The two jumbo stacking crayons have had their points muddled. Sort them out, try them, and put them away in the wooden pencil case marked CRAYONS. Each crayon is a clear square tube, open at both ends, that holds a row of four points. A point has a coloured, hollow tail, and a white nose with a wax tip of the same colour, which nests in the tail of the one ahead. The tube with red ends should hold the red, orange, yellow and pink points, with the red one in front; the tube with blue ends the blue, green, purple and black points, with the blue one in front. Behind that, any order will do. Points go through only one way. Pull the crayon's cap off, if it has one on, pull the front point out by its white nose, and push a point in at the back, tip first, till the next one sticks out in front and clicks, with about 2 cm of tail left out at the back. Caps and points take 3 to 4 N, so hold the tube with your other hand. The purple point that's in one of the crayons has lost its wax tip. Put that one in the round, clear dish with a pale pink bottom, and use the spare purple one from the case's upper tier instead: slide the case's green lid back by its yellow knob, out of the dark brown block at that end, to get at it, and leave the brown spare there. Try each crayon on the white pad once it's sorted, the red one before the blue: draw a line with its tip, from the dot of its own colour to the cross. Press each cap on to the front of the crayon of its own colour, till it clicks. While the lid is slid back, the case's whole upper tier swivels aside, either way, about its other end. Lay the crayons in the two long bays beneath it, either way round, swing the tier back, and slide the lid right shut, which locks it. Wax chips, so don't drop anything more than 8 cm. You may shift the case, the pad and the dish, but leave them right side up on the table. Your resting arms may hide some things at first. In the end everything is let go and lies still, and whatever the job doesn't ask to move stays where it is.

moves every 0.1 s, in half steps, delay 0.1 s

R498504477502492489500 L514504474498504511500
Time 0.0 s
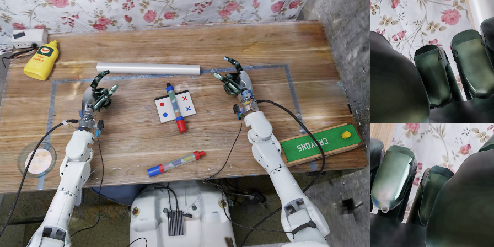C568 R528722395421467551459467415095e579699254 L428722380583484553457541580095e404699234

R496506455502482478500 L525508446494510524500
R497508458502484482500 L525512446495510521500
R493506458502484482494 L526514443493510522494
R491508448502482478494 L531514435493510526494
R495506459502486482500 L527510445495510521500
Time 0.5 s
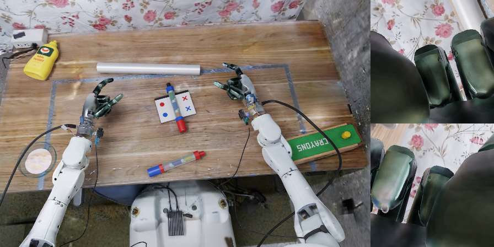C568 R528724386411480540465475410091e587696250 L433724370588501548455536582091e396696226

R490504457502484482500 L526510443495510521500
R492506450502480476500 L527512436493510526500
R495506459501484480500 L523508447495510521500
R493504460502484482495 L527510445495510521494
R492506450502482478495 L528512438493510526494
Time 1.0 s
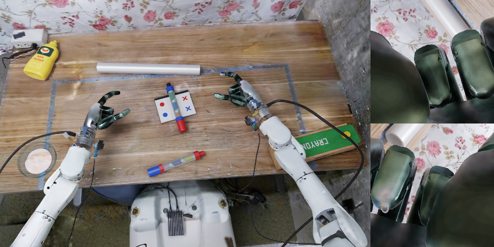C568 R527725375404496527474482405088e597691246 L439726356589521540455531584088e387689216

R495506459502486482500 L527508445492510520500
R493504458502484482500 L527508445495510521500
R494506449502480478500 L528510438495510526500
R495504459504484482500 L527508445495510521500
R495504457504484482494 L528508445493510522494
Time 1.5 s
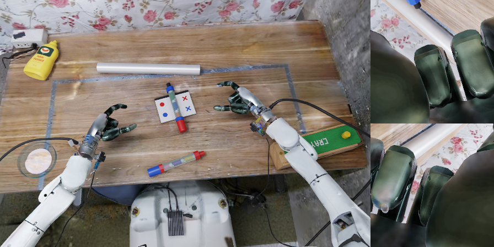C568 R527727364402514512486488402085e605683244 L445728343586541532456526586083e380680211

R494506449502482478494 L528510438493510526494
R495502459502486482500 L527504447495510521500
R493504458502484482500 L528506445495510521500
R494508449502480476500 L530510438495510526500
R495504459501484480500 L529506446494510519500
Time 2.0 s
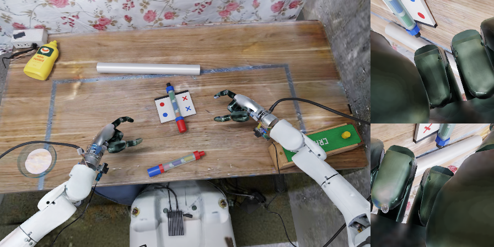C568 R526729353405532499498492400078e611675242 L451730330577559523457521588077e374671208

R493502458502484482494 L528506445494510519494
R494508449502482478494 L528508438493512526494e497492493
R493504460502486482500 L529506446495510521500e503504490
R493502458502484482500 L532502448494508519500
R494506449502480476500e508482488 L533508439494510524500
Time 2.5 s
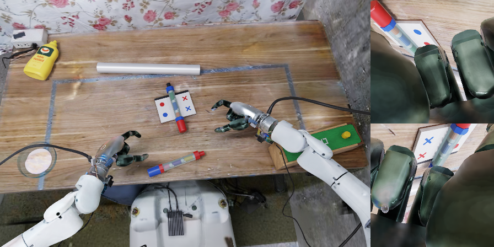C568 R525730343414549487511493401072e616666242 L457732317565575514461517590071e373668208

R493504458502484482500e504498483 L532502448494510519500
R492498460503486484495 L534504447494510519494
R495504453504482477495 L533506441495512526494e514532520
R493502458502484482500e504498488 L536502448494510517500e515532518
R493502460501486485500e497514482 L539502449494510513500
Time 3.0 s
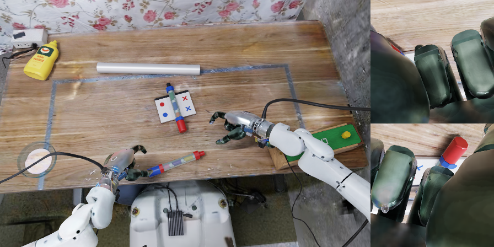C568 R524732332428565476524492403067e619660241 L462734304547588506465513593064e374671212

R495502463503488484500 L531504452496510517500
R494498468503488484500 L533504451493510515500
R494500472501490487500e496516489 L531502463493508511500
R497502475500490489494e494530483 L522500479497506503500e522534492
R493500477500492494494 L513510482
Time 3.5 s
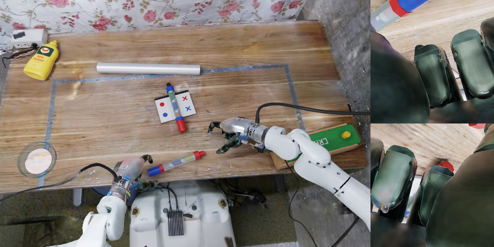C568 R524733323440574470533489406065e618662238 L468734296536593501469510594064e378678219

R497498482504492492500 L503512486
R497502480501494491500
R498502484499494492500e491526488 Le510514481
R496502484500494494500e490532485 Le512516476
R494498485500494496500 L502506495
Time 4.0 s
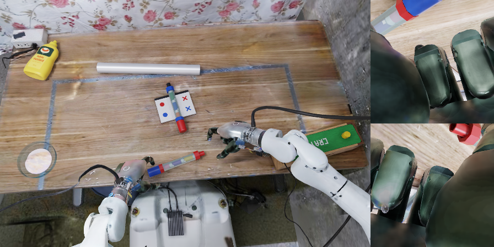C568 R523734319448579467538486408061e618665237 L469735294536593500470512594064e380681216

R498498488502494495500
R500500494
Re495512493 L499498503e508510482
Re495514493 Le508510482
L499504496
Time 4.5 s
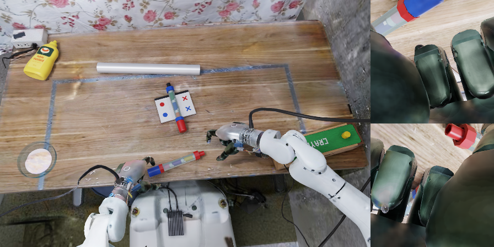C568 R523734317451580466540486409061e617666236 L469735294536593500469512594064e380682214

hold
hold
hold
hold
hold
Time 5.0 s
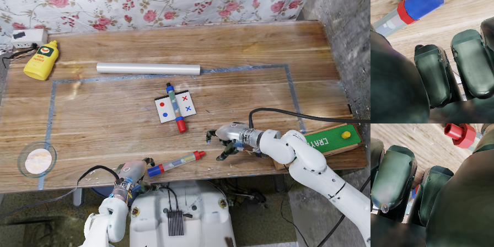C568 R523733317451580466540486409061e617667235 L469735294536593499469513594064e381682213

hold
hold
R473516497503502501491 L497518514504496500491
R449532496508504504491 L491538527511494502491
R432540489508502505500 L487552528511494502500
R453528490 L489538515505496502500e519516459
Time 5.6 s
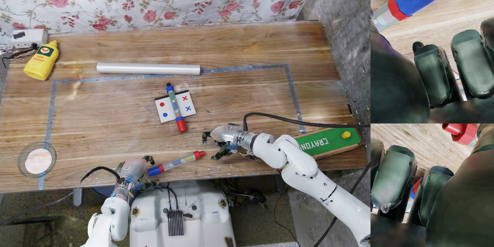C568 R517737318449581471538491408051e615671235 L468739298536593506467507594055e383684210

R454526492504502505490 L489534515505496502500e521516460
R448532498508504505490 L493538515506496500500
R441534490506502504500 L490542512506494500500
R454528492503500503500 L492532512506496500500
R471528496503500503500 L495528504
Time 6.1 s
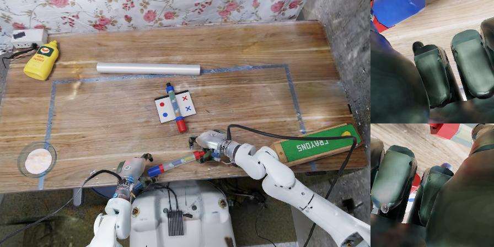C568 R505745316446581476537498407041e609681235 L466748302535593513464500593055e387687203

R484532497 L496524501
R489530498 L498518501
R492520501 L498512501
R496516501 L500512500e511508489
R498514501 L500512500e511508489
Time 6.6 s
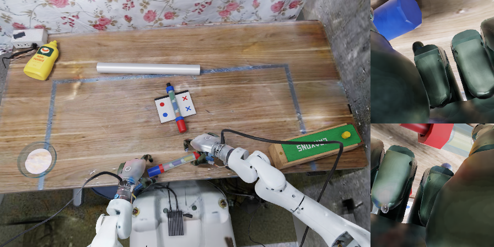C568 R501751316446581477537499407041e606685235 L465752303535593514464500593055e388688201

R500516500 L499514498
R501516502 L499514498
R501516502 L500512500
R499512503 L500510500
R498506501 L500506500
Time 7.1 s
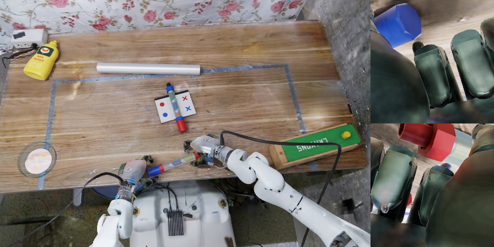C568 R501754316446581477537499407041e605686235 L465755303535593514464500593055e390689200

hold
hold
hold
R501500502503502501469 L500500500500500500460
R501500502503502501469 L500500500500500500460
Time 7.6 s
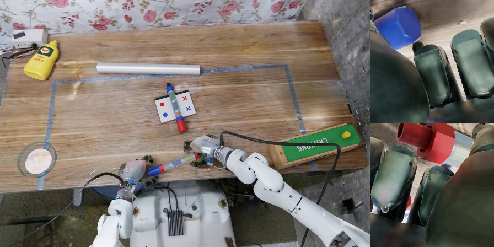C568 R501755316445581478537499407031e605686235 L465756303535593514464500593041e390689200

R502502499500500500491 L500500500500500500475
R502502499499500498491 L500500500500500500476
R502502499500500500491 L500500500500500500476
hold
L483500496
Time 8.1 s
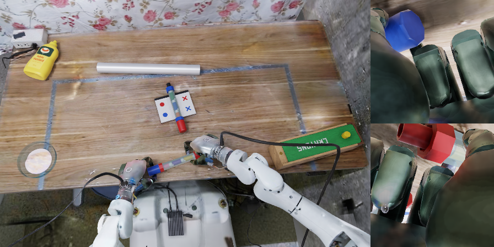C568 R501754316445581478537500407021e605686235 L466756303535593514464500593028e389689199

L468500488
L456500485
L456500485
L459500481
L459498481
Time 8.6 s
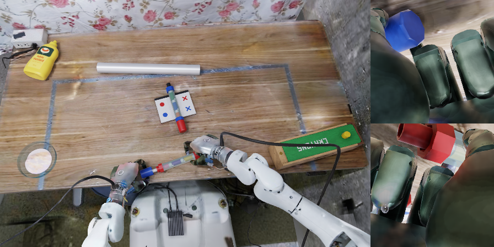C568 R501754316445581478537500407021e605686235 L458756300535593514464500593028e384682196

L446488488499504503490
L437478496501506502490
L446478503503506503490
L445488508501508504490
L435496509498512501490
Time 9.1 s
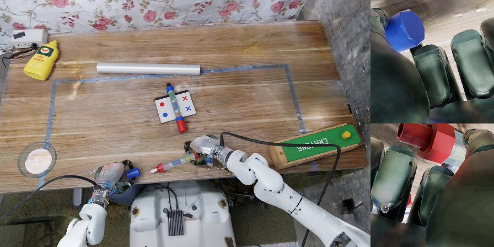C568 R501755316445581478537500407021e605686234 L446753299536593513467500594028e376669194

L420494519501512504490
L445498512501508504490e497478480
L447502507499508503490e507494467
L440500510497508499490
L418496520499510503490
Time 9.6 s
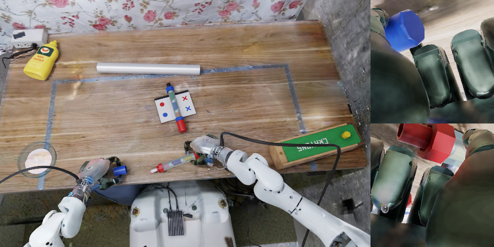C568 R501755316445581478537500407021e605686234 L433751302537592509476500597028e372659193

L447498511499506503490e504498483
L450506508501506502490e509512484
L448510511499508498490
L444518517
L462526512e507522502
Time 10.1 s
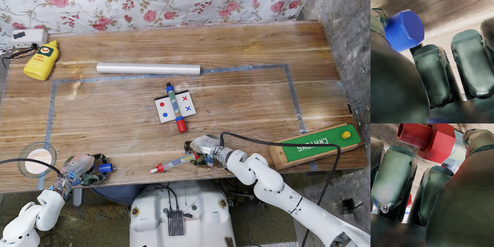C568 R501755316445581478537500407021e605686234 L419753305537593506483500599028e372658192

L488518502500500500522e509522495
L499506503502498499522
L501498504502500499516
hold
hold
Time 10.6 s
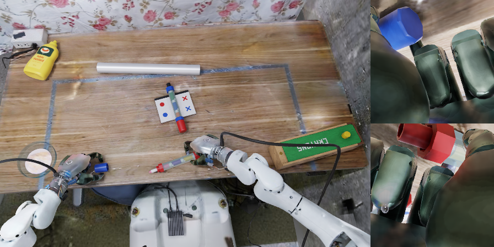C568 R501755316445581478537500407021e605686234 L415756306536593507483500598043e373660192

hold
hold
L502470499
L502440499
L503448501
L531474497501496502500
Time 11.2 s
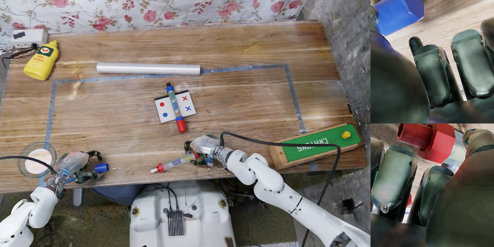C568 R501755316445581478537500407021e605686234 L416749306537593507483500599043e373658190

L559490493499492503500
L567490492e511520489
L570496493499496498495e511528496
L572498499500492500495
L584498496500492500500
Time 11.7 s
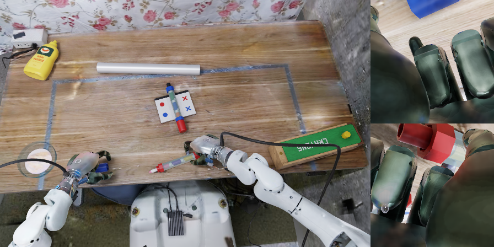C568 R501755316445581478537500407021e605686234 L425747305534594508477500597043e374660188

L561496498
L562496500502498499500
L566500501503494501500
L586500496501494497500
L563498498
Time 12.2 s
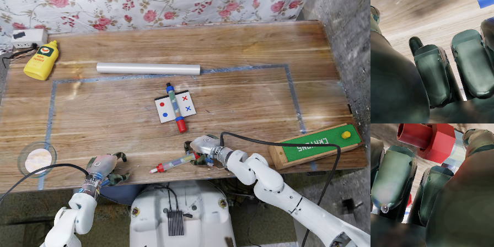C568 R501755316445581478537500407021e605686234 L442748304532594510471499596041e378670192

L562496500499496498494
L565500503501492502494
L585498498500494496500
L567498496500496496500
L549506499
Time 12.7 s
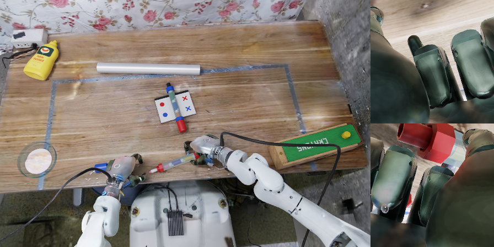C568 R501755316445581478537500407021e605686234 L456749303531594512466499594035e385683196

L540514500499496498500
L534518500
L528514500
L515514501
L505516502
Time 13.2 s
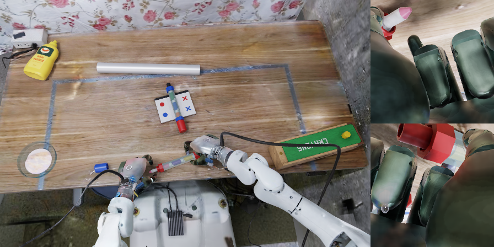C568 R501755316445581478537500407021e605686234 L466752303532594512464500593035e393692198

L503516503
L503514503
L503514503
L503514501
L503510501
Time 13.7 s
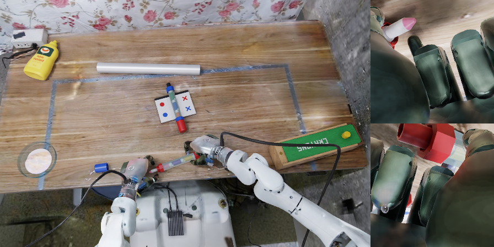C568 R501755316445581478537500407021e605686234 L467755304532594512464500593035e394693198

L503506501
L501502502
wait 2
L500498504
L499496509501504502500
L499498509501504502467
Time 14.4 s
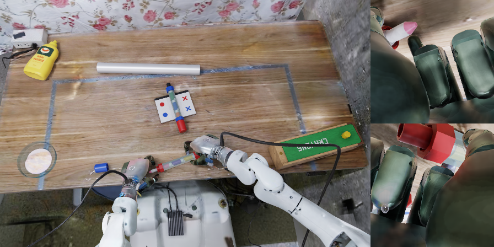C568 R501755316445581478537500407021e605686234 L467756304532594512464500593035e395693198

L496500506501502502467
L494500502
L494500502
L494500502
L477500496
L462500489
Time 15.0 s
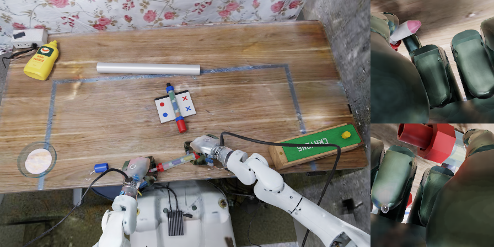C568 R501754316445581478537500407021e605686234 L468756304532594512466500594008e394692198

L448500485
L449500485
L451500484
L451500484
R500500500499500498518 L465470487
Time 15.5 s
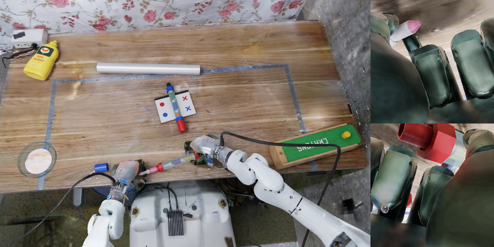C568 R501755316445581478537500407021e605686234 L457756301532594512466500594008e387685194

R500500500499500498518 L479440491
R497500499500500500509 L498442494
R490494497 L530466501
R493494498 L560480505499498498496
R495496498 L565482508
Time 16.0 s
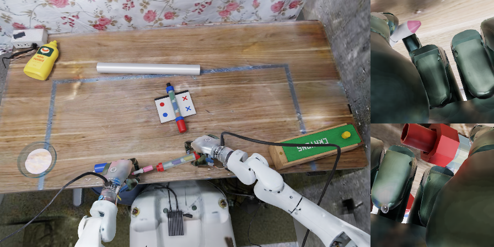C568 R502755316446581478536499407033e605686235 L455747301529595512464499593008e384682194

R502478499 L570488510
R511464502 L573496513
R520458508 L583502512
R527466498499502503500 L584502513
R534472487498504507500 L584500513
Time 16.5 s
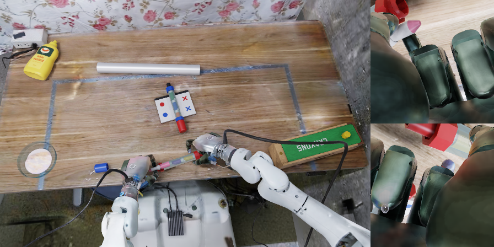C568 R504749315445580478537499407033e608682234 L471746303530594513464499593008e396695201

R537476484499504509500 L582500514e583550512
R522486492 L578502514e584542503
R509494501 L566506510497498497496
R501496504 L554504508
L543500507
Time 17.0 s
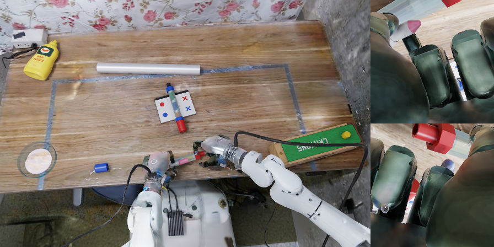C568 R509746313441578478535500406033e612677230 L486746307530594513463499593008e412704205

L534498506e541512491
L528500507e541508485
L523502504
L518504502
L518500504
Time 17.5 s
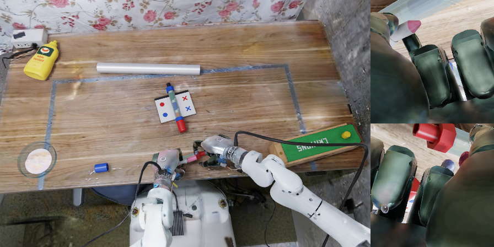C568 R509746313441578478535500406033e612677230 L494746309531594513463500593008e422707205

L518500504
L518498504e524504491
L516498503e524502489
L510502498
L503504497
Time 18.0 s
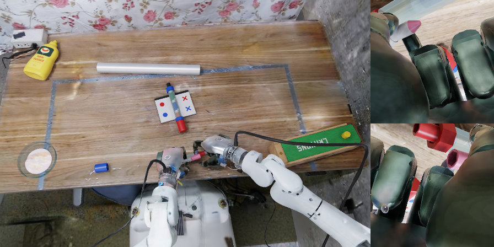C568 R509745313441578478535500406033e612677230 L497746310531594513463499593008e426708205

hold
hold
L504500499
L504500499
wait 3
R494502502
R489502504
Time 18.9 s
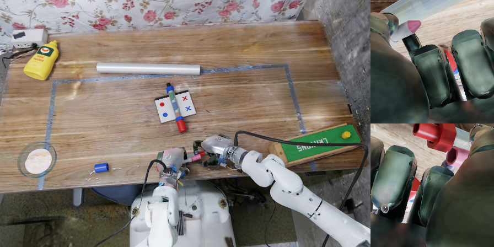C568 R509745313441578478535500406033e612677230 L498746310531594512463500593008e426708205

R487504505
R493506503
R498506501
R501504497
R501504497
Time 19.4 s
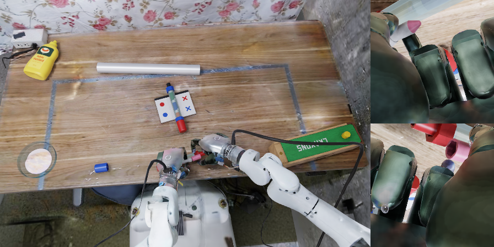C568 R507745314441577478535501406033e611678231 L498746310531594512463500593008e427708205

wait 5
R499502498
R499504498
R499502498500500500465
R500502500500500500465
R501500502500500500490
R501500502500500500490
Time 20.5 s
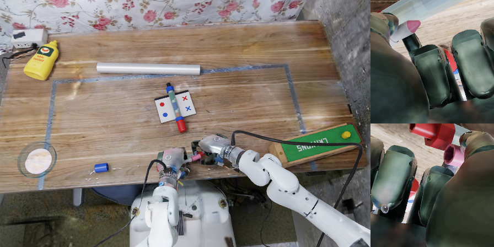C568 R507746314441578478535500406014e611679231 L498746310531594512463500593008e427708205

R501500502500500500490
L500498500500500500536
L500498500500500500536
L500500500500500500520
hold
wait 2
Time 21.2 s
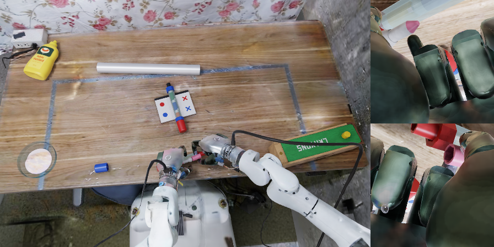C568 R507747314441578478535500406014e611678231 L498746310531594512463500593037e426708205

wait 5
R526500512500502500490 L493498498
R552502525501504497490 L487498494
R572504537503506497490 L481500494
R570502538501506497490 L481502494
R572504537501506497490 L482502498
R569504536501506497490 L484502497
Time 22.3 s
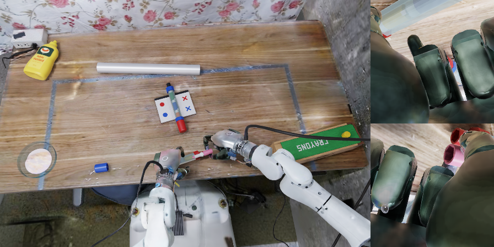C568 R518747319441578479532499405014e614674231 L495746309531594512464500593037e424708204

R566516533 L497512514500502504500
R563524532501504497490 L509522531498504507500
R540538521 L513528536498504507500
R517546511 L513528534498502507500
R494538496 L506532521
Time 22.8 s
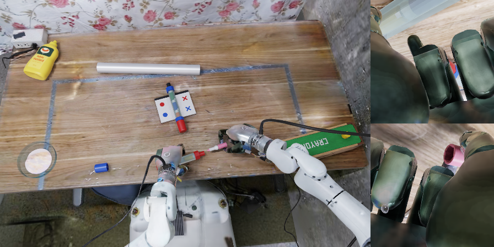C568 R532752327442579482529500404014e615671232 L496750314528595510466500594037e425708208

R486526492 L504532509
R481508494 L498522501
R479502495 L496510500
R485500495 L498502501500500500470
R494500496 L498502501500500500470
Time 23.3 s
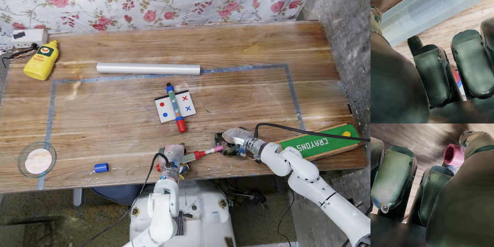C568 R529756326441579482529499404014e613675232 L497755315527596510466500594030e427709209

L496502501500500500491
L496502501500500500491
L497502499500500500491
R488502496
R476502492
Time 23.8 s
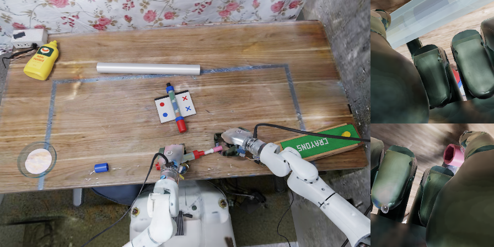C568 R528756325442579482529500404014e613675232 L497755316527596510466499594022e427709209

R465500487
R464500484
R459500481
R454500479
R468500484
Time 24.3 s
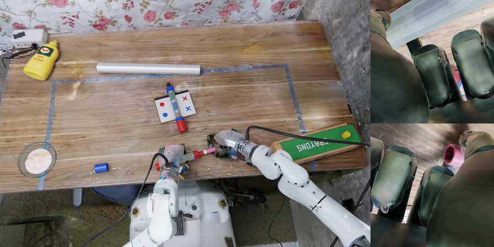C568 R522756324442579483528500404014e611678231 L497755316527596510466499594021e426709209

R470500483
R468500484
R466498483
R477498485
R480498486
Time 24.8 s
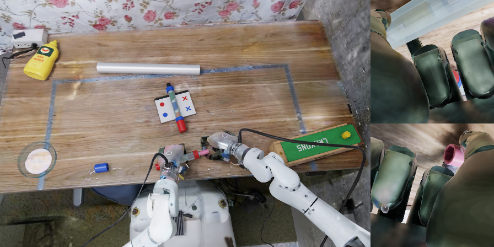C568 R515756321442580483528500404014e609681231 L497755315527596510466500594021e426709209

R478498487
R475498486
R473498485
R474498482
R475496484
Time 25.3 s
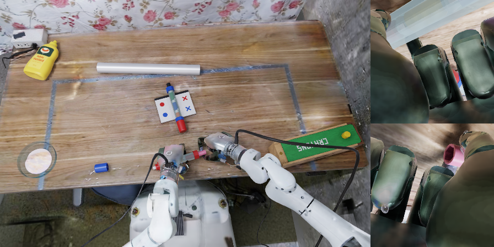C568 R513756321442580483528500404014e608683231 L497755315527596510466500594021e426709209

R479496484
R481496484
R481496484
R481496484
R481496484
R481496484
R481496484
R481496484
R477498483
R475498484
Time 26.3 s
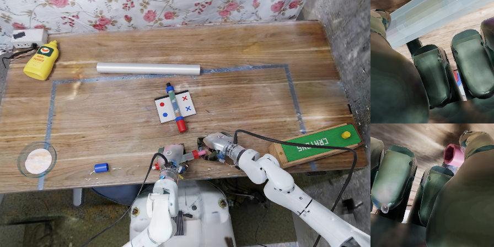C568 R512756321443580484527500404014e608683231 L496755316527596511466499594021e426709209

R477498483 L504502499
R478498482 L506502498
R480498482 L507500497
R480498482 L507500497
R480498482 L507502497
R480498482 L507502497
R480498482 L507502497
R480498482 L507500497
R487498483 L507500497
R493498488 L507502497
R498500490 L507502497
R504500494 L506502498
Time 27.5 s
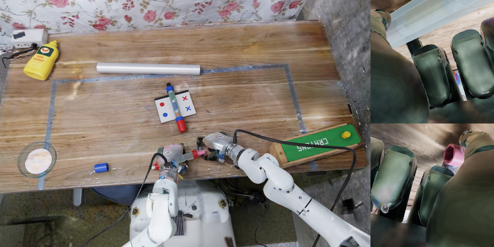C568 R512756321442580483528500404014e607683231 L496755316527596511466499594021e426709209

R502500495 L504502499
R493498492
R486500490
R484500491
R481498490
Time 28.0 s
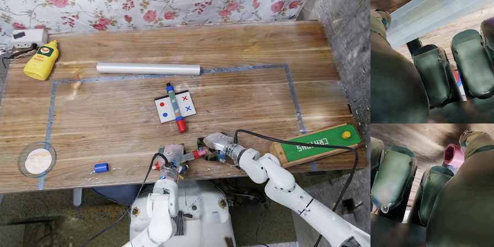C568 R512756321442580483528500404014e608683231 L496755316527596510466499594021e426709209

R481498488
R481498488
R484498491
R488498492
R490498491
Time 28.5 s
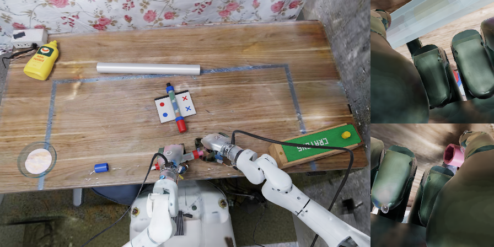C568 R510756320442580483528500404014e607684231 L496755316527596511466499594021e426709209

R490498491
R490498491
R490498491
R491498493
R491498493
R496500495
R499502496
R504502499501498502530 L502500499500500500517
R506502500500500500530 L502500499500500500517
R506502498500500500518 L502502499500500500507
R505500502
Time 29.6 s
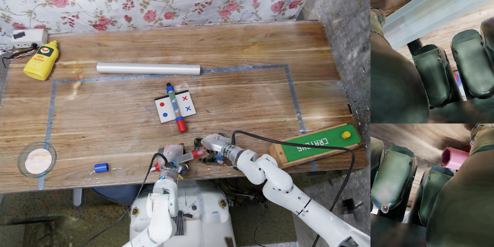C568 R510757319442579482529500404036e607684231 L496755316527596510466500594031e426708209

R503480503 L485472493
R504462505 L465446487
R494464502 L443458485501502497500
R484476497501498497500 L432484483502502495500
R478484493 L421498478
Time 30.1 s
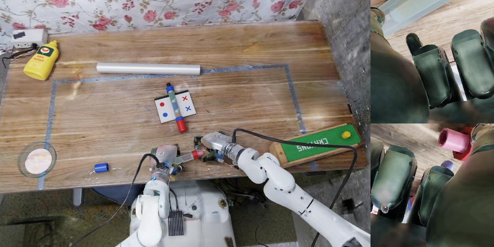C568 R509751319442579482529500404036e608683231 L489749313529595509467501594031e418706206

R472488493501498497500 L421498476502500499500
R469496490501496497500 L425498477
R468498488 L429498482504500499500
R479500495499498498500 L450496487
R489508498 L459506488
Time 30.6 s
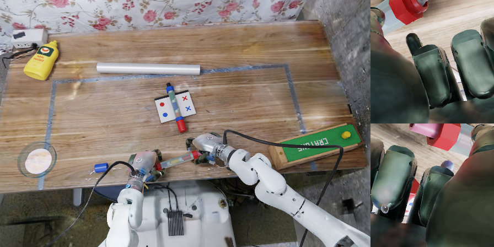C568 R502749316444580481532500405036e606685233 L473749307532594511468500595031e402698197

R494512500 L469512490
R498516501 L469514492
R500510504 L476510494
R502510506 L486512497
R502512506 L496514500
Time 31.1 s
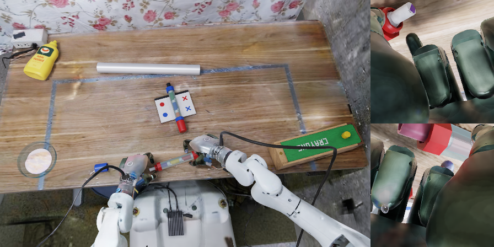C568 R500751316444581480533499406036e604687233 L466752305531594511467500595031e398694193

R503514503 L498516501
R501512504 L500516500
R501512504 L500514500
R501510504 L500514500
R504506505 L501508502
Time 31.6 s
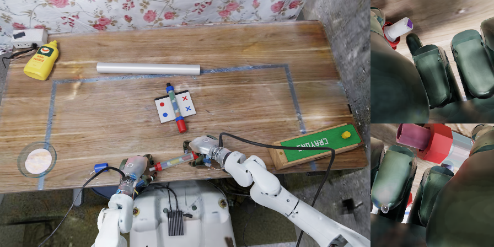C568 R500754316444581480533499405036e603688233 L465755305531594511468500595031e398694192

R504504505
R502502506
R502502506
R504500505
R504502505
R503500503
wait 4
L499498503501502497500
L496498508
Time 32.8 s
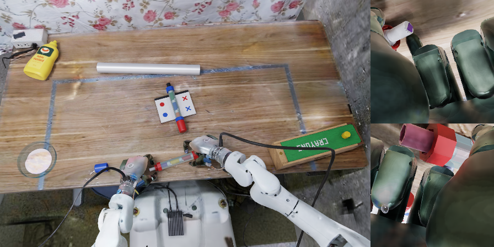C568 R500755316444581480532499405037e603688233 L466756305532594511468500595031e398694192

R497500503 L491500505
R496500506
R497500503502500499470 L500502500498500501467
R500502500499500498470 L500502500498500501467
R499502498498500501491 L502500499
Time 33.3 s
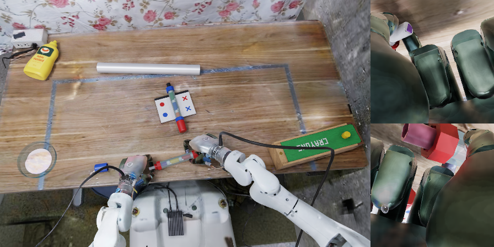C568 R500754317445581481532500405022e603688234 L465756306532594511468500595008e398694192

R499502496498500501491
R499502496500500500491
L485500493
L465500487
L452500486
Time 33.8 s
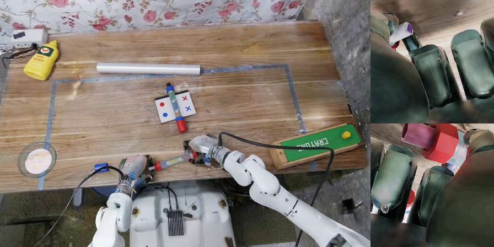C568 R499754317444581481533500405022e603688233 L464756305533594510468500595008e397692192

R504502505 L446500486
R503502503 L449498485
R503502503 L449498485
R503502501499500498518 L462470489
R503502501499500498518 L471442492
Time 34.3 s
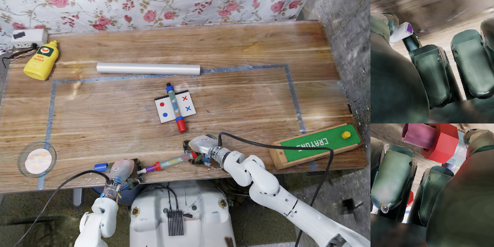C568 R499754317444581481532500405023e603688233 L453755302532594510468500595008e390684187

R500502500500500500509 L485442495
R495496498 L464462490503496501496
R495496498 L443474485501492502496
R497498497 L443482485500492504496
R496470501 L441488484501492504496
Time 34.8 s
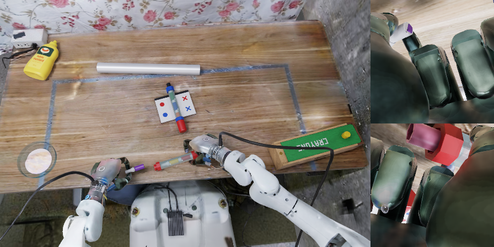C568 R500755317445581481532500405033e603688234 L444745300531594513465499593008e385676182

R497440503 L434494482501490502496
R500424511 L424498479499488503496
R498444518506494498500 L421498478500488504496e499460462
R498468524511486496500 L421496478500488504496e501460463
R499480526513482495500 L423498477500488504496
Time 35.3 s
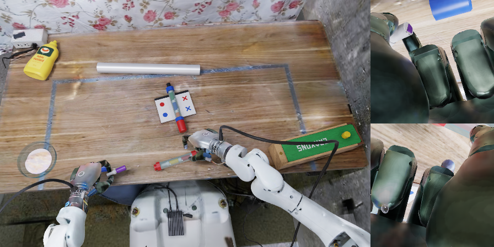C568 R499743318446582480536501407033e605686236 L428742297528594517457497590008e385667173

R500492528512480493500 L422498480500488504496
R499496530512480493500 L422498480500488504496
R501500532512480493500 L422496480500488504496
R502502533512480493500 L422496480499488503496
R501500536514480493500 L420496481501488502496
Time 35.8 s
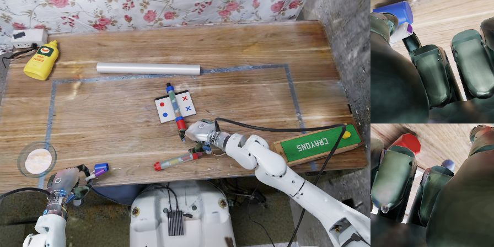C568 R498741324453586481551508414033e605683244 L412741294524595520449495586008e387661165

R498500535514480493500 L420494481501488504496
R497500533512480493500 L422496480500488504496
R497500533512480493500 L423496482500488504496
R498500535513480495500 L423494482501488504496
R497500533513478495500 L422494480501488504496
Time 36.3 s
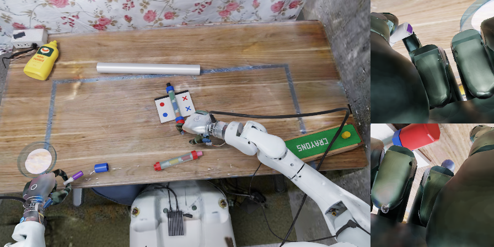C568 R497741333463591484568515428033e603682254 L392739289520595523440493580008e390657159

R498500535512478493500 L420496481500488504496
R498498535512480493500 L423494482500488504496
R498498535512480493500 L423494482501488504496
R497500533512480493500 L423494482501488504496
R497500533513480495500 L423494482500488504496
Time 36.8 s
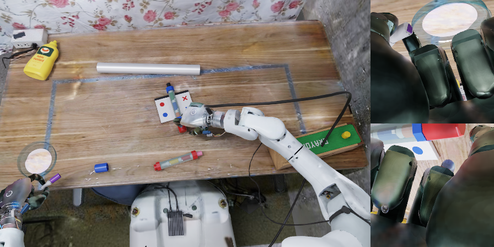C568 R497740341471595488581518445033e599680264 L373738286515595526433491574008e392655156

R498500539517476494500 L453496488499494503496
R496500546518472491500 L483500494
R495496549518470491500 L499502496
R497496548518468491500
R497498548518470491500
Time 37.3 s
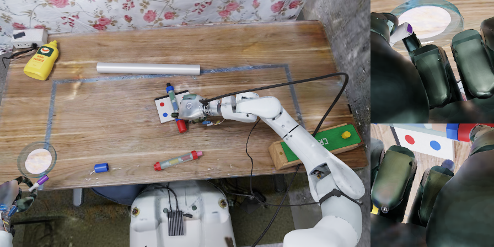C568 R495740351480598497593519470033e592676277 L366737284513596526430489571008e393655156

R497498548518470491500
R496498546517470489500
R496496546517470489500
R493496545518470491500
R495498544516470492500
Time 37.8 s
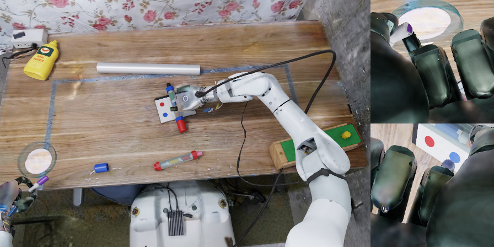C568 R494739363488599511599513501033e582668290 L365737284513596526430490571008e393655156

R496498540516472492505
R497498533514476493505
R497500527511482494500
R497500516505490496500
R499500515506492498500
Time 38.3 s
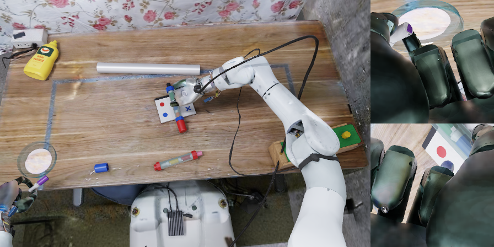C568 R493739371490597520597505522037e574660298 L365737284513596526430490571008e393655156

R499500515506490498500
R497498516506490498500
R498498518507490497500
R500500517507490495500
R497500516505490496500
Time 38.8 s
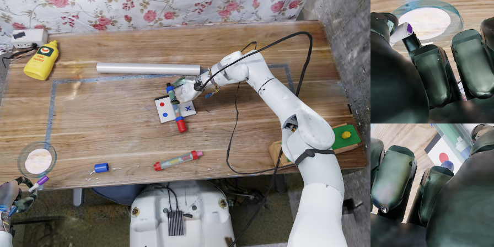C568 R493739375491596525595501532037e570657301 L365737284513596526430490571008e393655156

R497498510504496499500
R502500506
hold
hold
hold
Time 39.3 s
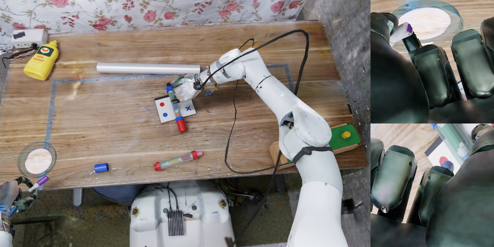C568 R492739377491596526594499534037e568657302 L365737284513596526430490571008e392655156

R484516485500504500500 L484508525499500496496
R468534471500508500500 L470514550500500494496
R460544455498508501500 L459512569500500496496
R474526471 L474506550
R489516487 L474506550501500497496
R495516498 L470514556500500494496
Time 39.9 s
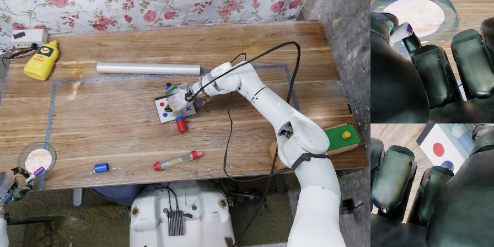C568 R486746370493596526596499529037e569662299 L359740292516595525430493571008e387659164

R494524496500502500500 L461514568500502494496
R497518497 L473506548
R499518498 L473510548501500497496
R500522500 L471524554500500494496
R501524497 L471520554499500496496
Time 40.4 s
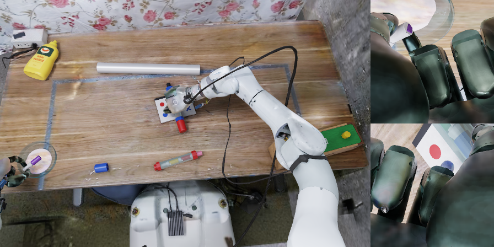C568 R485750370492596527596500528037e568664298 L351745304522595524429499571008e381664177

R501516497500500500461 L482524537
R500506500500500500461 L493534522
R500502500500500500482 L499546509
R500502500500500500482 L500546506
R500502500500500500482 L501528504500502500526
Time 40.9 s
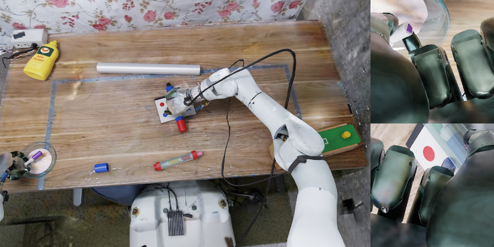C568 R486752370492596527596500528021e567665298 L348753310523594523429500570008e378668186

L501508504500502500526
L500496506503500501515
L500496506
L501498504
L501498504
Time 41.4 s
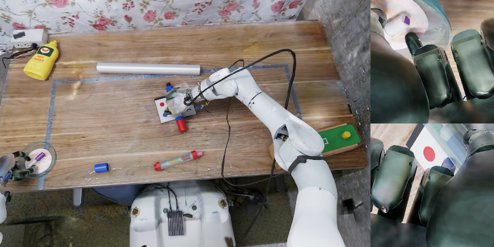C568 R486752370492596527596500528021e567665298 L348756310523594524429500570027e379669187

hold
R500480496
R500458494
R496458489501516502490
R491464486503530501490
R491480471501534502490
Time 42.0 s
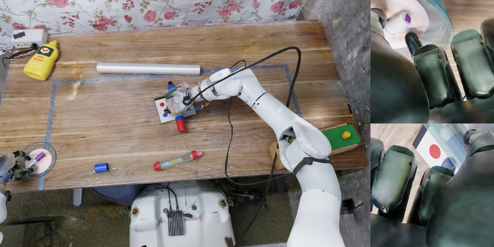C568 R486748369496596527598499520021e572667295 L348756311523594524429499571027e379669187

R488482468501536504490
R490480474503536503490 L500470500
R490480474503536503490 L500440500
R492480484503522503490 L498448501
R492482484501522504490 L501452497
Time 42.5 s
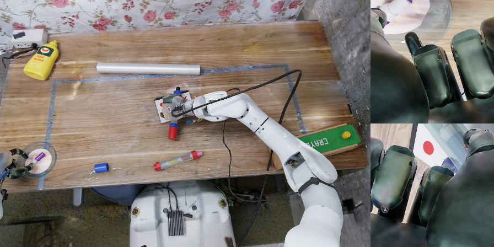C568 R486747361505596527599498490021e579679284 L348750311523594524429499571027e378668185

R496482482501534502490 L509444495
R491486471501538502490 L528444500499506498500
R487486466501536504490 L546456504501512497500
R489486470501536504490 L563474502501516497500
R491488471501536504490 L569482502501516497500
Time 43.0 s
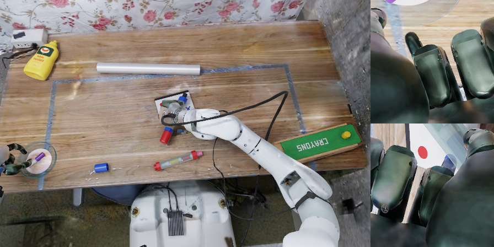C568 R485746354513596524591498459021e578689274 L355737312525594523433499574027e378663181

R490488480501522504490 L547492500500510500500
R492492479501522502490e485518482 L547492500500510500505
R497492482502532499490e475524478 L560488501499512498505
R490496478501520502490 L548490501499510498500
R488500474499520503490 L548490503500512500500
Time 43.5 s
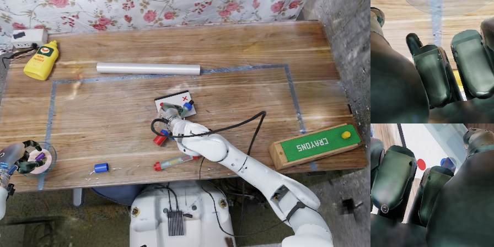C568 R485745349519596521578499437021e572696266 L369734313529593521441500581031e378662180

R499498479501532502490 L559488504500514500500
R490498478499520503490 L550490503499512498500
R491500476499520503490 L550490503499512498500
R499498479503532501490 L561488503501514497500
R492502478499522503490 L550490503502510499500
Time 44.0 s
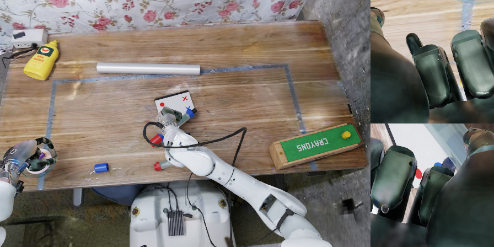C568 R484745344523596517561500421021e565701261 L381731314531593519450499586031e377661180

R493508477498522501490 L551494500500510500505
R501502480500532500490 L563490502499514498505
R492504478498522501490 L550492503499512498500
R495508481498522501490e451514465 L550492503499512498500
R500506483500532500490e435514456 L562488505499514498500
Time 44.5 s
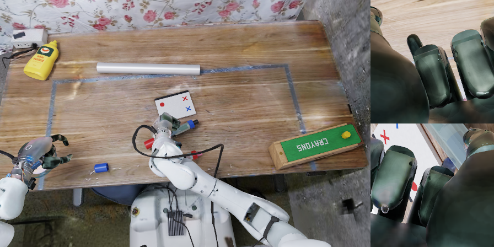C568 R483747338525596512544499410021e555705256 L393729315534593517458499591035e377660181

R499510479497524503490 L551488504502510499500
R504518488498512501490 L551488504502510499500
R505518496500510500490 L562488505499514498500
R499512498e471506462 L551490504499512498500
R500518500e473506457 L549488505502512499506e497506514
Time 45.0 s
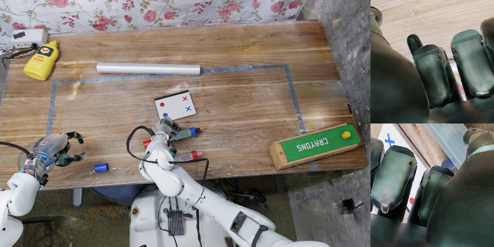C568 R483750335527596507528499404021e545706249 L406726316536592513467499594035e375660184

R504528500 L562488505502514499506e496506518
R510522503 L551488504501510497500
R502504506502500499522 L551488506499510498500
R501500504500500500522e479502474 L560488507499514498500
R503500503500500500516e475502467 L551488504502512499500
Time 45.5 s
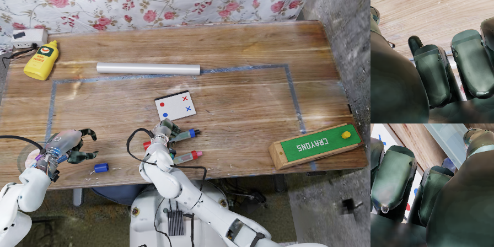C568 R482753335527596508528500404028e541707243 L420723318538592510476499597040e374660189

R504504499 L551488504502512499500
R508500504 L562486505500514500500
R501496504 L549486505500512500500
R503472501e478498474 L549486505502512499505
R506448500e472498472 L562488505501514497505e497510533
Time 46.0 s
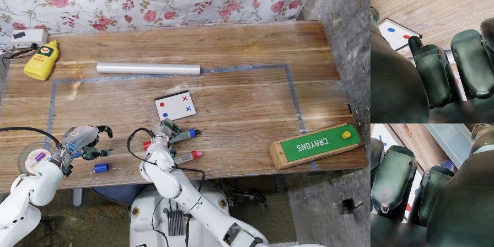C568 R483753335527596508528500404037e539708239 L433720319540592507487498599041e372659196

R506460500 L551490504501510497500e500516523
R519480499494502513500 L550486507502510499500
R524488495486502526500 L560484507502514499500
R529488502492504518500e498502471 L549486505502512499500
R534488506494504517500e495502470 L548486508502510499500e504526528
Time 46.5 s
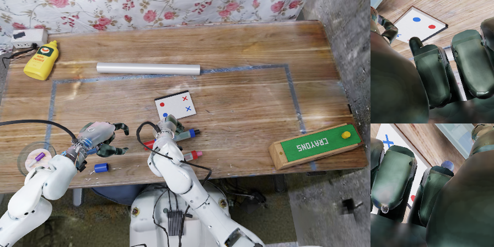C568 R485745334517599502528497404037e538708235 L446717320542591504497497600044e370660203

R531494497487500528500 L560486507500512500500e508538538
R537494503492504518500 L552482508501512497500
R541492506494504517500 L521484509504506499500
R535494496486500526500 L501496504e509522496
R555492503485504529500 Le512526491
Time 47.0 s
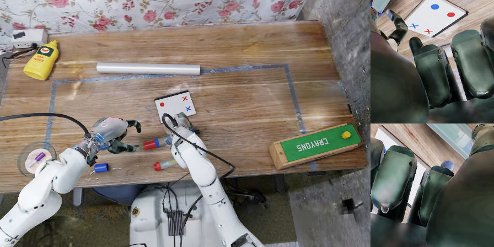C568 R489743333496600492530494405037e540709232 L455715321542591502504496600044e371664209

R557492504485506529500
R556494502485506529500
R556494502487506528500
R555498503488506526500
R548500501489504521500e545502507 Le507516497
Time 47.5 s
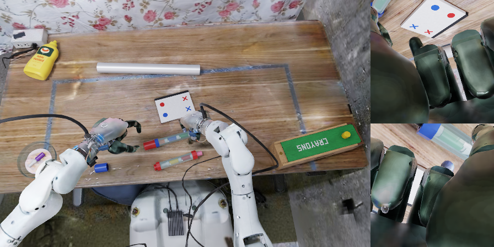C568 R498740333470593481531490405037e545709232 L455715321542591502504496600044e372667208

R540504500489504517500e552502508 Le509518496
R529504502495504508500
R520504501496502508500
R517502500495500510500
R524504502495502510500e549496505
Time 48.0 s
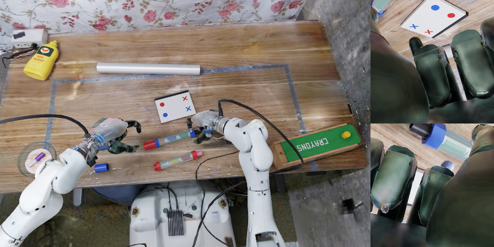C568 R504739333455585474532488406037e554709234 L455715321542591502504496600044e373668207

R524502502493502511500e559494504
R523504500493502509500
R515504501496502506500
R511506502e526496497
R504504500e524496495
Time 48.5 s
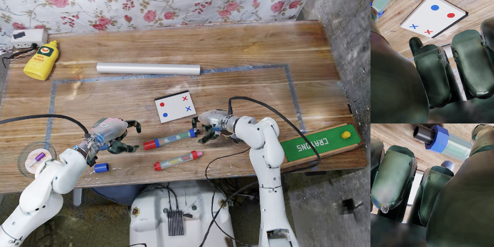C568 R508738333448580470532486406037e562709235 L455715321542591502504496600044e373669207

R502504499
hold
hold
R504502500
hold
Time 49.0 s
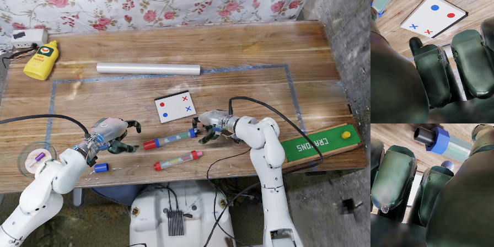C568 R508739332448580470532486406037e565708235 L455715321542591502504496600044e373669207

hold
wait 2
R481514511507502502500 L505528509498492501500
R463526520512504504500 L510558515497484503500
R448536515510502505500 L519572510496482501500
R456536514510502503500e503500490 L524570508496482500500
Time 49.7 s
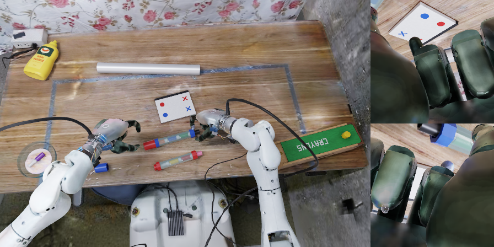C568 R506741336446581476530492405037e563709234 L454720323540592504498497600044e374671209

R462534512508502504500e508500493 L523570511496482500500
R467536510508502504500 L522572513496482500500
R475532503 L522574513496482500500
R488526496 L521570511496484500500
R495520498 L518560508496486500500
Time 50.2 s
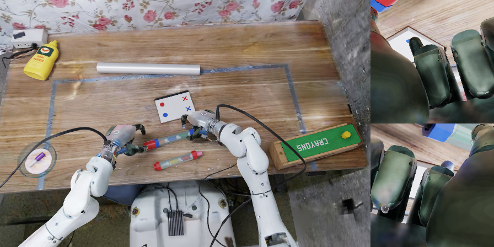C568 R497749340444581484528501404037e563709232 L458740328537593509479499598044e384685212

R497516499 L513546506498490501500
R497520497 L510538503500494500500
R497522499 L507534502
R499524496 L504530499
R499518496 L504520499498498501500
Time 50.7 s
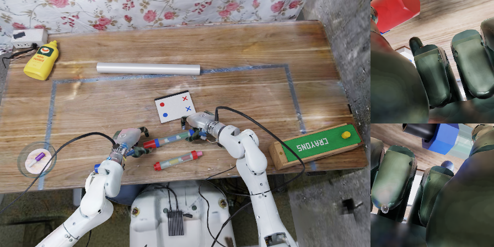C568 R497752340443581484528501404037e563709232 L460749329536593511473499596044e390692213

R499510496 L502516499
R499504498 L504516499
L501518497
L503518497
L503518497
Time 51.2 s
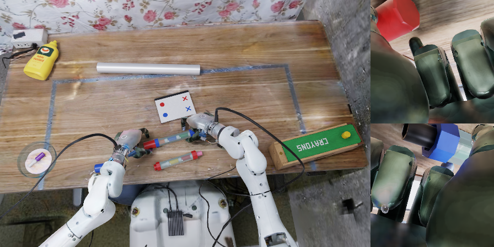C568 R497754340444581484528500404037e563709232 L460754330535593511472500596044e391693213

L503514497
L503508497
L503504497
L503502497
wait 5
R500500500500500500470 L499500498500500500460
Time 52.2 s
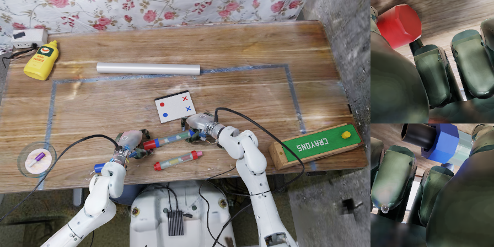C568 R497755339444581484528500404037e563709232 L460756329535593510472500596044e392693213

R500500500500500500470 L500500500500500500460
R500500500500500500491 L500500500500500500476
R500500500500500500491 L500500500500500500476
R500500500500500500491 L500500500500500500476
L483500496
L467500491
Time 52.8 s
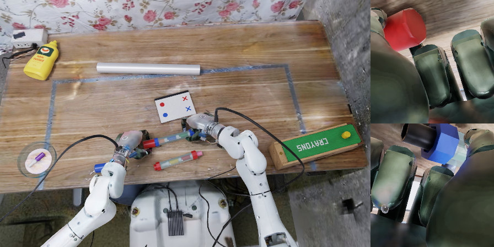C568 R497755339444581483528500404022e563709232 L460756329536593510472500596028e391693213

L453500490
L451500488
L455500489
L455500489
L453488507501502502490
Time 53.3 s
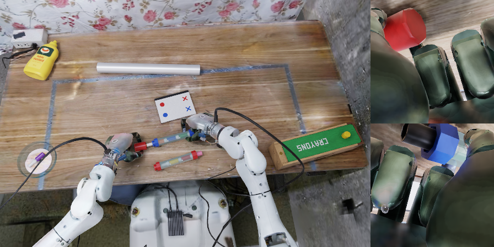C568 R496755339444581483529500404022e563709232 L451756326536593510472500596028e386688209

L450476527501506502490
L455476555501508502490
L462480574503508503490
L466482581503508501490
L471492571503508501490
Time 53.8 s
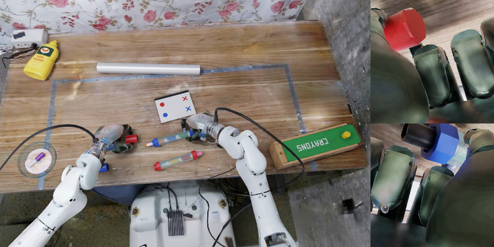C568 R497755339444581483528500404022e563709232 L443753333536593507478501597028e382684213

L470500562503506501490
L477516541
L479524525
L489518511500500500522
L496506506500500500522
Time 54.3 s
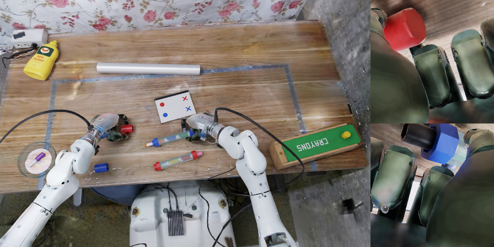C568 R497755339444581483528500404022e563709232 L437755345537593506482500598028e383685222

L498498505500500500515
hold
hold
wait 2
L500470500
L502442499
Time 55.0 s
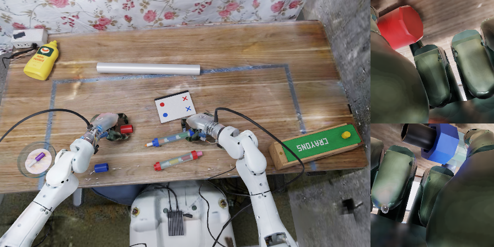C568 R497755339444581483528500404022e563709232 L436755346537593506482500598043e383685223

L519444489503498503500
L540464475503496503500
L560492456498494501493
L567506451498494501493
L565510452498496501500
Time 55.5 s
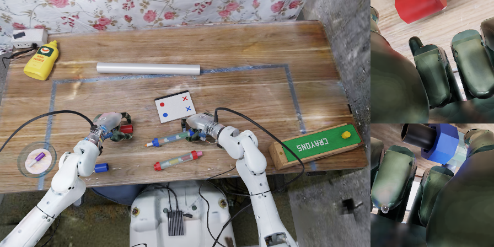C568 R497755339444581483528500404022e563709232 L443746341534594509478499598041e383685219

L565512452498496501496
L561510458498494501500
L559510459
L543508471499498498500
L528516483
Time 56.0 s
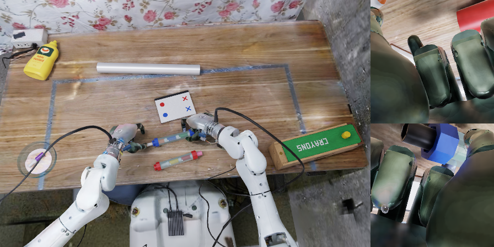C568 R497755339444581483528500404022e563709232 L456748332533594509474499596034e388690216

L521520488
L515524490498498501500
L509516495
L507512497
L503512501
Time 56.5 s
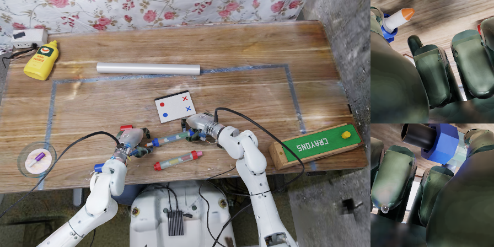C568 R497755339444581483528500404022e563709232 L461752330533594509473500596034e391693215

L501514502
L503514503
L503514503
L503512503
L501506502
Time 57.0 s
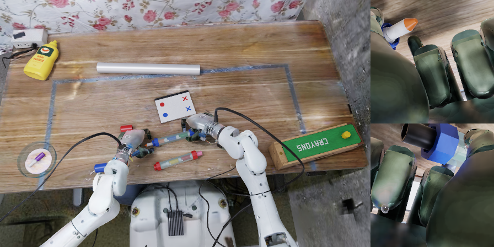C568 R497755339444581483528500404022e563709232 L462756330533594509472500596034e393694216

hold
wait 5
L499498503
L498498505500502500500
L498498505500502500467
L495500504500500500467
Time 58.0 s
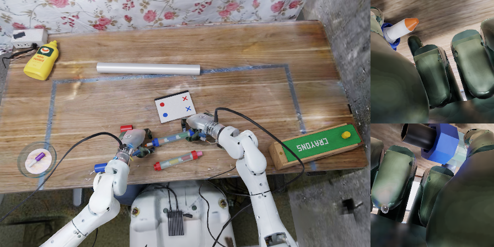C568 R497755339444581483528500404022e563709232 L462756330533594509473500596034e393695216

L494500502
L494500502
L494500502
L478500498
L459500492
L447500490
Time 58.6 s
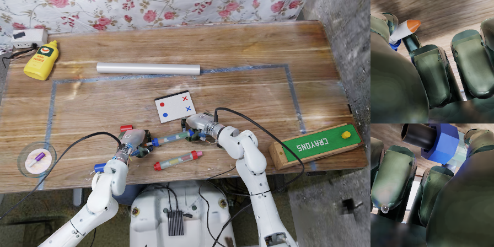C568 R496754339443581483529500404022e563709232 L461756330534594509474500597008e392693215

R507502502 L439502491
L448500487
L450500487
R500502500499500498518 L464470490
R499502498499500498518 L479442491
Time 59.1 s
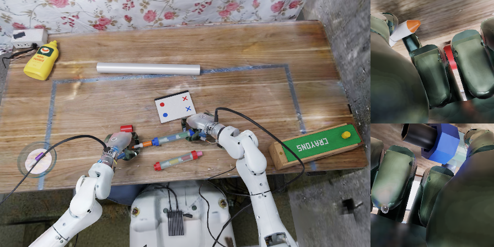C568 R497755340444581484528500404023e563709232 L449755327533594509473500596008e386688210

R497500499500500500508 L493446494
R496498500 L525466482
R496498500 L555480469
L555486471499500496496
R509478490 L558494472
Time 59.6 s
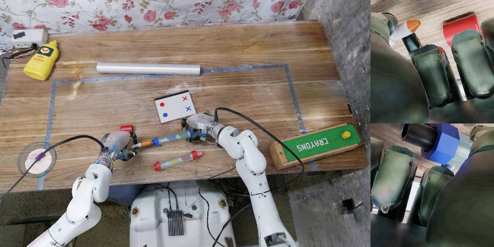C568 R497755339444581483528500404033e563709231 L451746324532594510472499596008e384686209

R520458480499500503500 L563500470499498498496
R526454479 L578502462
R528472462501498502500 L576502463497500497496
R525486442 L570502465
R527496428498496501500 L576502463499498496496
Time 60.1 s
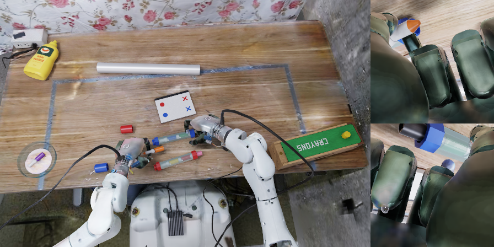C568 R501747332442580483529500404033e566708226 L464745318531594511470499595008e391692209

R517496453 L554502473
R520496456499498503500 L556502473
R521492441 L556500473
R527496430499498503500 L570504465497500497496
R517496455e526484460 L552506472
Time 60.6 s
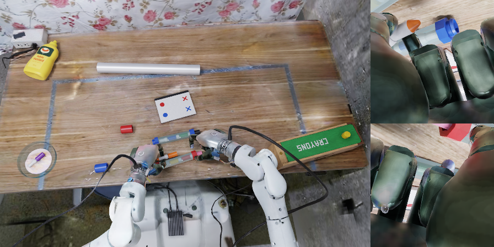C568 R505746319441578480531499405033e570707213 L476745313531594512468498595008e399698210

R512500487e519492487 L549504482
R504498500 L548502491500498500496e554526490
L553502489e560526484
L541508485
L531508491
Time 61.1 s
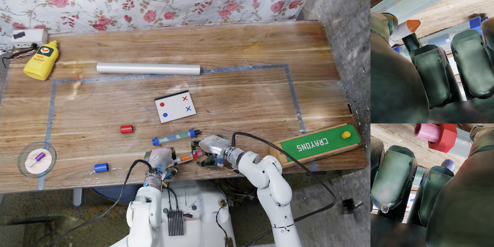C568 R507745313440578479532500405033e573705208 L488745310531594512467499594008e411704209

L526502501
L525500504e533510492
L520500503e531508486
L519504499
L516504498
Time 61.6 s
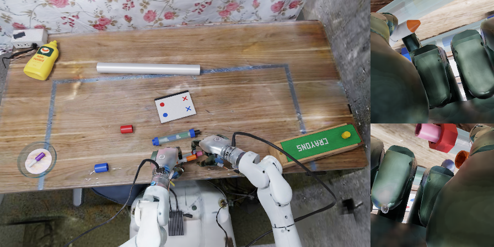C568 R507745313440578479532500405033e573705208 L493745310532594512467499594008e417706208

L518500502
L515500501
L511500500e514502493
L506500498e511502489
L502502495
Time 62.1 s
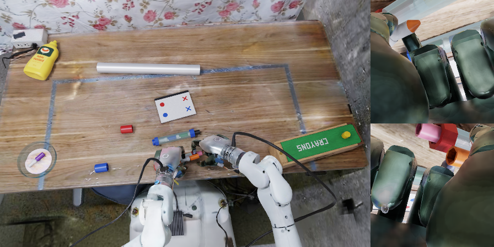C568 R507745313440578480532500405033e573705208 L496745311532594512467499595008e420707208

L500504496
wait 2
R494502502
R489504504
R485504506
R487504505
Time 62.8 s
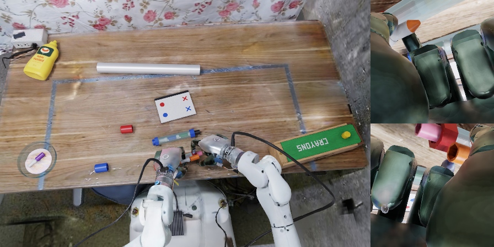C568 R506746314441578480532500405033e573705208 L496746310532594511467500595008e420707207

R493502503
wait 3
R500502500
R502504499
R502502499500500500465
R502500499500500500465
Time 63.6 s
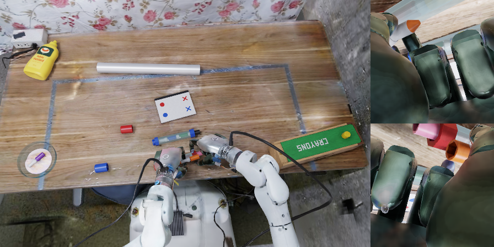C568 R505746314440578479532500405024e572705209 L496746311532594511467500595008e420707207

R503500501499500498489
R503500501499500498489
R503500501500500500489
L500500500500500500536
L500500500500500500536
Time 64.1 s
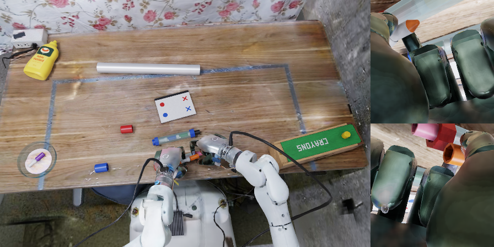C568 R505746314441578479532499405014e572705209 L496746311532594511467500595012e420707207

L500500500500500500520
hold
hold
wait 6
R526500514502502499490 L493498498
R553502527501504497490 L485498495
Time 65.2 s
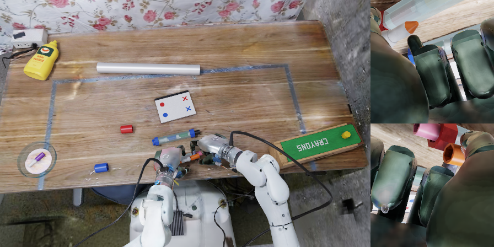C568 R506746314440578479532500405014e573705210 L496746310532594511467500595037e420707207

R567504537501506497490 L481498494
R567504537501506497490 L482498498
R569506536501506497490 L485498499
R567502537501506497490 L485498499
R561512533 L495508515500498504500
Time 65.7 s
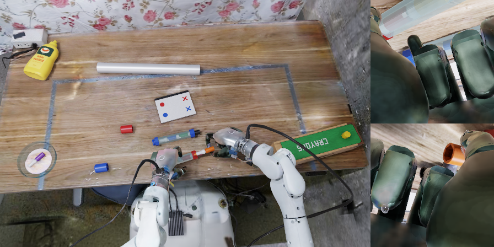C568 R519747322441578482529500404014e578704213 L493746309532594511467500595037e417706206

R556524530499504498490 L506518532498498507500
R534540517 L514524537498500507500
R513548506 L513524534500500506500
R492538496 L508528521e522506507
R485522493 L505530509
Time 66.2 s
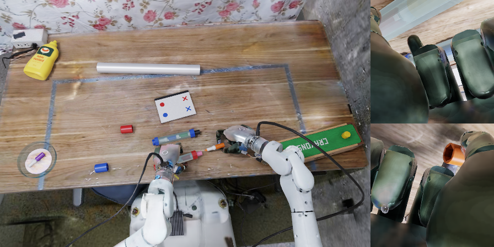C568 R530754327441579484526500403014e581703217 L494751314528596510467500594037e421708211

R476506494e499500492 L498520501
R476502492e499500492 L497508499
R485502493 L499500503500500500470
R492500496 L499500503500500500470
L499498503500500500491
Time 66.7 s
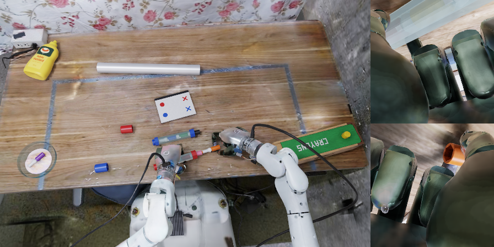C568 R526756326441579483526499404014e580703216 L494755315527596510467500594022e423708210

L499498503500500500492
L499500503500500500492
R485500495
R473500491
R465500487
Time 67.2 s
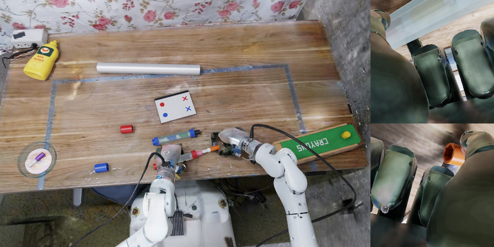C568 R525756326441579484526499403014e579704216 L494755315527596509467500594021e423708210

R465500487
R460498485
R458498484
R458498484
R460498485
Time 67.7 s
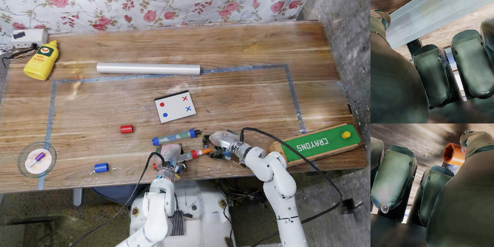C568 R516756323441579484526499403014e575705213 L494755316527596510467500594021e423708210

R467496487
R479498491
R484498491
R479498491
R476496488
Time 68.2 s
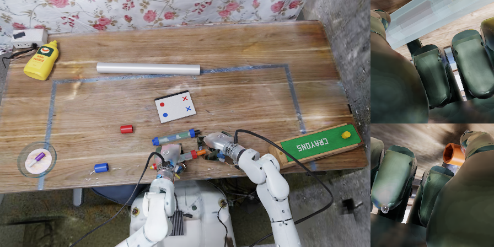C568 R511756321441580484525499403014e573705212 L494755316527596510467500594021e423708210

R476496488
R476496488
R474496486
R476496488
R476496488
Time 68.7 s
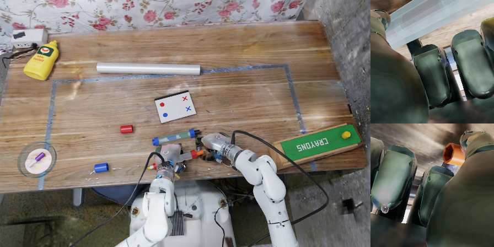C568 R510756321442580485524499403014e572706211 L494755316527596510467500594021e423708210

R478496487
R478496487
R478496487 L504498499
R478496487 L504498499
R478496487 L504500499
R478496487 L504500499
R484496491 L504500499
R489498493 L504500499
R494498496 L504500499
R501498497 L504500499
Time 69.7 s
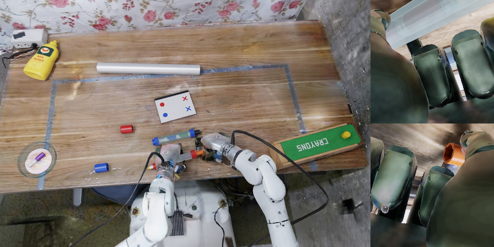C568 R509756321441580485525499403014e572706211 L494755316527596510467500594021e423708210

hold
R494498496
R488498496
R483498494
R478498491
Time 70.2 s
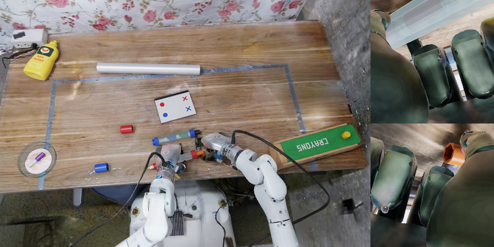C568 R509756321441579484525499403014e572706211 L494755316527596510467500594021e423708210

R480498492
R487498494
R492498495
R492498495
R492498495
R492498496
R492498496
R492498495
R492498495
R497500499
R503502501
R507502502500498500529 L502500499500500500517
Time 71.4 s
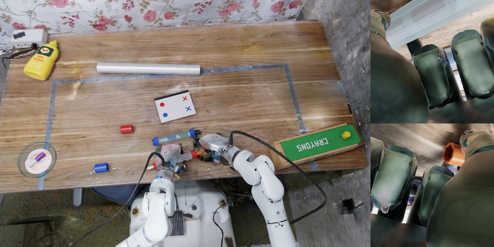C568 R508756320441579484525499403014e571706211 L494755316527596510467500594021e423708210

R509500501500500500529 L502498499500500500517
R507500502500500500518 L502500499500500500507
R507502502
R505482502 L479474495
R505462502 L460448489
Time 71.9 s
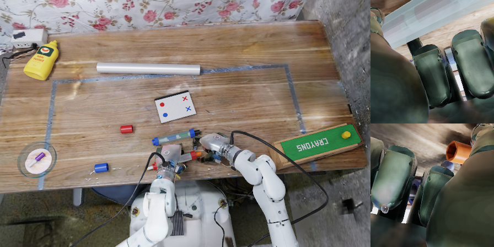C568 R508756320441579483526499404036e572706211 L494754315527596509467500594031e422708210

R494464500 L439460484501500497500
R484476497501498497500 L428486480
R478486491501496497500 L421502476501500497500
R471490492501494497500 L423502476
R468496488501494497500 L421504476502500499500
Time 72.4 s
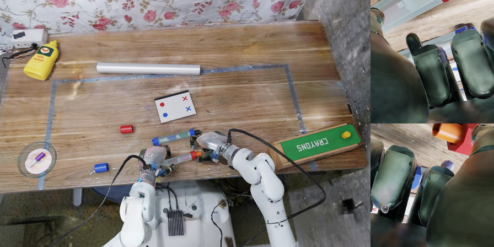C568 R505750319442580483528500404036e571706211 L480748311531595510468501595031e408703204

R469498490501494497500 L430504477
R478498493 L445502484
R489506498 L459508488500500500500
R494512500 L468514488
R496514500499500498500 L466518489
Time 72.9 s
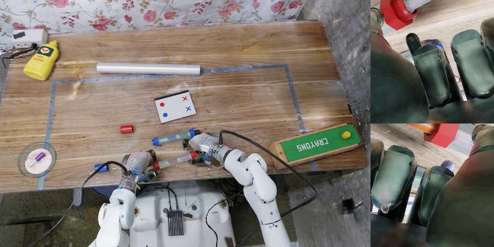C568 R499750317444581481532500405036e569706212 L468749307532594510469500595031e397695197

R497512499 L476514492
R500510500 L485516495
R501512502 L492518496
R501514502 L495520498
R503514501 L495518498
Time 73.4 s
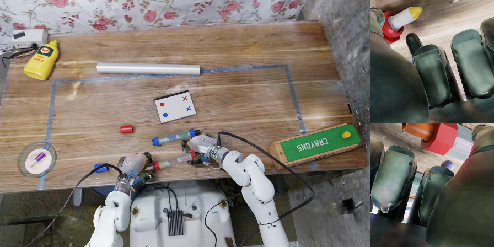C568 R498752317444581481532500405036e569706211 L464752306532594510469500595031e395692194

R503512501 L497516499
R503512501 L497516499
R503508501 L499510498
R503504501 L499506498
hold
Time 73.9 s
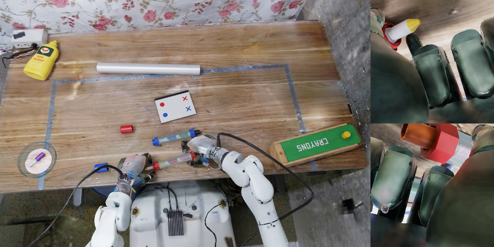C568 R498755316444581481532499405036e568706211 L464756306531594510469500595031e395692194

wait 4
L496502501502504499500
L493502505502506499500
R500500500500500500471 L487502505501504502467
R500500500500500500471 L491500504501500502467
R500500500500500500491 L496500501
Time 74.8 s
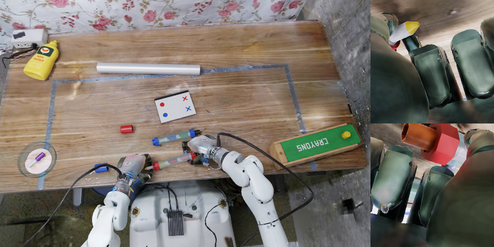C568 R498755317444581481532499405022e569706212 L464756307533594510471500596008e394691194

R500500500500500500491 L496500501
R500500500500500500491 L496500501
L480500497
L462500491
L449500489
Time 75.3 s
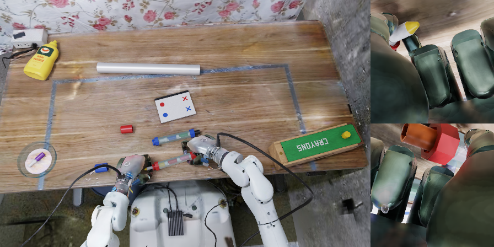C568 R498755316444581481532499405022e569707212 L463756306533594510471500596007e393690193

R505502502 L443500489
R504502500 L446498488
R503500501 L448498487
R502500499500500500518 L464470490
R499500498500500500518 L481440494
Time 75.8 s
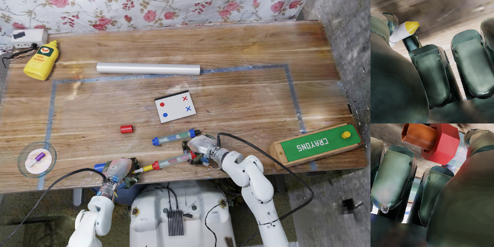C568 R498755317444581481532500405022e569707212 L452756303533594510471500596007e387683189

R499500498500500500509 L495442498
L527464503
L557478504
L565480508
R506482500 L568486511
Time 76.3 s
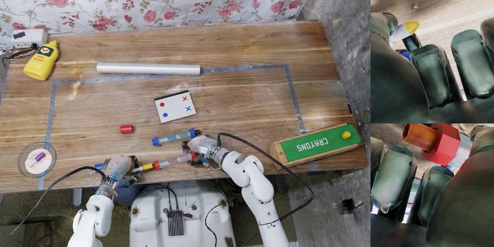C568 R498755317445581481531499405033e569706211 L454747303531595510470500595007e387683190

R513466500 L573494513501498497496
R518458504 L583496512
R525466493500502504500 L585498511e550554543
R530474482498504507500 L583498512e553552544
R536482476498506505500 L581498512
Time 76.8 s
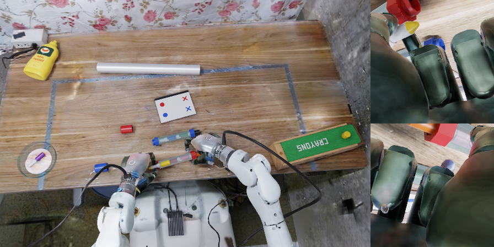C568 R502747315442579481531500405033e570706210 L470746305531594511469499595007e397695197

R520488486 L577498512499500498496
R509496496 L568498511
L559498510
L543498507
L533498507
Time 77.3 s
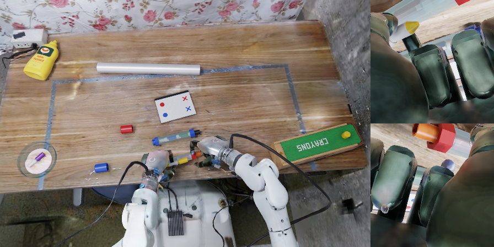C568 R505745313440578482529499404033e572704206 L486746308531594511468500595007e410703204

L527498509
L524498508
L520498508
L517500504
L517498504
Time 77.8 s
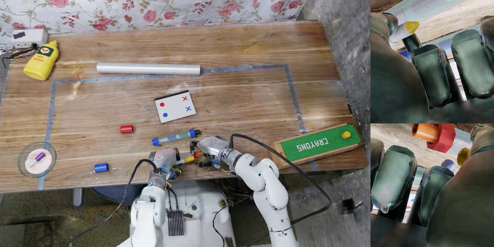C568 R505745313440578482529499404033e572704206 L491746309532594511469500595007e414705207

L517498504e523506500
L517498504e521506499
L509500501
hold
hold
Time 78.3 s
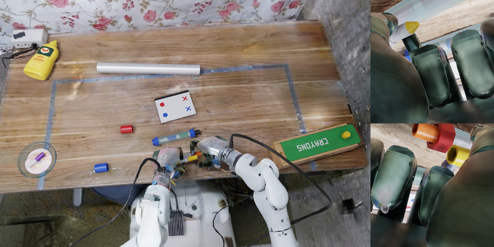C568 R505745313440578482529499404033e572704206 L494746310532594511469500595007e418707207

hold
R494502502
R489504504
R489504504
R493502503499500503465
R497502503501500502465
R499502503500500500489
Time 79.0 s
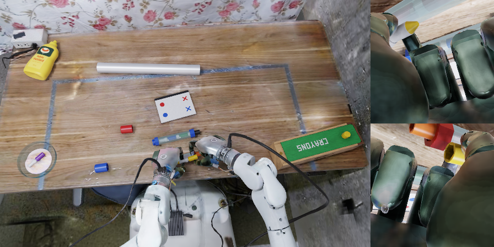C568 R504746313440578481529500404015e571705207 L494746310532594511469500595008e418707207

R500502500500500500489
R500502500500500500489
L500500500500500500536
L500500500500500500536
L500500500500500500520
hold
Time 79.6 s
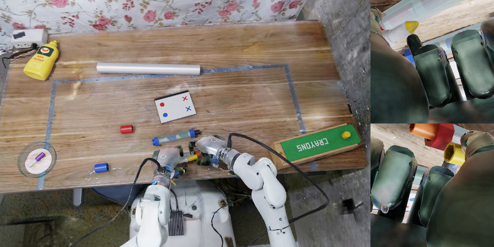C568 R504746313440578481529500404015e571705207 L494746310531594511469500595034e418707207

hold
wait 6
R526500514499502498490 L493500498
R555502527499504498490 L486500497
R571504535501506497490 L480498497
R573506535501508497490 L480500497
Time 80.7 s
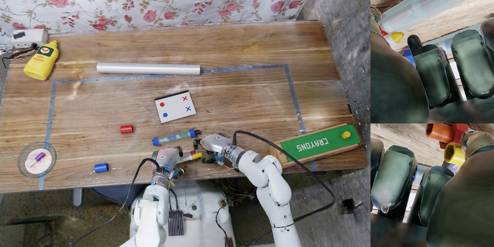C568 R510746316440578482528499404015e574704209 L493746310532594510469500595037e417706207

R571502535501508497490 L482500498
R571502535501506497490 L485502499
R566512533501506497490 L497510516500502504500
R563522532501506497490 L508520533498504507500
R537536518 L515524539498504507500
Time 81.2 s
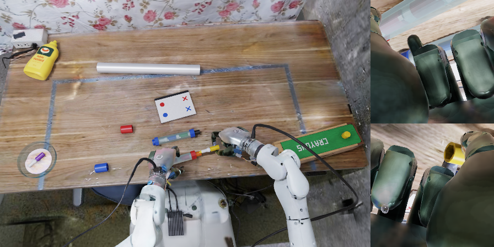C568 R525748323441579485524500403015e579703212 L491747310531595510469500595037e415706206

R516546509 L515526535500502504500
R495536498e504498500 L510532520
R485522495e502498499 L501534508
R481508494 L497522503
R478504491 L496510501
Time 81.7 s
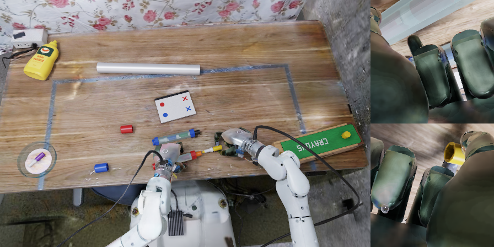C568 R528756326441580487522500403015e580703213 L494754316528596508471500596037e419707212

R483500496 L498502501501500502470
R493498498 L498502501501500502470
L498502501500500500491
L498502501500500500491
L498500501500500500491
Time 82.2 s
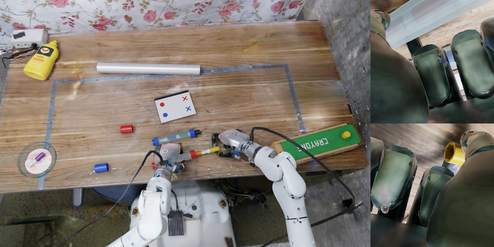C568 R526756325441580486523500403015e579703213 L493755316528596509471500596021e419707212

R486498497
R474498493
R464498490
R463500488
R459500488
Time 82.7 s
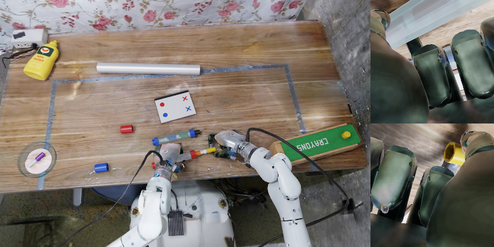C568 R522756324441580487522500402015e577704212 L494755316528596509471500596021e419707212

R454500485
R456500485
R458500484
R467500487
R478500491
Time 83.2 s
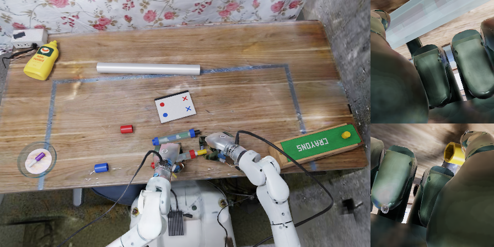C568 R512756322441580487522500402015e573705210 L493755316528596509471500596021e419707212

R482500492
R480500492
R477498489
R479500491
R479500491
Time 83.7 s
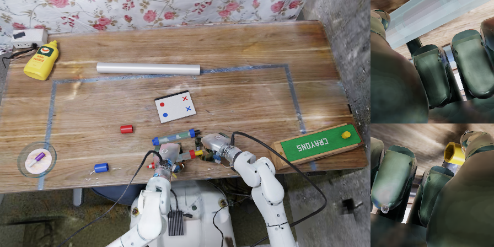C568 R509756321442580487521500402015e571705209 L493755316528596509471500596021e419707212

R477500489
R479498489
R481498488 L506500498
R481500490 L506500498
R481500490 L506500498
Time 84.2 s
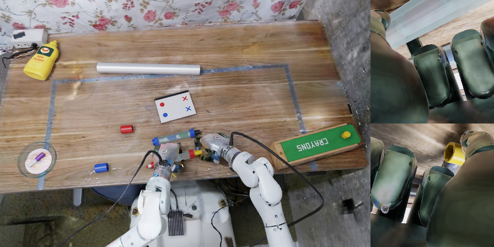C568 R509756321442581488520500402015e570706209 L493755316528596509471499596021e418707212

R481498490 L506500498
R481498490 L506500498
R481498490 L506500498
R481498490 L506500498
R488498490 L506500498
R493498492 L506500498
R495498493 L506500498
R500498496 L504500499
R496500495
R490500495
R483498494
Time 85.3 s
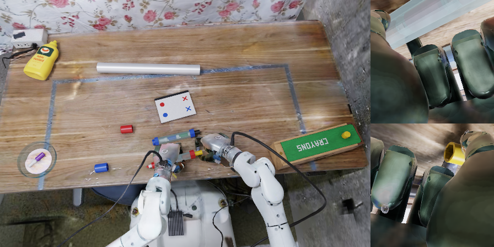C568 R509756321441580487521500402015e571705209 L493755316528596509471500596021e418707212

R478498491
R479498491
R487498494
R492498496
R494498496
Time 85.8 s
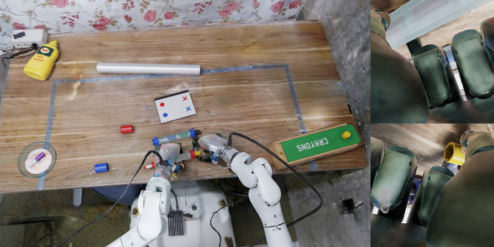C568 R507756320441580487522500402015e570706209 L493755316528596509471500596021e419707212

R494498496
R494498496
R495500498
R495500498
R495498498
R500502500
R505504502
R508502504500500500529 L500500500500500500517
R512502504499500498529 L500500500500500500517
R512502504499500498518 L500500500500500500508
R511502507
R513456506 L498472501
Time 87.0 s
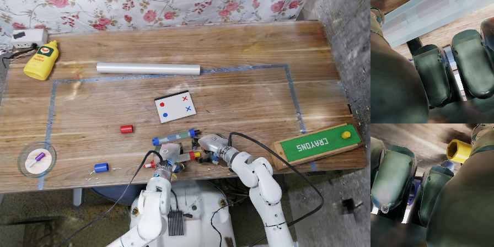C568 R507756320441580486523499403036e570706209 L493755316528596508472500596031e419707212

R515412505 L498444501
R536410510506508500500 L497444516
R556434507508514499500 L492462529
R563460498503514497500 L486474531
R566466499503514497508 L482482539503502501505
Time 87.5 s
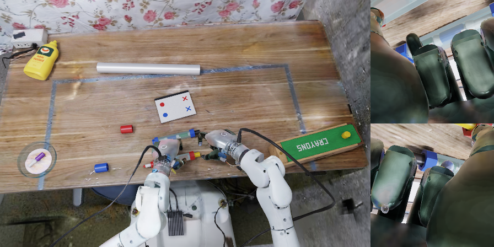C568 R513740319441580490519501402036e572704206 L493746318528596508472501596031e418707215

R572468499506516498508 L482490543501504502505
R580472496506516498500e523480459 L474494550
R556482501503512497500e521484475 L480494537
R558482502505512496500 L488496519
R566474499506514498500 L496498506
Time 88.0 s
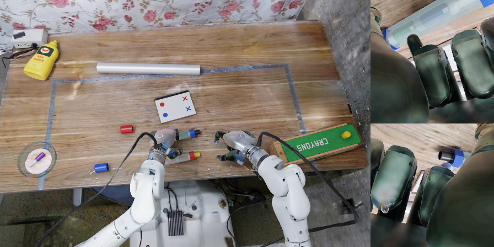C568 R527733318441581498509504400043e575701198 L489745326528596507473501596035e416706221

R580472496505516496500 L497498503
R556480501505512496500 L497498503
R558480500505512496508 L497498503
R568474498504514499508 L497498503
R580470498505516496500
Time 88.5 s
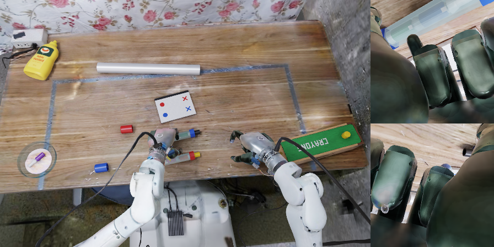C568 R540727316442581506499507400048e576697191 L489745326528596507473500596035e416706221

R558480500505512496500
R555478499505512496500
R564472495506514498500
R578468497505516496500
R557482498503510497500
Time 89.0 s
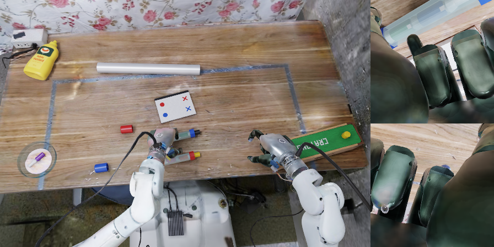C568 R554721314444581515489511401050e576694186 L489745327527596507473500596035e416706222

R557480498503510497508
R569476496505514496508
R581470493505518496500
R554480497503512497500
R557478498503512497500e510486488
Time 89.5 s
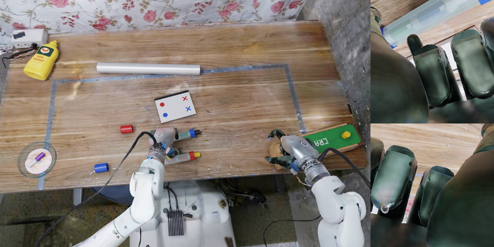C568 R567715313447582523479514403057e576692182 L489745327527596507473500596035e416706222

R566472494506514498500e509486484
R581470493507516495500
R556480496503512497500
R558480495503512497508
R568474494503514497508
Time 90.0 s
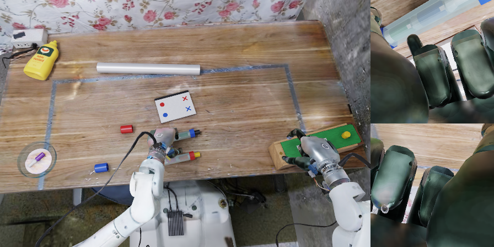C568 R580709311450581531471517406059e577689179 L489745327527596507473500596035e416706222

R577472495505516496500
R558480495503512497500
R550484496503510497500
R546482498504510499500
R544484498504510499500
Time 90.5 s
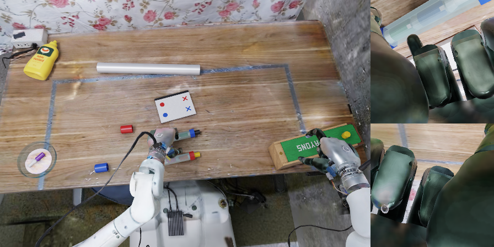C568 R592704310454581537463520409064e578688178 L489745327527596507473500596035e416706222

R540486498504508499500
R533488498502506499500
R530490500501506497500
R525492499
R523492500501504497500
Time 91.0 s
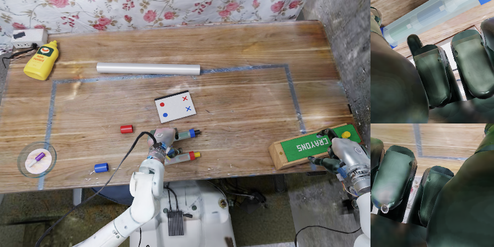C568 R598702309456580540459522411064e578688178 L489745327527596507473500596035e416706222

R523492500502506499500
R523492500
R519494499
R515496499
R509496501
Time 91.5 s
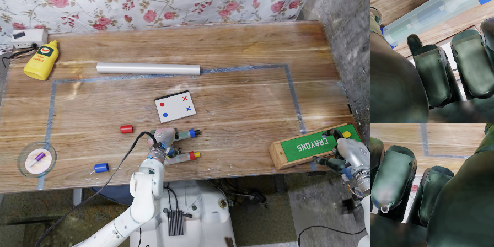C568 R601701309457580542457523412064e578688178 L489745327527596507473500596035e416706222

R509498501
R509498501
R509498501
R507498502
R504498500
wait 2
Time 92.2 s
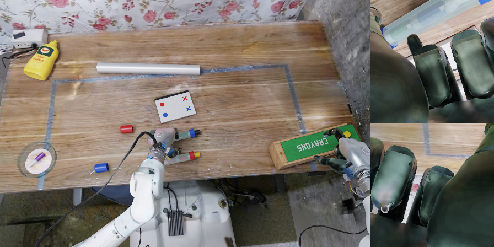C568 R602700309458580542457523413064e579687178 L489745327527596507473500596035e416706222

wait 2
R525494486487500500500
R549486471475500503500
R551484477481502501500
R553486476483504500500
R547486472480502503500
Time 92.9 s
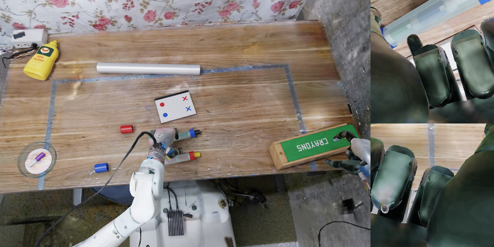C568 R609698305456584531457511410064e589683180 L489745327527596507473500596035e416706222

R550484475481502501500e564440500
R533492486489500500500e544444488
R527498486489500500496
R524496485488500502500
R523494487490502502500e530454493
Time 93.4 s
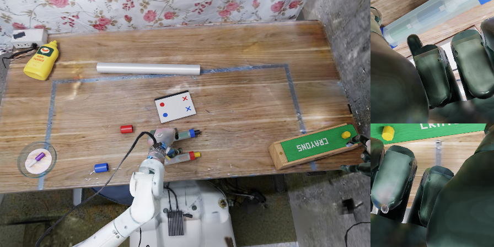C568 R617695301455587521457499410064e600674181 L489745327527596507473500596035e416706222

R521496488492502501500e527448486
R519498487491500499500
R516498492494500500500
R514498493494500500500
R514498491494500500500e518456491
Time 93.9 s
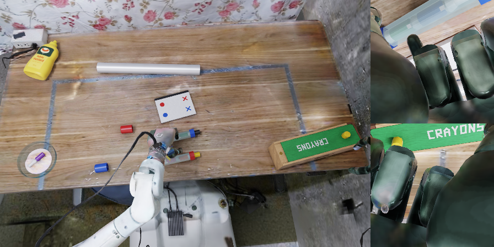C568 R622694298454588514457492410063e606665180 L489745327527596507473500596036e416706222

R510496492e517450487
R510500492
R503500497
hold
hold
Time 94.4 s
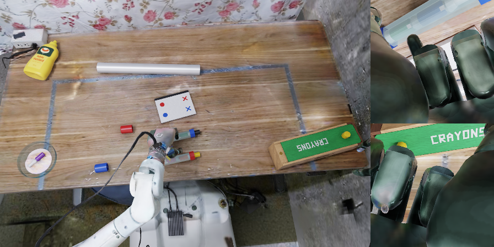C568 R624694297454588512456490411063e608659180 L489745327527596507473500596036e416706222

R513520519
R527540537501498497500
R532550541501496497500
R532552539503496497493
R534552541503498497493
R530552540501498497500
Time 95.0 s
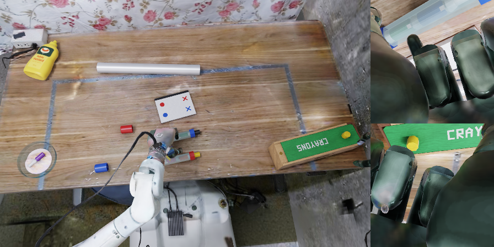C568 R631702306457589514458493409057e611660186 L489745327527596507473500596036e416706222

R531552542501498497500
R532552539503498497500
R530550536
R518534521500498500500
R515526518501498497492
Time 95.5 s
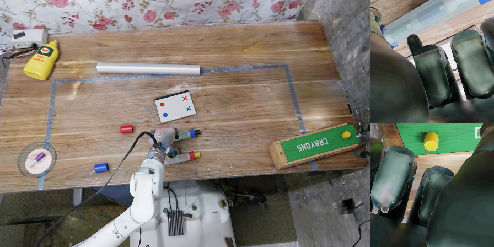C568 R639714316459590515459497409055e615661195 L489745327527596507473500596036e416706222

R516526520501498497492
R513526519
R512522515502498499500
R511518511
R505514509
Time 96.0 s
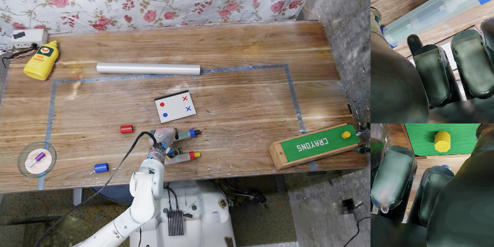C568 R643719320460590516461499408047e616662199 L489745327527596507473500596036e416706222

R505512509
R505512509
R505512509499500498500
R505512509
R502508506
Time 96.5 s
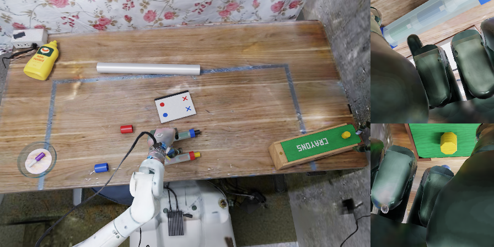C568 R644721322461591516461499408047e617662202 L489745327527596507473500596036e416706222

R501504502
hold
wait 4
R500518523
R503536548502498499500
R503540548
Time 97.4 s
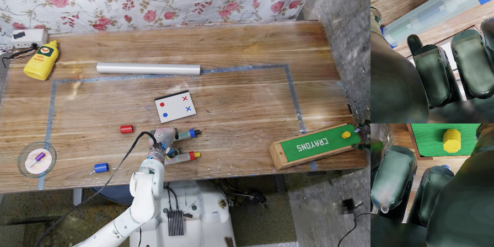C568 R645724327461591516461500408047e618663205 L489745327527596507473500596036e416706222

R503544531
R502546523
R500546511
R500542500
R499524496498500501460
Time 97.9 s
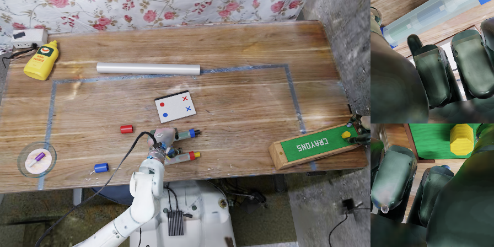C568 R645733334461591516462500408047e619664214 L489745327527596507473500596036e416706222

R499508498498500501460
R500500500500500500484
R500500500500500500484
R500500500500500500484
R471500492
R443498485
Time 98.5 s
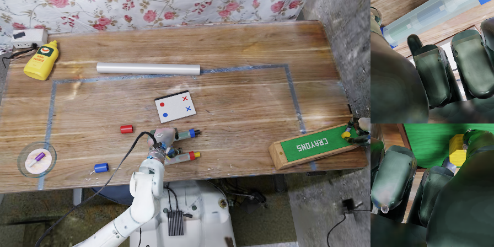C568 R645736333461591516461500408019e618665213 L489745327527596507473500596036e416706222

R444498487
R444498481
R438498472
R446498475
R446498475
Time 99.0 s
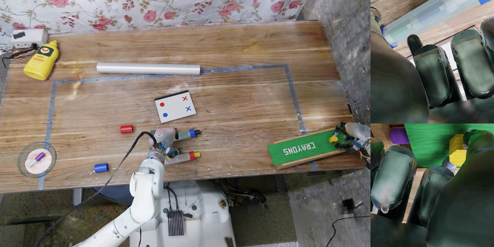C568 R631736328461591516461500408019e615667204 L489745327527596507473500596036e416706222

R441498469
R450498474
R445498478
R435498475
R442498481
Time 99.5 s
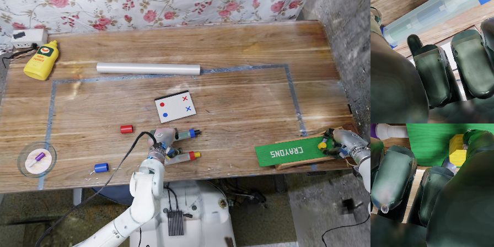C568 R621736323462591516461500408019e613667196 L489745327527596507473500596036e416706222

R441498484
R432498483
R439498486
R437498492
R432498495
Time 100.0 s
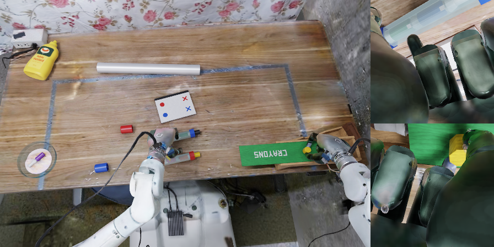C568 R606736318462591516461500408019e609668190 L489745327527596507473500596036e416706222

R437498496
R465498498501498502524
R489498500501500502524
R494498500500500500516
hold
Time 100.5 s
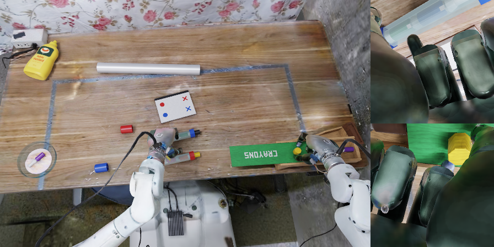C568 R597736318461591516462500408035e609669190 L489745327527596507473500596036e416706222

hold
hold
hold
R504476499
R509452496500496500500
R534456494501482502500
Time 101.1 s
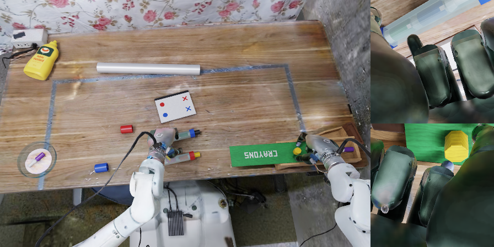C568 R597733317461591515462499407037e609668190 L489745327527596507473500596036e416706222

R553476487501470502500
R577492482499470498494
R576494480499470498494
R574494481498470501495
R576496480498470501500
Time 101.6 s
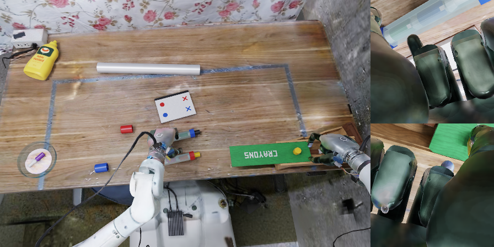C568 R607728314456590503490499401033e614662192 L489745327527596507473500596036e416706222

R572498482498472501500
R561498486498476501500
R550498490500482500500
R530500493500492500500
R523502493498494501494
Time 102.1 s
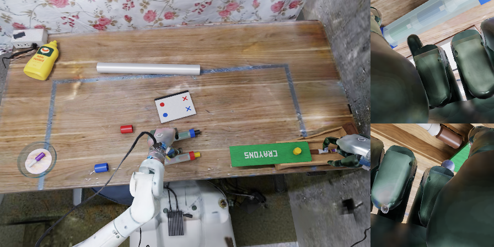C568 R620727310457590492512498401031e620656205 L489745327527596507473500596036e416706222

R519498493499490503494
R521498494501490502500
R521502494500492500500
R518502496500494500500
R518500496500494500500
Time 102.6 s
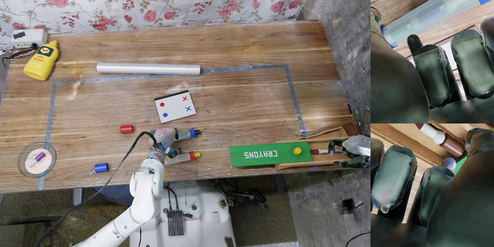C568 R624726309457589488521497402024e621654211 L489745327527596507473500596036e416706222

R517500494498492501500
R512500498
R506502500
R501502497
hold
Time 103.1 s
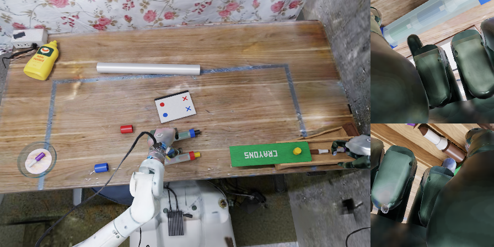C568 R627727308457589486525496403024e622653215 L489745327527596507473500596036e416706222

hold
R518496497502514499500
R537494495501530497500
R541494491500534496505
R531490497503526497505
R523490500501520497500
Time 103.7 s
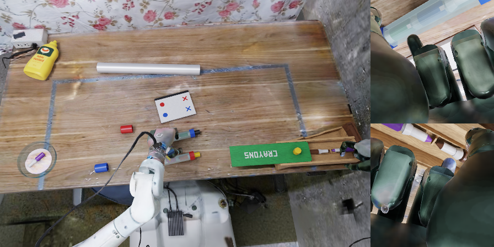C568 R633726307456590495506497400025e621655206 L489745327527596507473500596036e416706222

R515494499499512498500
R512496498501510497500
R514498497502512499500
R516498496500514500500
R515496499499512498500
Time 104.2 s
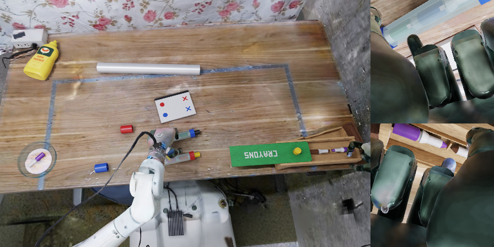C568 R637725307457590501493498400026e619656200 L489745327527596507473500596036e416706222

R514496497499512498500
R514496497499512498500
R507498497500506500500
hold
hold
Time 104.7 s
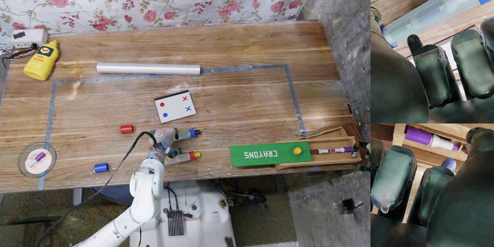C568 R640724306458591504485498401026e617657197 L489745327527596507473500596036e416706222

hold
hold
R499514513501488491500
R496526529500474483500
R489530538500468483494
R492532535500468483494
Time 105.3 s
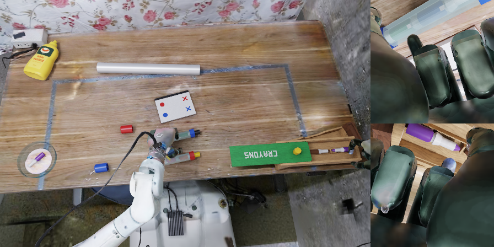C568 R640727309464593501494499400026e619657201 L489745327527596507473500596036e416706222

R493536533499468481494
R491534533500470483500
R492522520499482492500
R496522512498488494500
R500528511499488492500
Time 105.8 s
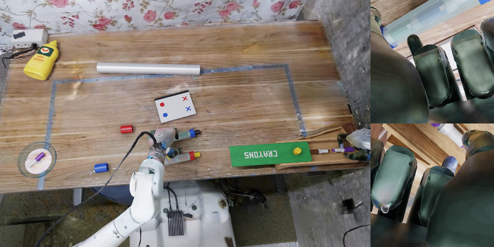C568 R638734318479598493521498402018e622655216 L489745327527596507473500596036e416706222

R497520510500492494500
R499518503
R499518503
R499518503
R500516500
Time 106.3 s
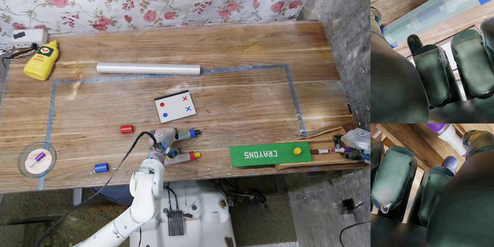C568 R637739319483598492525497403018e622655219 L489745327527596507473500596036e416706222

R502516499
R503516501
R502516499
R500508500
hold
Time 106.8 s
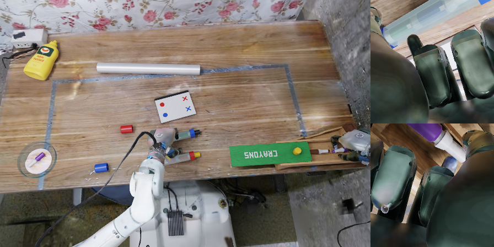C568 R637742319483598492525497403018e621656220 L489745327527596507473500596036e416706222

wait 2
R501504504
R500506506
R501504504500500500483
R501502502500500500483
R500500500500500500495
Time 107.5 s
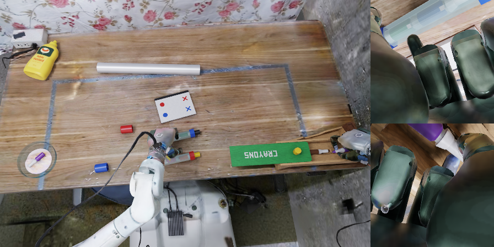C568 R637743320482598492525497403008e621657221 L489745327527596507473500596036e416706222

R501500502500498500495
R501500502500498500495
hold
hold
hold
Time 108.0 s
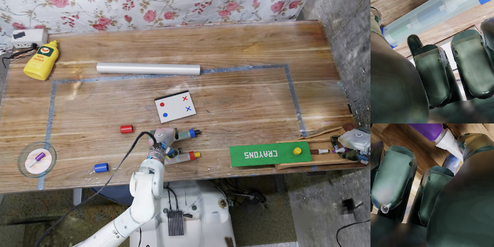C568 R637743320483598492525497403008e622656221 L489745327527596507473500596036e416706222

hold
R500488500
R500478500
R501466502
R499460503
R493448509
R484438514
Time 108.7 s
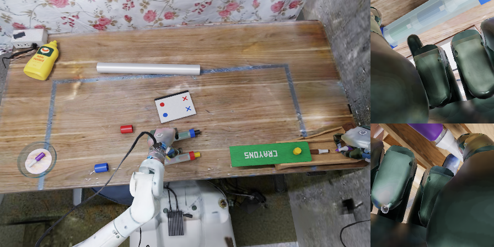C568 R637737320482598492526496403008e622655220 L489745327527596507473500596036e416706222

R461456521
R441480524
R436494517
R434496518501498497495
R430500518
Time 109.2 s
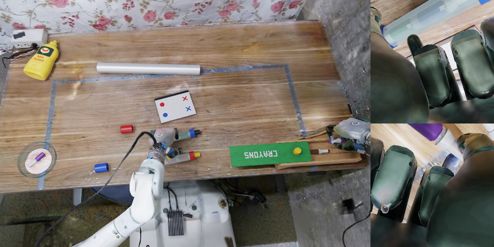C568 R626729325483598493525497403008e622654217 L489745327527596507473500596036e416706222

R422502519
R422502519500496500495
R423502518
R424500520e496518506
R422500521e495518510
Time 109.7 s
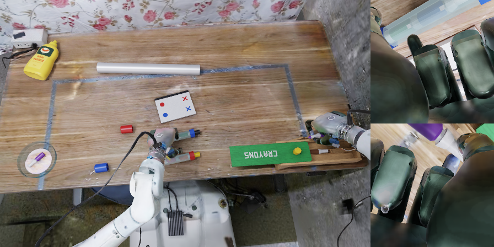C568 R610730329484598492526497404008e622656216 L489745327527596507473500596036e416706222

R422502521502498499495
R423502518
R423502518499496498495
R423504518
R425504515
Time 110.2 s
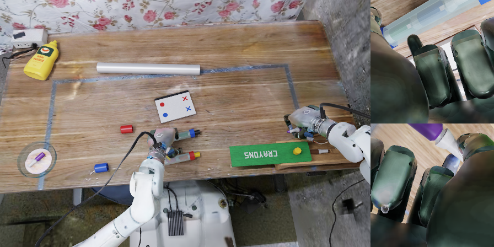C568 R590730335486599493527497404008e621658221 L489745327527596507473500596036e416706222

R423510512
R423514512
R425516511e493518533
R426518508e490528531
R424522507
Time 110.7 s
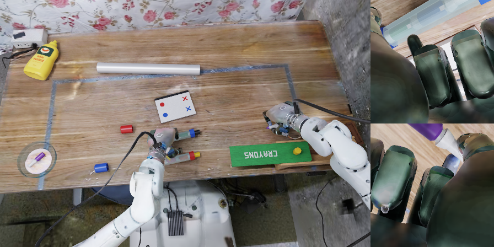C568 R573732340486599493528497404008e620659229 L489745327527596507473500596036e416706222

R423524505
R426526506e484536536
R425526505e477554530
R422528502
R422526503
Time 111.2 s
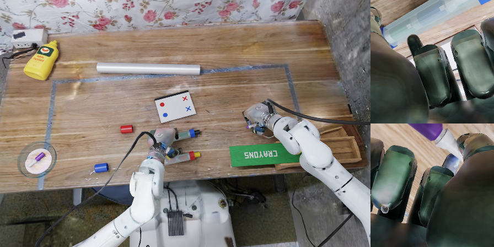C568 R555738342486599493527497404008e616667238 L489745327527596507473500596036e416706222

R424528503
R422528503
R424526503
R427526504
R435526503
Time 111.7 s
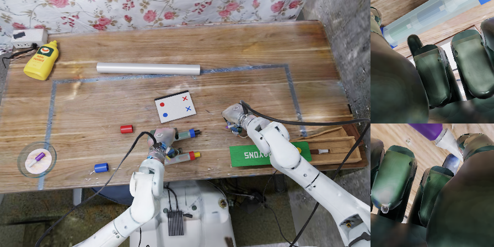C568 R537744344486599493528498404008e608679246 L489745327527596507473500596036e416706222

R456518502
R466514500
R470514505
R467514502
R475512501
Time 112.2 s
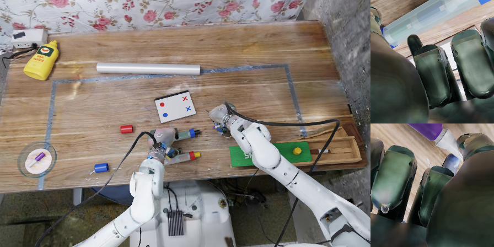C568 R527747345485599493528497404008e601686250 L489745327527596507473500596036e416706222

R479508501
R485508501
R487506500
R488506502
R486506503
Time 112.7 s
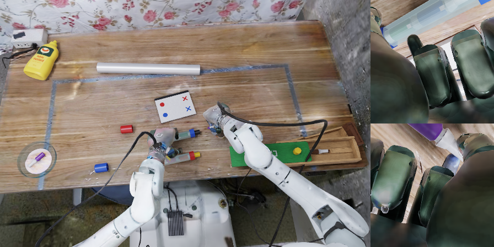C568 R521750346485599493528497404008e597689252 L489745327527596507473500596036e416706222

R488506502
R494504500
hold
hold
hold
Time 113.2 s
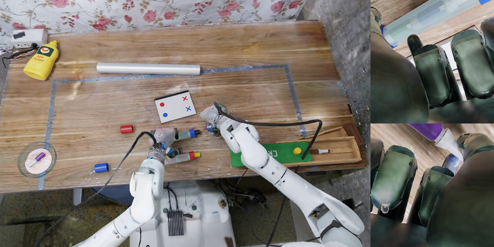C568 R519750346485599493528497404008e595690253 L489745327527596507473500596036e416706222

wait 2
R498520501
R499538503
R500540500
R501530497
R499514498501498497514
R499506498502498499514
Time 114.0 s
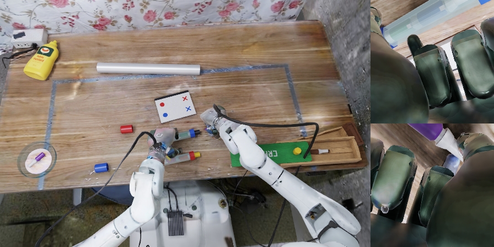C568 R520757347486599493528497404008e594691252 L489745327527596507473500596036e416706222

R497502497500498500508
hold
hold
hold
hold
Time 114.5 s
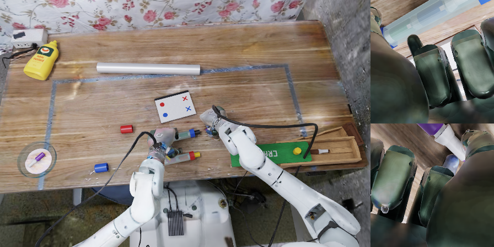C568 R519757347486599493528497404015e594691252 L489745327527596507473500596036e416706222

R502496499500500500513
R504492500500500500513
R511492502496502512508
R521494505495502526500
R537496514496504529500 L526504507501500497500
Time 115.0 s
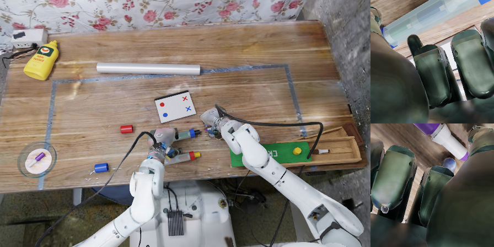C568 R520756346480597490529497404028e596690251 L489745327527596507473500596036e417706222

R542498516494504530500 L551506517
R542498514493504533500 L567506520500500496500
R544500515495504532500 L570506523
R542504514495504527500 L563506521501500497500
R537506512494504524500 L556504518503502497500
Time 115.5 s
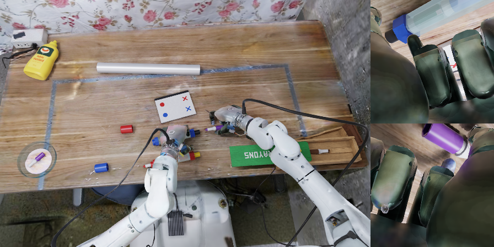C568 R527756348452586485528499404029e603685246 L501746331530595508473500596036e426708226

R531506510494502519500 L542502514
R522506509497502510500 L524502508
R511502507 L522502507499500498500
R506500504 L522502507
R503500503 L524502506
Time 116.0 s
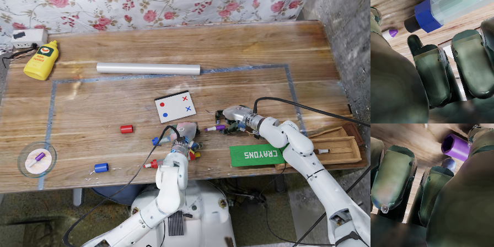C568 R531757349442580483528499404029e603685246 L508747333531595509473499596036e432708229

R503500503 L519500506
R503500503 L517500506
L517500506501500497500
L517500504
L514502503
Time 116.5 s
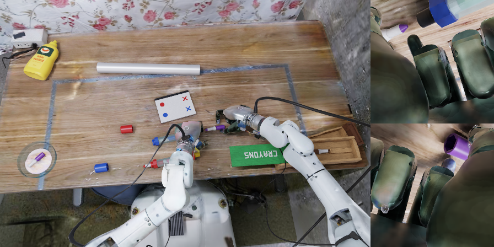C568 R531757349442580483527499404029e603685246 L513747335532594509473500596036e436708231

L510500503
L504498500
L502500499
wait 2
R503498497500512500500
R508496493500522500500
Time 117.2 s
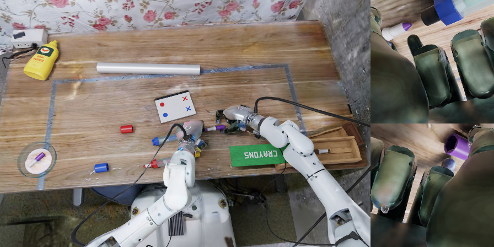C568 R532757349442580484525499403029e604685245 L514748335532594509473500596036e437708231

R500496489500514500469
R495498493500504500469
R496496500503500501489
R497498499501498502489
R497498497500498500489
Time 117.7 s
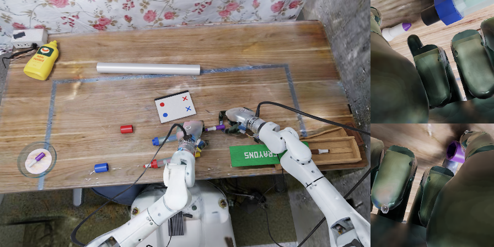C568 R533757349441580490517500401015e604685241 L514748335532594509473500596036e437708231

R492496501500496500490
R487494500500492500490
R487494500500492500490
R489496500500492500490
R487496500500490500490
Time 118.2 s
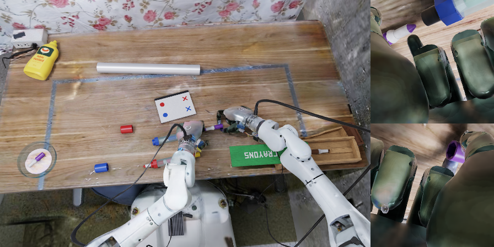C568 R531756349441580488520500402014e604685242 L514748335532594509473500596036e437708231

R489496500500492500490
R496498500
hold
hold
hold
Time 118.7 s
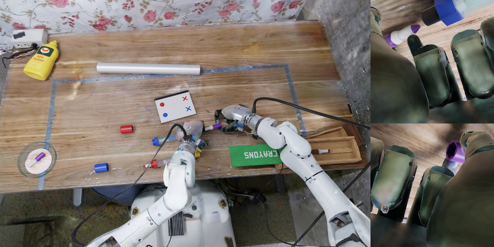C568 R529755349442580486525500403014e603685245 L514748335532594509473500596036e437708231

hold
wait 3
R497502499496502500490 L470498507
R497502497491502499490 L442498511500498504500
R494498500494502500490 L441498514500496506500
R494498500496502500490 L444496515
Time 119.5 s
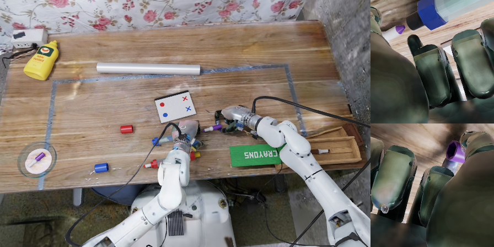C568 R530755348442580483524497403014e603685245 L510748336532594508473500596036e434708231

R493500498493502498490 L434494516500500504500
R493498498495502498490 L438496517
R489496500497502499490 L451500512
R483498496496502500490 L455506510501500502500
R479500495 L459516509
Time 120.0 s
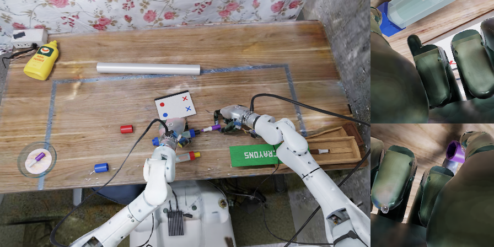C568 R528755348443580480522491403014e602686247 L497748338529595508473500596036e425707230

R477498496 L474522503
R484498497 L487530499
R493498498 L487536499
L489522500499498503471
L491508499499498503471
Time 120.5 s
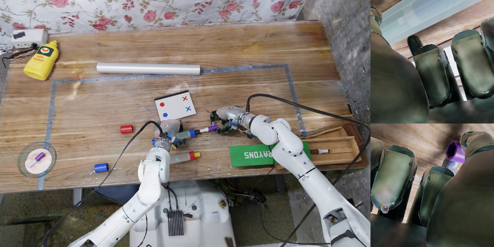C568 R525755347443580479522490403014e601687247 L493754339528596508473500596029e422707228

L496498501500500500492
L498498501500500500492
L496498501500500500492
R486500497 L496498501
R474500493
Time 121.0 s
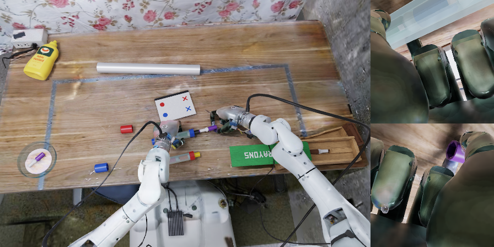C568 R525755347443580480522491403014e601687247 L492755338528596508472500596021e422707228

R463500488
R462500489
R460500489
R457498488
R457498488
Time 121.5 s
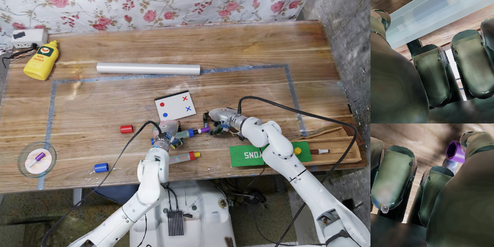C568 R517755345443580480521491403014e598689247 L491755339528596508472500596021e422707228

R459498488 L506500500
R469498490
R481498494
R483498496
R484500497
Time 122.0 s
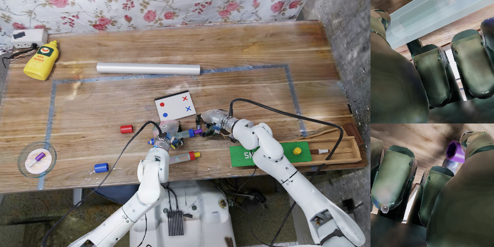C568 R510755343443580480522490403014e596692247 L492755339528596508472500596021e422707228

R481498494
R481498494
R478498493
R478498493
R483498494
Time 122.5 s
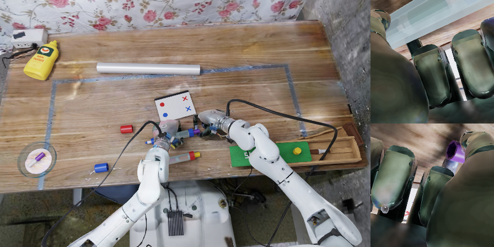C568 R507755343444580480521491403014e594693247 L492755339528596508472500596021e422707228

R490498495
R495498498
R495498498
R493498498
R495498498
R495498498
R495500498
R502500499
R506502500
R509502501501498502529 L500500500500500500517
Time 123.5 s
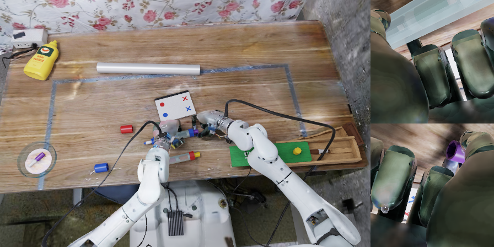C568 R506755343443580480522491403014e594693248 L492755339528596508472500596021e422707228

R514502503500500500529 L500500500500500500517
R512502504500500500518 L498500501500500500507
R515504505 L494500502
R520460508 L487464500
R528414511 L478426500
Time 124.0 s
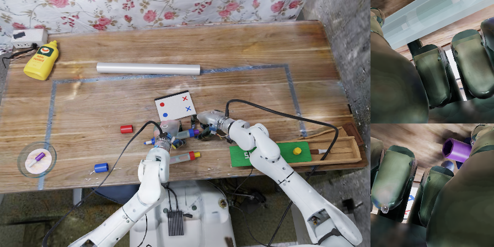C568 R507754342443579478524490403036e595692247 L492754338528596507473501596031e421707228

R537406514503506497500 L455438504504502499505
R545424507505506496500 L433470504505502496505
R542446497501506497500 L420496498502500499500
R552460491500510496500 L421502495500502500505
R563468487502514495500 L419502496502504499505
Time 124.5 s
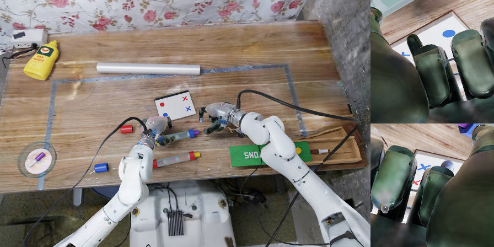C568 R513737342443580480521491403036e601687246 L482744338530595508475500597035e412705226

R570474482502516493500 L411502497
R570474480502516493500 L413502496500500500505
R571474480504516494500 L417504495499502498500
R575476478504516494500 L413502496502502499500
R552484489502512495500e522474468 L439504497
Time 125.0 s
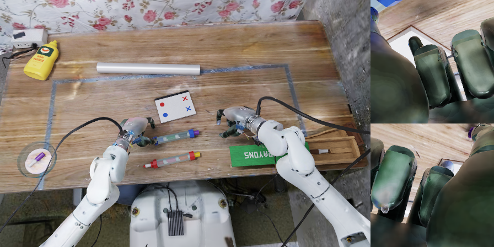C568 R529730335445582488508492401036e609681234 L463744336534594507479501598042e398698218

R550482492502512495500e519476471 L441506496
R562480483502514495500 L435506492499502498500
R575480478502516493500 L415506495502502499500
R552486489500510496500 L435506499
R552486489502510495500 L438508495499500503508
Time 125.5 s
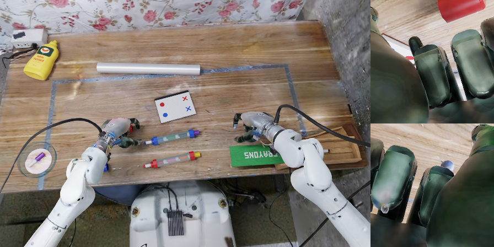C568 R542725331447584495498493400036e613676223 L449744336536593507481499598042e390691212

R565486480502514495500 L435506492499504498508
R576486474502516493500 L413506496
R550490486500510496500 L437506498
R550492486500510496500 L471506498
R563494479502512495500 L495504498
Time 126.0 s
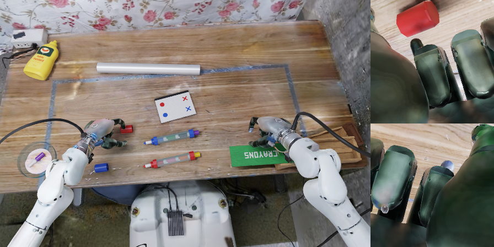C568 R554723326449586500489494401036e613674211 L436745335536593507482500598049e385686208

R575496472502514493500 L495502498
R549496484500510496500 L496502500
R549496484502510495505 L496502500
R564498476502512493505
R577500471502514493500
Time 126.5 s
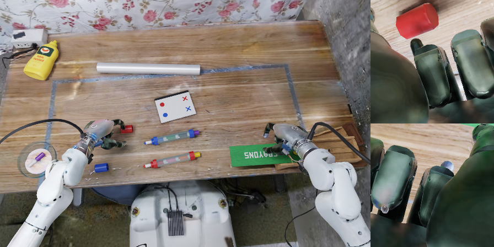C568 R567722320452587506480495402039e611673200 L436745334536593507482500598049e384686208

R551496483502508495500
R551496483500510496500
R564496478502512493500
R571500473502514493500
R549498484500510496500
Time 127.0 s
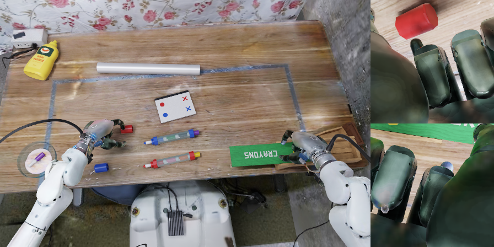C568 R579722314455589510472497404040e607670189 L436745334536593507482500598049e384686208

R542496486500508496500
R542498486500508496500
R541500485500508496500
R536498489502506495500
R531498493
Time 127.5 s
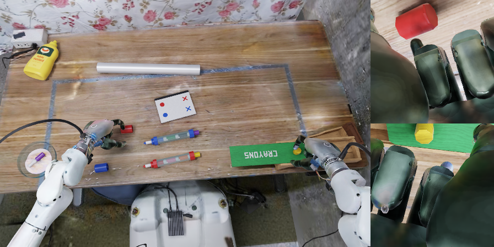C568 R589722310458590513465498406040e605668182 L436745334536593507482500598049e384686208

R526500495
R526500495499504498500
R525500493499506498500
R523500493501506497500
R523502493
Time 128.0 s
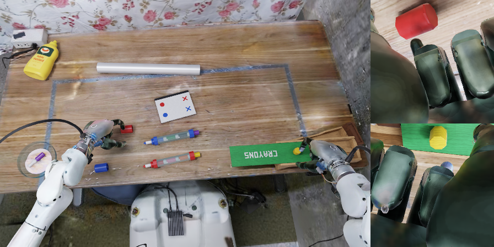C568 R593721308460590515463499407040e603667180 L436745334536593507482500598049e384686208

R518500496
R513500500
R509500501
R509500501
R509500501
R509500501
R509500501
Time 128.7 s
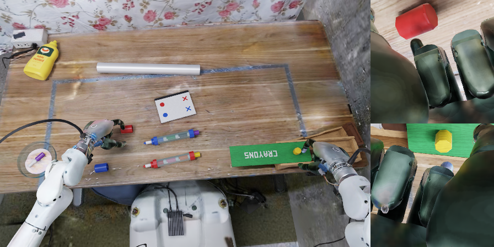C568 R595722307460590516462500407040e602667178 L436745334536593507482500598049e384686208

R506500500
hold
hold
hold
R505518524
R507536547
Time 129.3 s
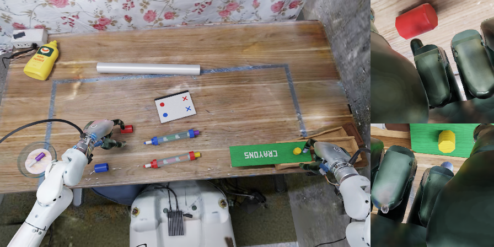C568 R596722308461591516462500408040e603667179 L436745334536593507482500598049e384686208

R506542549
R503546537
R502548529
R499546513
R497542503
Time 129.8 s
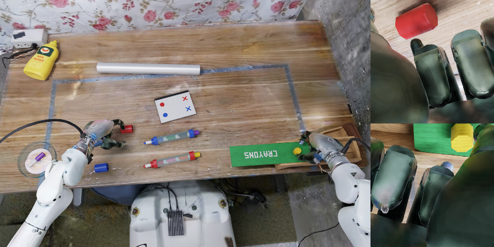C568 R598732317461591517461500408040e606672189 L436745334536593507482500598049e384686208

R496524500498500501460
R496508500498500501460
R496500501500500500484
R497500499500500500484
R497500499500500500484
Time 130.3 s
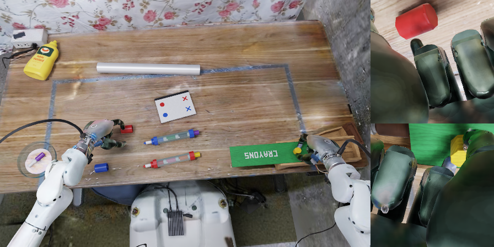C568 R598736318461591516461500408019e606673189 L436745334536593507482500598049e384686208

R513500517
R527500533
R525500548
R512500555
R489500555
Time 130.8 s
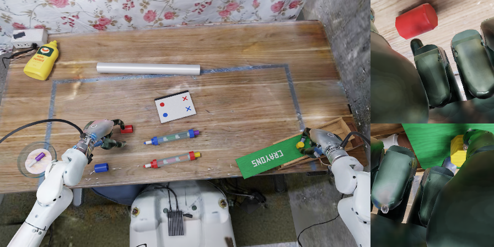C568 R601736323461591516461500408019e608674195 L436745334536593507482500598049e384686208

R477500551
R463500544
R455500540
R445500531
R438500523
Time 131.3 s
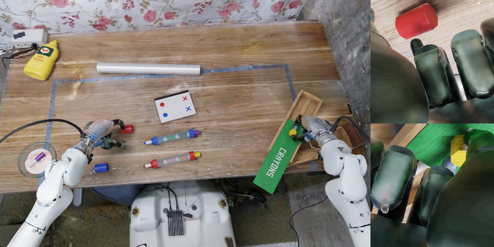C568 R595736336462591516460500408020e611677208 L436745334536593507482500598049e384686208

R435500514
R432500506
R431500498
R431500492
R454498492499496503528
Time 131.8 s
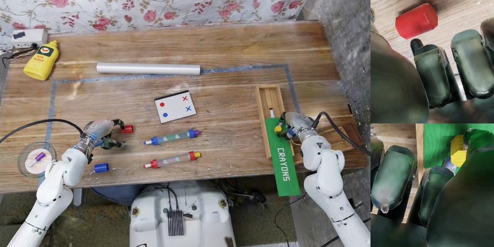C568 R582736338462591517460500408020e610679214 L436745334536593507482500598049e384686208

R477498496499496503528
R491498499500498500519
hold
hold
hold
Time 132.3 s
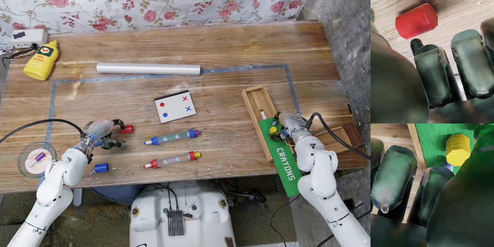C568 R577736338461591516461500408041e610680215 L436745334536593507482500598049e384686208

hold
R497468499
R495436498
R469444492503494501500
R444472482502488506500
R442494477500488504500
R440500476500488504500
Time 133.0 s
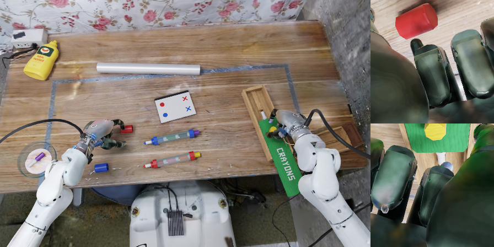C568 R570726335459590515466500406041e611678216 L436745334536593507482500598049e384686208

R433502474500486504500
R430502473500484506500
R430504473500484506495
R430508473500486504495
R428510473500486504500
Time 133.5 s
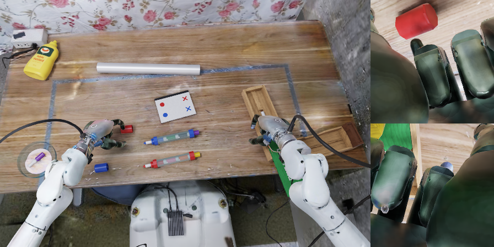C568 R554727329454588509478498403040e610679215 L436745334536593507482500598049e384686208

R428510473500486506500
R431512475500484506500
R433512474500484504500e500502511
R433516476500486504500
R431520475500486506500
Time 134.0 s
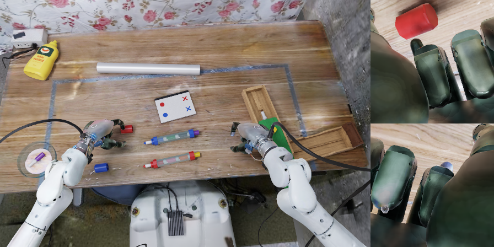C568 R537729323449586503490498400039e610680216 L436745334536593507482500598049e384686208

R433522474500486504500
R433522474500486504500
R431522475500486506500
R433522474500486504500
R434524473500486504500
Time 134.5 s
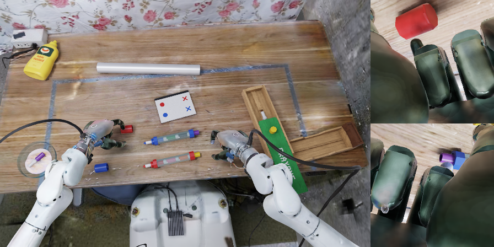C568 R520734317445584497503498400039e607683219 L436745334536593507482500598049e384686208

R431524475500486506500
R433524474500486504500
R433524474500486504500
R432524472498486505500
R437522474498486505500
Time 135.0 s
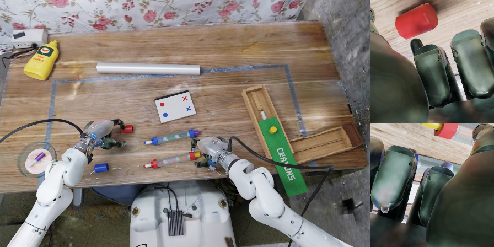C568 R505739312443582491514499401039e603688222 L436745334536593507482500598049e384686208

R460514485499492503500
R470514488501494502500
R468512488501494502500
R467512487499494503500
R475510490499494503500
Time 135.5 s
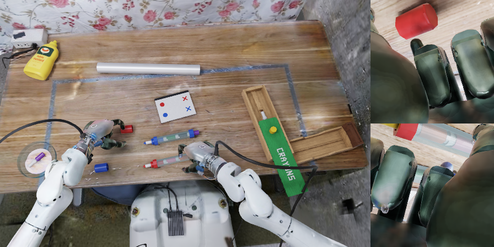C568 R493743308442580486522499402039e599692225 L436745334536593507482500598049e384686208

R480510492
R483506496501496502500
R485506493e498502507
R488506496
R487506494500498500500
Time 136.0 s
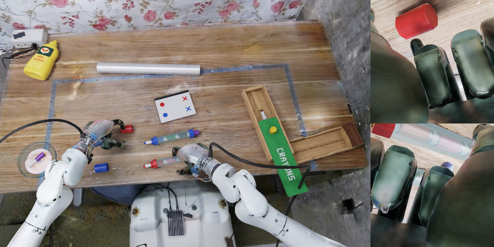C568 R489744306441579484526499403039e597694226 L436745334536593507482500598049e384686208

R488506496
R493504498
R497502499
hold
hold
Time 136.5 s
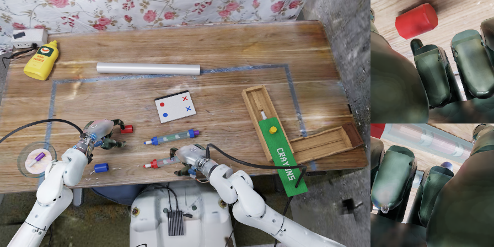C568 R487745305441579484526500404039e596695227 L436745334536593507482500598049e384686208

R473510514
R448516528501504502500
R441520531498506501500
R458530518
R473534512
R489540506
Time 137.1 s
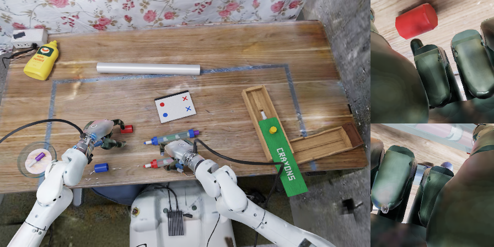C568 R477749311440579485523500403039e586701232 L436745334536593507482500598049e384686208

R496538501
R499526498500500500462
R499510496500500500462
R501502497498500501483
R501502497498500501483
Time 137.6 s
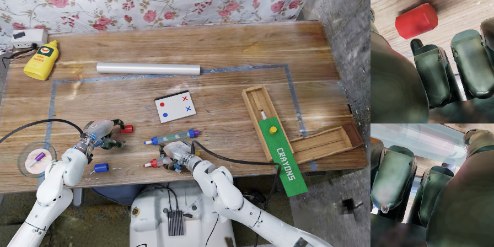C568 R476754312440579486523500403021e584702232 L436745334536593507482500598049e384686208

R501504497500500500483
R499478498
R500450500
R496438518508494493490
R495444538518490485490
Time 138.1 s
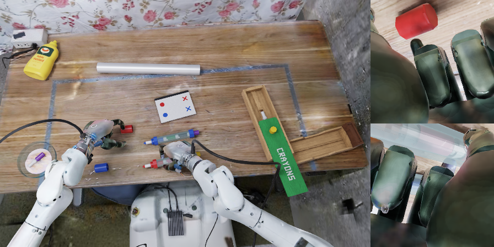C568 R476750311442580485524499403021e584702234 L436745334536593507482500598049e384686208

R493454545522486479490
R490460542522484475490
R489462545524484474490
R489462545523482476490
R491466544522482475490
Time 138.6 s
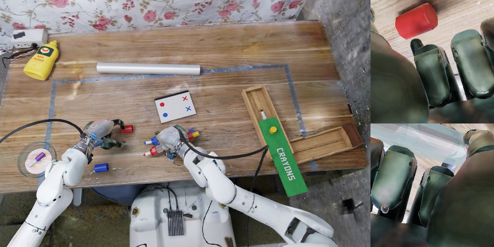C568 R475740323462592495537511408021e581700249 L436745334536593507482500598049e384686208

R493466550522484475490
R490472547522484475490
R492476548522484475490
R493484543522484475490
R493486545524484474490
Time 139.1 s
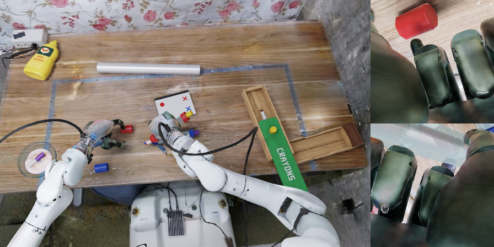C568 R474734334484598511553518417021e577696263 L436745334536593507482500598049e384686208

R493492543522482473490
R493494545522482473490
R495496549522484475490
R494496547522484475490
R494496547524484474490
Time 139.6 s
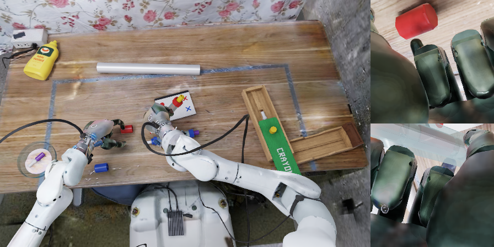C568 R473732345505595529569518430021e574692272 L436745334536593507482500598049e384686208

R492496548524484474490
R492496546522484475490
R493496545522484475490
R494496547522484475490
R494496547522484473490
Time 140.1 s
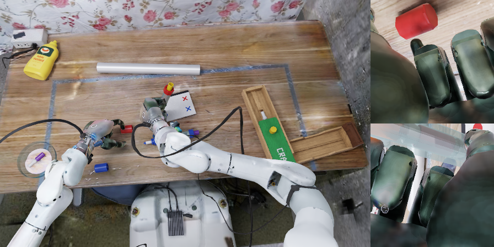C568 R472732357521584550582513444021e570687280 L436745334536593507482500598049e384686208

R494496547522484473490
R494496547522484475490
R494496547522484475490
R495496543521484475490
R495496527513490484490
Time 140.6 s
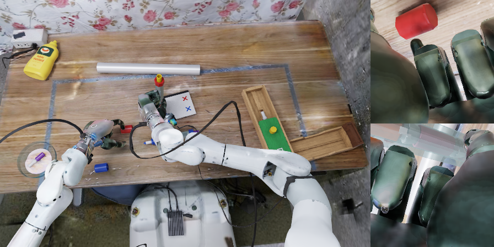C568 R471732367530568567590504456021e567683285 L436745334536593507482500598050e384686208

R498508511504498494490
R497516503
R499510503
R498510501
R496508501
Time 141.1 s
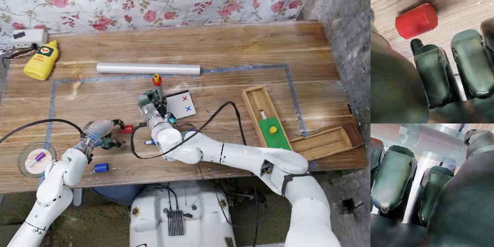C568 R470734371532562572592499460021e565683286 L436745334536593507482500598050e384686208

R496512501
R498510501
R498508501
R496508501
R497512499
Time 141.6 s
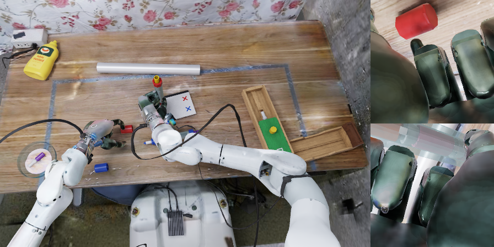C568 R470737371532562572592500460021e564684285 L436745334536593507482500598050e384686208

R499512498
R500510496
R500510496
R500510496
R500510496
R500510496
R500510496
R500510496
R512510498
R522508502
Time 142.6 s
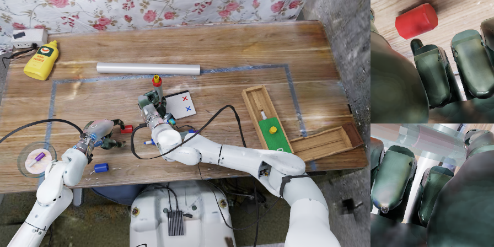C568 R470737372531561573592500460021e564684285 L436745334536593507482500598050e384686208

R536508506
R546508508
R548508510
R546508508
R546508508
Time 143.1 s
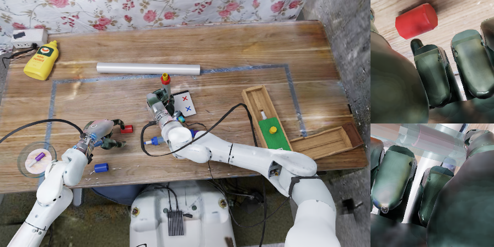C568 R478737374531561573592500460021e571682285 L436745334536593507482500598050e384686208

R547508510
R547508510
R547508510
R546510508
R546510508
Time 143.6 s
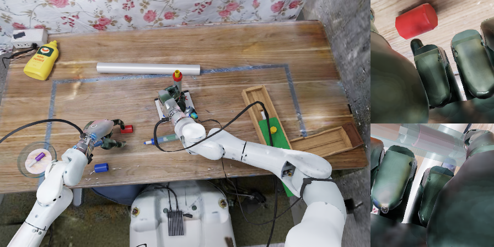C568 R489737378531561573592500461021e579680283 L436745334536593507482500598050e384686208

R538510505
R531508503
R520486497
R515464494
R502464482493504509490
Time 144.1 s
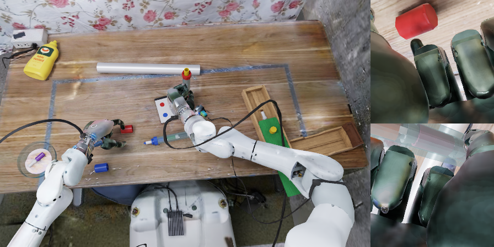C568 R497737378532562572592499460021e584678282 L436745334536593507482500598050e384686208

R491468471487510522490
R492482460482514526490
R492488456480514527490
R492488462482514526490 L500508530499504498500
R493488469485512523490 L500518558499508498500
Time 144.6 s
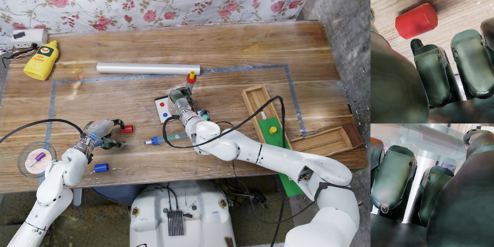C568 R496734369526578557587508450021e588677279 L436746335536593506483500599050e385686209

R494490472487510518490 L498516573502508499500
R494490466484512521490 L499516554
R493490460482514526490 L500522530
R495490457480516527490 L502534510
R494490455480516527490 L503540503
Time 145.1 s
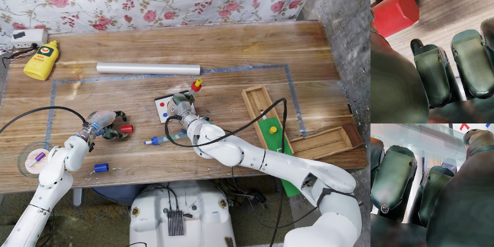C568 R495734359515590541578514439021e591679275 L435751345537593505487500599050e387689219

R492490456480516527490 L503526501500500500460
R493490458480516527490 L503508501500500500460
R495490457480514527490 L503498503500500500476
R495490457480514527490 L503498503500500500476
R493492458481516529490 L503498503500500500476
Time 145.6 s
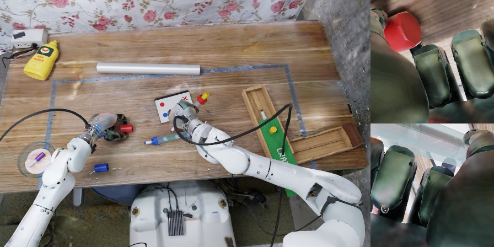C568 R494734346498598520565517426021e594682268 L435756345537593505487500599028e388690220

R491492459481516529490 L503498501
R495498457480516527490 L502468499
R495500459482514526490 L503438497
R495498476489508517490 L500448500
R497502480490510514490 L508474471502498499490
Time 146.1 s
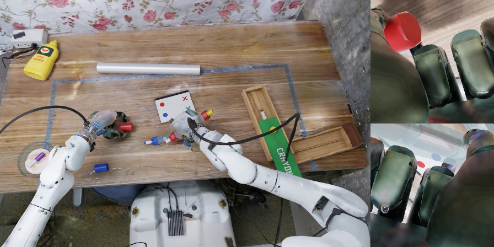C568 R492736335479598504551515416021e597684261 L436750345537593504487501599028e387689220

R494506472486512520490 L520488439500494500490
R495508470487510518490 L521494441
R498506477490508514490 L523500440497496499490
R495506476489510517490 L520500435498494501490
R498512473487510518490 L528502426498494501490e495484440
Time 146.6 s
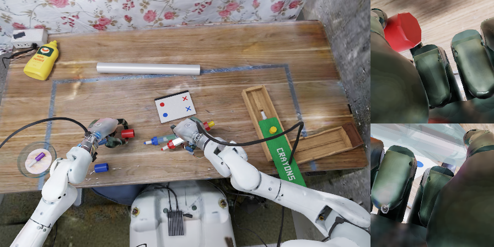C568 R491739327464593495542511410021e599686254 L440745335537593507483499598028e386687209

R498512473485510518490 L528504421e497482439
R499510475487512518490 L528506421498496501490
R497510475487512518490 L526506422497494499490
R497512474485510518490 L533506422499494496490
R499514475485512518490 L531508422499494498490
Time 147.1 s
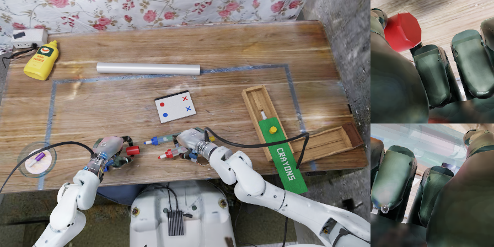C568 R490743320451586487533504406021e601687247 L445745319536593509479499598028e386684196

R501514480489512515490 L531510429497494499490
R502530489495506508490 L534522449
R499538498 L536532470
R500528500 L524524485
R499518498 L518524496
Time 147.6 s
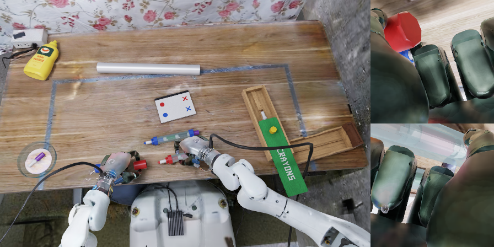C568 R490750315441579484526499404021e602689240 L453748306536593510475499597028e389684186

R498510501 L515522505
R498510501 L517524504
R496508501 L515518505
R497504503 L508510505
L510506505
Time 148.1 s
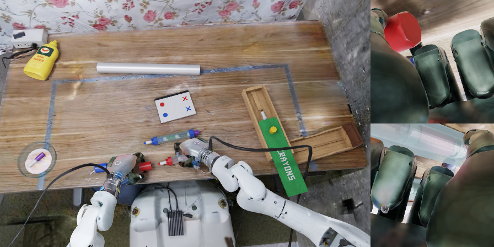C568 R490754314441579483526499404021e601689239 L457754306536593509475500597028e392687187

L510504505
L514504503
L514504503
L514504503
L508504504
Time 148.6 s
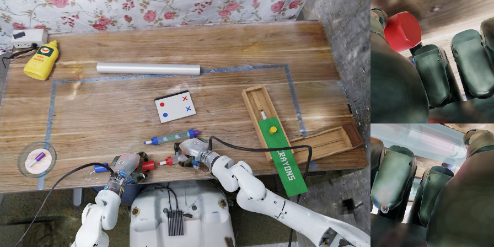C568 R490754315441579483526500404021e601689239 L459755307536593510475500597028e394689189

hold
hold
hold
hold
L520504501500496500490
L537506503499494498490
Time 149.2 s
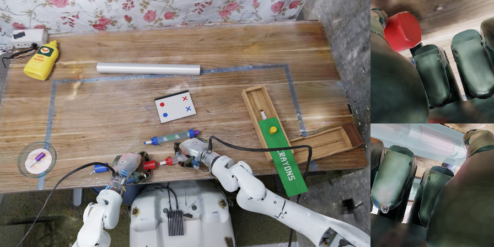C568 R490754315441579483526500404021e601689239 L460755308535593510474499597028e395691189

L554508501500494496490
L548506503500494496490
L534506500
L526504501
L525504504
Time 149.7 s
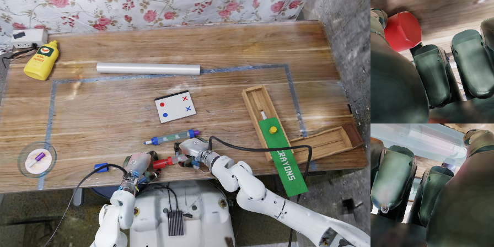C568 R490754315441579483526500404021e601689239 L470756309537592512470499595028e403696191

L520504501
L517506504
L515506507
L515504505
R499500496 L515504501
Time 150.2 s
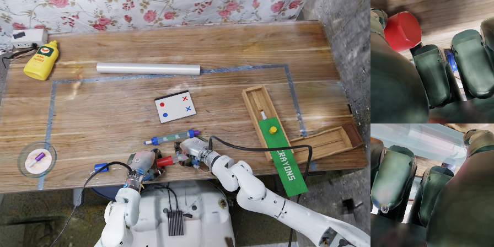C568 R490754315441579484526500403021e601689239 L473756311537592513470499595028e406699193

R495500493 L518504497
R495500491 L518504496
R494500489 L521506494
R493500488 L526506495
R491500486 L525504493
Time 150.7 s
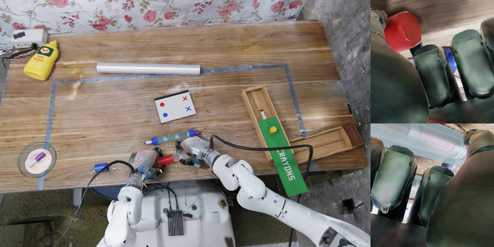C568 R491754317441580485525501403021e601689239 L474756312536592513468498595028e407700194

R488500485 L522504490
R487500483 L521506488
R487500483 L521506488
R487500483 L519504489
R487500483 L519504489
R487500483 L521506488
R487500483 L521506488
R487500483 L519504489
R487500483 L523502487
R487500483 L526500488
R487500483 L526500488
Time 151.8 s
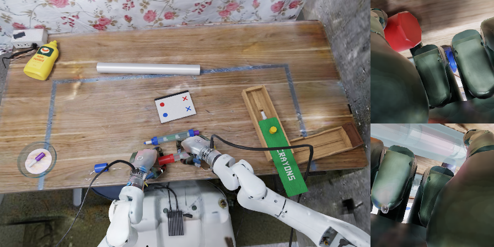C568 R492754317442580486525501403021e601689239 L474756313535593514468498595028e408700194

R487500483 L526502488499504496490
R487500481 L526502488499506496490
R487500481 L525500486499506496490
R487500481 L525500486497506497490
R487500481 L525502486497506497490
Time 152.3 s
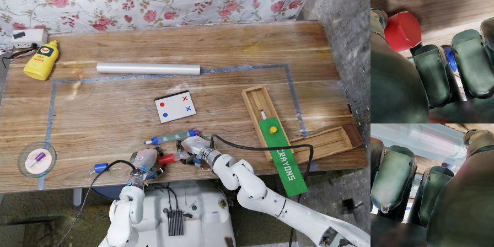C568 R492754317442580486525501403021e601689239 L474756313535593514468498595028e408701195

R487500481 L525502486499504496490
R487500481 L525500486499504496490
R487500481 L525500486499506496490
R487500481 L525502486498506494490
R487500481 L525502486498506494490
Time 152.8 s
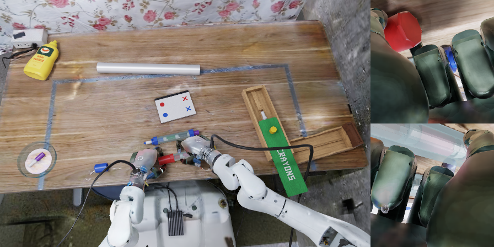C568 R492754317442580486525501403021e601689239 L474756313534593514468498595028e408701195

R487500481 L525500486497504497490
R487500481 L525500486497504497490
R487500481 L525500486498506494490
R487500481 L525502486498506494490
R487500481 L525500486499506496490
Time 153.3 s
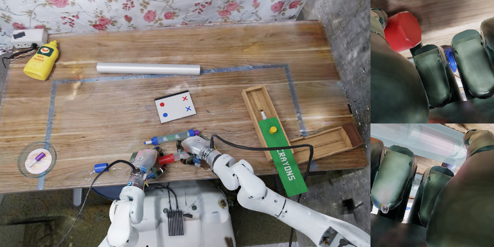C568 R492754317442580486525501403021e601689239 L474756313535593514468498595028e408701195

R487500481 L527500488499504496490
R487500481 L530500489499504496490
R487500481 L530500489497506497490
R487500481 L529500487496506495490
R487500481497496503490 L529500487498506494490
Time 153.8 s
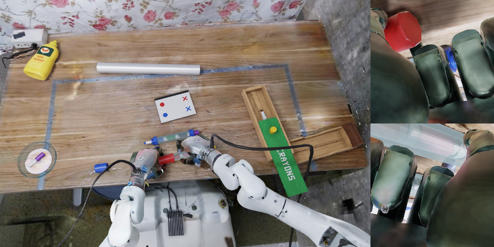C568 R492754317442580486525501403021e601689239 L475756313534593514468498595028e409701195

R486500480497496503490 L529500487498506494490
R486500480497496503490 L529500487498506494490
R486500480497496503490 L529500487499506496490
R486500480497496503490 L529500487499506496490
R486500480497496503490 L529500487498506494490
R484500480497496503490 L532498488498506494490
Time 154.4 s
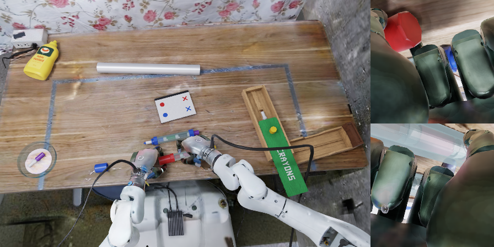C568 R492754318442580486524501403021e601689239 L475756313534593514468498595028e409701195

R484500480495496504490 L534498487498506494490
R484500480495496504490 L534498487498506494490
R484500480496496501490 L532498488498506494490
R484500480 L532498488498506494490
R483500478497496503490 L532498488498506494490
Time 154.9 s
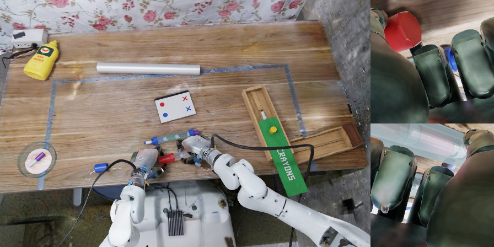C568 R492754318442580486524501403021e601689239 L475756313534593514468498595028e409701195

R483500478497496503490 L532498488498506494490
R483500478497496503490 L531498486498506494490
R483500478497496503490 L531498486498506494490
R483500478497496503490 L531498486498506494490
R483500478497496503490 L536498487498506494490
R483500478497496503490 L538496488498506494490
R483500478497496503490 L536496489498506494490
R483500478495496504490 L536498489498506494490
R483500477495496504490 L536498487498506494490
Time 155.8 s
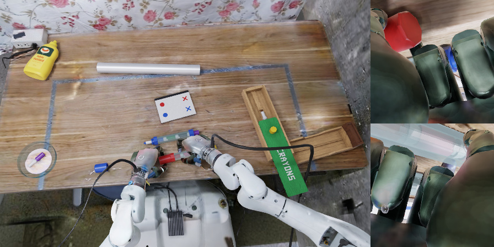C568 R492754318442580487524501403021e601689239 L475756313534593514467498594028e409701195

R483500477497496503490 L536498487498506494490
R483500477497494503490 L536496487498508494490
R482500475495494504490 L536496487498508494490
R482500475495496504490 L535498485498508494490
R482500475497496503490 L535498485498506494490
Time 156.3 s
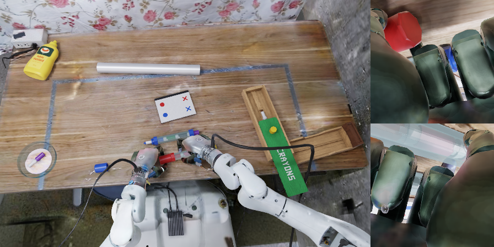C568 R493754318442580487524501403021e601689239 L475756314534593513467498594028e410701196

R482500475497496503490 L535496485498506494490
R482500475495494504490 L535498485498508494490
R480500475495494504490 L533498486498508494490
R480500475495496504490 L533496486498508494490
R480500475497496503490 L533498486498506494490
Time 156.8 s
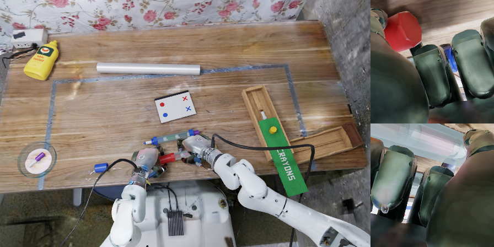C568 R493754318442580487524501403021e601689239 L475756313534593513467498594028e410701196

R480500475497496503490 L533498486498506494490
R480500475495496504490 L533496486498506494490
R480500475495494504490 L537496486498506494490
R480500475495494504490 L540496487498508494490
R482500475495496504490 L540496487500508494490
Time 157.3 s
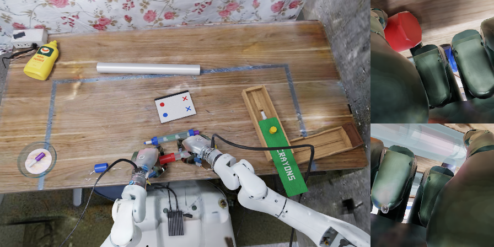C568 R493754318442580487524501403021e601689239 L475756313534593513467499594028e410702196

R482500475495496504490 L538496488500508494490
R480500475495494504490 L537496486498508494490
R479500474495494504490 L537496486498508494490
R479500474495494504490 L537496486498508494490
R479500474497494503490 L537496486498506494490
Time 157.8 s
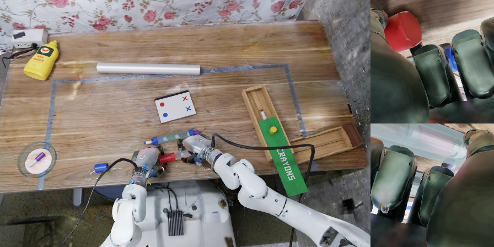C568 R493754318442580487524501403021e601689239 L476756314534593513467498594028e410702196

R479500474497494503490 L537496486500506494490
R479500474495494504490 L537496486500508494490
R479500474495496504490 L537496484498508494490
R479500474495496504490 L537496484498508494490
R479500474495494504490 L537496486498508494490
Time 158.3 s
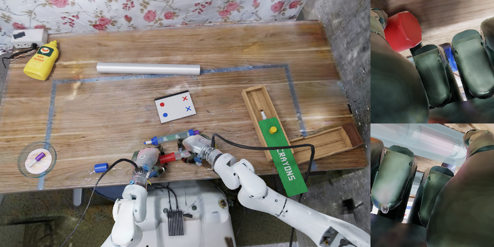C568 R493754319442580487524501403021e601689239 L476756314533593514467498594028e410702196

R479500474495494504490 L528496483498510494490
R479500474495494504490 L516496481498510494490
R479500474495494504490 L509496479498510494490
R483500477 L508496482499508496490
R486500480 L505496485499508498490
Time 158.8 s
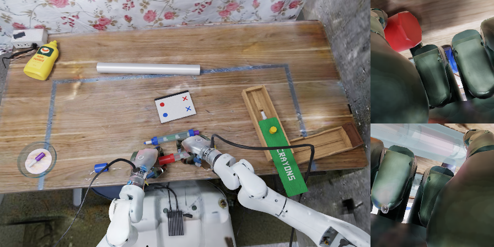C568 R492754317441580485525501403021e601689239 L475756312535593512470499595028e407700196

R487500483 L501498487499506498490
R491500486 L500498489
R491500488 L496498491499504498490
R494500489 L497498493
R495500493 L500496494
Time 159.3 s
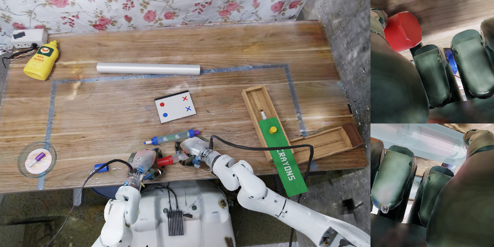C568 R490754316441579484526500403021e601689239 L473756311536593510472500596028e404698194

R497500497 L501496497
R499500496 L501498497
L504498499
L504496499
L504496499
L504498499
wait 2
L497498499
L495496498
L496498500
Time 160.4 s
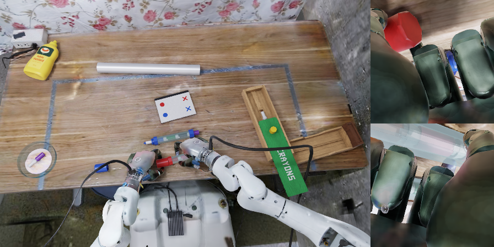C568 R490754315440579483527499404021e601689239 L473756310536593510473500596028e403698194

hold
R501500504
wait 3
L496498500501500502518
L493500498501500502518
L494500500500500500515
L491506499
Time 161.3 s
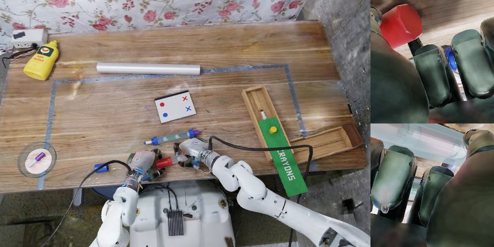C568 R490754314440579483527499404021e601689239 L473754310536593511474499597038e403697193

L491484499
L492462496
L506466493497498510500
L517482489495498515500
L528494489495500508500
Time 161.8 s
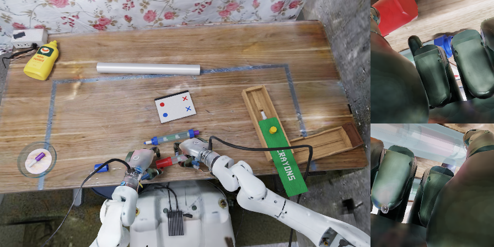C568 R490754314440579483527499404021e601689239 L473749309532594510473499596039e403698195

L525500493496500506500
L519506493496500508500
L518510491496500508500
L514510493496498508500
L512510493496498508500
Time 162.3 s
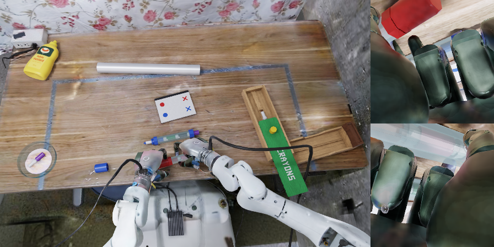C568 R490754315441579483527499404021e601689239 L478748307525597508474499597039e408701198

L514510493496498506500
L512510493496498506500
L511510494496500506500
L505508496
L497506499
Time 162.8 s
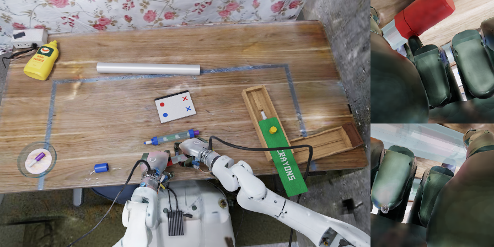C568 R490754315441579483527499404021e601689239 L482749306520598506475499597039e412704200

L496506500
L496506500
L496506500
L496504500
L496504500
L496504500
L497504499
L469494492
L442484483
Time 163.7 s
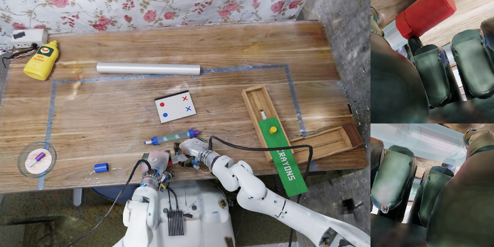C568 R490754315441579483527499404021e601689239 L482749306520598506474499597039e412704201

L425478481
L455482489
R500500500500500500517 L452488492501500497500
R500500500500500500517 L442492488502502493500
R500500500500500500513 L419490490505502496500
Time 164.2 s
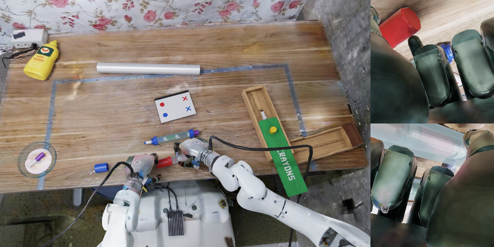C568 R490754315441579483527499404025e601689239 L468747302522597504474502597039e399695196

L419492488504504499505
L419494488504504499505
L419494488503504497500
L445496491
R507500502503500490500 L443500489503502501500
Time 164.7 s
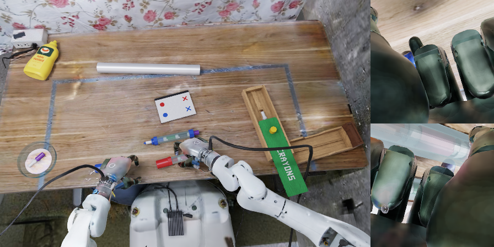C568 R490754315441579483527499404031e601690239 L450745300527596506477501597043e384677187

R511500502504500483500 L441498486502504495500
R506496498504498483500 L420502485501502497500
R498498494503498490500 L445502489
R500500496503498490500 L446502488499502498505
R507502497503498484500 L442498488502504493505
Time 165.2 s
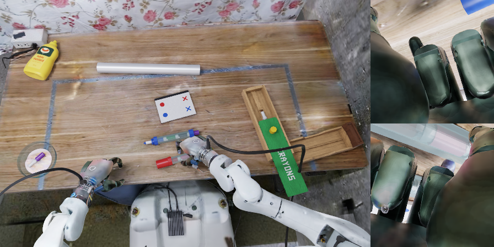C568 R492754316450585486526500404031e600690242 L437745298529595507478500598043e380667181

R508498499504500482500 L417500488502502495500
R500498496501500491500 L445502491
R499500492501498491500 L447500490499500498500
R508502499503498484500 L445496489502504495500
R506500498504498482500 L421498489502502495500
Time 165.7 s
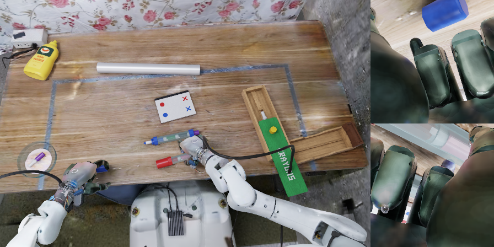C568 R496754317463592490527500404031e597691245 L423745295535594506482500598047e380660176

R500502496502498489500 L446500492
R495502491499498498467 L478500498
R499502496498500501467 L504496500
R499502498500500500482 L506496500
R499502498500500500482 L506496500
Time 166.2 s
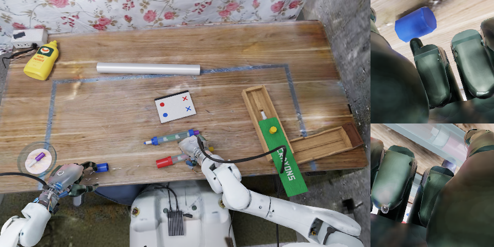C568 R496754317469595491527500404022e596692248 L414746294536593506482500598047e380658174

R499502498500500500482 L506496500
R506472498 L504496500
R509444496
R529436504
R548442508
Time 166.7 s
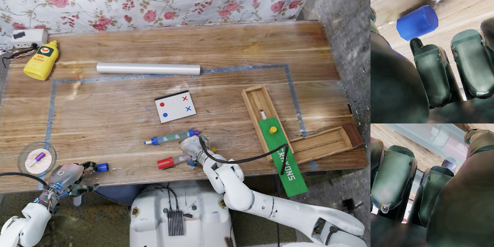C568 R497750316470595489527498404022e597690248 L415745294537593506482500598047e380658174

R558454506
R555452503
R557452504
R560452505
R537464508
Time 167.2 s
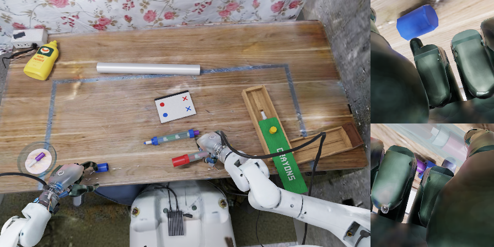C568 R513739315469594489527498404022e611674245 L415745294537593506482500598047e380658174

R538466509
R550466503501500502490
R565460508e536388476
R537464514507500497490e516446475
R542472510
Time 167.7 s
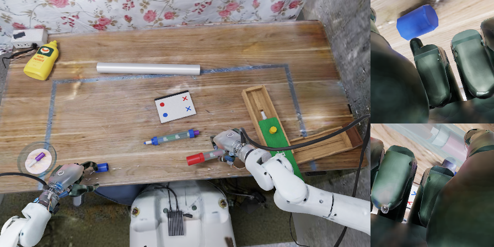C568 R525733315468594489526497404022e620654242 L415745294537593506482500598047e380658174

R560476505
R576472508e505536381
R590474511e498550375
R588484508
R579486507
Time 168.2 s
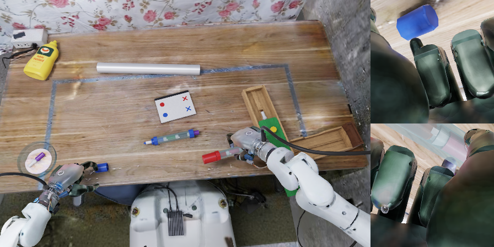C568 R540728315469594490527499404022e621657221 L415745294537593506482500598047e380658174

R550490507
R551496504
R561498498
R580500502
R553498504
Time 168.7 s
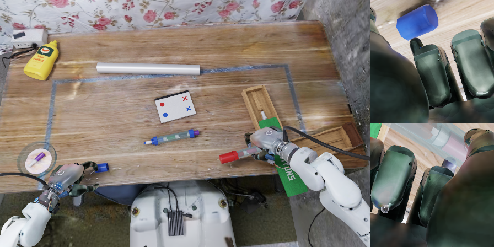C568 R554727315469595491527499404022e620657209 L415745294537593506482500598047e380658174

R553498504
R562496500
R580498502
R553496504
R550498503
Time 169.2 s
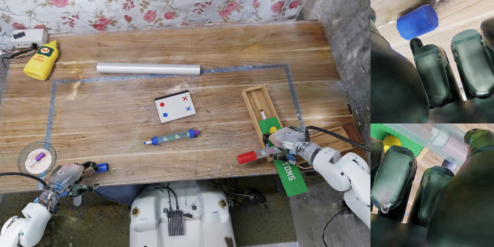C568 R571727315469595491526499404022e619656203 L415745294537593506482500598047e380658174

R560496501
R580498502
R553498504
R552498502e497506497
R562498500e498506501
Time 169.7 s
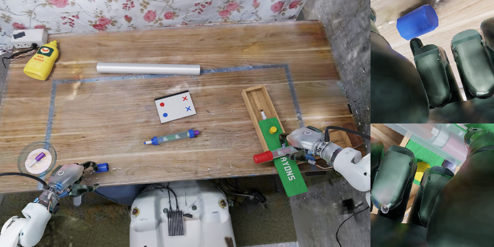C568 R584727315469595491527499404022e619655202 L415745294537593506482500598047e380658174

R580498502
R551496504
R549496505
R559498504
R578502503
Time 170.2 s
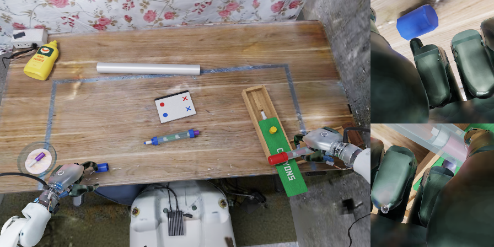C568 R598727314469595490527499404022e620655203 L415745294537593506482500598047e380658174

R552500502
R550502503
R561504503
R572506503
R549506501
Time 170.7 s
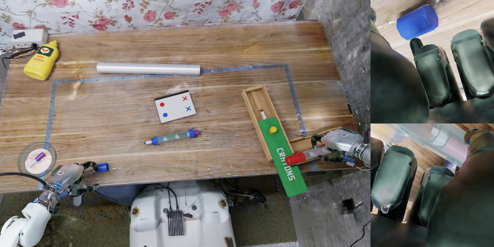C568 R613729314469595491527499404022e621654207 L415745294537593506482500598047e380658174

R540506500
R537504501
R537504501
R529504502
R522504500
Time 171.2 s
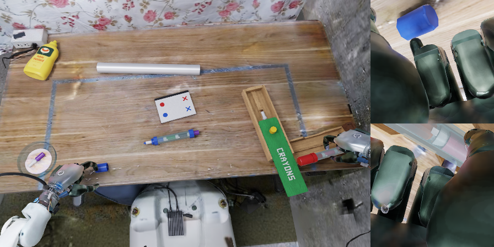C568 R624730314469595491526499403022e622653212 L415745294537593506482500598047e380658174

R518502502
R515500501
R513500501
R513500501
R513500501
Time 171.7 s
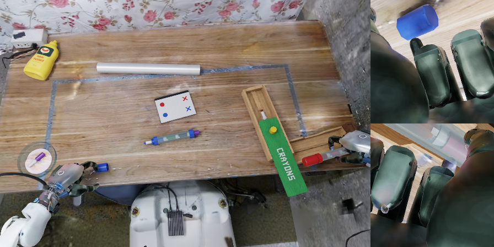C568 R628731314469595491526499403022e622653215 L415745294537593506482500598047e380658174

R509500501
hold
hold
R497498503
R497498503
hold
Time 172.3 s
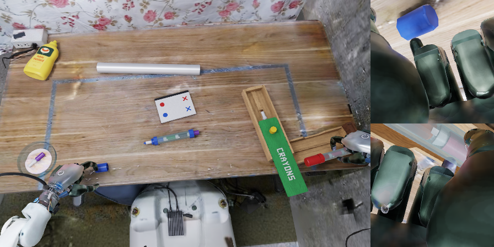C568 R630731314469595491526499403022e622653216 L415745294537593506482500598047e380658174

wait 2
R490512525
R480526550
R485524540
R492530524498500501490
R492538524
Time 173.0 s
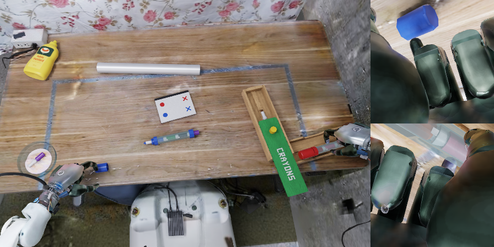C568 R626735322469595491527500404022e622653222 L415745294537593506482500598047e380658174

R496542517e493526528
R501544502e491534516
R500540496
R499532498
R499522498
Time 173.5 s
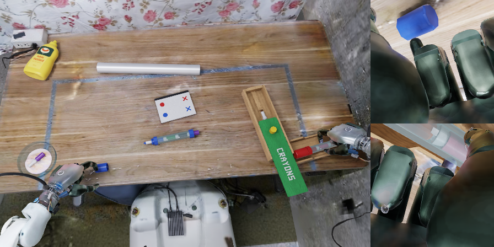C568 R626744325469595491527500404022e621657227 L415745294537593506482500598047e380658174

R500520496
R502518495e493522503
R502518493e493524503
R501512497
R501508502
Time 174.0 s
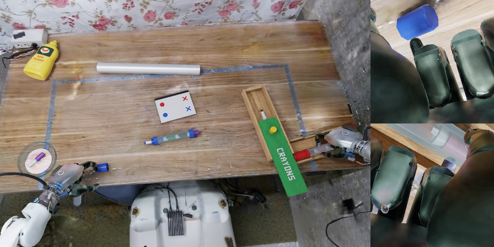C568 R626748324469595491527499404022e620661228 L415745294537593506482500598047e380658174

R500514500
R501518497
R501514497
R499506498
hold
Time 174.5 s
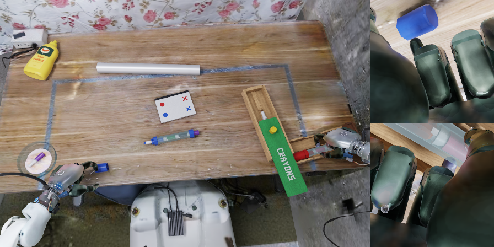C568 R626751324469595491527499404022e620662229 L415745294537593506482500598047e380658174

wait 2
R500502500501500502514
R500502500501500502511
R501502497500500500507
R500502496
hold
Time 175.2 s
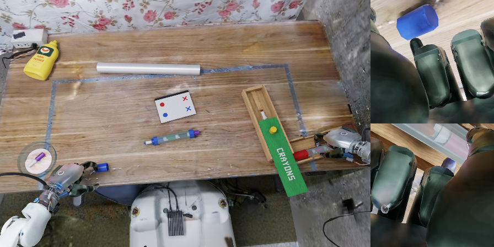C568 R626751324469595491527500404026e619662229 L415745294537593506482500598047e380658174

hold
R501480497
R502458499
R501418504
R500390506
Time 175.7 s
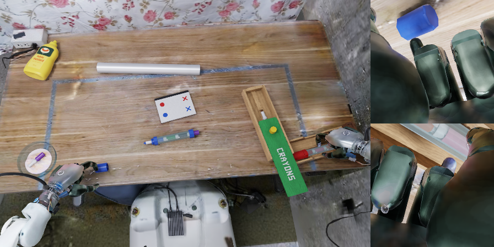C568 R626746323468594490527499404026e620660227 L415745294537593506482500598047e380658174

R479400508
R460420508500498500500
R437454504500498504500
R429478505e495514470
R429492499500498504500
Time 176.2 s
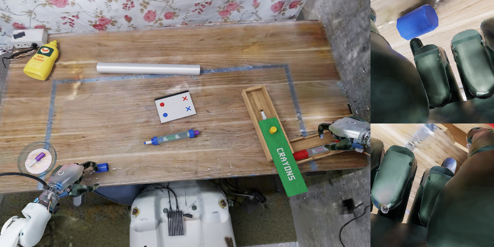C568 R617728324467594490526499404026e622655219 L415745294537593506482500598047e380658174

R425490505
R426494506500500504500
R422498502498498507500
R446498499
R448500498499498503505
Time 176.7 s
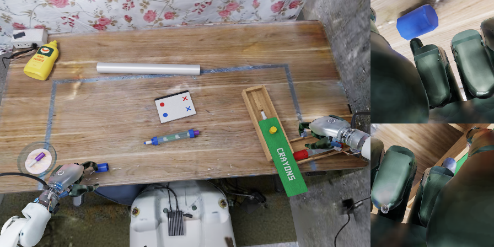C568 R600726325463592489527500404026e621658214 L415745294537593506482500598047e380658174

R436500500499500503505
R419500500500498504500
R446500499
R446500499500500504500
R434500501498502505500
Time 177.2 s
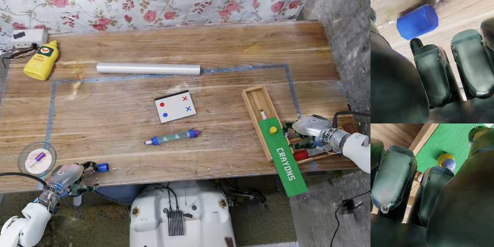C568 R587727325461591489527500404030e620660213 L415745294537593506482500598047e380658174

R418500499498498507500
R446498499
R447496501
R434496506500500504500
R418496503500498506500e495516515
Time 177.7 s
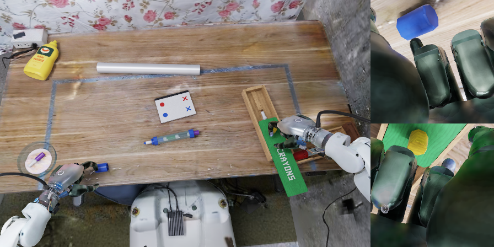C568 R572727325457590488526499403030e620661214 L415745294537593506482500598047e380658174

R447498501e495514508
R446500499499498503505
R437502502497500503505
R419500500498498505500
R446500499
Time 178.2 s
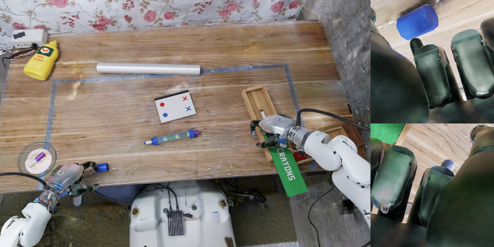C568 R557727326454588487526499403033e619663217 L415745294537593506482500598047e380658174

R446504499501498504500
R437508502500500504500
R420508498498498507500
R448504498
R450510497
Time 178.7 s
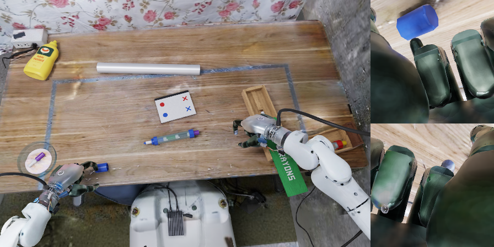C568 R544728327451586486526499403034e619664223 L415745294537593506482500598047e380658174

R437514502500500504500
R422516497
R449512496e489524521
R449512496500498504500e485530518
R438518500
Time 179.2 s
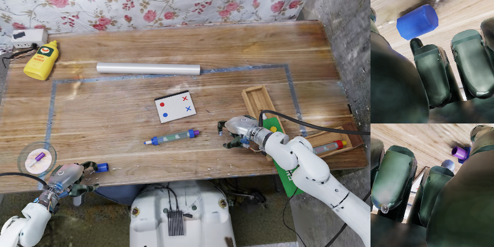C568 R529732327449585486526500403034e617668230 L415745294537593506482500598047e380658174

R425520498498498505500
R447512496
R449514496498498505500
R439520502
R427524498498500505500
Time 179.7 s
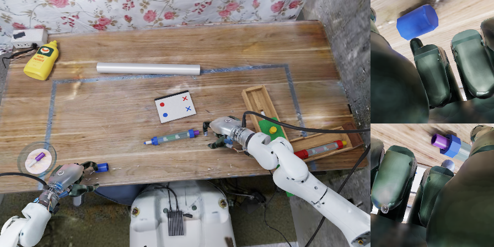C568 R515736328446583485526500404034e612676236 L415745294537593506482500598047e380658174

R451516495
R454518496
R443520502499500503500
R430522496498500505500
R456518497
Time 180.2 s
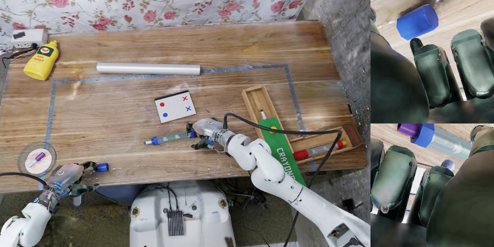C568 R502739328444581485526500404034e604685241 L415745294537593506482500598047e380658174

R464514496497500503500
R467512502
R466512500
R472510500499500503500
R478510500
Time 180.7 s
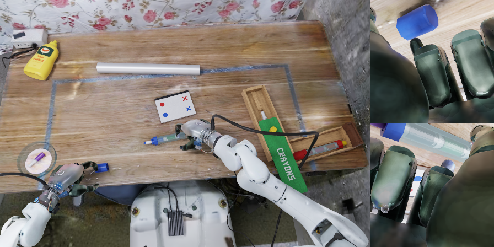C568 R491743328442580484526500403034e597692244 L415745294537593506482500598047e380658174

R484506502
R485504501
R485504501
R487506500
R487504500
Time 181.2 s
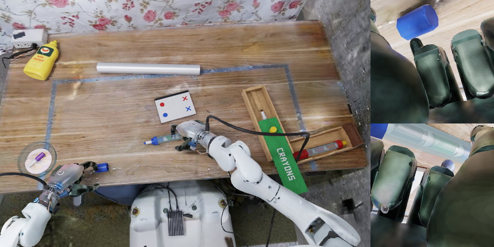C568 R487744328441579484526500403034e594694245 L415745294537593506482500598048e380658174

R492504501
hold
hold
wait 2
R477508517501502502500
R452516533501506502500
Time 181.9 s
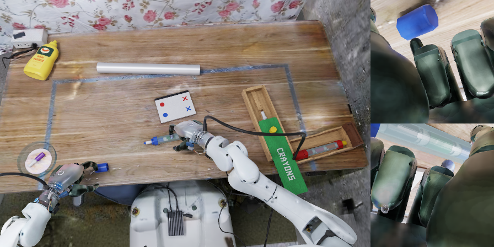C568 R485745328441579484526500403034e592695246 L415745294537593506482500598048e380658174

R447518535498506501500
R465526522
R480534514500504500500
R491540505
R496538500
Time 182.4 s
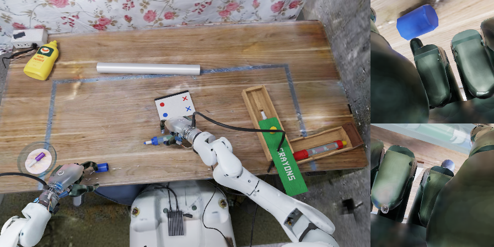C568 R475751335439578487522500402034e582699251 L415745294537593506482500598048e380658174

R501526497499500498464
R499510496500498500464
R497500499500498500482
R499500498500500500482
R502502499500500500482
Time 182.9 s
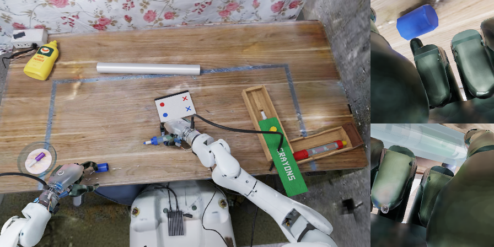C568 R475755335440579486522500402022e581700251 L415745294537593506482500598048e380658174

R501478502
R500452504501498497490
R499446513513492489490
R496452523522486479490
R492468514521484475490
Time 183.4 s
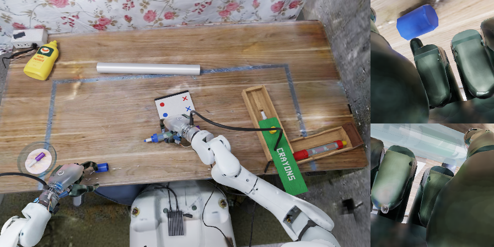C568 R476748337446583488525503403022e581698254 L415745294537593506482500598048e380658174

R490468514521484477490
R493470515523482476490
R493472515522482475490
R493472515522482475490
R492474518521482475490
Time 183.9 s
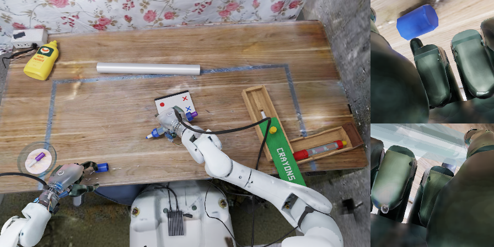C568 R476742341468595500541514410022e580694264 L415745294537593506482500598048e380658174

R494478517521484475490
R494480519522484475490
R492486514522482475490
R494488513521482475490
R496490512520484473490
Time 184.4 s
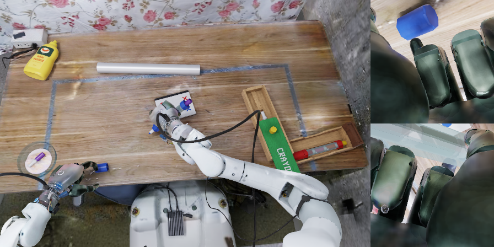C568 R475737346489598516557519420022e578690272 L415745294537593506482500598048e380658174

R496488517522484473490
R493490515522484475490
R496492517521484475490
R497494514520484473490
R498492518522484473490
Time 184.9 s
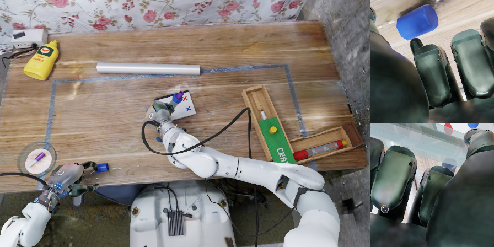C568 R475735350509593535572518433022e575687277 L415745294537593506482500598048e380658174

R496492517522484475490
R496494518521484475490
R496494517520484473490e492480524
R498492518522484473490
R498490518522482475490
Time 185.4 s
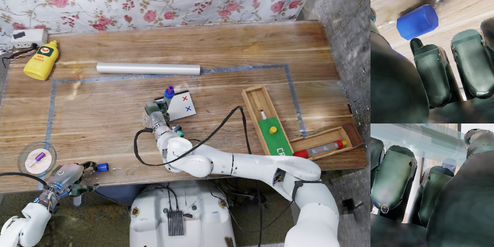C568 R474733354524581554584511447022e573684282 L415745294537593506482500598048e380658174

R498494518522484473490
R498494518522484473490
R498494518520484473490
R498506511511490485490
R497516503505496496490
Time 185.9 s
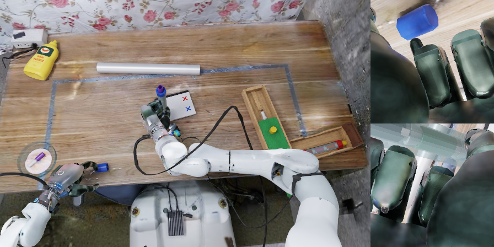C568 R474732359531563571592500460022e572680286 L415745294537593506482500598048e380658174

R497512499
R497512499
R496510501
R498514501
R497512499
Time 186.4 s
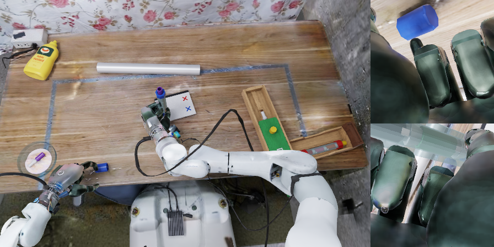C568 R474736359532562572592499461022e571681286 L415745294537593506482500598048e380658174

R496510500
R496510500
R499514498
R500514496
R500514496
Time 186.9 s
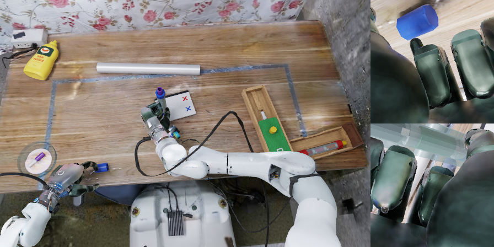C568 R473736360531561573592500460022e570682285 L415745294537593506482500598048e380658174

R500514494
R502514493
R502514493
R502514493
R502512493
R502512493
R511512496
R523510500
R537510503
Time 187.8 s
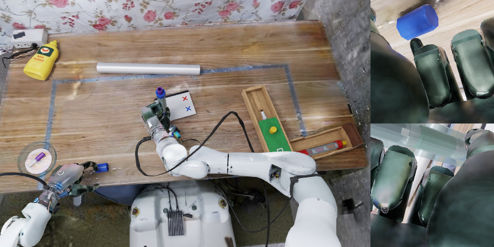C568 R474736360530561573592501461022e571682285 L415745294537593506482500598048e380658174

R546510508
R549510512
R551510511
R550512509
R548512510
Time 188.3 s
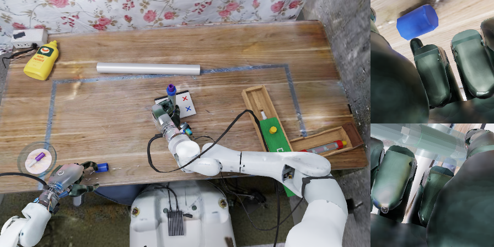C568 R484736363530561573592501461022e579679284 L415745294537593506482500598048e380658174

R548512510
R553512510
R552512508
R550512509
R541512506
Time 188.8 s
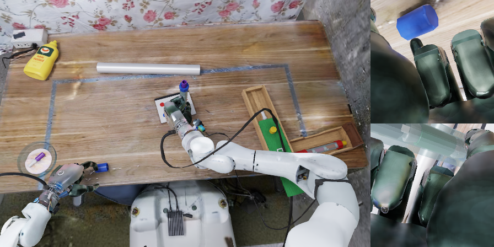C568 R494736366530561573592501462022e587675282 L415745294537593506482500598048e380658174

R534512504
R523490498
R517466494
R502468489489508511490
R486476486483512523490
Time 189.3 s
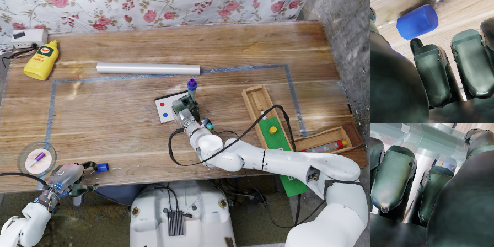C568 R501735366532564570591499460022e592672280 L415745294537593506482500598048e379658174

R486488484481514529490
R489496481478516527490
R487496483481514524490 L500510530
R487492488486512520490 L500518558500502500500
R487494488488510519490 L500518575
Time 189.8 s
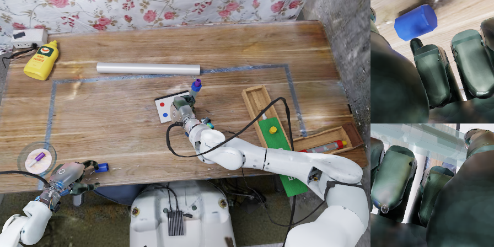C568 R498735361525580554585509448022e593672280 L415746295537593506482501598048e379659176

R487496483483512523490 L499522554
R486498480478514527490 L499528530
R487496481479516529490e503516484 L500536511
R485496482481516529490e502518482 L500540504
R484498480480516527490 L501524502501502502460
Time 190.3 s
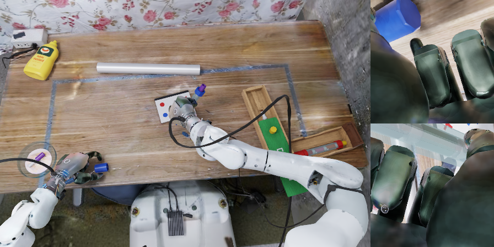C568 R496736356512592536576515436022e593675277 L415753306537593506483500599048e376664187

R482496481479516529490 L501508502501502502460
R482496481479516529490 L500498504500500500476
R487498483480516527490 L499500503500500500476
R487500483480516527490 L499500503500500500476
R489500483479516529490
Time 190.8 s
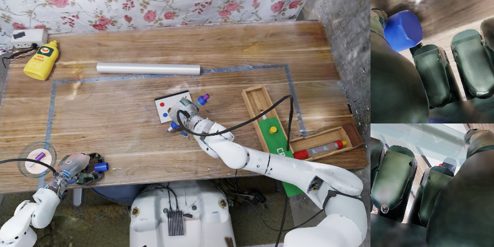C568 R492738349491599514560517422022e594678273 L415756306537593506483500599028e376665188

R489502483480516527490 L503470503
R490504485482516526490 L506440504
R490502491489510517490 L506448504
R493502492490508514490 L525472516502498499490
R489504489486510520490 L548488527500494500490
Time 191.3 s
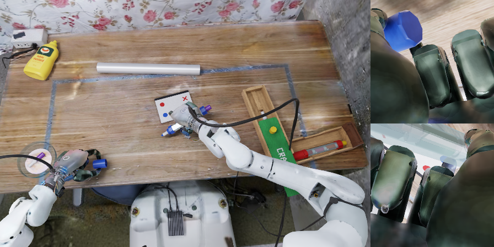C568 R490741344472596499547513413022e595681268 L416748307536593507483500599028e376663187

R491508488485510518490 L561486533
R495508493487510516490 L565488536502498499490
R493506494487512518490 L564492540500496500490
R493508492487512518490 L572492544501496497490
R496504495493508511490 L552490532
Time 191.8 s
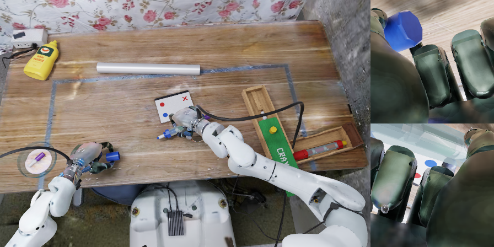C568 R488744340457589490537507407022e596683264 L429747315535593507478501598028e377669194

R497504497493508511490 L551492532501498497490
R493506492489510517490 L556496537
R492510490485510518490 L572492544502496499490
R496504495492506512490 L551490532
R496514500495506508490 L550504526
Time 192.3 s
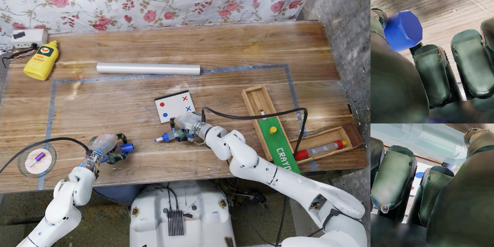C568 R486747337446583484530501405022e596685261 L440747322534594509475500597028e380679202

R494526496495506510490 L545520524
R495526493495504508490 L540520517499498496490
R499518498 L529520510
R498508507 L522522509
R498508505 L521524505
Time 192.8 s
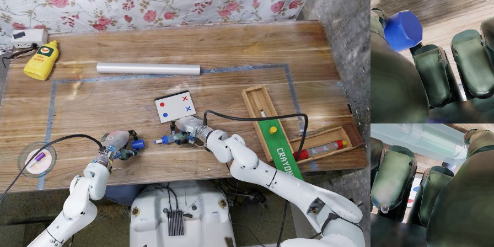C568 R486753336440578483526499404022e595688258 L450751327535593509474500597028e385687208

R499510503 L517518506
R500508500 L510510505
R499504498 L510506505
L513504506
L517504504
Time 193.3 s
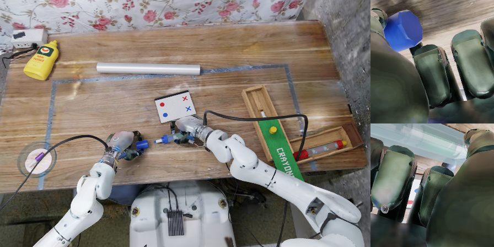C568 R486754336440578483526500404022e595688258 L453754328535593509474500597028e388690209

L517504504
L517504504
L510502503
L505500502
hold
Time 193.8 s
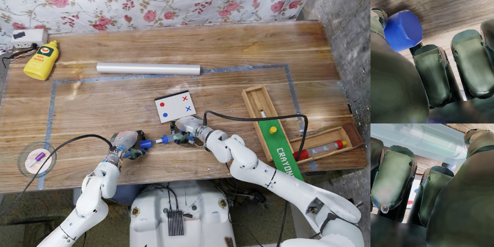C568 R486754336440578484526500403022e595688258 L456755329536593509474500597028e390692211

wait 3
L516502503
L531502503
L544502503
L543500505
L537500508
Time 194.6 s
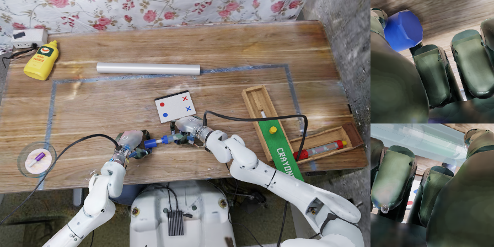C568 R485754336440578483526500404022e594688258 L461756329535593510474500597028e393694212

L531500508
L518500504
L514500508
L512500510
L512500508
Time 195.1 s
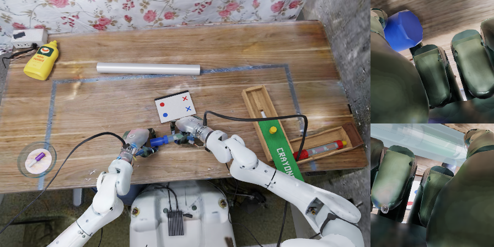C568 R486754336440578484526500403022e594688258 L466756331535593510474500597028e397697215

L512500504
R497498499 L514500503
R497498499 L511500502
R497498499 L513500500
R497498497 L515500501
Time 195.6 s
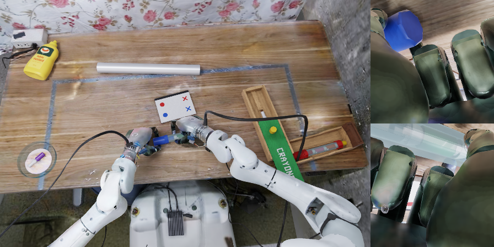C568 R486755337440579484526500403022e595688258 L469756332535593510474500596028e398698217

R497498497 L515500499
R494498496 L512500498
R493498494 L509500496
R493498494 L509500496
R493498494 L509500496
R493498494 L509500496
R494498496 L509498496
R494498496 L509500496
R494498496 L509500496
R494498496 L502498495
R494498496 L493500492
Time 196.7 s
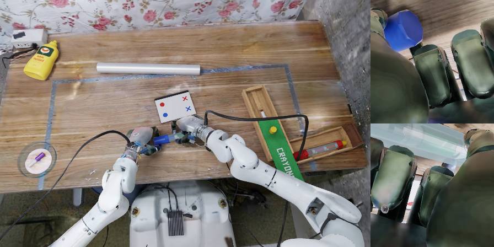C568 R487755337440579484525500403022e595688258 L469756333535593510473500596028e399699217

R494498496 L493500494500502500518
R497498499 L497498497500502500518
L499498498500500500514
R507502506
R507502508
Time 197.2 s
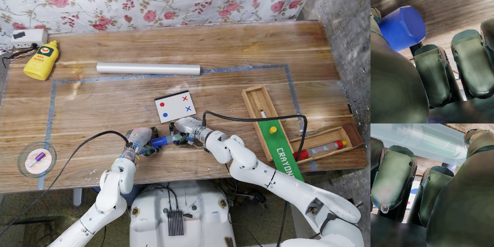C568 R485754335440578483527500404022e594688258 L468756332535593510474500597038e398698217

R507502508
R507502506
R504500505501500497516
R503500503502500499516
R500500500500500500512
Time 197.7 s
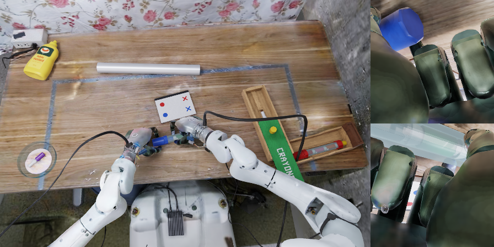C568 R485754336440579483526500404026e594688258 L469756332535593509474500597039e398698216

hold
hold
hold
hold
L495474498
L492446495
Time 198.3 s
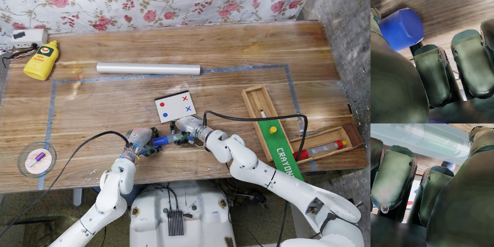C568 R486754336440579483526500404031e594688258 L469755331536593509474501597039e398698216

R507500502503500490500 L493438475503500497500
R512500504506500481500 L495450453505500496500
R508496504506500483500 L497472448500502496500
R502496499503498486500 L500482453
R504498499502498489500 L498482460501500497500
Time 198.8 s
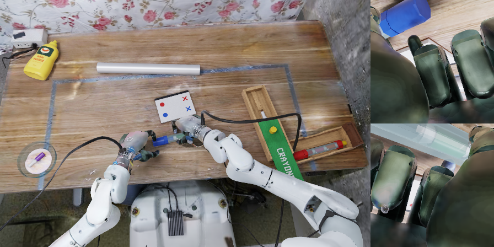C568 R488755337450585486526500403031e593688260 L467744323538592510474500597039e393694210

R503496501503500490500 L499484464
R503498501504500492500 L499490468
R500498500502500493500 L500492477499500498500
R503498501502500495500 L499492481
R501498502502500495500 L500494483
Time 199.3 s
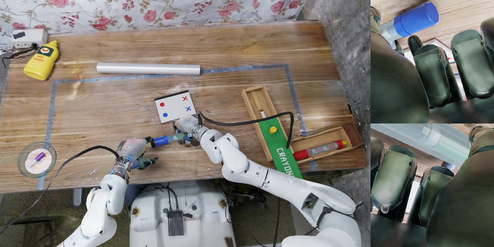C568 R489754337457589488526499403031e592688262 L467740316540591510474500597039e390691204

L500496487
R503498503503498490500 L500498494
R510498503506498483500
R507496502506500483500
R501500497501500491467
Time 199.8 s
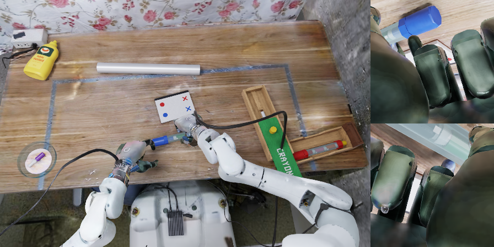C568 R492754338466594491526500403031e591687265 L468740314540591510474500597039e390690202

R497500499499500498467
R500500500500500500481
R501500502502500499482
R501500502502500499482
hold
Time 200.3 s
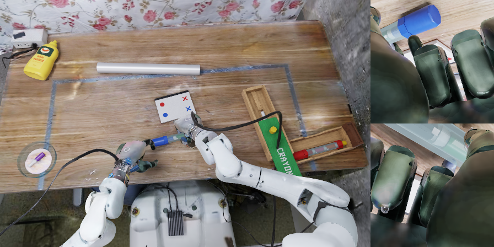C568 R491754338468594491526499403022e589687266 L467739314540591510474500597039e390690202

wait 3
R506470500
R512442498
R542424499
R571422497
R591430492
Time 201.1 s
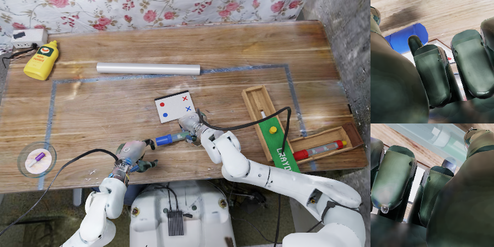C568 R499745336469595490526499403022e596681265 L467739314540591510474500597039e390690202

R589428488503496501490
R577436495
R564446500
R558456495
R538470499
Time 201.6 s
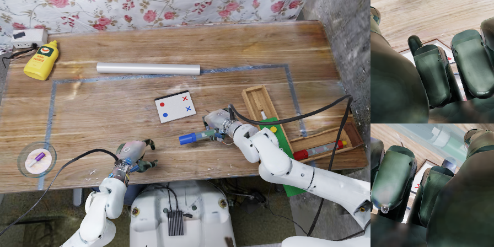C568 R520732333469594490526498404022e614662256 L467739314540591510474500597039e390690202

R538474499
R552476491e525416465
R569474496e522436438
R541476502
R549478501e509506433
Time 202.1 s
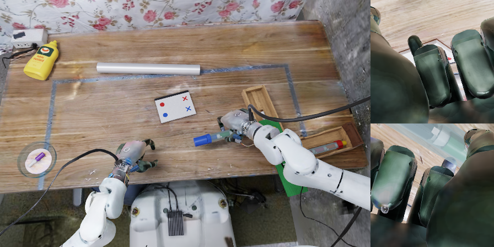C568 R532728331469594490527498404022e620647247 L467739314540591510474500597039e390690202

R568480500e509542409
R585482498
R565486503
R555486503e496538448
R563492496e493542441
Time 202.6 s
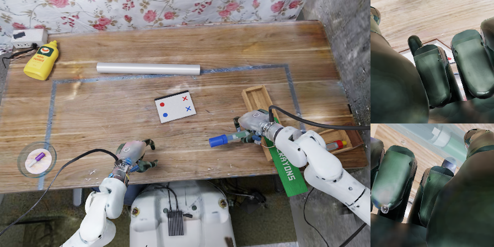C568 R546726329469595491527499404022e621654229 L467739314540591510474500597039e390690202

R574498494
R553494499
R554494497
R564496493
R578498492
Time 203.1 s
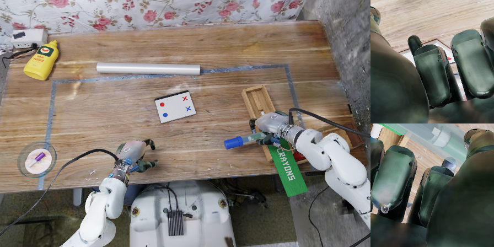C568 R560725327468594490528499404022e620660218 L467739314540591510474500597039e390690202

R556496496
R554496497
R564496493
R578498492
R554496497
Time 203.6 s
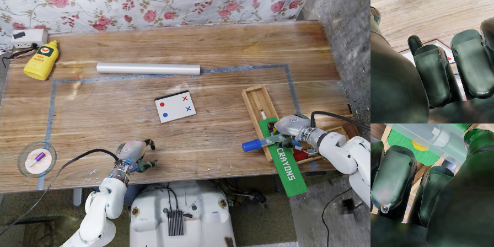C568 R576726325469595490528499404022e620660212 L467739314540591510474500597039e390690202

R552496496
R561494492
R578496492
R554496497
R552498497
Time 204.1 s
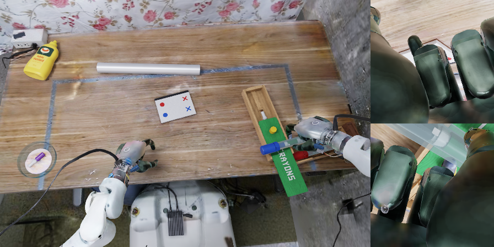C568 R591726323469595490527499404022e620659210 L467739314540591510474500597039e390690202

R561500492
R576502493
R552500497
R552502497
R560504495
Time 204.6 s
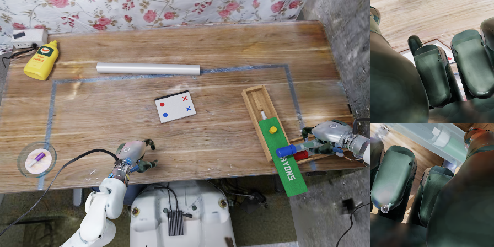C568 R604727321469594490527499404022e620658210 L467739314540591510474500597039e390690202

R573508494e501504521
R552504497e501506519
R540502500
R537504497
R537504497
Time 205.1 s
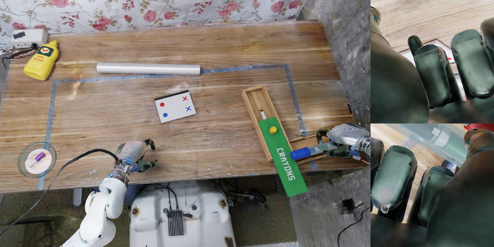C568 R618729319469595491527499404022e621658214 L467739314540591510474500597039e390690202

R529504498
R522500500
R517500500
R513500501
R513500500
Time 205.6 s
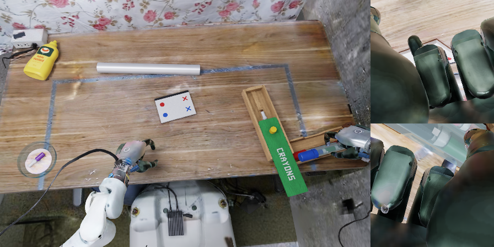C568 R625731318469595490527499404022e621658217 L467739314540591510474500597039e390690202

R513498500
R513498501
R508498504
R503496503
R499496503
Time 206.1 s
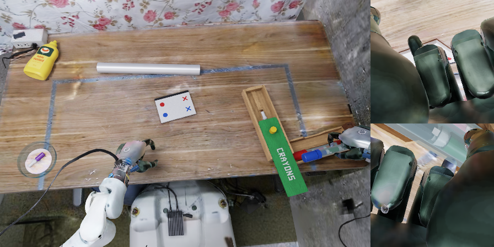C568 R628731318469595490527499404022e621657219 L467739314540591510474500597039e390690202

R497496503
R497494503
R497494503
R497496503
R499496503
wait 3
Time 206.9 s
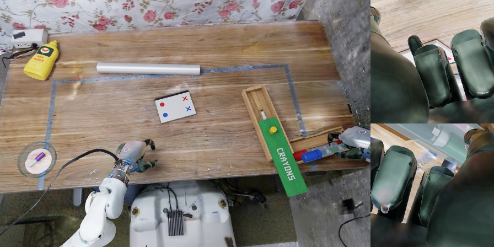C568 R628731318469595491527499404022e621657219 L467739314540591510474500597039e390690202

hold
R493510526
R484520553
R478528562
R481536556
R489540534
R495540515
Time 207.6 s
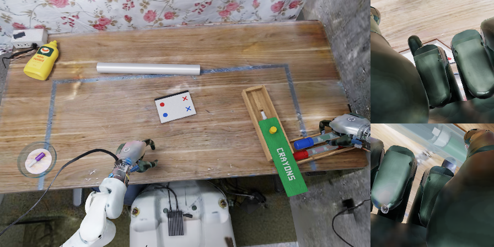C568 R624735331469595492527501404022e621657230 L467739314540591510474500597039e390690202

R502544499e489532515
R501540497e488534513
R498536501
R497530503
R497522499
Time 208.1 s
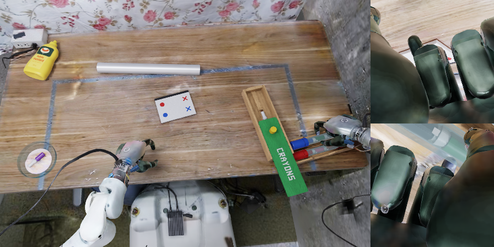C568 R624743333469595491527500404022e619662234 L467739314540591510474500597039e390690202

R497520499
R498520501
R498520501
R499518498
R499516498
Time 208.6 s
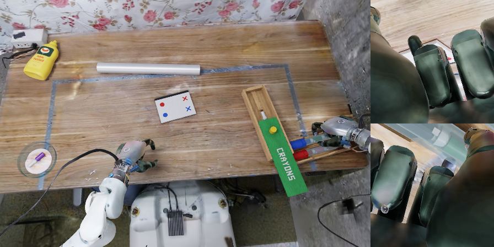C568 R623747334469595491527500404022e618664236 L467739314540591510474500597039e390690202

R499518496
R499520496
R499514496
R499508496
R499504496
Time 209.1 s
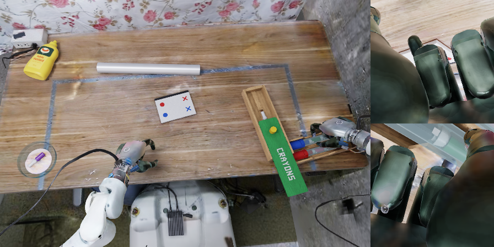C568 R623750334469595491527500404022e618665237 L467739314540591510474500597039e390690202

R499504496
R499504498
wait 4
R501502497498500501514
R501502497500500500511
R500500500500500500507
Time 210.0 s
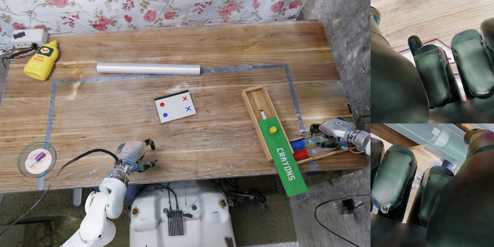C568 R623750333468594491527500404024e618665237 L467739314540591510474500597039e390690202

hold
hold
hold
hold
hold
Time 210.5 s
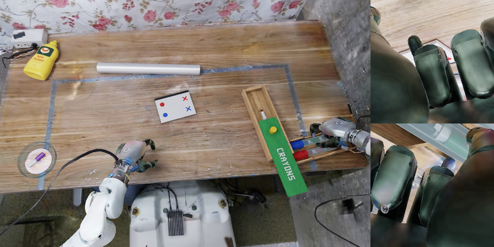C568 R623750334468594491527500404026e618665237 L467739314540591510474500597039e390690202

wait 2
R501478497
R501454497
R500420504
R500398506
R485404506504502499500
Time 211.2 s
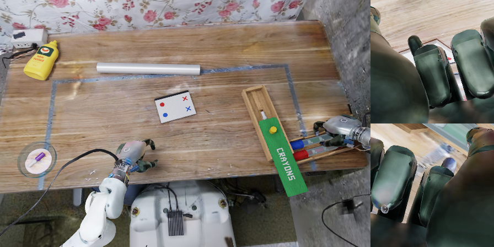C568 R623740332468594489527498404026e619661233 L467739314540591510474500597039e390690202

R471418502502506499500
R447444496503518503505
R437460498504530505505e485544408
R423474493504530505506e476550413
R418474497506526504505
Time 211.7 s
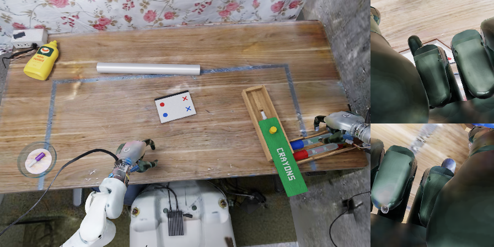C568 R614727331465593495510498400030e619663217 L467739314540591510474500597039e390690202

R435480497503518503500
R436484494503520503500
R431486494503526503500
R434490490501518504500
R433490493501518504507
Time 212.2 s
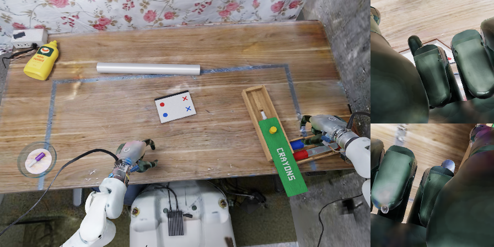C568 R598724329462592505488500401033e613671204 L467739314540591510474500597039e390690202

R440492493501522504507
R434492490502518506500
R458494496501510504500
R467494497501508502505
R471492498501512502505
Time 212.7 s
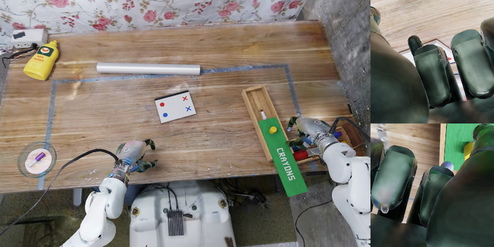C568 R587724327461592511473499404040e610675202 L467739314540591510474500597039e390690202

R467492497501510504500
R471494498501508502500
R478496498501506502500
R478494500503504501500
R483494500503506501500
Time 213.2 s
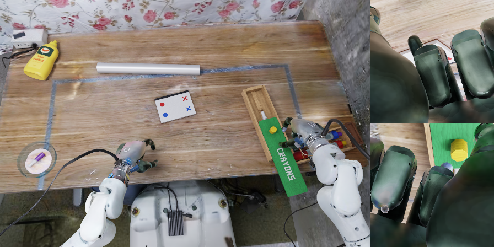C568 R581723326461591513465499406043e609677203 L467739314540591510474500597039e390690202

R481494501503506501500
R483494500501506502500
R487496500
R494496502
R499496503
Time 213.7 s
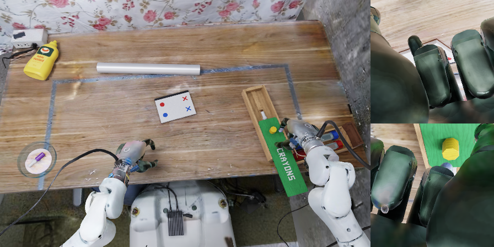C568 R578723326461591515461498408043e609678204 L467739314540591510474500597039e390690202

R501494504
R501494504
R501496502
R501496502
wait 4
R501516525
R502532551
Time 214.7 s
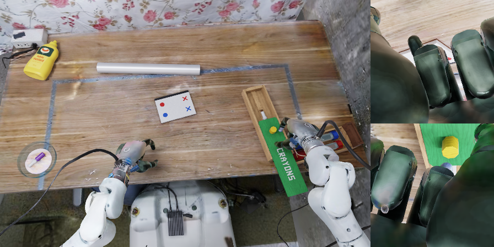C568 R578723327461591516461499408043e609678205 L467739314540591510474500597039e390690202

R501542555
R500548540
R499550532
R497550514
R497546503
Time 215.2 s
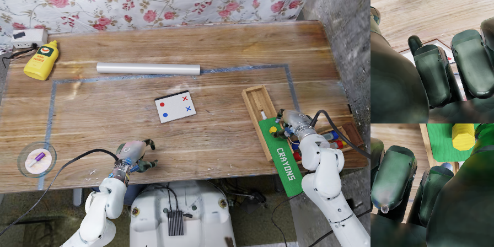C568 R579732338461591517461500408043e609681214 L467739314540591510474500597039e390690202

R497530497498498501460
R499512496500500500460
R499504498500500500484
R499504498500500500484
R499502498500500500484
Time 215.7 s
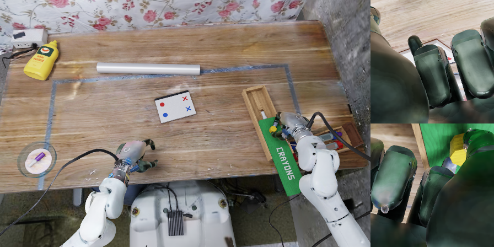C568 R578736338461591516461500408020e608682214 L467739314540591510474500597039e390690202

R530502501
R559502504
R556502502
R561502497
R565502491
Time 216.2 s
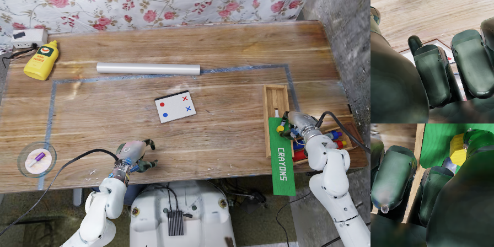C568 R586736339461590516462500407020e609681212 L467739314540591510474500597039e390690202

R555502492
R560502488
R564502483
R555502486
R556502485
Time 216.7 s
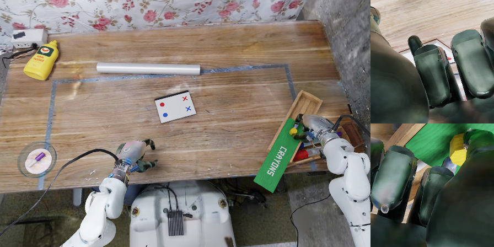C568 R597736336460590516463500407020e609678208 L467739314540591510474500597039e390690202

R561502479
R554502484
R558502485
R564502483
R555502486
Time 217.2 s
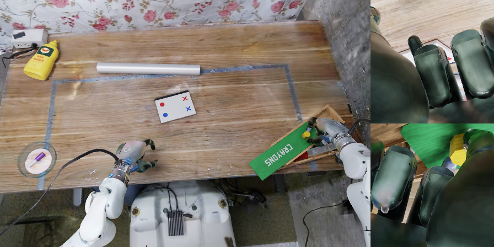C568 R610736333460590516463500407020e610676204 L467739314540591510474500597039e390690202

R556502490
R562502490
R556504490
R557504494
R563502498
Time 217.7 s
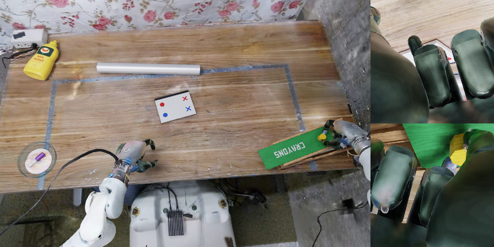C568 R623736331461590516462500408020e612674204 L467739314540591510474500597039e390690202

R552504497
R549504501
R549502505
R553504506
R543504505
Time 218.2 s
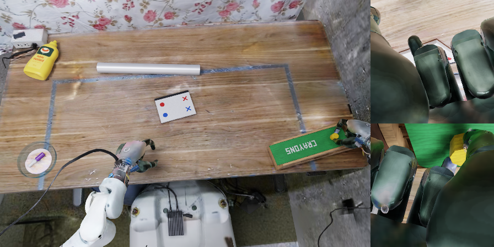C568 R634736332461591516462500407020e614672208 L467739314540591510474500597039e390690202

R534504504
R527504505
R522502502
R518502502
R515502501
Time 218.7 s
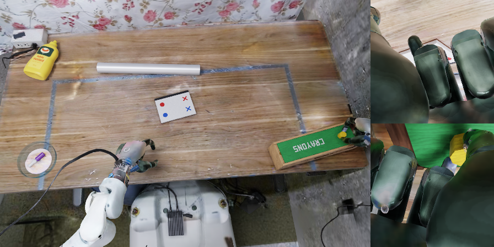C568 R642736333461591516462500407020e616670213 L467739314540591510474500597039e390690202

R518502502
R522502502
R525502504
R524502502
R517502500
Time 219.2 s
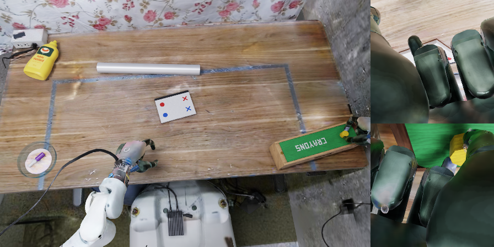C568 R645736334460590516462500407020e616669215 L467739314540591510474500597039e390690202

R506502500
R504502499
R504502499
R504502499
R504502499
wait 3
R502502499500500500530
R500502500500500500530
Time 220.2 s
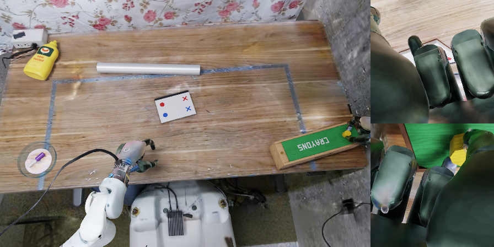C568 R646736334461590516462500408021e616669216 L467739314540591510474500597039e390690202

R499502498498500501520
R494498502
R496498501
hold
hold
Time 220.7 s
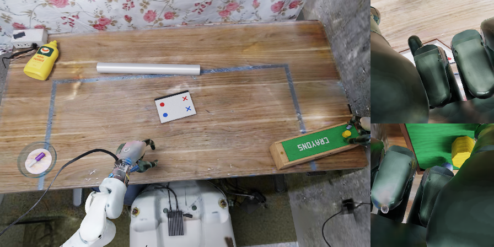C568 R647736334461591516461499408042e616669215 L467739314540591510474500597039e390690202

R498470501
R499442498
R506424470
R507426438
R510432413
R511428410
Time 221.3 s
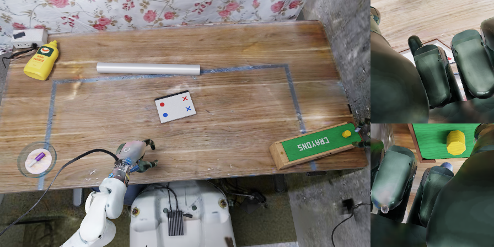C568 R647723325460590515461498408042e616667208 L467739314540591510474500597039e390690202

R510452447
R505478485
R498494501
hold
hold
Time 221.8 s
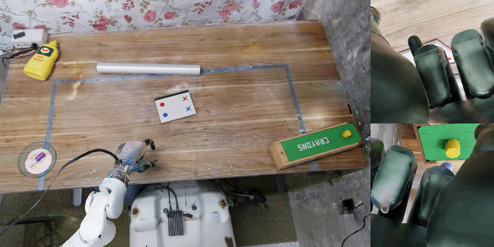C568 R648716316460590516461499408042e615666199 L467739314540591510474500597039e390690202

hold
hold
hold
hold
hold
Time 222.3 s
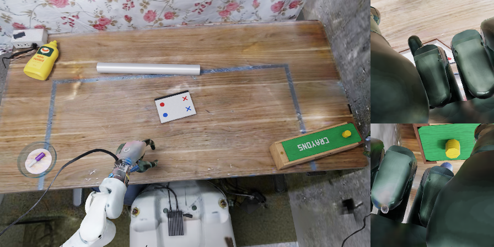C568 R648716316461591516461499408042e615666199 L467739314540591510474500597039e390690202

hold
hold
hold
hold
hold
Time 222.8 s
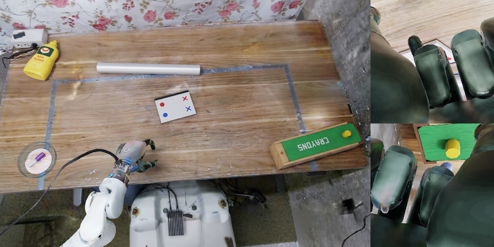C568 R648716316461591516461499408042e615665199 L467739314540591510474500597039e390690202

done
